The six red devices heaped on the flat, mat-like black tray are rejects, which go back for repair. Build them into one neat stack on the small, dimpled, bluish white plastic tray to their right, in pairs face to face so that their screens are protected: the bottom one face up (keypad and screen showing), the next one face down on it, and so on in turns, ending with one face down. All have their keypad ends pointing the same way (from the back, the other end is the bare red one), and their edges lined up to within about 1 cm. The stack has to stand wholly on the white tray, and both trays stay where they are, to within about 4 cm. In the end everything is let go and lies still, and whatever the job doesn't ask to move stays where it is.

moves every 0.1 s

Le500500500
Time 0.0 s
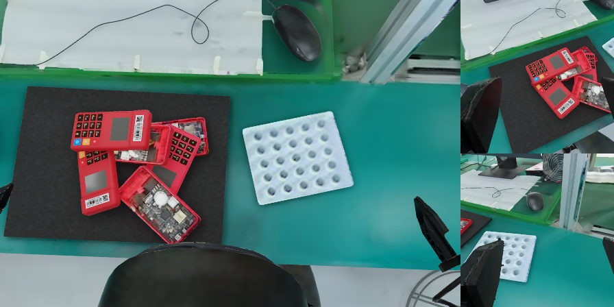C578 R564629272463524590593505537080e550637206 L430612275537558573590496457080e418609212

L501501501e500501501
L502502502500501498500e500502502
L503504503500502497500e499504503
L504505504499503496500e499505504
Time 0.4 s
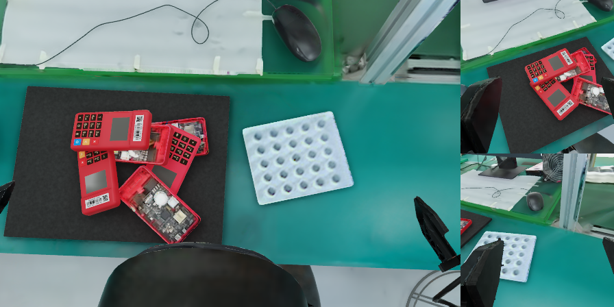C578 R564629272463524590593505537080e550637206 L431613276539557572590494456080e417610213

L505505506500504496500e499505506
L505506507499504496500e498506507
L507507508500505496500e498507509
L508509509499505496500e498508510
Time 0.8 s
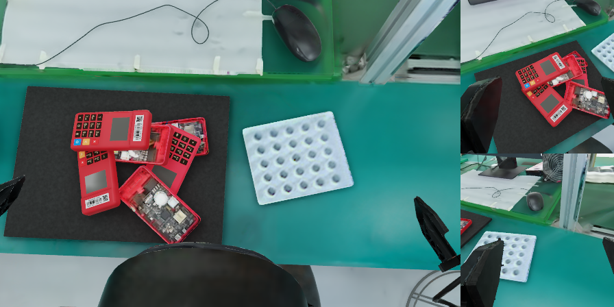C578 R564629272463524590593505537080e550637206 L433614278547554570587488451080e417612216

L510510510499506496500e498508511
L511511511498507495500e498508512
L513511512498508495500e499508514
L515512513498509495500e499509516
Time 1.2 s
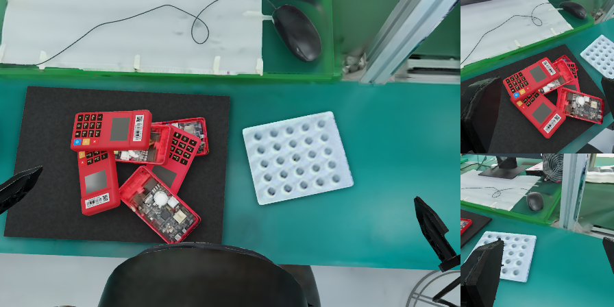C578 R564629272463524590593505537080e550637206 L437618282556551565581481445080e417616221

L517512513498510495500e499509517
L519512513498511496500e500508518
L521513512498512496500e500507519
L523513512498513497500e500507520
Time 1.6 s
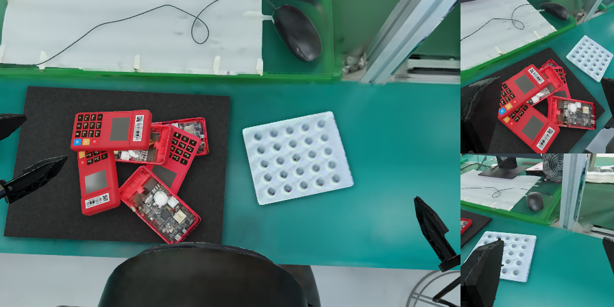C578 R564629272463524590593505537080e550637206 L444621287568548556572475435080e417619227

L525512512498514498500e501506522
L527512512497514499500e501505523
L528513511497515500500e502503524
L529514509497515501500e502502524
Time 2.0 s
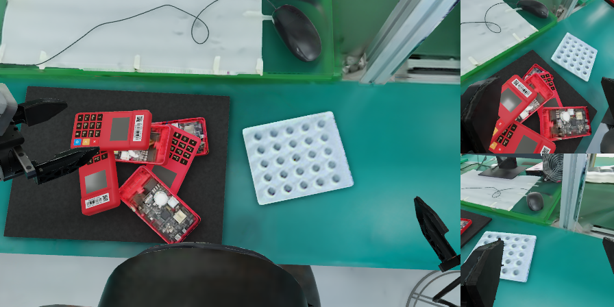C578 R564629272463524590593505537080e550637206 L454625291578546542559470425080e418621235

L529513508498516503500e503501524
L530512506498517504500e503499525
L529512505498517505500e504497525
L528513504499517507500e504496525
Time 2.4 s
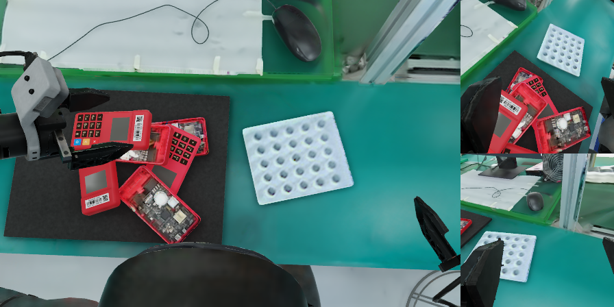C578 R564629272463524590593505537080e550637206 L464629293583550525544470415080e420621244

L527514503499517508500e505494524
L525514501499517510500e505493524
L523514500500516511500e506491523
L520515499500516512500e506490522
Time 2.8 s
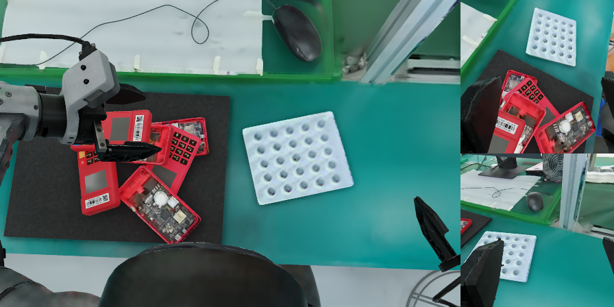C578 R564629272463524590593505537080e550637206 L473634294581558508529472408080e422618253

L517515499501516513500e506488521
L513515499501515514500e506486520
L510516498501514515500e507486519
L506514499502514516500e507484518
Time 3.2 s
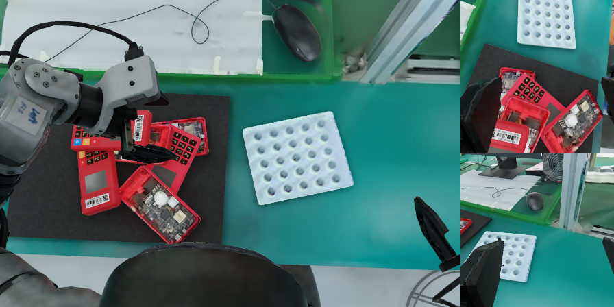C578 R564629272463524590593505537080e550637206 L478639293571571495517476404080e425614260

L502514499502513516500e507484517
L499514500502513517500e507483515
L495513502502511517500e507482514
L492512503503510518500e507482512
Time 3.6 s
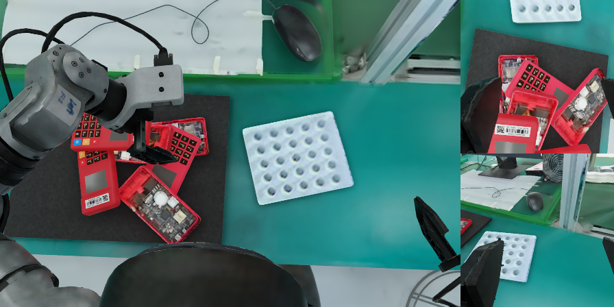C578 R564629272463524590593505537080e550637206 L478644293554583487507480402080e427608265

L489510504503510517500e506482510
L486509505504509517500e506482509
L484506506504508517500e505482508
L481505506504507517500e505482506
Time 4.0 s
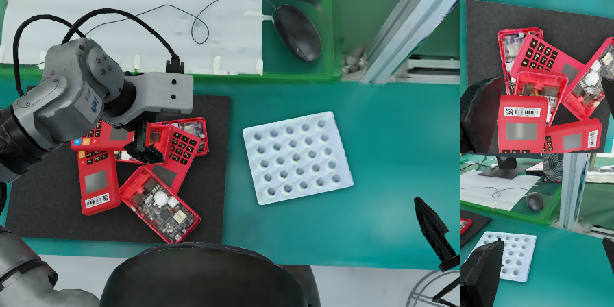C578 R564629272463524590593505537080e550637206 L473648294535593485500483401080e429603268

L480502508504506517500e505482505
L479502508504506516500e505483504
L479499509504505515500e505484504
L480498509504504514500e504485503
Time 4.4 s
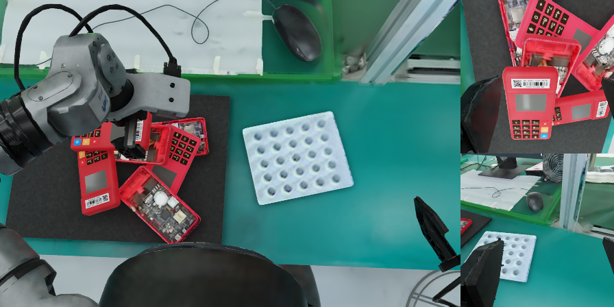C578 R564629272463524590593505537080e550637206 L466649296515598486497486401080e431597270

L480496509504503513500e504485502
L481494509504503512500e503486501
L482493509504503511500e503487501
L483493509504502510500e503489500
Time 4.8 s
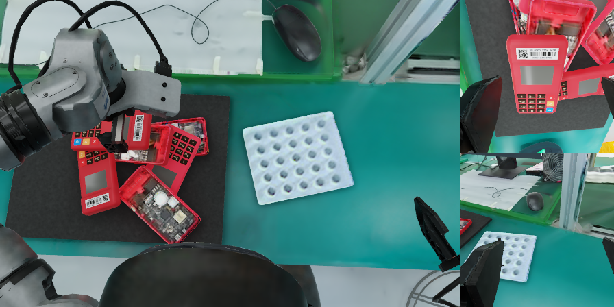C578 R565629272463524590593505537080e550637206 L459649298501599488497488401080e432593270

L485492508504502509500e502490500
L488492508504502507500e502491500
L491492508504502506500e502492500
L493493507503501504500e501493500
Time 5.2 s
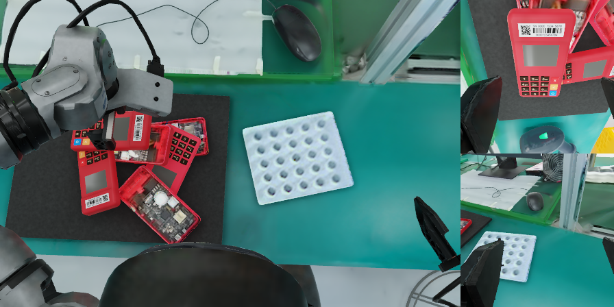C578 R565629272463524590593505537080e550637206 L455648299492599489497489401080e433591270

L496493506503501503500e501495500
L500493506503501501500e501496500
L501493506504501500500
L502493506504501500500
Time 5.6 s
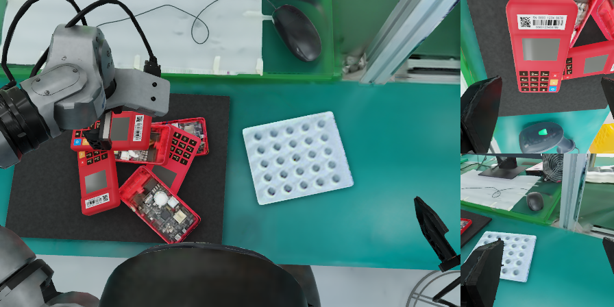C578 R565629272463524590593505537080e550637206 L454648299491599488497488401080e433590270

L502493506504501500500
L503493506503501500500
L502495505
L502497503
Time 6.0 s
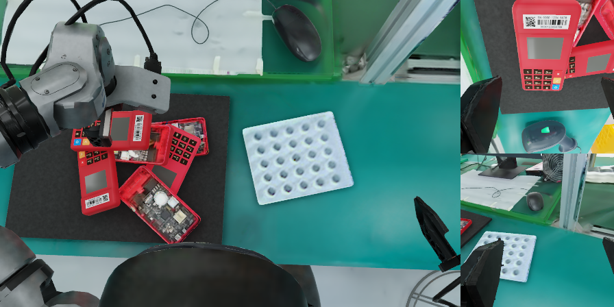C578 R565629272463524590593505537080e550637206 L454647300490599491497490401080e433590270

L501498502
L501498501
L501499501
hold
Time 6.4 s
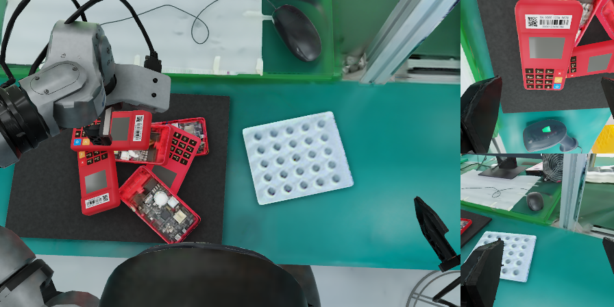C578 R565629272463524590593505537080e550637206 L454647301491599491497491400080e433590270

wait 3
L498511500499501498500
L497521500498502497500
L497518500498501497500
L498516500
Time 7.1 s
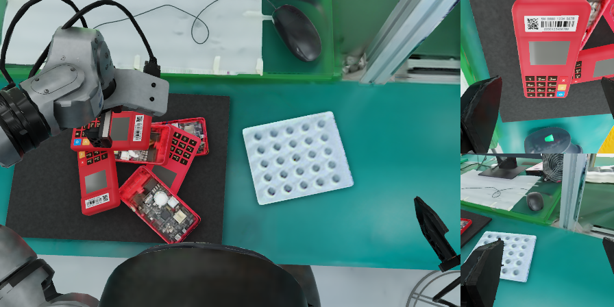C578 R565629272463524590593505537080e550637206 L453652301492599490495490401080e432593270

L500516498499501498500
L500515497
L502513497
L502512497
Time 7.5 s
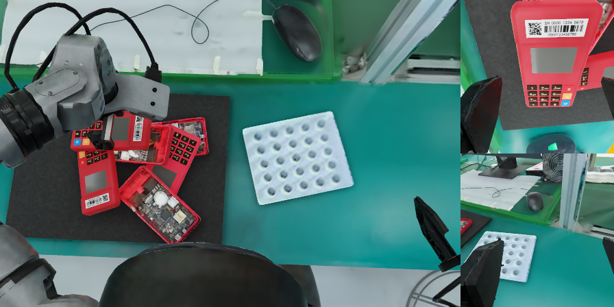C578 R565629272463524590593505537080e550637206 L453656301493599490493490401080e432595271

L501512497
L501510497
L501509497
L501508497
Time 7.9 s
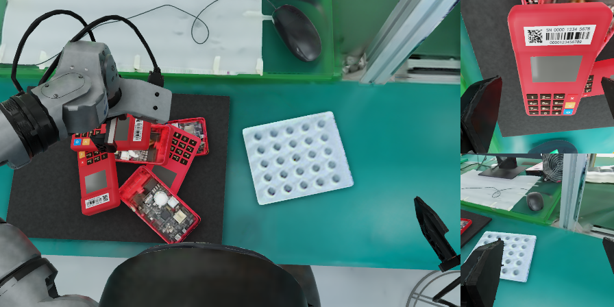C578 R565629272463524590593505537080e550637206 L453659301493599490493490401080e433596271

L501506497
L501506496
L502508496
L502507496
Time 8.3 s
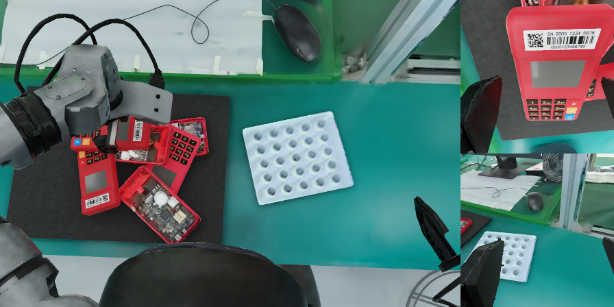C578 R565629272463524590593505537080e550637206 L454661301493599490493490401080e433597271

L501504496498499499470
L500502497499499499470
L500502497499499499482
L500502497499499499487
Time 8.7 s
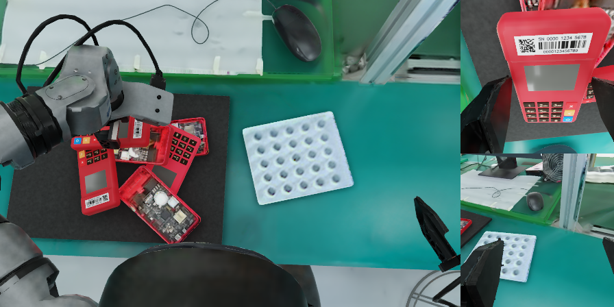C578 R565629272463524590593505537080e550637206 L454661301493599490493490401064e433598271

L500502497499499499487
L500502497499499499487
L500502497
L500502497
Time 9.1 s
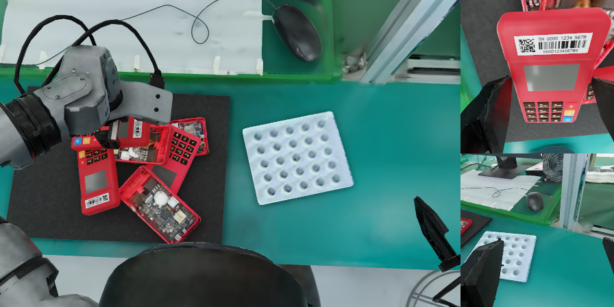C578 R565629272463524590593505537080e550637206 L454661301494599491494490401064e433597271

L500502497
L500502498
L500502498
L500502498
L500502498
L500502498
L499486498
L498470499
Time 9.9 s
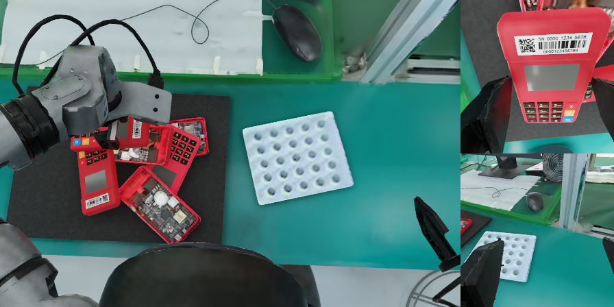C578 R565629272463524590593505537080e550637206 L454659300495599490494489401064e432597271

L499470500500509500490
L501481502502517500490
L503490501503523501490
L505491503504525501490
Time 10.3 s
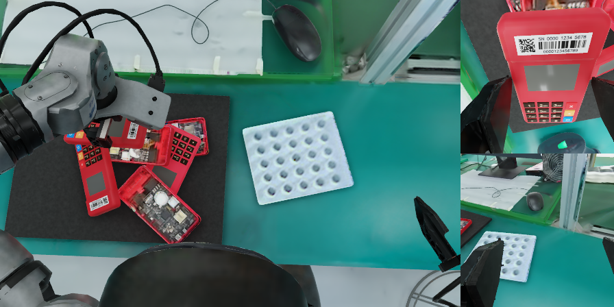C578 R565629272463524590593505537080e550637206 L455653299495599491476490403064e431593269

L508491504505525500490
L510492503505525500490
L513493503505525500490
L515494503505525500490
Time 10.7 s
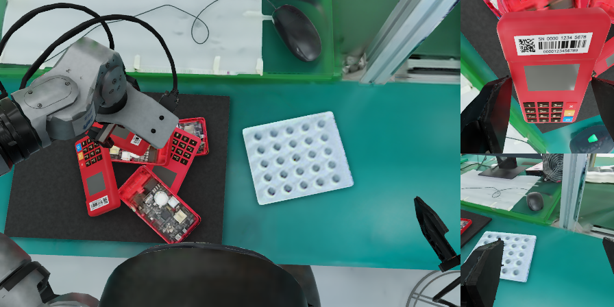C578 R565629272463524590593505537080e550637206 L459651299494600495449493414064e430592268

L517495502505525500490
L520495502505525500490
L522496502505526499490e508492506
L523496502505525499490e510492507
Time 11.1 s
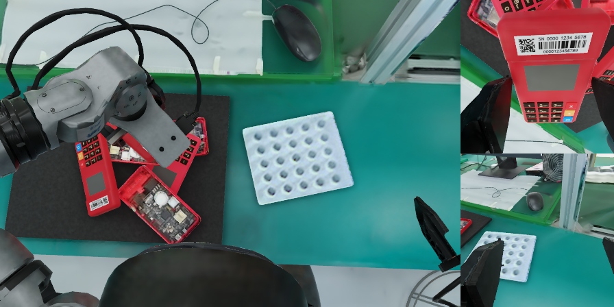C578 R565629272463524590593505537080e550637206 L466650298496600501426497432064e432591270

L523498500504525500490
L525500499504525500490
L527499501505525500490
L528499501505525499490
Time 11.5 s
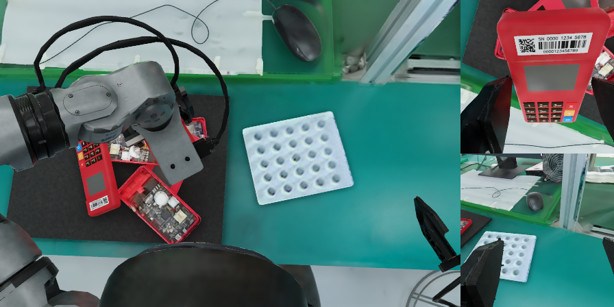C578 R565629272463524590593505537080e550637206 L475651296498600504410499457064e436590273

L529499501505525499490
L530499503506524499490
L531499503506524498490
L531499503506524498490
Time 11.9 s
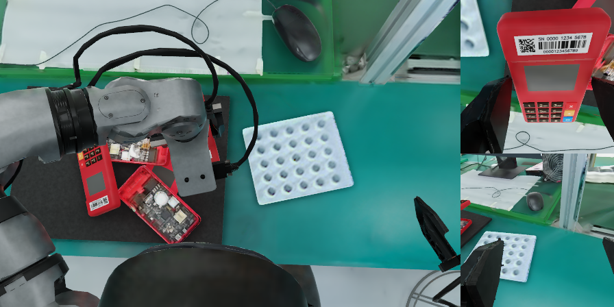C578 R565629272463524590593505537080e550637206 L485653294501600507401502485064e443591276

L530499503506524498490
L531500503506524499490
L530500504506524499490
L531501503505524498490
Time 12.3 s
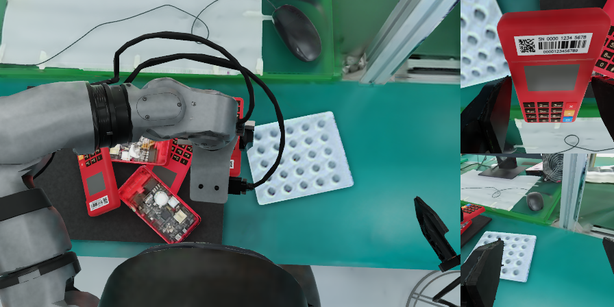C578 R565629272463524590593505537080e550637206 L496655293505599509401504515064e450592279

L529501504505523498490
L528501504506523498490
L527502504506523498490
L526502504506524498490
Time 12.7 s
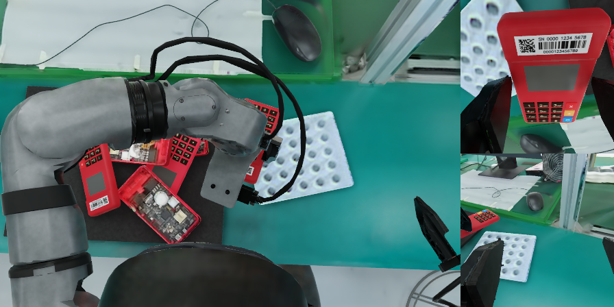C578 R565629272463524590593505537080e550637206 L506657291511599509410506542064e458594281

L525503504505524499490
L524503504505523499490
L522503505506523499490
L521503505506523498490
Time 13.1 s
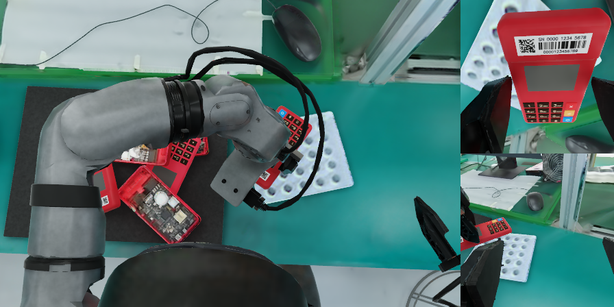C578 R565629272463524590593505537080e550637206 L514660290516598508426506567064e467595281

L519503506506523498490
L517503506506523499490
L514503507506524499490
L513503507506524499490
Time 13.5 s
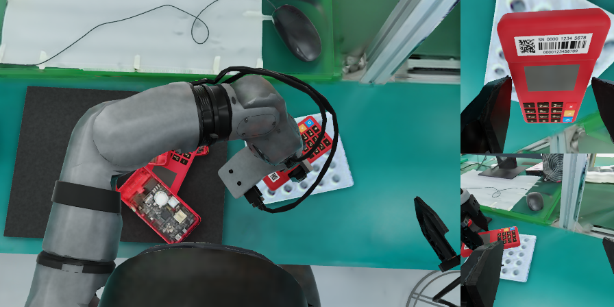C578 R565629272463524590593505537080e550637206 L521662288521598505448506585064e473597280

L510504507506524499490
L508505506506524499490
L503506508506521500490
L501507509506518500490
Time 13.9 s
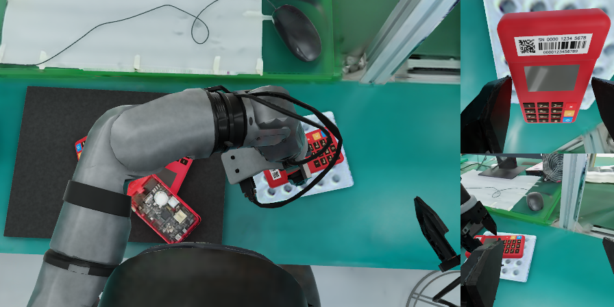C578 R565629272463524590593505537080e550637206 L523665288524597502473505596063e476597279

L500504508505511500490
L500503508505506500490
L499504505503502501490
L499506505503501501490
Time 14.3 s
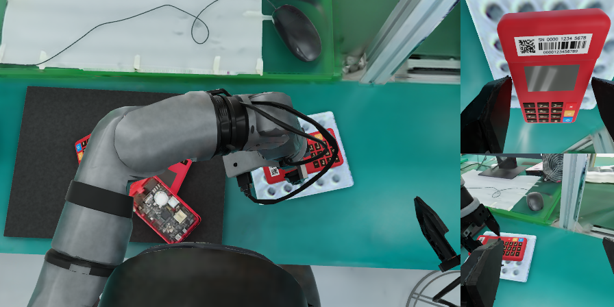C578 R565629272463524590593505537080e550637206 L523667289525597502480503598063e477598279

L499504505
L499504507
L499505506
L500504505
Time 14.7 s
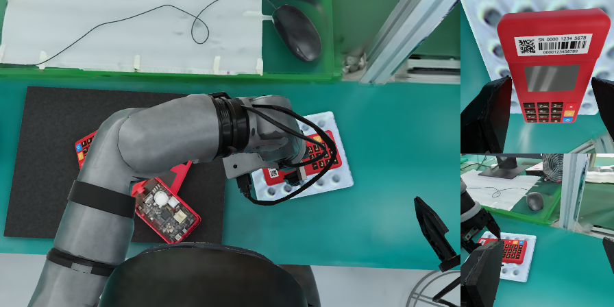C578 R565629272463524590593505537080e550637206 L523669288524597502480503598063e477599279

L499501506
L499499507
L499499506
L499499506
L499499506
L499499506
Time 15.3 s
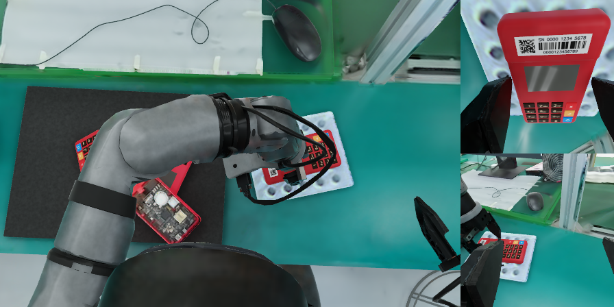C578 R565629272463524590593505537080e550637206 L523669289524597503480502598063e477599279

L500499504
L500499502
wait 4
L499502500
L498504500
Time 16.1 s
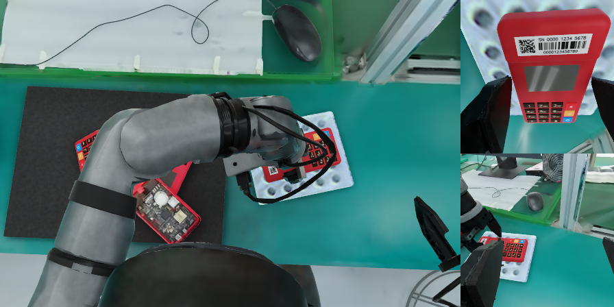C578 R565629272463524590593505537080e550637206 L523669290524597504480501598063e477599279

L499505500
L499506499
L499505499500499500517
L500503498500499500517
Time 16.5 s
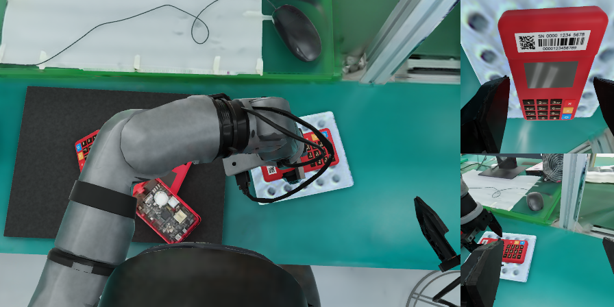C578 R565629272463524590593505537080e550637206 L523670291524597505480499598072e477600279

L500502498499500500512
L500502496
L500502497
L499502498
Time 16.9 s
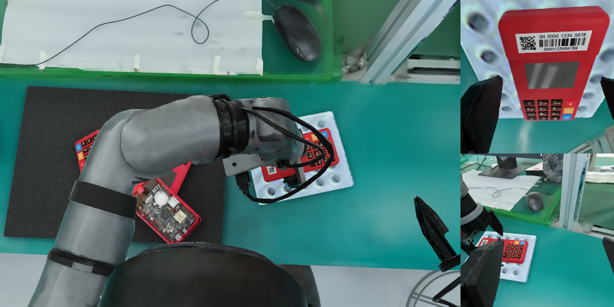C578 R565629272463524590593505537080e550637206 L523670290524597505480500598079e477600279

L499502499
hold
hold
L491488498
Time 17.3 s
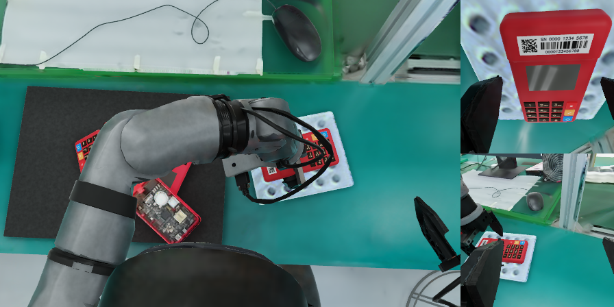C578 R565629272463524590593505537080e550637206 L522670290524597505480500598079e477599279

L483475496
L484475493496492500500
L493483488492485499500
L495489490489480499500
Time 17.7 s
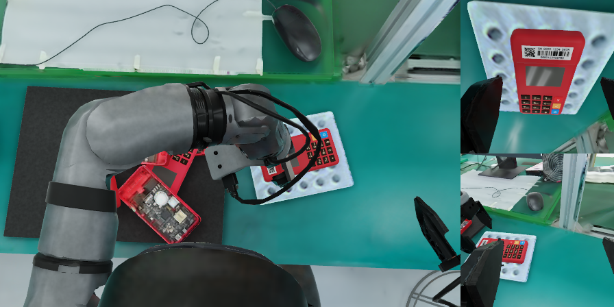C578 R565629272463524590593505537080e550637206 L517664289522597504469503595079e471595281

L493489493489478499500
L491489493489477499500
L490490492489477499500
L489491489488478499500
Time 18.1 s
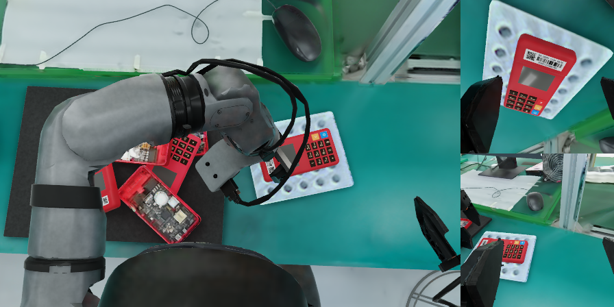C578 R565629272463524590593505537080e550637206 L512661289521598500444512582079e466594281

L489492487488478499500
L487492488489478499500
L486494487489478499500
L484494487489478499500
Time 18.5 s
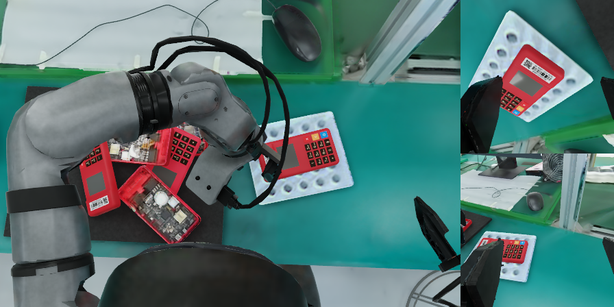C578 R565629272463524590593505537080e550637206 L506659287522597495425520562079e458593281

L484494486488478499500
L484494485488479499500
L483495486488478499500
L482495485488478500500
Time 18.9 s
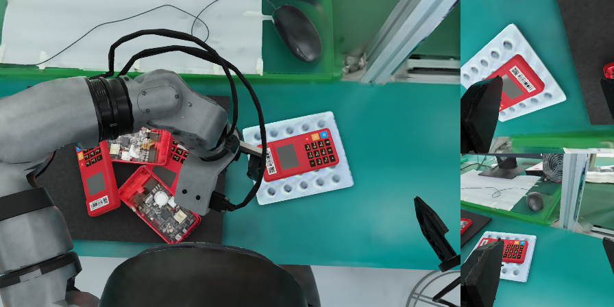C578 R565629272463524590593505537080e550637206 L499657284524597490411526537079e449593279

L481495485489478500500
L482495484489479500500
L481495484488479499500
L480496485488478499500
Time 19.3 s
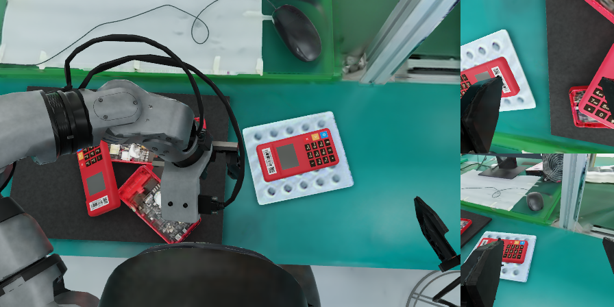C578 R565629272463524590593505537080e550637206 L491656281526595486404528509079e439591275

L480496484488479499500
L480496485489479500500
L481496484488479500500
L480496485488478500500
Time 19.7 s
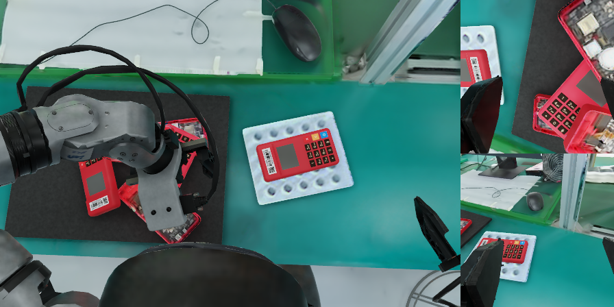C578 R565629272463524590593505537080e550637206 L482654278530594483406527480079e431591268

L480496485488478499500
L481496484488479499500
L482496484488480499500
L490497488491487500500
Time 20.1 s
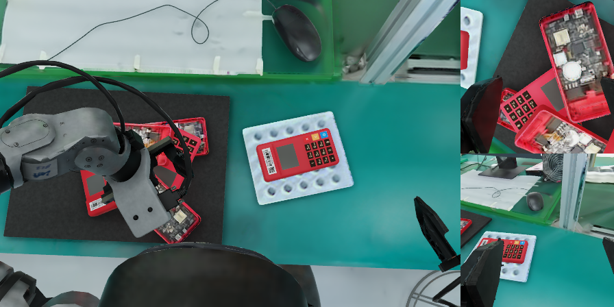C578 R565629272463524590593505537080e550637206 L475653275535592481414523454079e424590260

L492497489492488499500
L492497490493488499500
L490497491493487499500
L495498492494492499500
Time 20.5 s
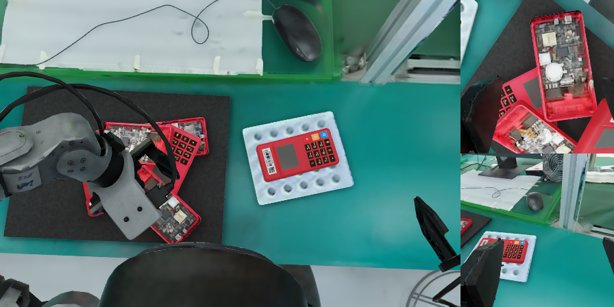C578 R565629272463524590593505537080e550637206 L471653273537591480422519440079e421590255

L496497493495493499500
L497497494495494499500
L496497494495493499500
L497498494495493499500
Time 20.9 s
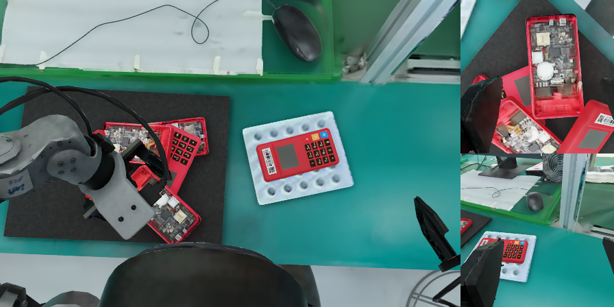C578 R565629272463524590593505537080e550637206 L468652272539590480427516433079e420590252

L496497495496493499500
L497497494496494499500
L499498495497496499500
L501499495497498499500
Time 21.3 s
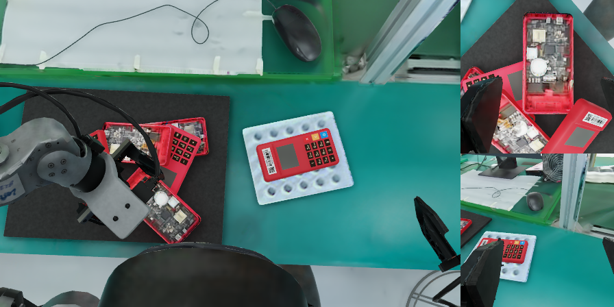C578 R565629272463524590593505537080e550637206 L467652271540590480432514428079e419590249

L502499496
L502499497
L503499497
L503499497
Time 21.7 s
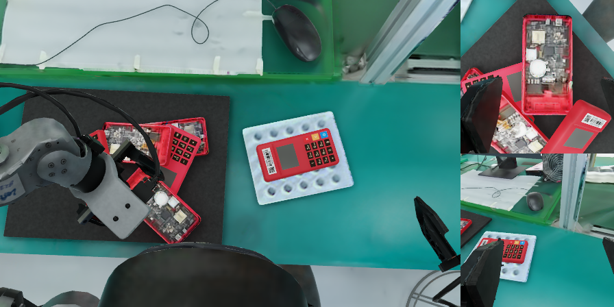C578 R565629272463524590593505537080e550637206 L467652271540589479432514428079e419590249

L502499498
L501499498
hold
hold
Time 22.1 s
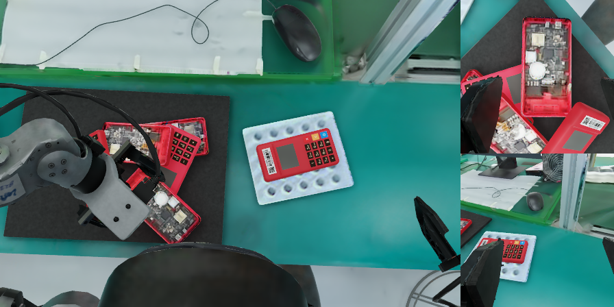C578 R565629272463524590593505537080e550637206 L467651270540589479432513428079e419590250

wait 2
L505511498504500503500
L509521496507500506500
L506519497506501506500
L503519499506500506500
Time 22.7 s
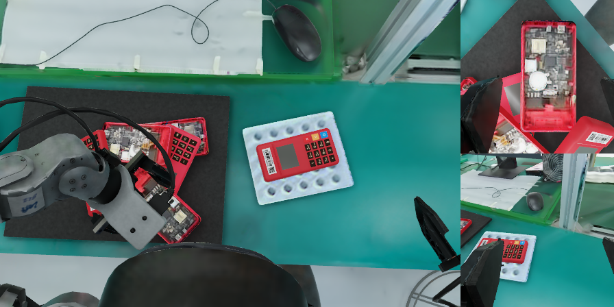C578 R565629272463524590593505537080e550637206 L470656269537591483432515428079e420591252

L502519501506500505500
L501517500505501504500
L500514502503500503500
L500513502
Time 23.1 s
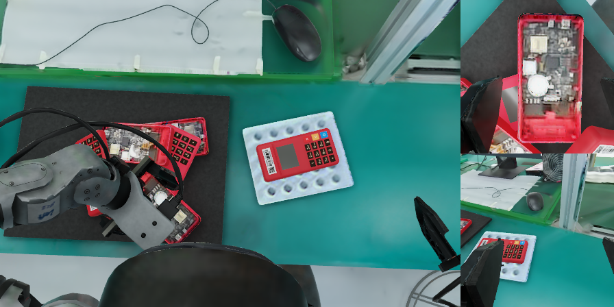C578 R565629272463524590593505537080e550637206 L471661269534593486432515429079e421592255

L500512502
L498510503
L499509503
L499509502
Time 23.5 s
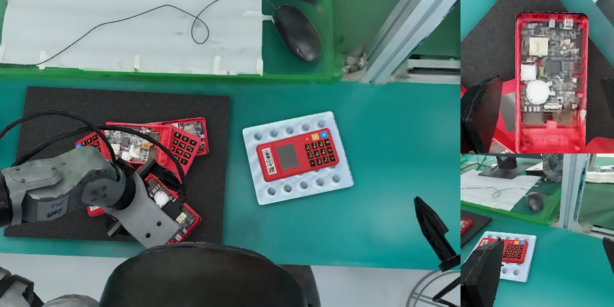C578 R565629272463524590593505537080e550637206 L472664269534593486432515429079e422593258

L498507502
L498507502
L499507502
L499507502
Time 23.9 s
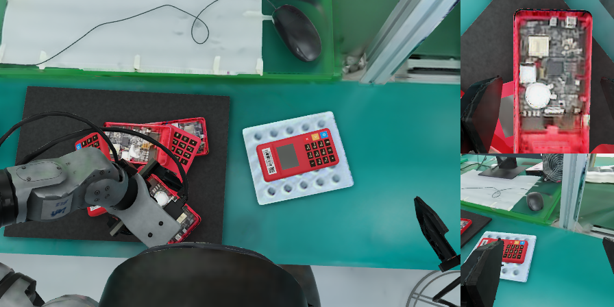C578 R565629272463524590593505537080e550637206 L472666269534593486432515428079e422594259

L498504502501501501471
L498503501501501501471
L498502500501501501483
L499502501501501501488
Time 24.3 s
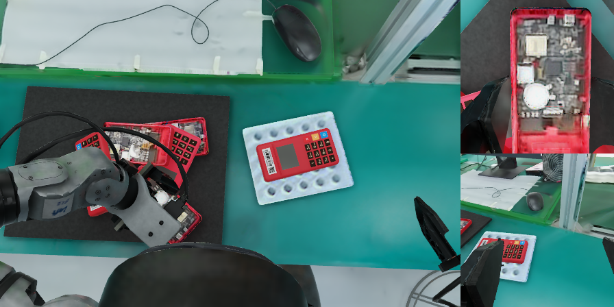C578 R565629272463524590593505537080e550637206 L472667269534593486432514428063e423594259

L499502501501501501488
L499501501501501501488
L498501501
hold
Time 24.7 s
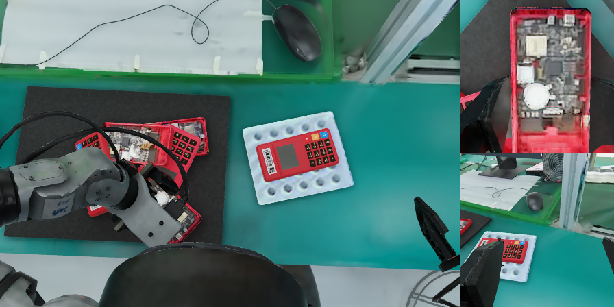C578 R565629272463524590593505537080e550637206 L472667269534593486431515429063e423594259

hold
hold
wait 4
L499487500
L499473498
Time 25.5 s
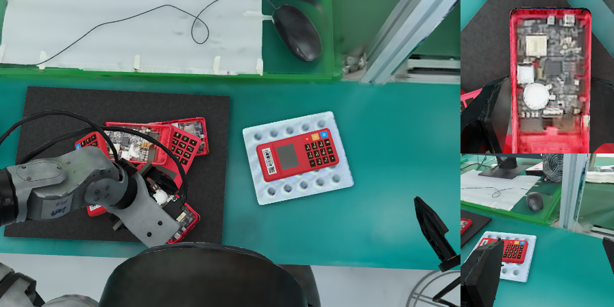C578 R565629272463524590593505537080e550637206 L471665270532594487431514429063e422593259

L506468499499493498490
L514471499496487496490
L525479505495482496490
L533482511495480497490
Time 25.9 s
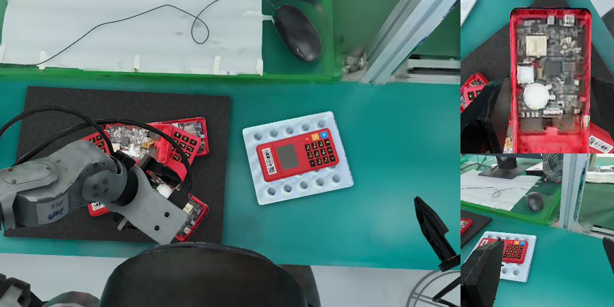C578 R565629272463524590593505537080e550637206 L476656271537592490443514419063e422590257

L526489509496485498490
L525492512497485498490
L530493516498485498490
L537493519498485498490
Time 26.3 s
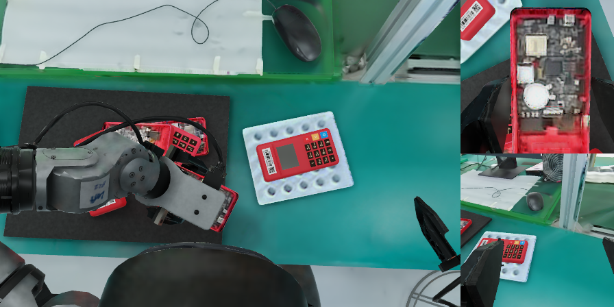C578 R565629272463524590593505537080e550637206 L487654273540591491456511411063e430590267

L536494522498484498490
L537495522498484497490
L538495522498484497490
L539496521498485497490
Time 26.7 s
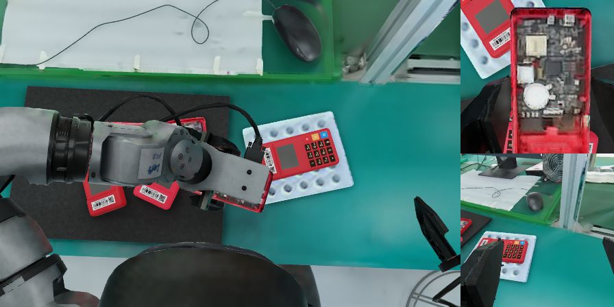C578 R565629272463524590593505537080e550637206 L500654279542591495471508405063e442591276

L539497524498484497490
L538498523498484497490
L539499523498484496490
L540500522498483496490
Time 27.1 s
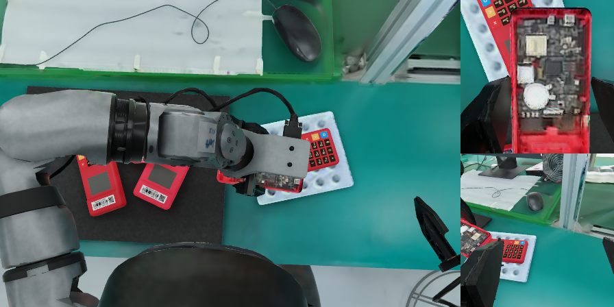C578 R565629272463524590593505537080e550637206 L513656284544590499487505401063e454595281

L532499519499486496490
L528499518498486496490
L525500517499486496490
L521499512499490497490
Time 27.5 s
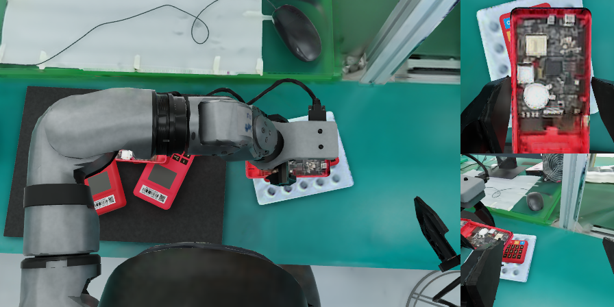C578 R565629272463524590593505537080e550637206 L522659288545589504502503400063e463599282

L517500512499489497490
L515502511499488496490
L514501508498489496490
L510500507499491496490
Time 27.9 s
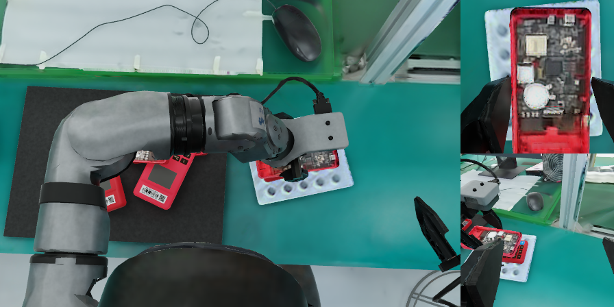C578 R565629272463524590593505537080e550637206 L525662290545589507514501401063e466602281

L508500506500493497490
L507501504500494497490
L506500503500497497490
L505500503500498497490
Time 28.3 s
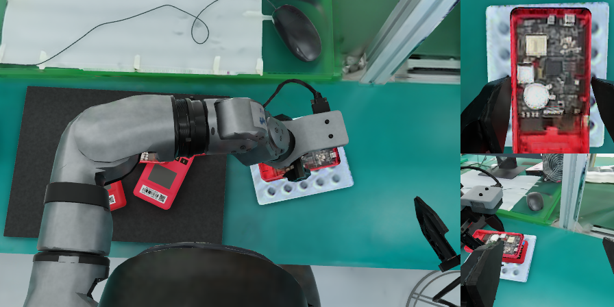C578 R565629272463524590593505537080e550637206 L526664291546588509520500402063e467605281

L505499503
L504500504
L504501504
L504499504
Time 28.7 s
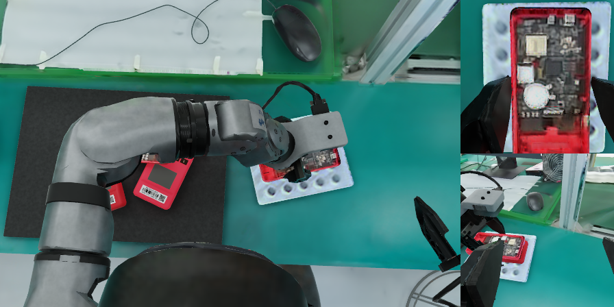C578 R565629272463524590593505537080e550637206 L526666291546588509521499402063e467606281

L504497504
L504496504e500503500
L504495503e499503500
L504494504
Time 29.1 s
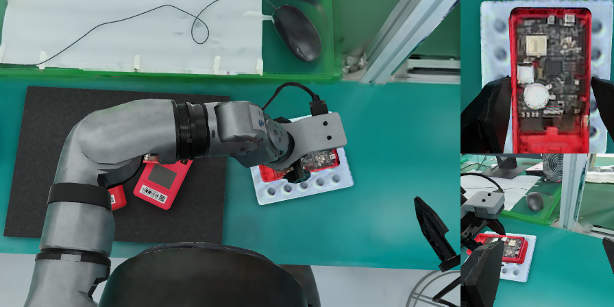C578 R565629272463524590593505537080e550637206 L526666291546588509521499402063e467607281

L504493504
L503494503
L503495502
L501497502
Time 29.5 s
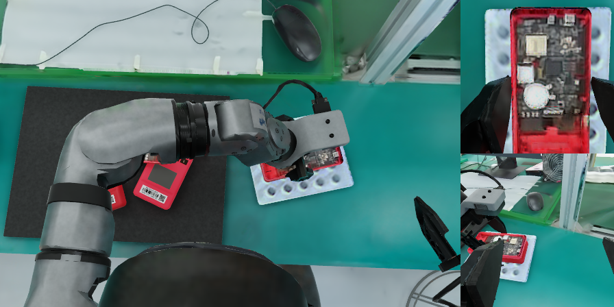C578 R565629272463524590593505537080e550637206 L527665291547588509521499402063e467607281

hold
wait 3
L500502500
L500505499
L500506499
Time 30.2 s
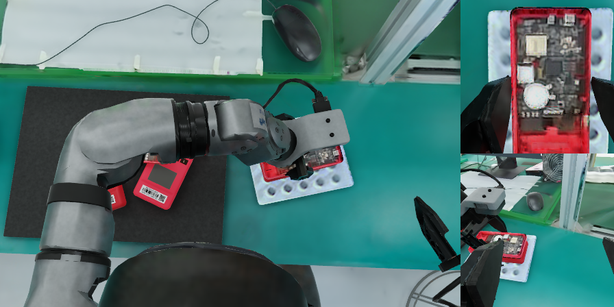C578 R565629272463524590593505537080e550637206 L527665292548587510521500402063e467607281

L501507498
L500506498499501500517
L499505497499501500517
L499505497499500500513
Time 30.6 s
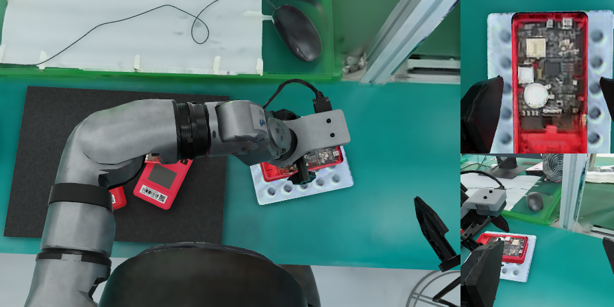C578 R565629272463524590593505537080e550637206 L528666292548587510520500402078e467608281

L498505498
L498504497
L499503498
L499502498
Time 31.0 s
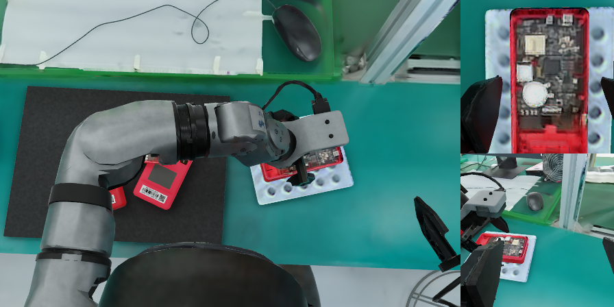C578 R565629272463524590593505537080e550637206 L528667291548587510521500402079e467608281

L499502499
L500501499
L492488497
L483475496
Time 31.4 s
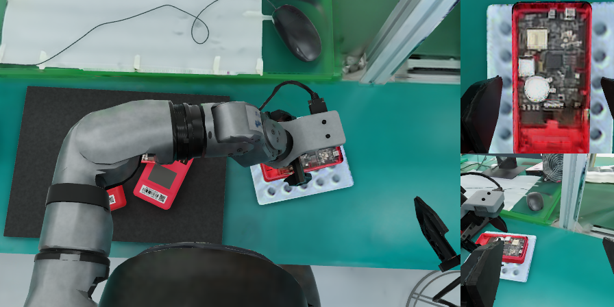C578 R565629272463524590593505537080e550637206 L525665292547587511522500402079e464608281

L485469502503501493500
L495469508507502485500
L499471514509502480500
L498471516510501478500
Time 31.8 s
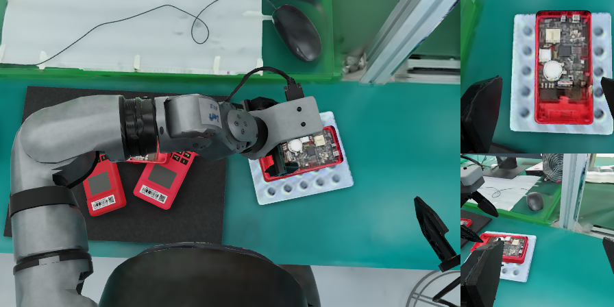C578 R565629272463524590593505537080e550637206 L520656295560578516523503403079e452605280

L497471514509501477500
L495470513509500476500
L491469514508499476500
L487469512506498476500
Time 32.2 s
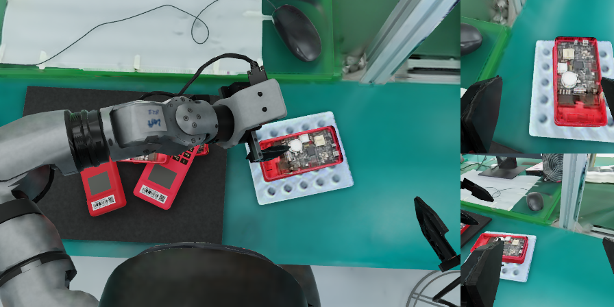C578 R565629272463524590593505537080e550637206 L516649300577559523527502404079e439608275

L482471510504496477500
L480472506502495476500
L474473504500493477500
L471476500498492479500
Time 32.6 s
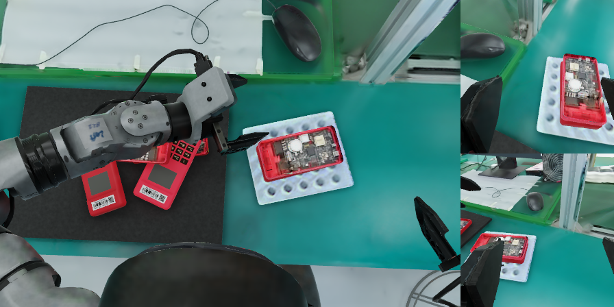C578 R565629272463524590593505537080e550637206 L506643303587539530535493407079e428610266

L467480498495489481500
L467482493493487482500
L480486495495492488500
L481487493495491490500
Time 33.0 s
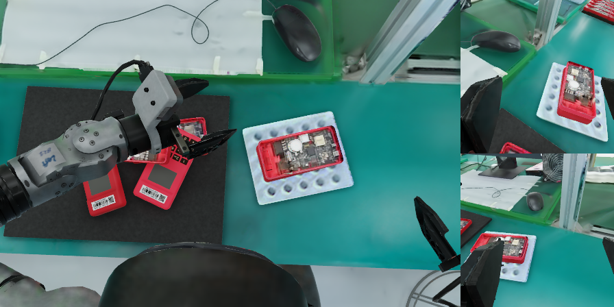C578 R565629272463524590593505537080e550637206 L494640302587528540546480414079e421608256

L474492490492488490500
L477495492493489493500
L480495491493489493500
L475498489491487494500
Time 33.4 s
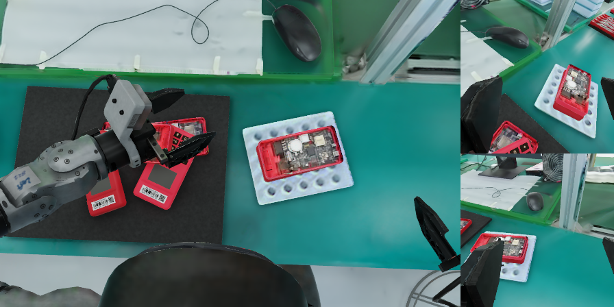C578 R565629272463524590593505537080e550637206 L485639299583526550556469423079e417603249

L466503485488482495500
L468504483488481496500
L470506481488481497500
L471507480488480498500
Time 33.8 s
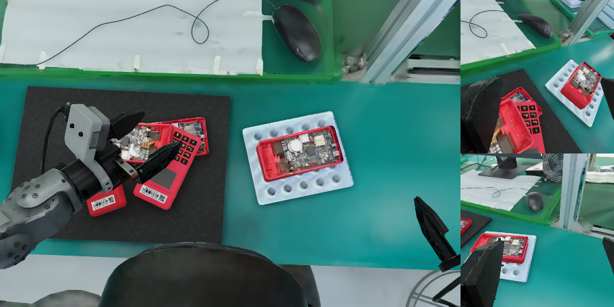C578 R565629272463524590593505537080e550637206 L473640294570531564571459442079e416595241

L471508480488479499500
L473509480488479499500
L473511479489479501500
L473512478489479502500
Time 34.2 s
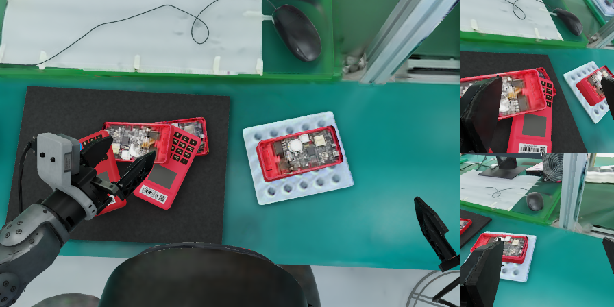C578 R565629272463524590593505537080e550637206 L463643288552541575583454468079e417589237

L475512477489480503500
L477512477490480503500
L478513477490480504500
L479512476491480505500
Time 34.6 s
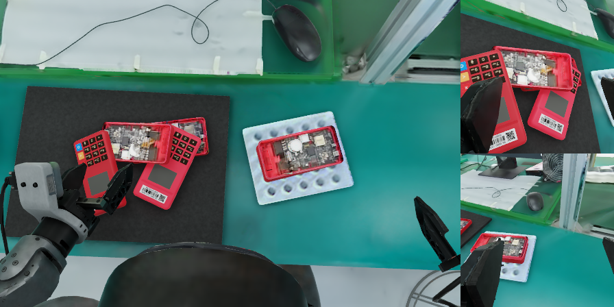C578 R565629272463524590593505537080e550637206 L454647281529551581590457495079e417588236

L487508482493487503500
L490507483494488502500
L489509484494488503500
L489509482493488503500
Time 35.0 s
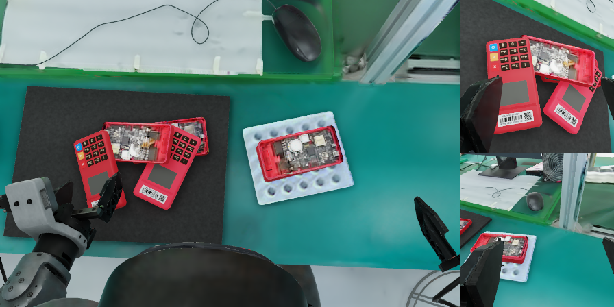C578 R565629272463524590593505537080e550637206 L449649277514556582591461511079e416590236

L493506486495492503500
L493506487495493503500
L496506488495494502500
L495507487495494502500
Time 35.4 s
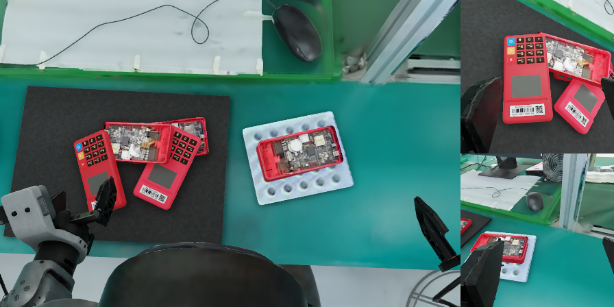C578 R565629272463524590593505537080e550637206 L447650275505559581591465520079e416593236

L496507487495495501500
L496506488496495501500
L495506488495495502500
L495506488495495502500
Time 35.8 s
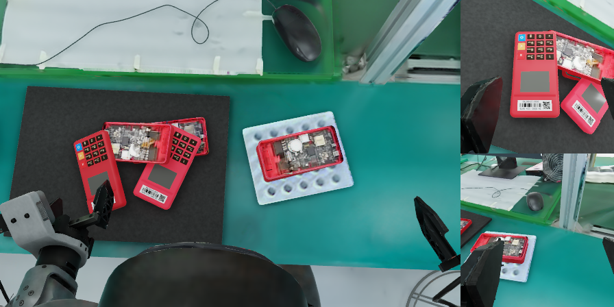C578 R565629272463524590593505537080e550637206 L445651274498560580590467527079e415596236

L497505489496497501500
L499505491497499500500
L500504492497500500500
L500504492496500500500
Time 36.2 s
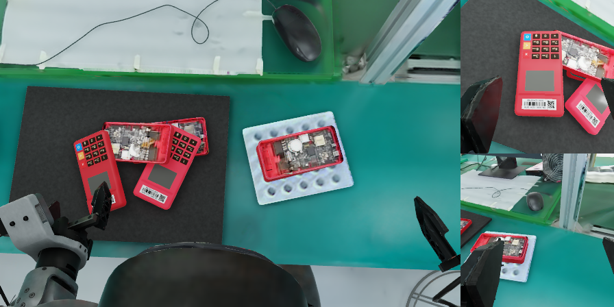C578 R565629272463524590593505537080e550637206 L445651273496560580590468529079e415596236

L501504492496500500500
L501504492496500500500
L501503495
L501501497
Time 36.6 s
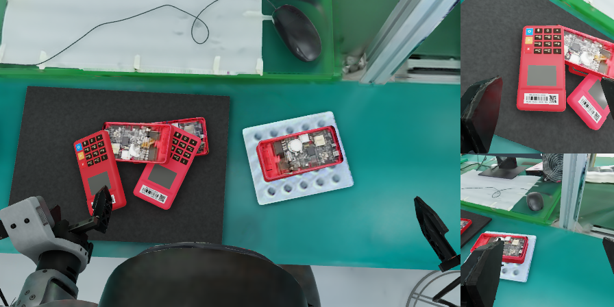C578 R565629272463524590593505537080e550637206 L445652272496562578590468530079e415596236

hold
hold
hold
hold
L500511504503501500500
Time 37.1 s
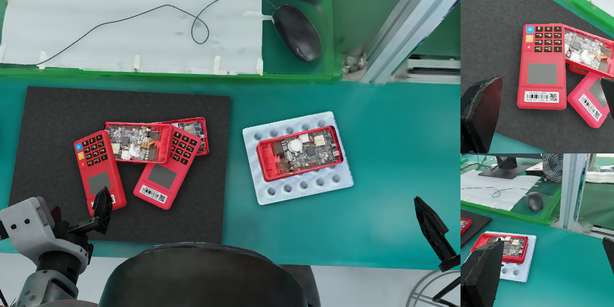C578 R565629272463524590593505537080e550637206 L445653271497563578590468530079e415597236

L500522507506501499500
L498519507506501500500
L497516510506501501500
L498514511506501501500
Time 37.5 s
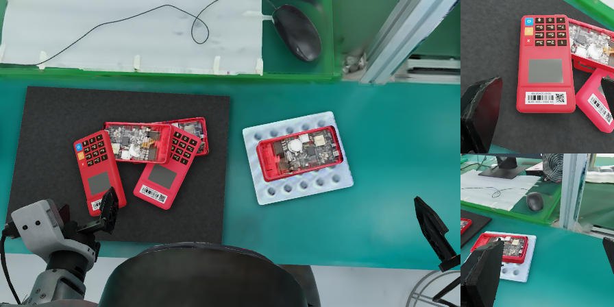C578 R565629272463524590593505537080e550637206 L446659273499559581590466526079e415605237

L499513510504500500500
L497511509
L498510509
L499510508
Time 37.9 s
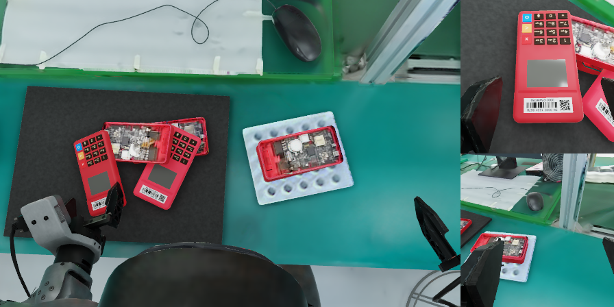C578 R565629272463524590593505537080e550637206 L446663275500557582590465524079e415610238

L499509507
L499507507
L499507507
L499505506
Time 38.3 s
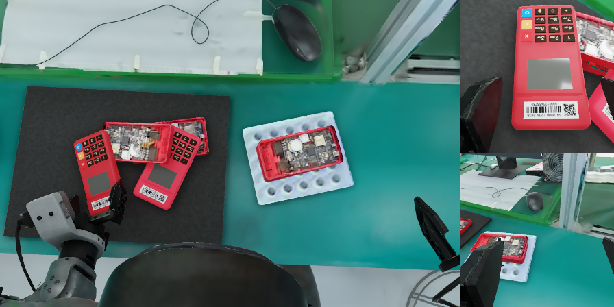C578 R565629272463524590593505537080e550637206 L446666277500557582590465524079e416612239

L499505506
L500505506
L500504506
L499502505501499501471
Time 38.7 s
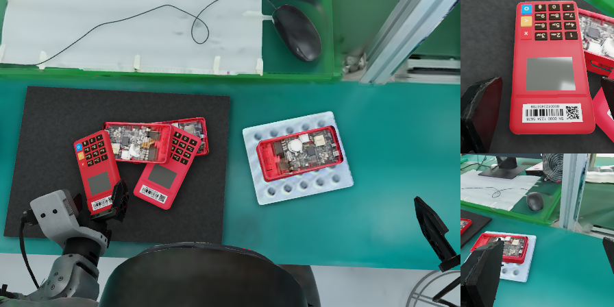C578 R565629272463524590593505537080e550637206 L447667277500557582591465524074e416614239

L498501504501499501471
L499500503501499500482
L499500503501499500488
L499499503501499500488
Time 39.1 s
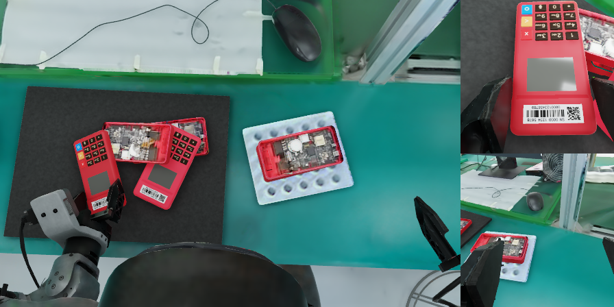C578 R565629272463524590593505537080e550637206 L447668278499557582591466525063e416614239

L499499503501499500488
L499500502
hold
hold
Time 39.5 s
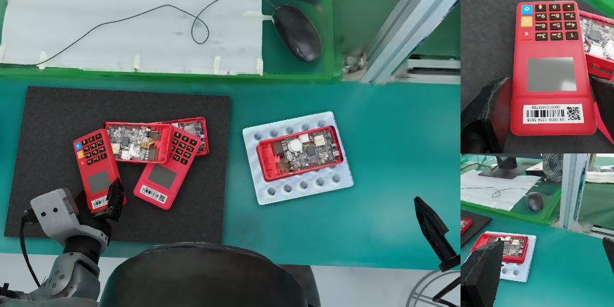C578 R565629272463524590593505537080e550637206 L447668278499556583590465525063e416613239

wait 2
L498484500
L497469499
L502468499501508501490
L511476498501517502490
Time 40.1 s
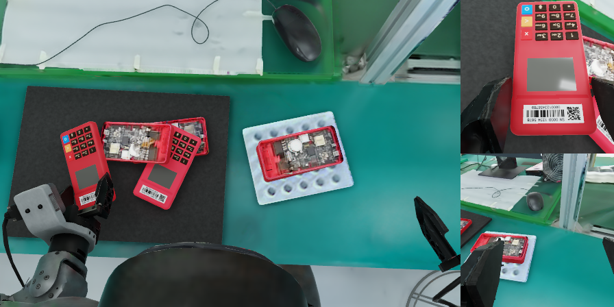C578 R565629272463524590593505537080e550637206 L445659279501555584592467521063e415605239

L519486499501523503490
L522489500500522504490
L531492501500523504490
L536492502500523504490
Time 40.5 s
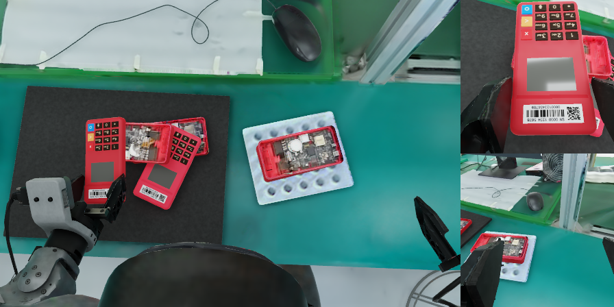C578 R565629272463524590593505537080e550637206 L452655280520554582596472495063e415597238

L542492504501523504490
L544492505501522505490
L533495503501516503490
L533497503501515503490
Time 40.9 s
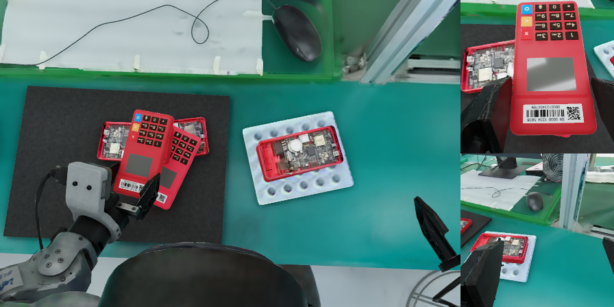C578 R565629272463524590593505537080e550637206 L465652282536553577593477472063e415598240

L535497504501516503490
L536496504501516503490
L534497504500515504490
L538498504500515504490
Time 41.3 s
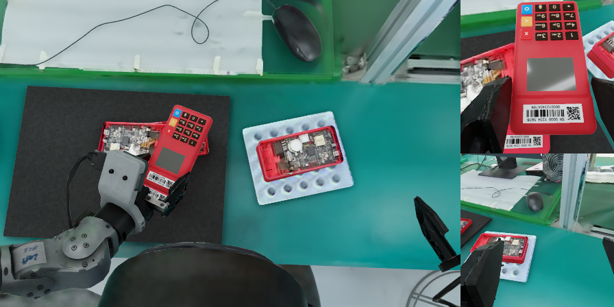C578 R565629272463524590593505537080e550637206 L477651284548553570587481455063e416602246

L536497504501515503490
L535499504501515504490
L536500507502515505490
L535499506502514504490
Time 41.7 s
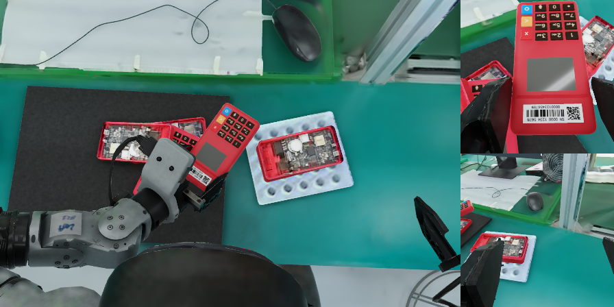C578 R565629272463524590593505537080e550637206 L492651285559554560577485438063e421609256

L532501508502514505490
L534501508502516505490
L531500507502514503490
L530502509502515504490
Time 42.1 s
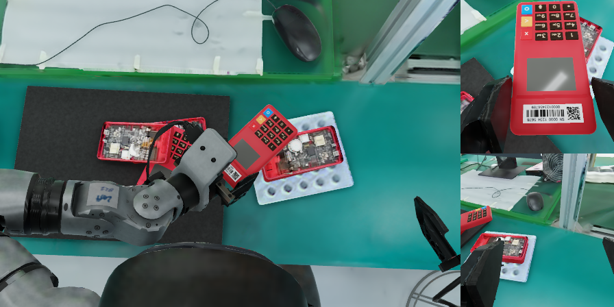C578 R565629272463524590593505537080e550637206 L503652287566557549565490425063e428611265

L534502510503517504490
L527499509503513503490
L523501508503513503490
L524501509503515503490
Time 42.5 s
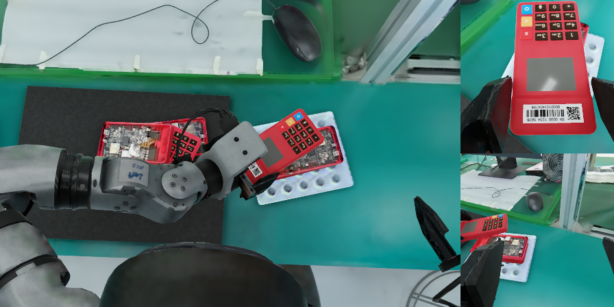C578 R565629272463524590593505537080e550637206 L513655288572559537550493414063e436612272

L522498508503514501490
L516502509504514503490
L515503507504516503490
L514501506504514502490
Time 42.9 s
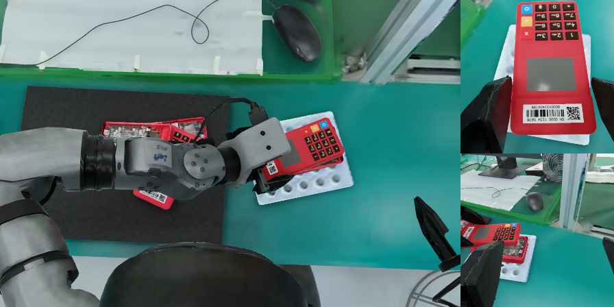C578 R565629272463524590593505537080e550637206 L519657288575562523533495406063e441611275

L508502507504511502490
L506503506504510501490
L506501505504509501490
L504500506504505500490
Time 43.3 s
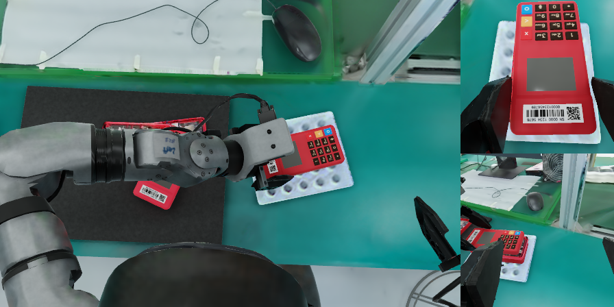C578 R565629272463524590593505537080e550637206 L519661289575564515523497403063e444611276

L505498505504503499490
L505498505503501498490
L505497504503501498490
L504497504502500498490
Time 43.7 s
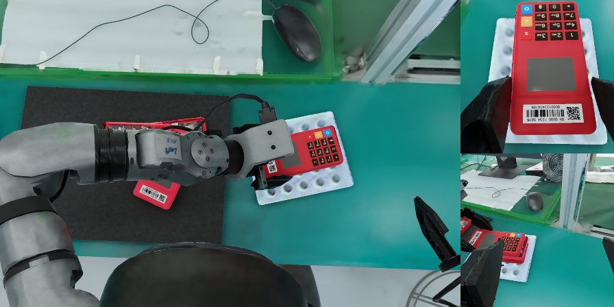C578 R565629272463524590593505537080e550637206 L519662289575564515521498402063e444612276

L504498504502500498490
L505497504502500498490
L505495504503501498490
L504494504503501498490
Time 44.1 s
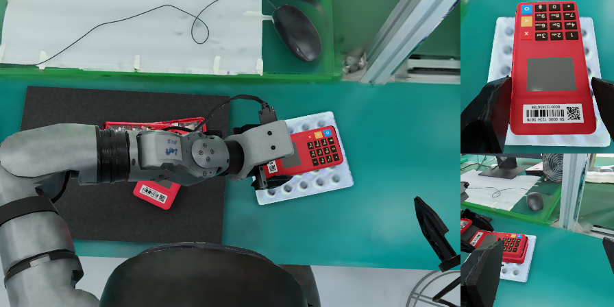C578 R565629272463524590593505537080e550637206 L520663289575564515521498402063e444612276

L504494504
L504494503
L504493503
L503494503
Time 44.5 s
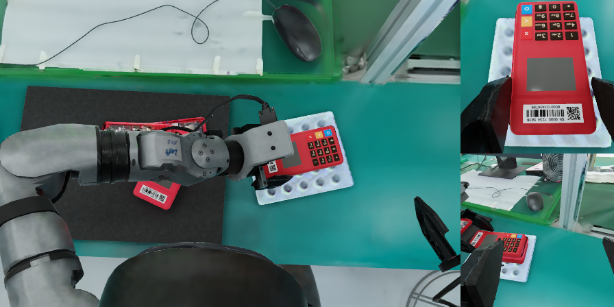C578 R565629272463524590593505537080e550637206 L520663289576563515521499402063e444613276

L503494503
L503495502
L502497501
L501498501
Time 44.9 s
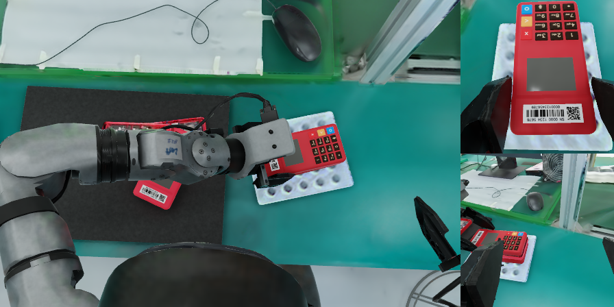C578 R565629272463524590593505537080e550637206 L521662290576563516521500402063e444612276

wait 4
L500502499
L499504499
L499505499
L499507498
L498507498498499501517
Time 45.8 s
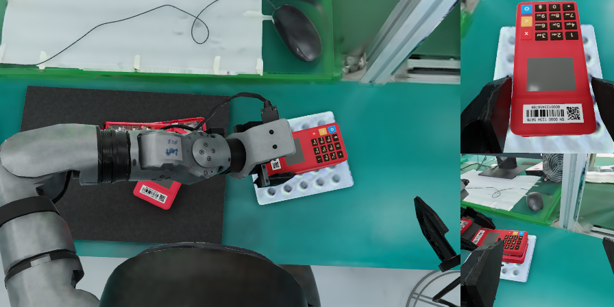C578 R565629272463524590593505537080e550637206 L521662290577561516520501402065e445613276

L498506498498500501517
L497506498498500502513
L497506498
L498506498
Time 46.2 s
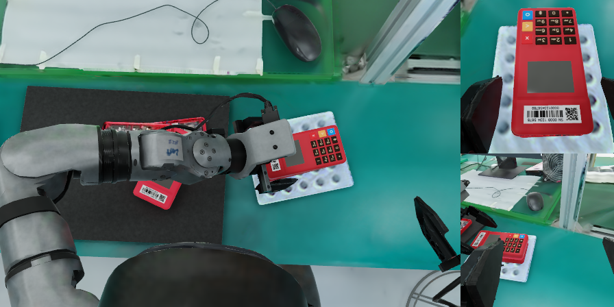C578 R565629272463524590593505537080e550637206 L521662290577562516520500402079e445613276

L498505499
L498503499
L498502499
hold
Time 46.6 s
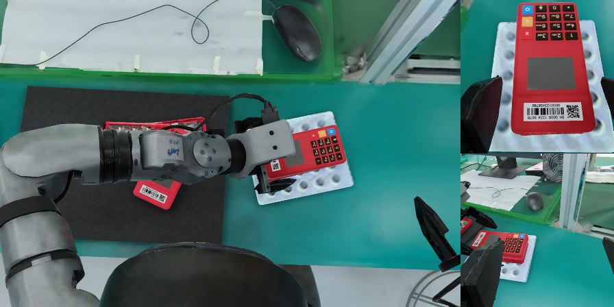C578 R565629272463524590593505537080e550637206 L521663290576563516520500402079e444612276

L492489498
L484478496
L481473495500502506500
L482475495500505512500
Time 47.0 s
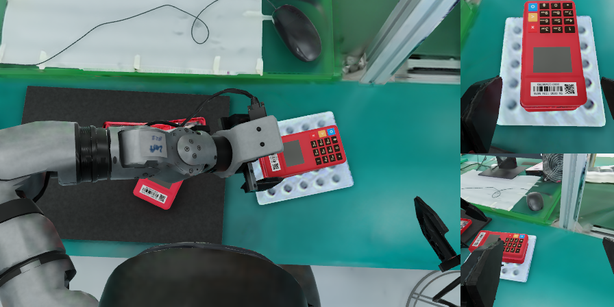C578 R565629272463524590593505537080e550637206 L515657290573567516520501402079e440607275

L477482495498507517500
L469489496497507519500
L463492499498506519500
L459495500498506520500
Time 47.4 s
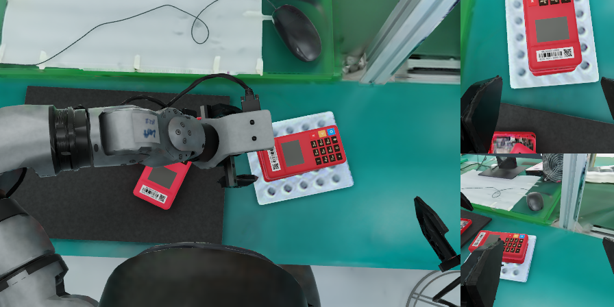C578 R565629272463524590593505537080e550637206 L504652289558581509511504401079e439596275

L469499500498504514500
L468499503499504513500
L464499505500504514500
L466498506501504514500
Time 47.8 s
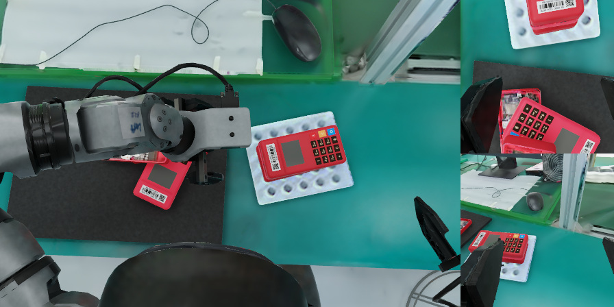C578 R565629272463524590593505537080e550637206 L493651290544590505505503400079e436590273

L464500505500504514500
L460500507500505515500
L462499508501504514500
L462499508501504514500
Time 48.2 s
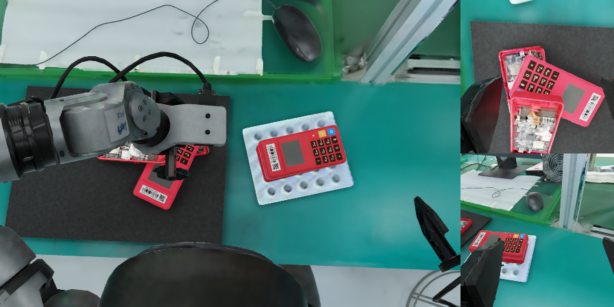C578 R565629272463524590593505537080e550637206 L481651291530596501499502400079e434587270

L463499507501504514500
L465499507502504513500
L476500505501503510500
L480499505501502508500
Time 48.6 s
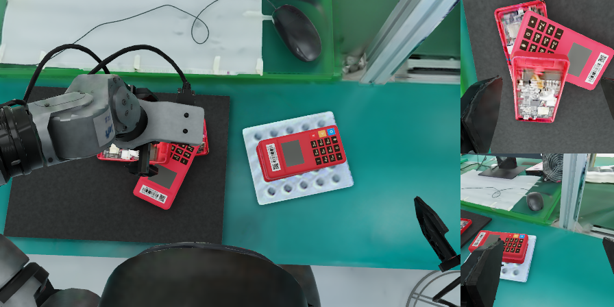C578 R565629272463524590593505537080e550637206 L471651292517599500494501400079e432585268

L482498506501502508500
L482498507502502507500
L484498506502502506500
L487498506502501505500
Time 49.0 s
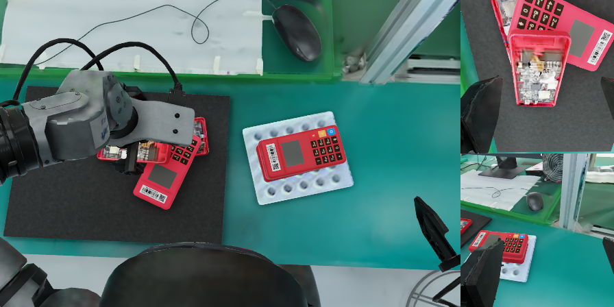C578 R565629272463524590593505537080e550637206 L466650292510600499491500400079e432584267

L489498506502501505500
L490499505502501504500
L490498506502501504500
L491498506502501504500
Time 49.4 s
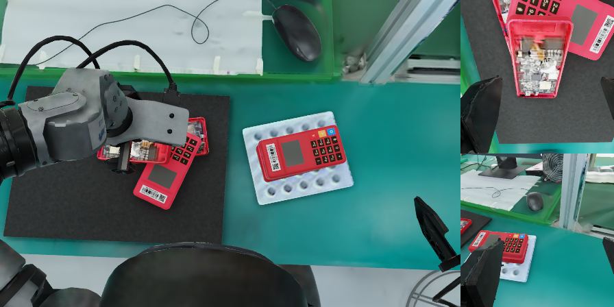C578 R565629272463524590593505537080e550637206 L463650292506600499490500401079e432583267

L492498505502501503500
L494499505
L496498505
L498498505
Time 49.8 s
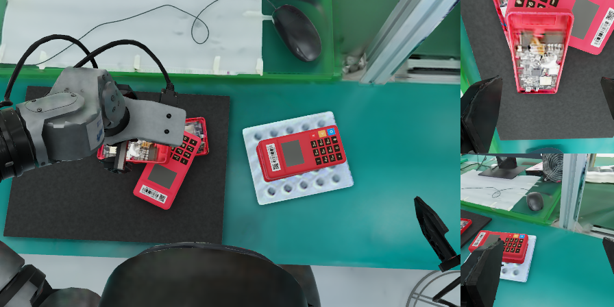C578 R565629272463524590593505537080e550637206 L462650293504600499489500401079e432583267

L498498505
L498499505
L498499505
L498499504
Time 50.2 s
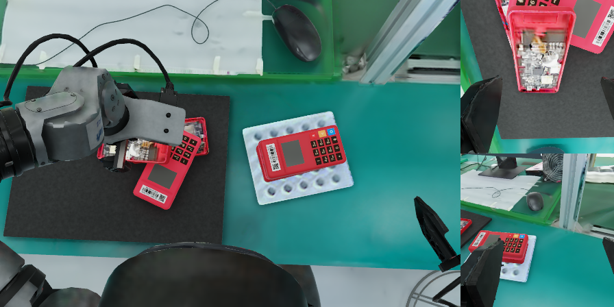C578 R565629272463524590593505537080e550637206 L462650293504600500489500401079e432583267

L499499503
hold
hold
hold
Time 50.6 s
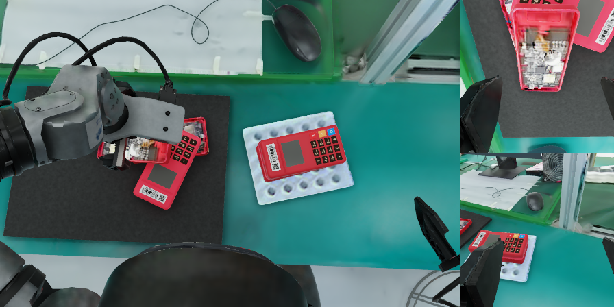C578 R565629272463524590593505537080e550637206 L462650294504600501489501401079e432583266

hold
L495511502499501498500
L490520505499502496500
L491518504499501496500
L494517504500501497500
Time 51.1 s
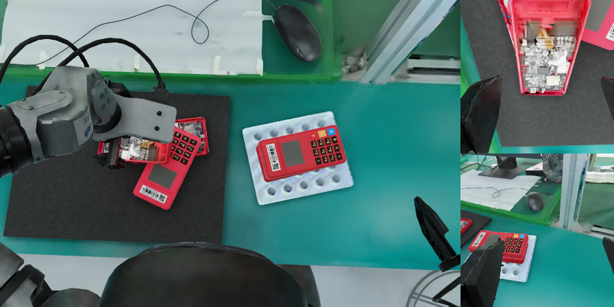C578 R565629272463524590593505537080e550637206 L459655295507600500488500401079e430586266

L497518503499502497500
L498516502499501497500
L501513501
L503512500
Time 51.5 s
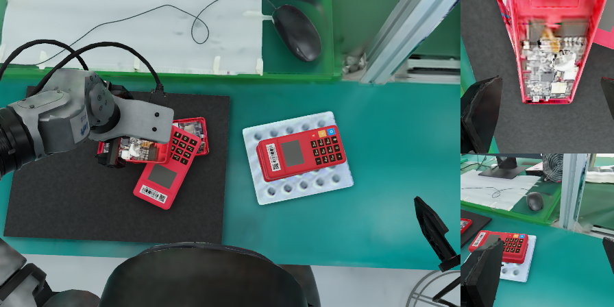C578 R565629272463524590593505537080e550637206 L459660296510600499487500401079e430588267

L503512499
L502510499
L502509498
L503508498
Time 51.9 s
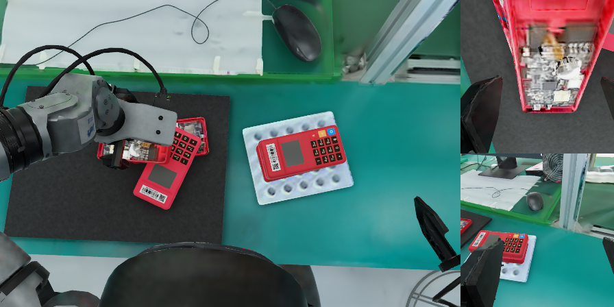C578 R565629272463524590593505537080e550637206 L459663296509600499486501401079e431590268

L502506498
L502506498
L502507497
L503507497
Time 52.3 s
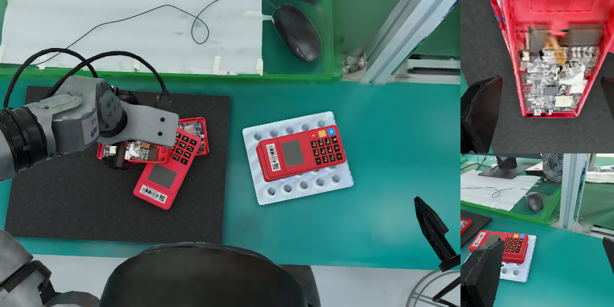C578 R565629272463524590593505537080e550637206 L459665296509600500486501401079e431591269

L503504497499500499471
L502502498499500499471
L502501497499499499482
L502501497499499499488
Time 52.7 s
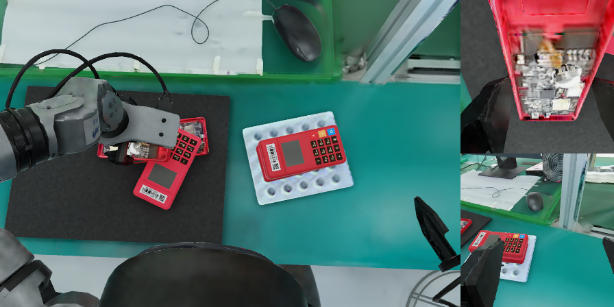C578 R565629272463524590593505537080e550637206 L460665296509600500486501401063e432591269

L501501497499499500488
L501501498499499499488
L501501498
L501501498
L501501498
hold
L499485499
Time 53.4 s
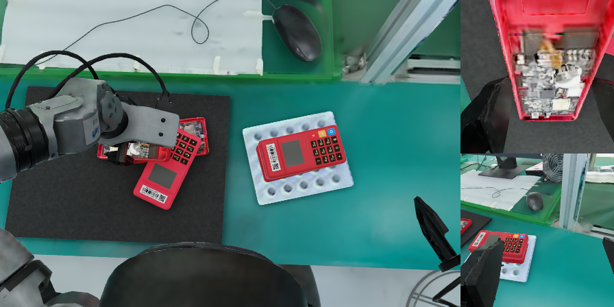C578 R565629272463524590593505537080e550637206 L460665296510600499487501401063e431591269

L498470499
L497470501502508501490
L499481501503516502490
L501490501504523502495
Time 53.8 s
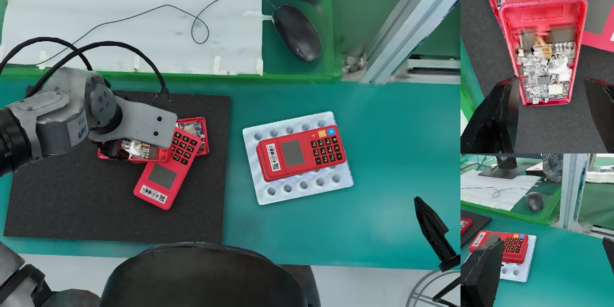C578 R565629272463524590593505537080e550637206 L460657295511599498477501403051e430587266

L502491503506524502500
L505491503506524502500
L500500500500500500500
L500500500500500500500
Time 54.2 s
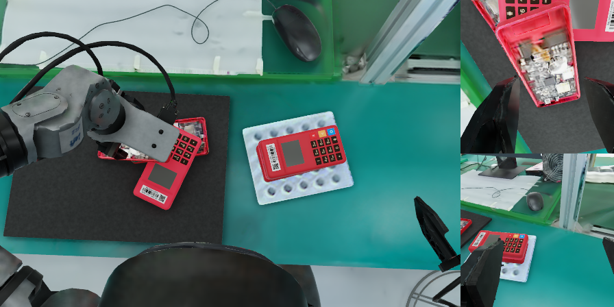C578 R565629272463524590593505537080e550637206 L462656294511599499460503408051e429586265

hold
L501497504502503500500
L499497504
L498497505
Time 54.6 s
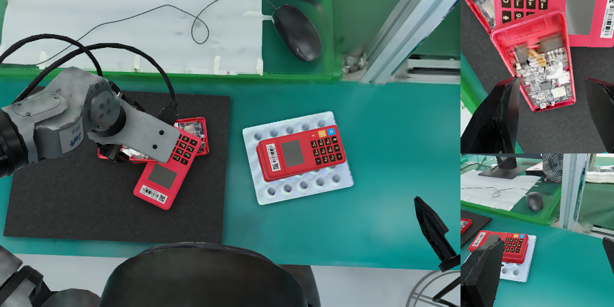C578 R565629272463524590593505537080e550637206 L462656294512599497460502408051e429586265

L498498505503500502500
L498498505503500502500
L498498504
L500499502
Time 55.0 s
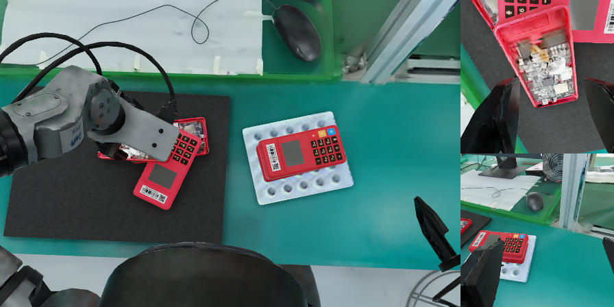C578 R565629272463524590593505537080e550637206 L462655295511599499460503408051e429586265

hold
hold
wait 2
L500500500500500500529
L500500500500500500529
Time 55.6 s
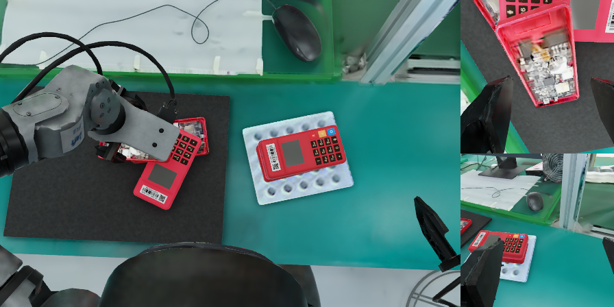C578 R565629272463524590593505537080e550637206 L462655295511599499460504408070e429586265

L500500500500500500517
hold
hold
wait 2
L495503503500492500500
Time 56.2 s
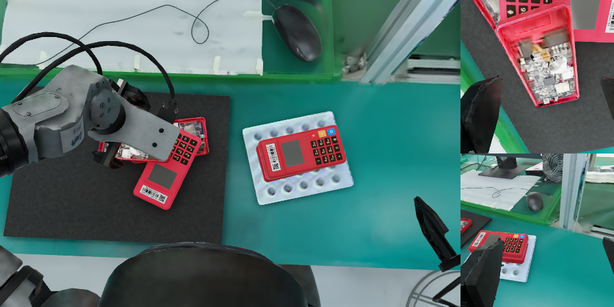C578 R565629272463524590593505537080e550637206 L462655295511599500461504408079e429586265

L490505505500484501500
L489508505500478501500
L491510504499477501500
L497513502499484500500
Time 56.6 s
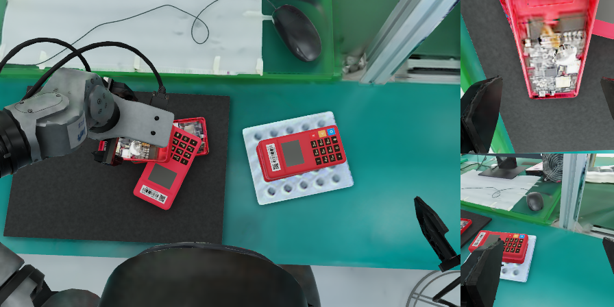C578 R565629272463524590593505537080e550637206 L458658297508600503481505402079e430587266

L501513501499492500500
L502512500499497499500
L502510500
L502509500
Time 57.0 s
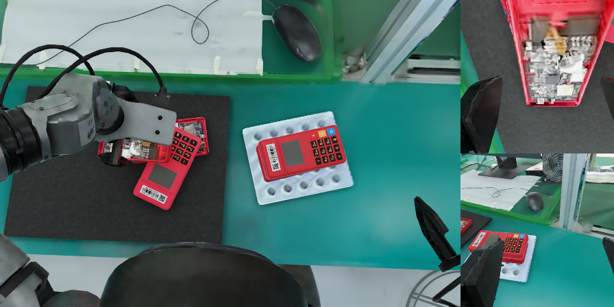C578 R565629272463524590593505537080e550637206 L459662297507600503485504401079e431589268

L503507499
L503506499
L503506499
L503507499
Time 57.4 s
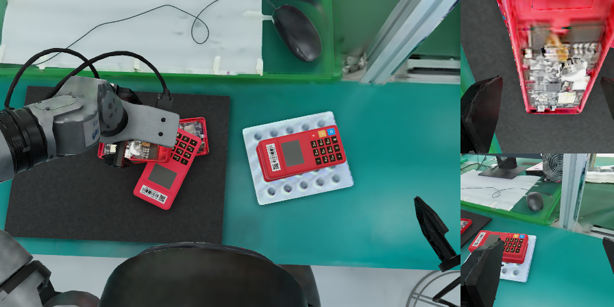C578 R565629272463524590593505537080e550637206 L459664297508600503484504401079e431590269

L502506499
L501503499500498499471
L501501499500498499471
L501501499499499499483
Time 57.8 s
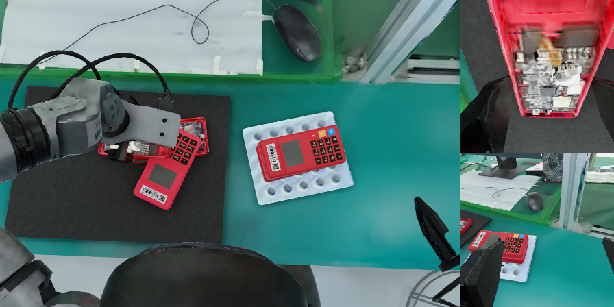C578 R565629272463524590593505537080e550637206 L460665298508600504485505401063e432591269

L501501498499499499487
L501501498499499499487
L501501498499499499487
L501501498
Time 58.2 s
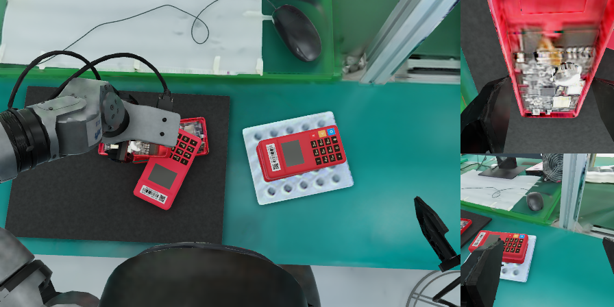C578 R565629272463524590593505537080e550637206 L460665298508600504486505401063e432591269

L501501498
hold
hold
L498485499
L497470499
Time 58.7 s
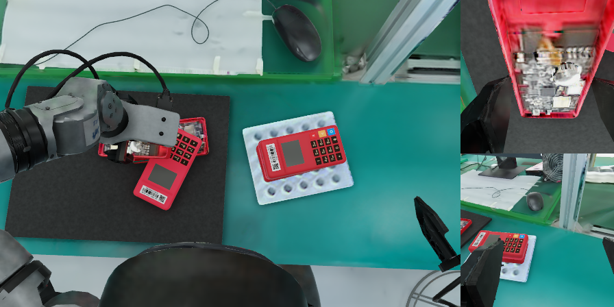C578 R565629272463524590593505537080e550637206 L460663297509600503486504401063e431590269

L497470501502508501490
L498482500503516502490
L500490501505522503490
L502491503506524503490
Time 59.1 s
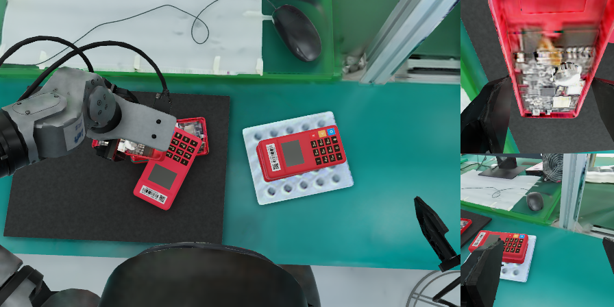C578 R565629272463524590593505537080e550637206 L460656296510599503470506405063e429586265

L506491503506524503490
L508492502506524503490
L511492502507524503490
L513492503507524502490
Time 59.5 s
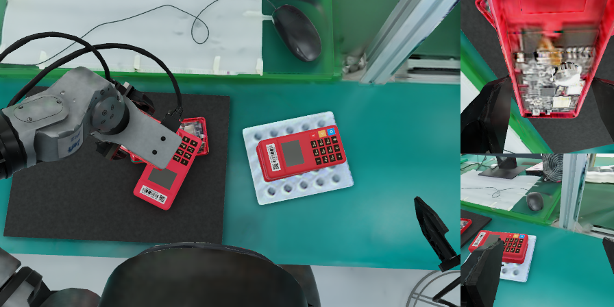C578 R565629272463524590593505537080e550637206 L464653296511599505444510417063e429585265

L516492503507524502490
L517493502506524502490
L520492502506524502490
L522492503507524502490
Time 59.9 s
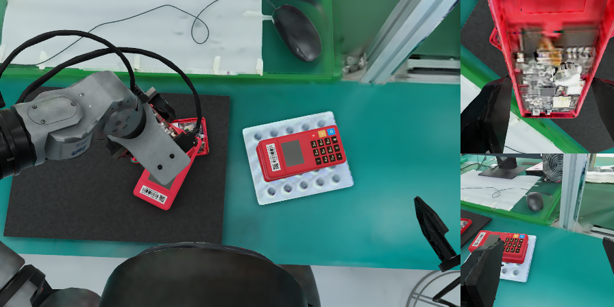C578 R565629272463524590593505537080e550637206 L471652295512599506424513437063e432584267

L524492504507524501490
L525492504508524501490
L526492505508524501490
L527492506508523501490
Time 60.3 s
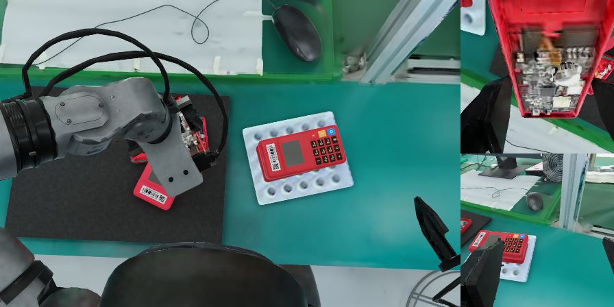C578 R565629272463524590593505537080e550637206 L480650294513599507409515462063e436583270

L528492506508523501490
L529492506508523500490
L529492506508522500490
L530493506508522500490
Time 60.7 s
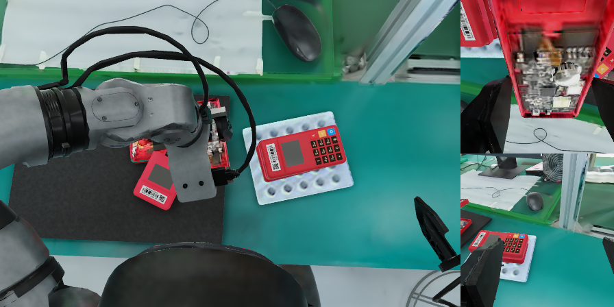C578 R565629272463524590593505537080e550637206 L490649293515599508402516490063e443582274

L530494505508523500490
L530494506508523500490
L529494507508522500490
L529494507508522499490e521503507
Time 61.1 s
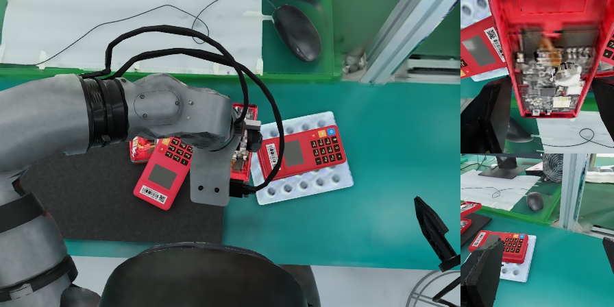C578 R565629272463524590593505537080e550637206 L500649291517598509403515519063e452582277

L529494506507522499490e521504506
L529495506507522499490
L528496506507522500490
L526497506507522500490
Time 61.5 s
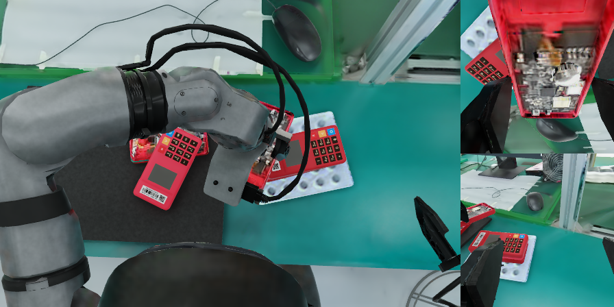C578 R565629272463524590593505537080e550637206 L510649291520598508412514546063e460584279

L525498505507522500490
L523498507507522499490
L522499506507522499490
L520500507507522500490
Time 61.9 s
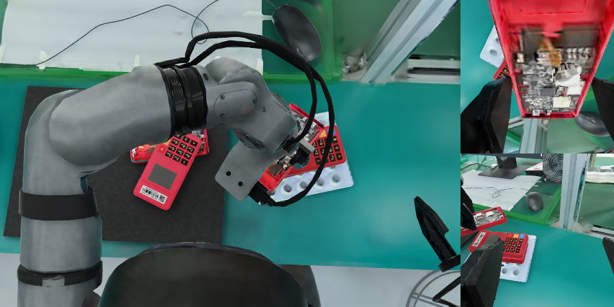C578 R565629272463524590593505537080e550637206 L518649290523597507429512570063e468585279

L518501507507522500490
L517502507507522500490
L513502509508521500490
L512502508508521500490
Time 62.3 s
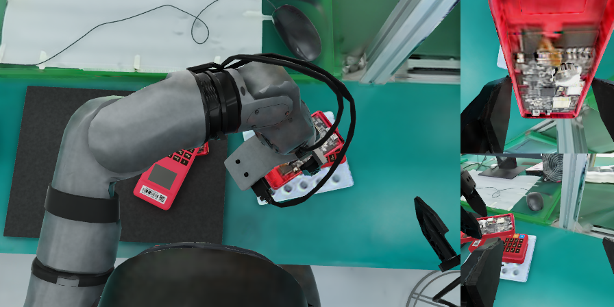C578 R565629272463524590593505537080e550637206 L524651289524597505451508587063e475587278

L509503508507522500490
L508504509507522500490
L505505509507519500490
L502506509507515500490
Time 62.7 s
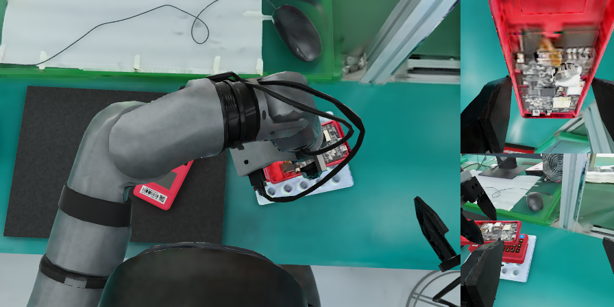C578 R565629272463524590593505537080e550637206 L526653289526597502474505596063e479588277

L500504509506509500490
L500505507504505500490
L500505506503502500490
L500506506503501500490
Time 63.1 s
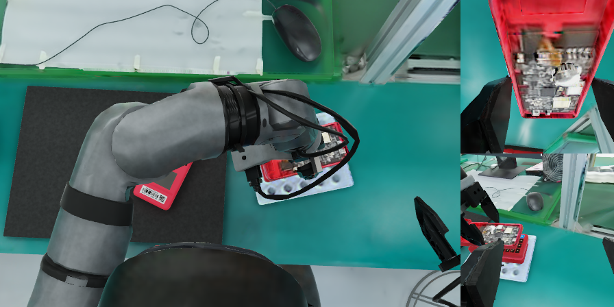C578 R565629272463524590593505537080e550637206 L526656289526597502480503598063e479589277

L500505507503500500490
L500506507503500500490
L500503507503500500490
L500501508504500500490
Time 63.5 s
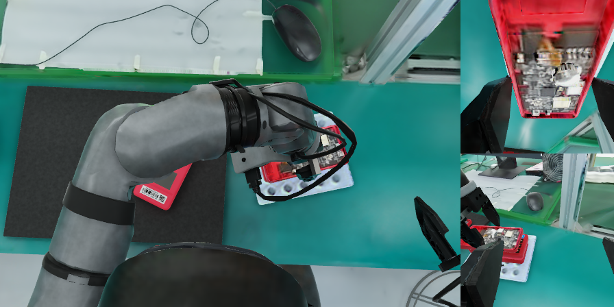C578 R565629272463524590593505537080e550637206 L526658289526597502480504598063e479590277

L500499508504500500490
L500499508504500500490
L500499507503500500490
L500499506
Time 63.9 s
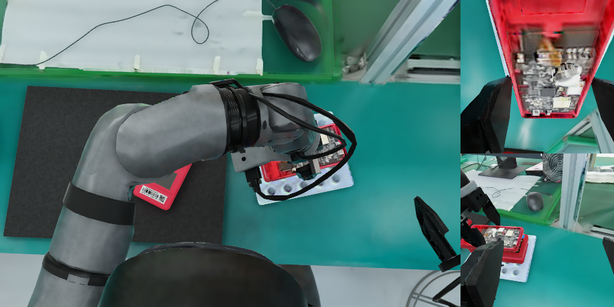C578 R565629272463524590593505537080e550637206 L526658289526597503480502598063e479590277

L500498506
L500498504
L500498503
L501499502
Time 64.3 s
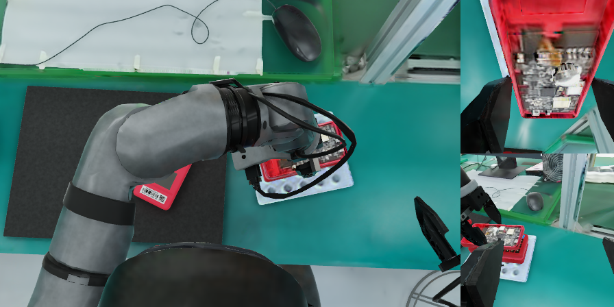C578 R565629272463524590593505537080e550637206 L526658290526596504480501598063e479590277

hold
hold
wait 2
L500503499
L499506499
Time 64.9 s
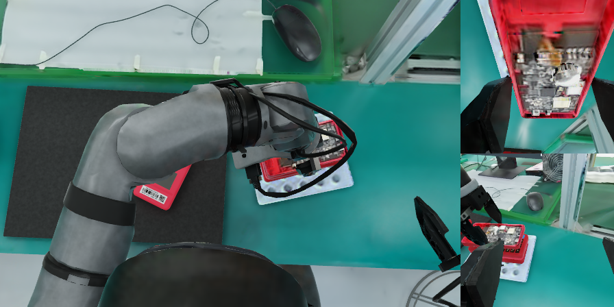C578 R565629272463524590593505537080e550637206 L527658291526596505480500598063e479590277

L499507499
L499508498
L499506498500500501517
L499504498500500501517
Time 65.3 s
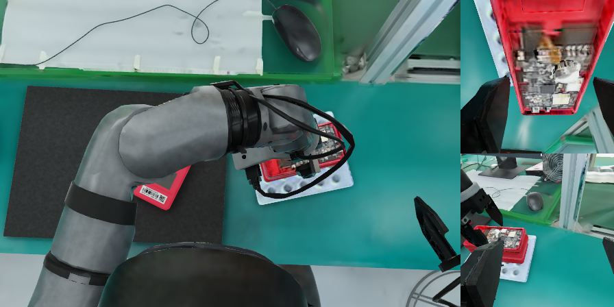C578 R565629272463524590593505537080e550637206 L527659291526596506480500598072e479591277

L499503498499500500513
L499503498
L499503498
L498503498
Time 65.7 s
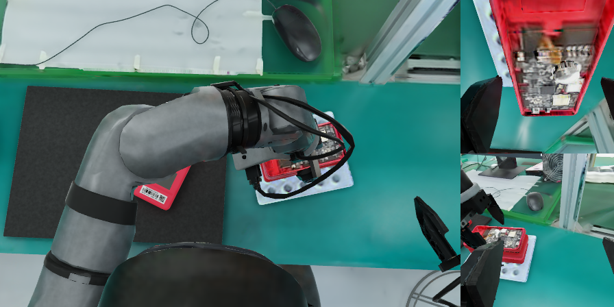C578 R565629272463524590593505537080e550637206 L527659291526596506480500598079e479591278

L499502499
hold
hold
L492488498
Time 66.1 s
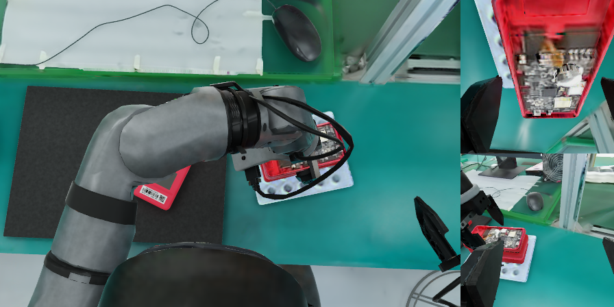C578 R565629272463524590593505537080e550637206 L526659291526596505480500598079e478591278

L484476497
L480473493500493501500
L483479487498487501500
L479486483496482501500
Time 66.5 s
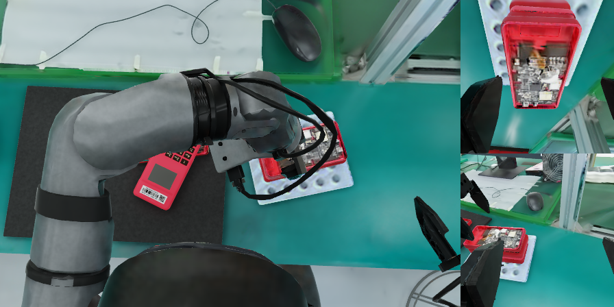C578 R565629272463524590593505537080e550637206 L518652291523597510469498595079e471585279

L474488485497480501500
L470492484497479501500
L466494484497479501500
L477498486497487501500
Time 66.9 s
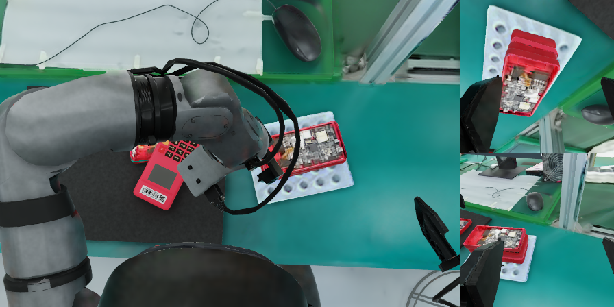C578 R565629272463524590593505537080e550637206 L506649288519597514446499584079e459583278

L477500486498488501500
L472501486499487501500
L474500487498487501500
L472502486498487501500
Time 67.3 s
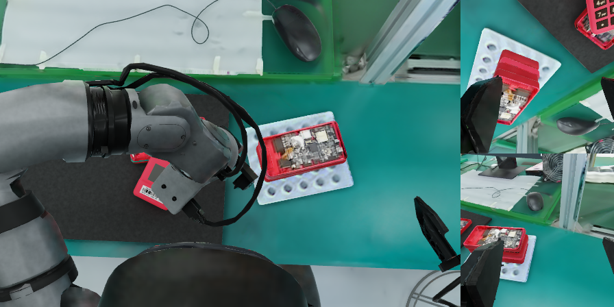C578 R565629272463524590593505537080e550637206 L496649286515597517433498574079e450582276

L469503485497486501500
L471502487498487501500
L472504484497488502500
L472504486497488502500
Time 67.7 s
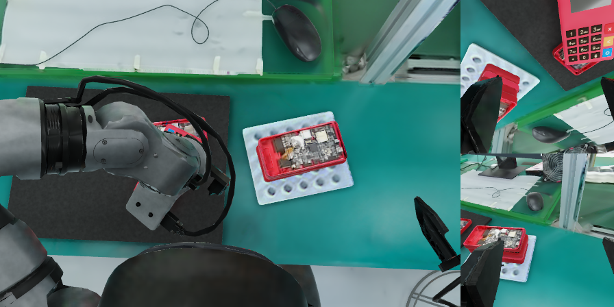C578 R565629272463524590593505537080e550637206 L486650284511598519421497562079e441582273

L472503486497488501500
L482503488497492501500
L486502490498493501500
L487502491498494501500
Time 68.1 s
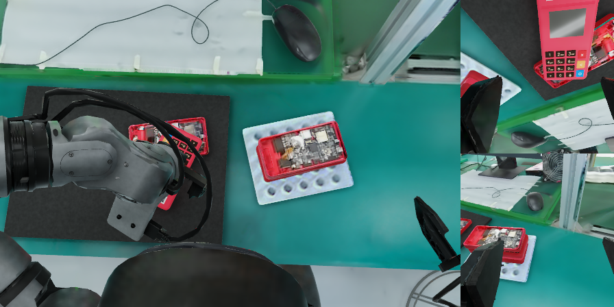C578 R565629272463524590593505537080e550637206 L478650282508598520415497552079e434582268

L487502491497493501500
L490502492497495501500
L492501492497496501500
L493501493498497500500
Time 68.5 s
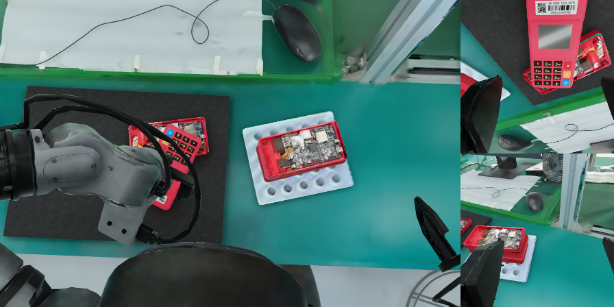C578 R565629272463524590593505537080e550637206 L474650281506598519411497546079e431583266

L494501494498497500500
L494501494499497500500
L494501495499497501500
L496500495
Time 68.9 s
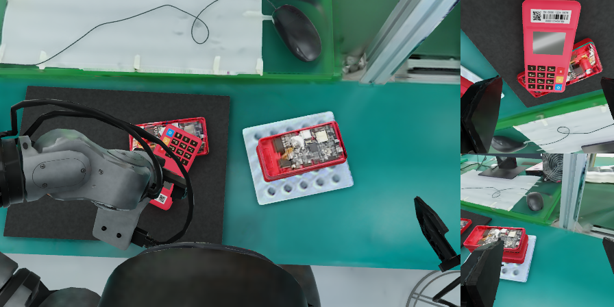C578 R565629272463524590593505537080e550637206 L472650280505598519409497542079e429583264

L498501496
L500501496
L501501497
L501500497
L501501497
L501501497
L500500497
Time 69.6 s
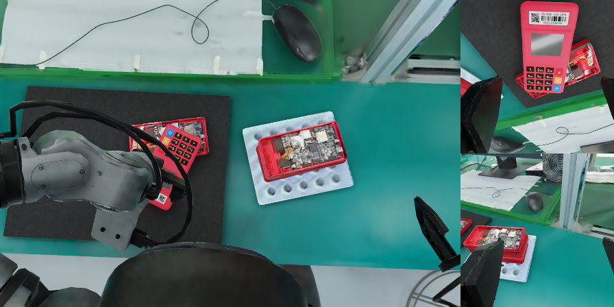C578 R565629272463524590593505537080e550637206 L471650280505598519409496542079e429583264

L500500498
hold
hold
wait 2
L499513498506501499500
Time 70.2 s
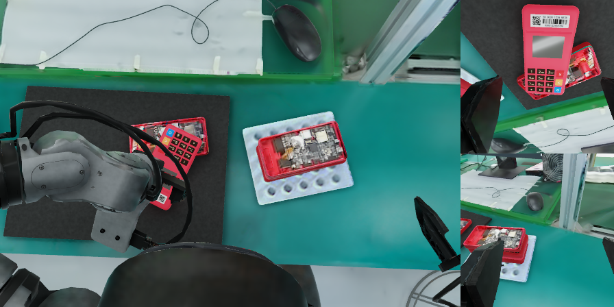C578 R565629272463524590593505537080e550637206 L471651279505598518409497542079e429584264

L498525497512503499500
L498521500513503499500
L500517504514504499500
L500517505513503499500
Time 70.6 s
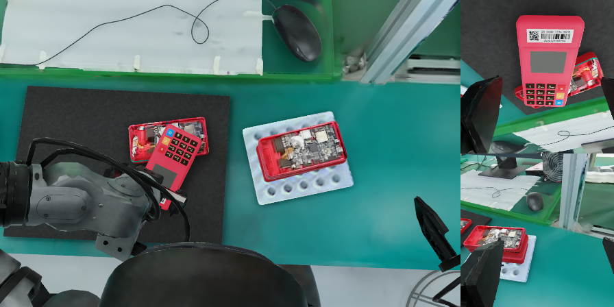C578 R565629272463524590593505537080e550637206 L470659278506595529410492543079e427589264

L500516503511503499500
L502511506508502499500
L502510506504502499500
L502511505
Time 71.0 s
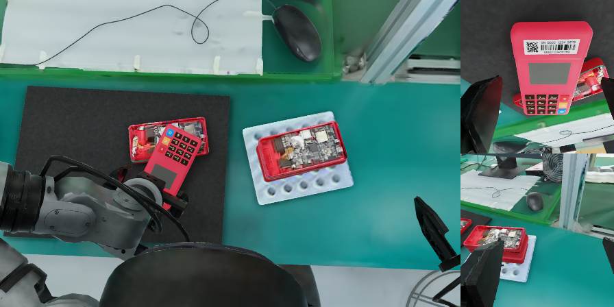C578 R565629272463524590593505537080e550637206 L470664279507593536411490545079e428594266

L501510505
L501508503
L500507503
L501505502
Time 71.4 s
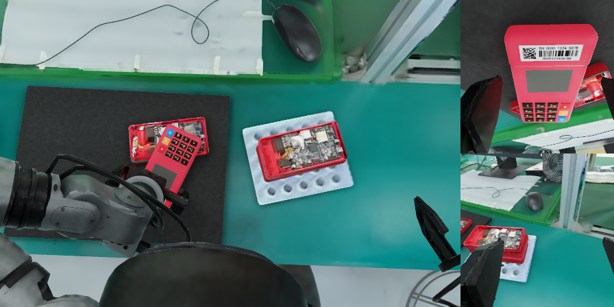C578 R565629272463524590593505537080e550637206 L470667280507593536411490544079e428596267

L501506501
L501506501
L501506501
L501503501501500500471
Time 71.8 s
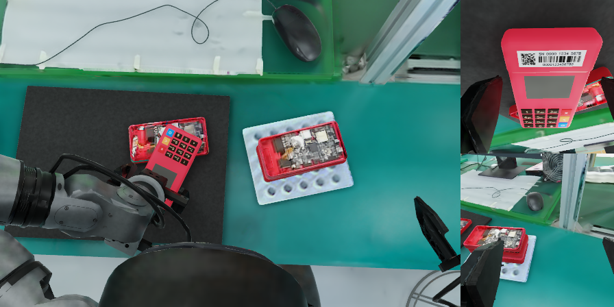C578 R565629272463524590593505537080e550637206 L470668280507593536411490544074e429597268

L501501500501501500471
L501500500501501500482
L501500500501501500488
L501500500501501500488e497504497
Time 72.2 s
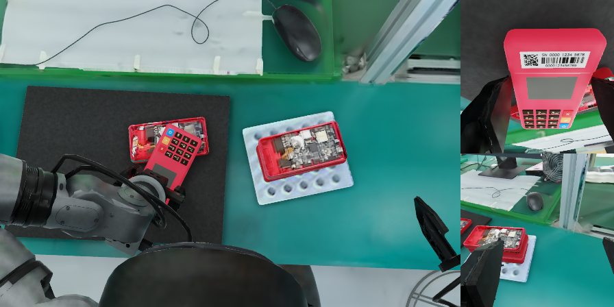C578 R565629272463524590593505537080e550637206 L471669280507593536411489545063e429598268

L500500500501500499488e497504497
hold
hold
hold
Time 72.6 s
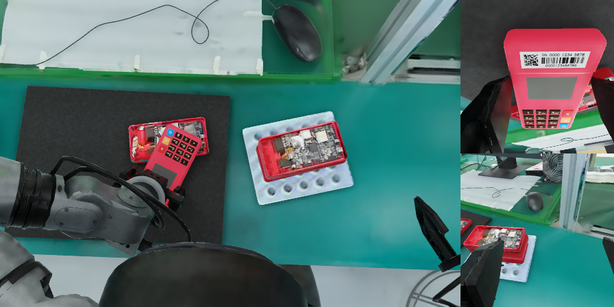C578 R565629272463524590593505537080e550637206 L471669280508593537411490545063e428598267

hold
L501485499
L501471498
L506465498498507501490
L512471495494515501490
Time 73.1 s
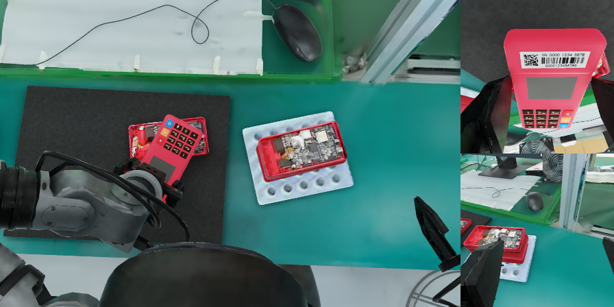C578 R565629272463524590593505537080e550637206 L472659282509592539414488549063e428592266

L523478497493519501490
L530481501493518501490
L527486503495513501490
L528487506496511500490
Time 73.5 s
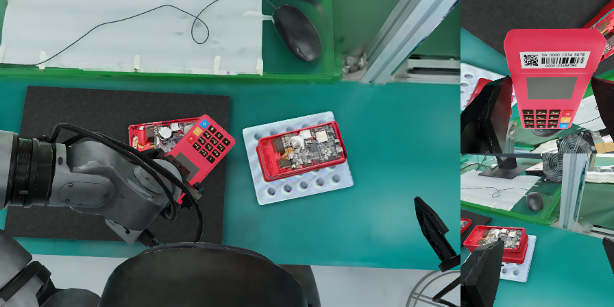C578 R565629272463524590593505537080e550637206 L481653281515594530427490568063e435585270

L532488508496511500490
L538486510497512500490
L540487511497511500490
L541488512497511499490
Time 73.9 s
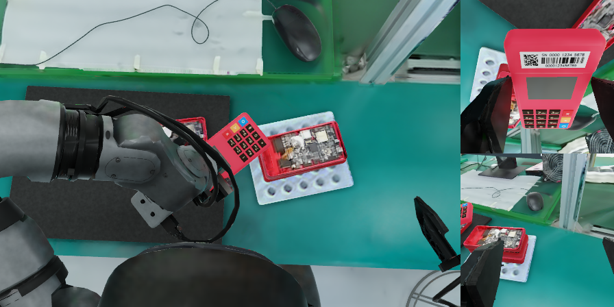C578 R565629272463524590593505537080e550637206 L493650283518596523440492580063e447581275

L542488512497511498490
L543489513497512498490
L544490514497513498490
L535491513498510499490
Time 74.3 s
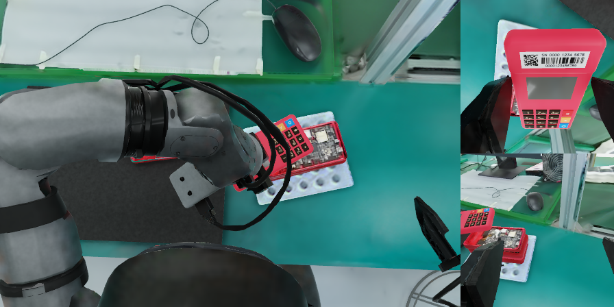C578 R565629272463524590593505537080e550637206 L507649285520597514455496589063e460581278

L532493514499510499490
L530494513499510498490
L524494512500508498490
L518498512500508498490
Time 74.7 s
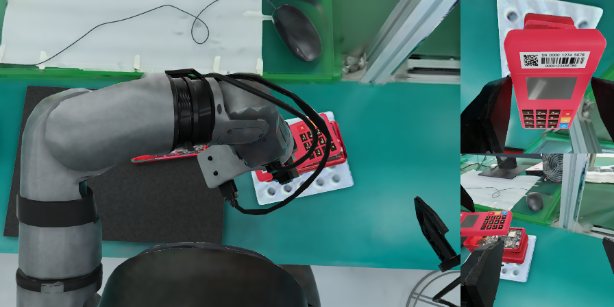C578 R565629272463524590593505537080e550637206 L516649287521597509467498594063e469582278

L517501509499510498490
L515501508500508498490
L510502508500506498490
L506503506500504498490
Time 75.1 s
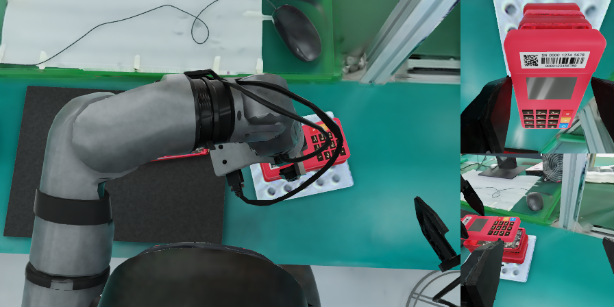C578 R565629272463524590593505537080e550637206 L519651288522597505477500597063e473584278

L505504506500504498490
L504503505
L504503505
L503503505
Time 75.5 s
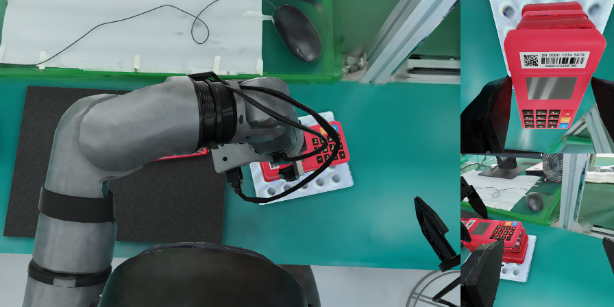C578 R565629272463524590593505537080e550637206 L520653288523597503481501598063e473586278

L503503504
L503503505
L503501505
L503499505
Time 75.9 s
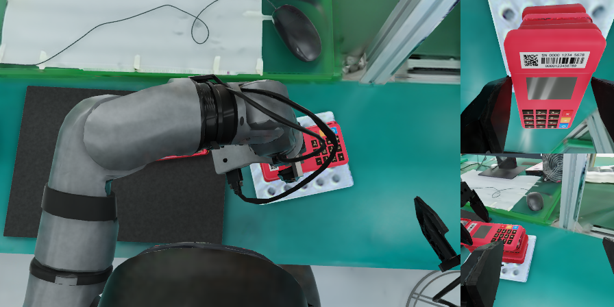C578 R565629272463524590593505537080e550637206 L520655288523597503481502598063e474587279

L503497505
L503497504
L502497503
L502498502
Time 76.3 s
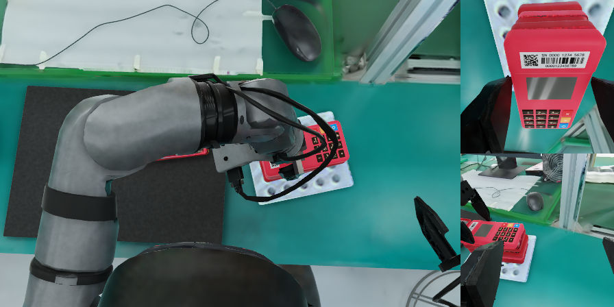C578 R565629272463524590593505537080e550637206 L520655289523597504480501598063e474587279

L502498500
L502498501
hold
hold
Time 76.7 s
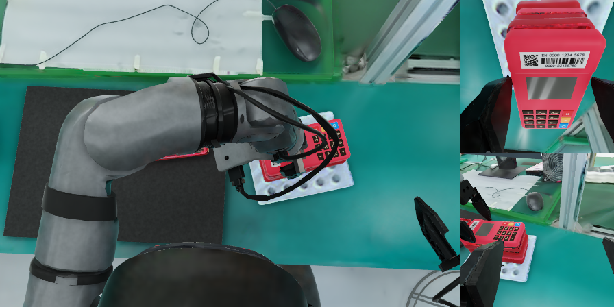C578 R565629272463524590593505537080e550637206 L520655289524597504480501598063e474587279

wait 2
L499502499
L499504499
L499506499
L498507499
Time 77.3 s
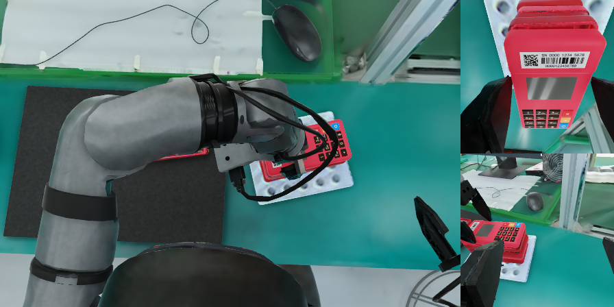C578 R565629272463524590593505537080e550637206 L521655289525597504480501598063e474588279

L498506499500500501518
L498505499500500502518
L497504500500500502513
L496504501
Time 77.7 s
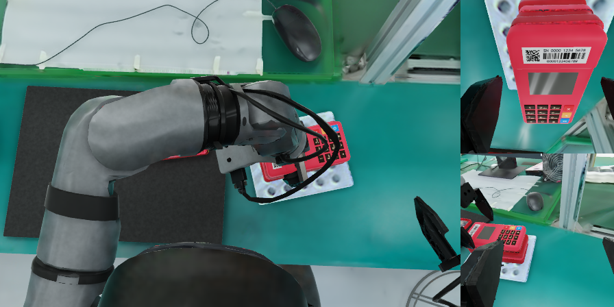C578 R565629272463524590593505537080e550637206 L521656289525597504480501598079e474588279

L496503501
L496503501
L497503501
L498502500
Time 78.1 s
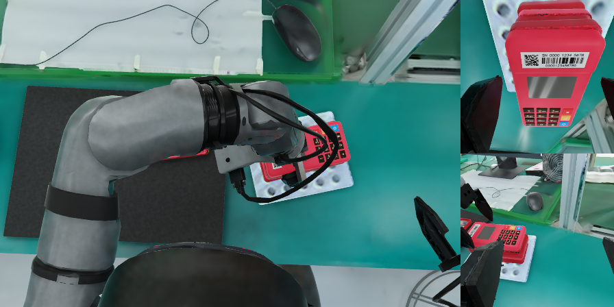C578 R565629272463524590593505537080e550637206 L521656289524597504480501598079e474588279

hold
L492489498
L484478496
L474475495
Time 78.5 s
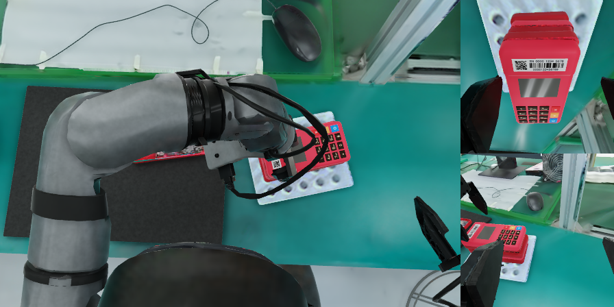C578 R565629272463524590593505537080e550637206 L516652290523597506479499598079e470585279

L471480491497503500500
L471486494498503501500
L470494496498505502500
L467500501499504502500
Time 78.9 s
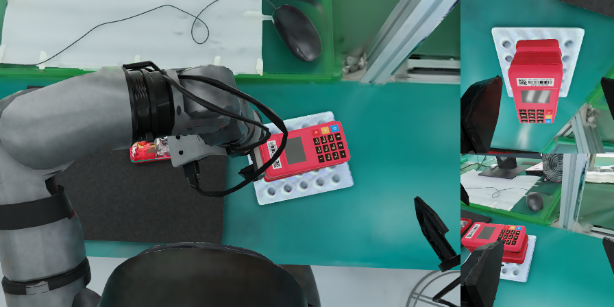C578 R565629272463524590593505537080e550637206 L504648290522597503480501598079e459581278

L464504504500503501500
L463508503500503502500
L464510503499504501500
L466510504499504502500
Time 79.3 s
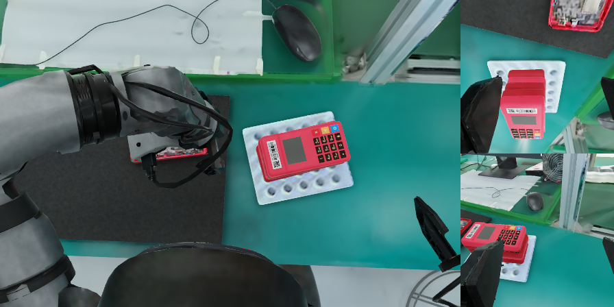C578 R565629272463524590593505537080e550637206 L491650292521598502481502598079e448582276

L464511505500504502500
L465511504500504502500
L467510504500503501500
L478507503500503501500
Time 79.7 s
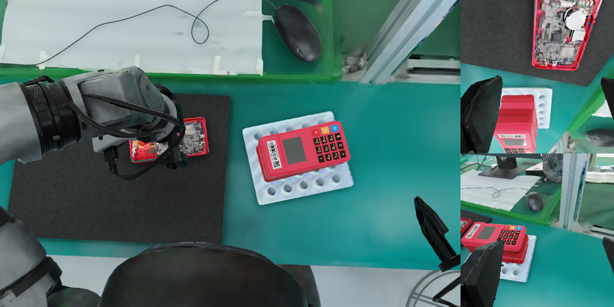C578 R565629272463524590593505537080e550637206 L478654295519598502482502598079e440583273

L483505502500503501500e495495495
L485505501499503501500e497493495
L483504501
L486504502
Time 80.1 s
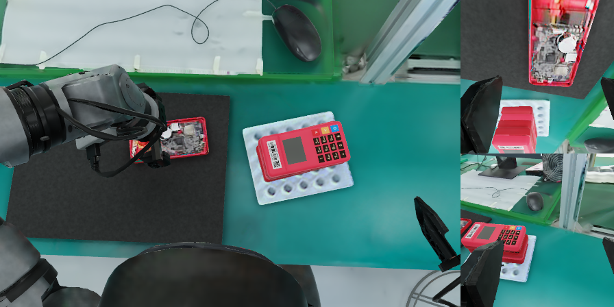C578 R565629272463524590593505537080e550637206 L472655295518598500484503599079e438582271

L489502503
L492501503
L493501502e503492499
L494501501e505491499
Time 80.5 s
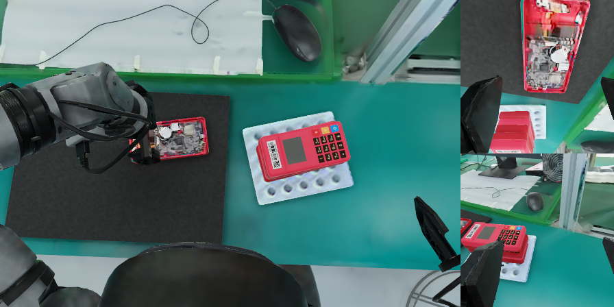C578 R565629272463524590593505537080e550637206 L469655296518598501485502599079e437582270

L494502500
L495503499
L496501500499501500500
L498500500
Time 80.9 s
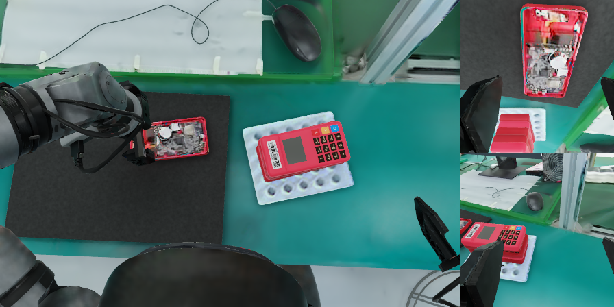C578 R565629272463524590593505537080e550637206 L467656296518598500484503599079e437581270

hold
hold
hold
L508509502502502498500
L515517504503503496500
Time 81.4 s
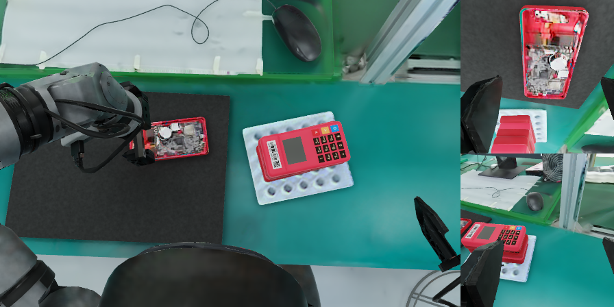C578 R565629272463524590593505537080e550637206 L468658296519598499486503599079e437582271

L514515504503503496500
L513512505503502495500
L510513504503502496500
L508512503502502497500
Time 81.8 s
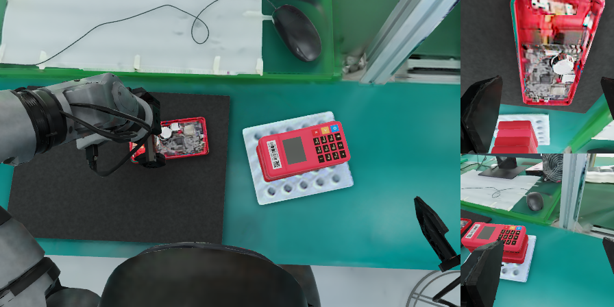C578 R565629272463524590593505537080e550637206 L471664297523597501488502599079e439586273

L507510503502502498500
L505510503e508503506
L505510501e508502506
L503508500
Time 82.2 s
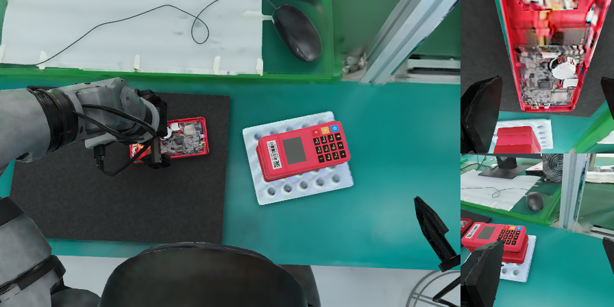C578 R565629272463524590593505537080e550637206 L473667297524597502491500600079e441587275

L501507500
L502508499
L501506499
L502505499
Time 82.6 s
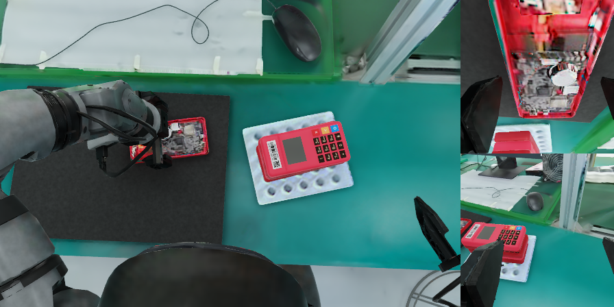C578 R565629272463524590593505537080e550637206 L473670298524597503491500600079e442589276

L502506499
L502505499
L501503499499499499471
L502501499499499499471
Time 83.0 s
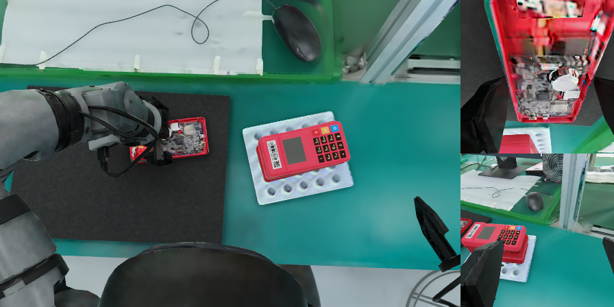C578 R565629272463524590593505537080e550637206 L473671298524597502490500600066e442590276

L502501499499499499482
L501500499500499500488
L501500499500499499488
L501500499500500500488
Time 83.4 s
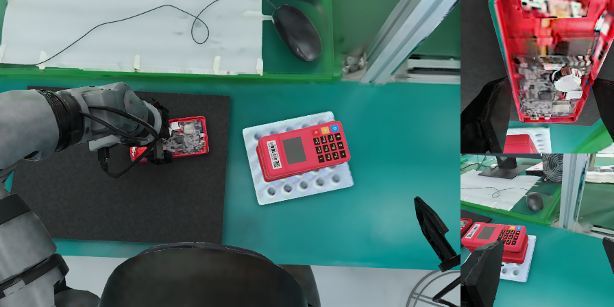C578 R565629272463524590593505537080e550637206 L473671298524597503490500599063e442589276

hold
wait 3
L501484499
L501468500
L516457498499498500490
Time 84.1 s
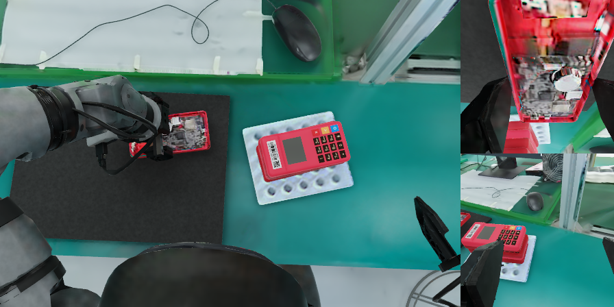C578 R565629272463524590593505537080e550637206 L474664298525597504490499599063e442585275

L530458494498496501490
L539468492498496501490
L539476494499497500490
L537481495
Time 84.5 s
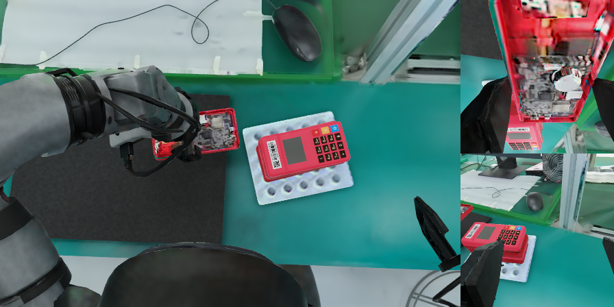C578 R565629272463524590593505537080e550637206 L487653295523597502488501599063e449578274

L527485500
L528486501501497499490
L532486501501497500490
L540484499501497500490
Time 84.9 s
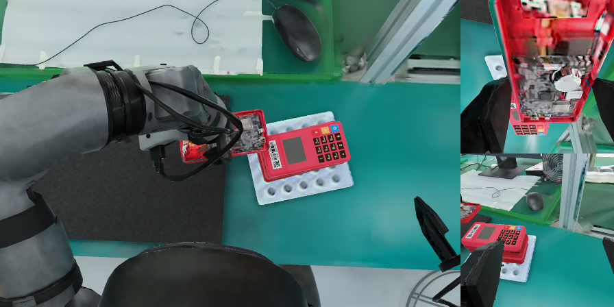C578 R565629272463524590593505537080e550637206 L498649293522598502487501599063e458576275

L529487502501497499490
L529488502501496499490
L533488502501497499490
L541487500501497499490
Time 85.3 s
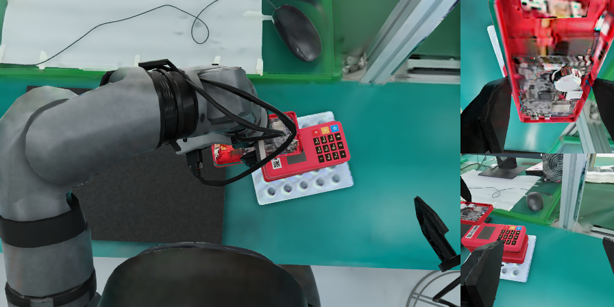C578 R565629272463524590593505537080e550637206 L509647291521598502486501599063e468575275

L540488503502496498490
L537490503502495498490
L526492504501496498490
L521495505501496498490
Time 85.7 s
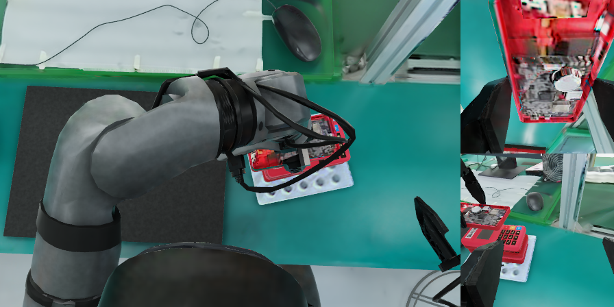C578 R565629272463524590593505537080e550637206 L521645290521598503483501599063e478576273

L519498505501496499490
L517499505501497499490
L510503506501496499490
L505506506501497499490
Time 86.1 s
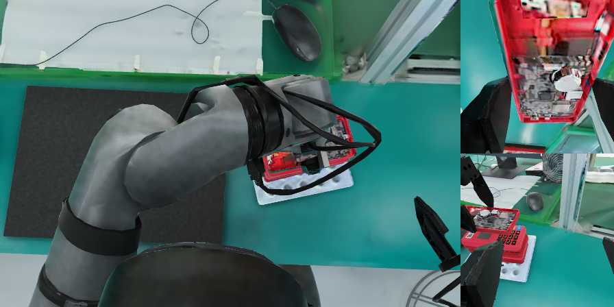C578 R565629272463524590593505537080e550637206 L526646289521598503482501598063e483579271

L503507505
L502505506
L500505507
L499505507
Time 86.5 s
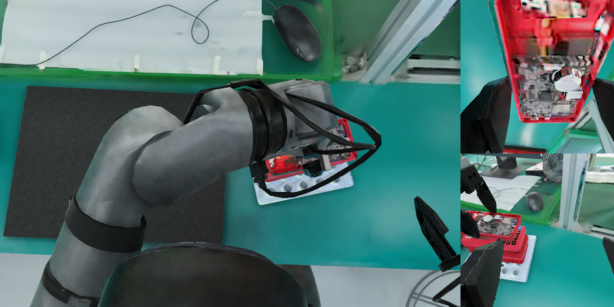C578 R565629272463524590593505537080e550637206 L527649289521598503482501598063e484581272

L499503507
L499504506
L499505506
L499503506
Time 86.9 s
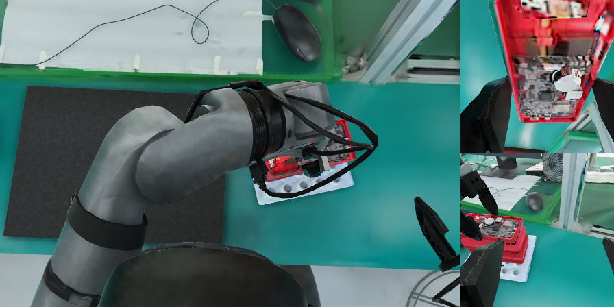C578 R565629272463524590593505537080e550637206 L527651289521598503481501598063e484582272

L498501506
L498500506
L498500506
L498499506
L498499506
L499499505
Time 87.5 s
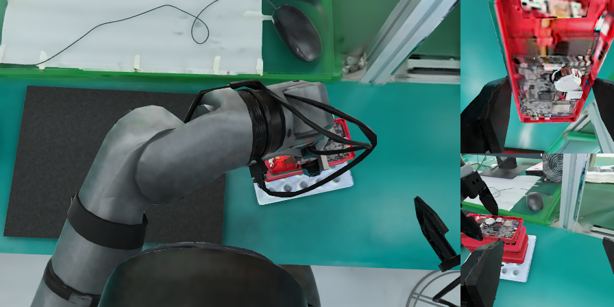C578 R565629272463524590593505537080e550637206 L527651290521598503481501598063e484582273

L499499504
L499499503
hold
hold
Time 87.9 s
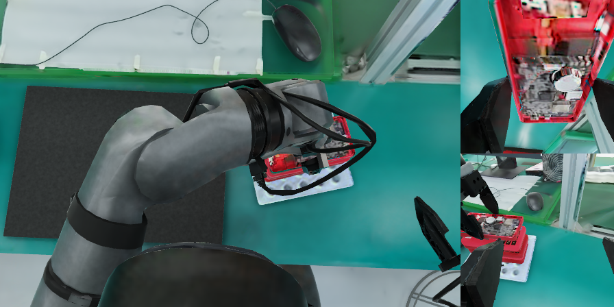C578 R565629272463524590593505537080e550637206 L527651290522598504480500598063e484582273

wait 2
L500503501
L500506501500499500490
L500507501
L501507499
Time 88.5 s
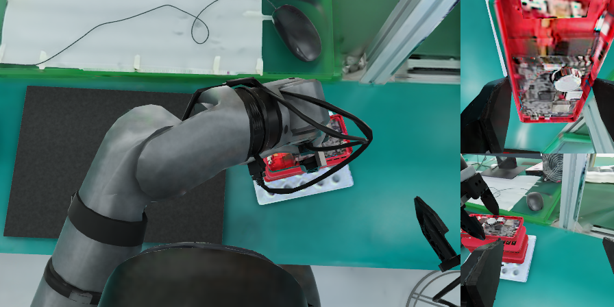C578 R565629272463524590593505537080e550637206 L526652291522598504479500598063e484583273

L501504498500500500517
L502502498500501500517
L502501497500501500512
L501501497
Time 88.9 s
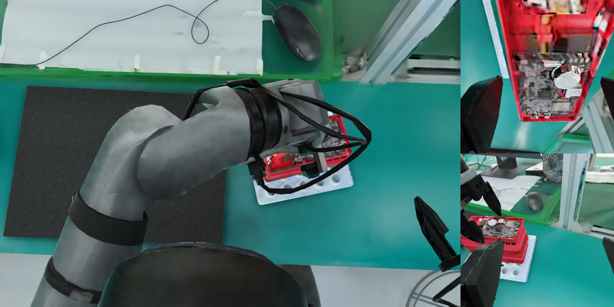C578 R565629272463524590593505537080e550637206 L526653291522597505479500598079e484583273

L501501497
L501501496
L501500497
L501500498
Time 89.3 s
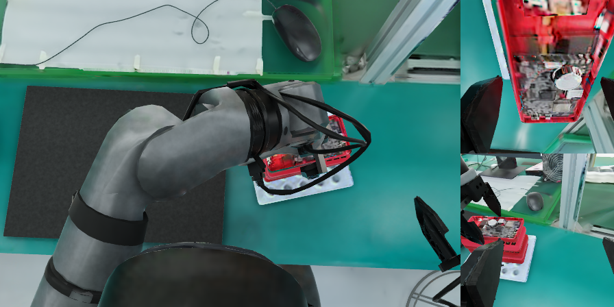C578 R565629272463524590593505537080e550637206 L526653291521598505479499598079e484583273

L501500498
L495491497
L489481496
L479473494
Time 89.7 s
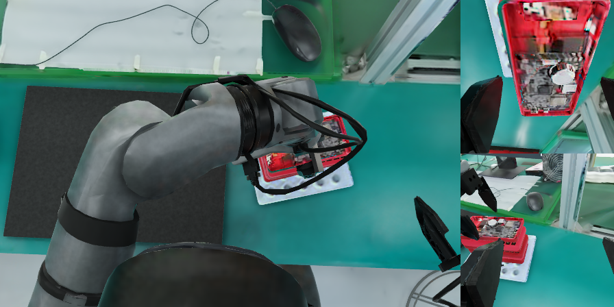C578 R565629272463524590593505537080e550637206 L524649291522597506479499598079e480580273

L471472494
L465479494
L467487495
L471493497
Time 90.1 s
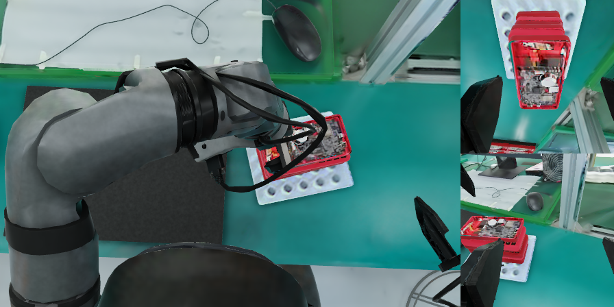C578 R565629272463524590593505537080e550637206 L512641291523597505477501597079e469573273

L480496500
L484497500
L485496502
L485496502
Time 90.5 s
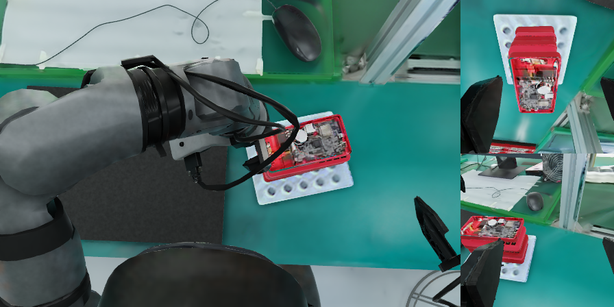C578 R565629272463524590593505537080e550637206 L506640291522597504478501598079e464571273

L487497502
L489498501
L491498502
L492498502
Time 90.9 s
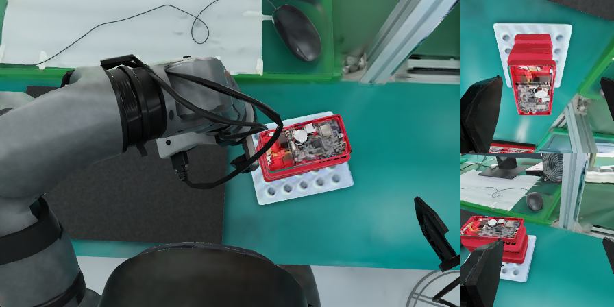C578 R565629272463524590593505537080e550637206 L503639291522597504478501598079e460570272

L492498502
L492498502
L493498501
L495499502
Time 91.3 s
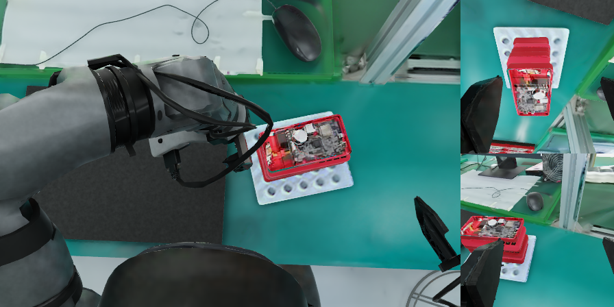C578 R565629272463524590593505537080e550637206 L501638291522597504478501598079e459570272

L497499501
L498500501
L498500501
L499500502
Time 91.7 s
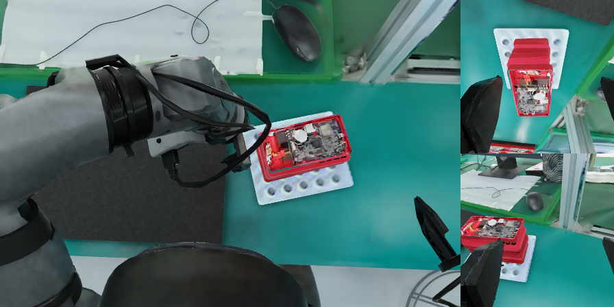C578 R565629272463524590593505537080e550637206 L501638291522597504479501598079e458570271

L499500502
hold
hold
hold
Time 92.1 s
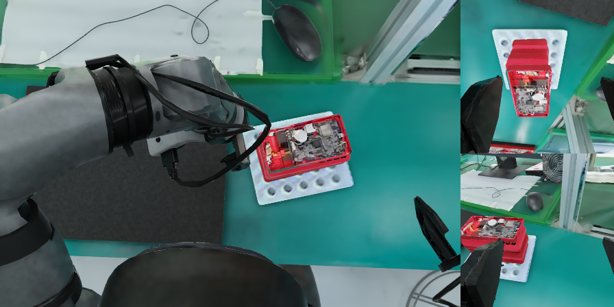C578 R565629272463524590593505537080e550637206 L500638292522597505479500598079e458570271

hold
hold
hold
hold
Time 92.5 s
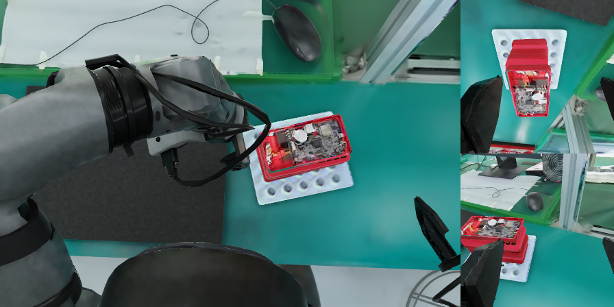C578 R565629272463524590593505537080e550637206 L500638292522597505479500598079e458570271

hold
hold
hold
hold
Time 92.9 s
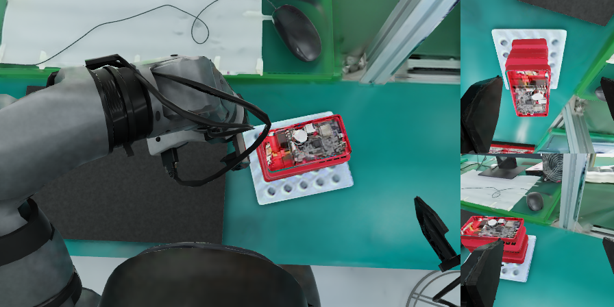C578 R565629272463524590593505537080e550637206 L500638292522597505479500598079e458570271

hold
hold
hold
hold
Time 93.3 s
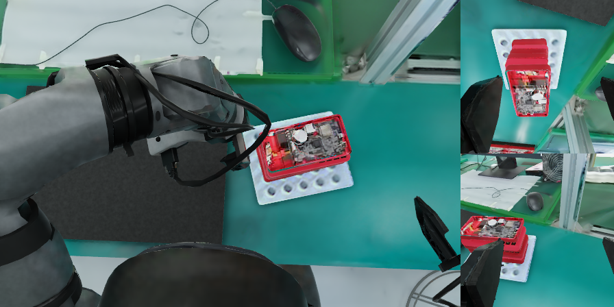C578 R565629272463524590593505537080e550637206 L500638292522597505479500598079e458570271

done
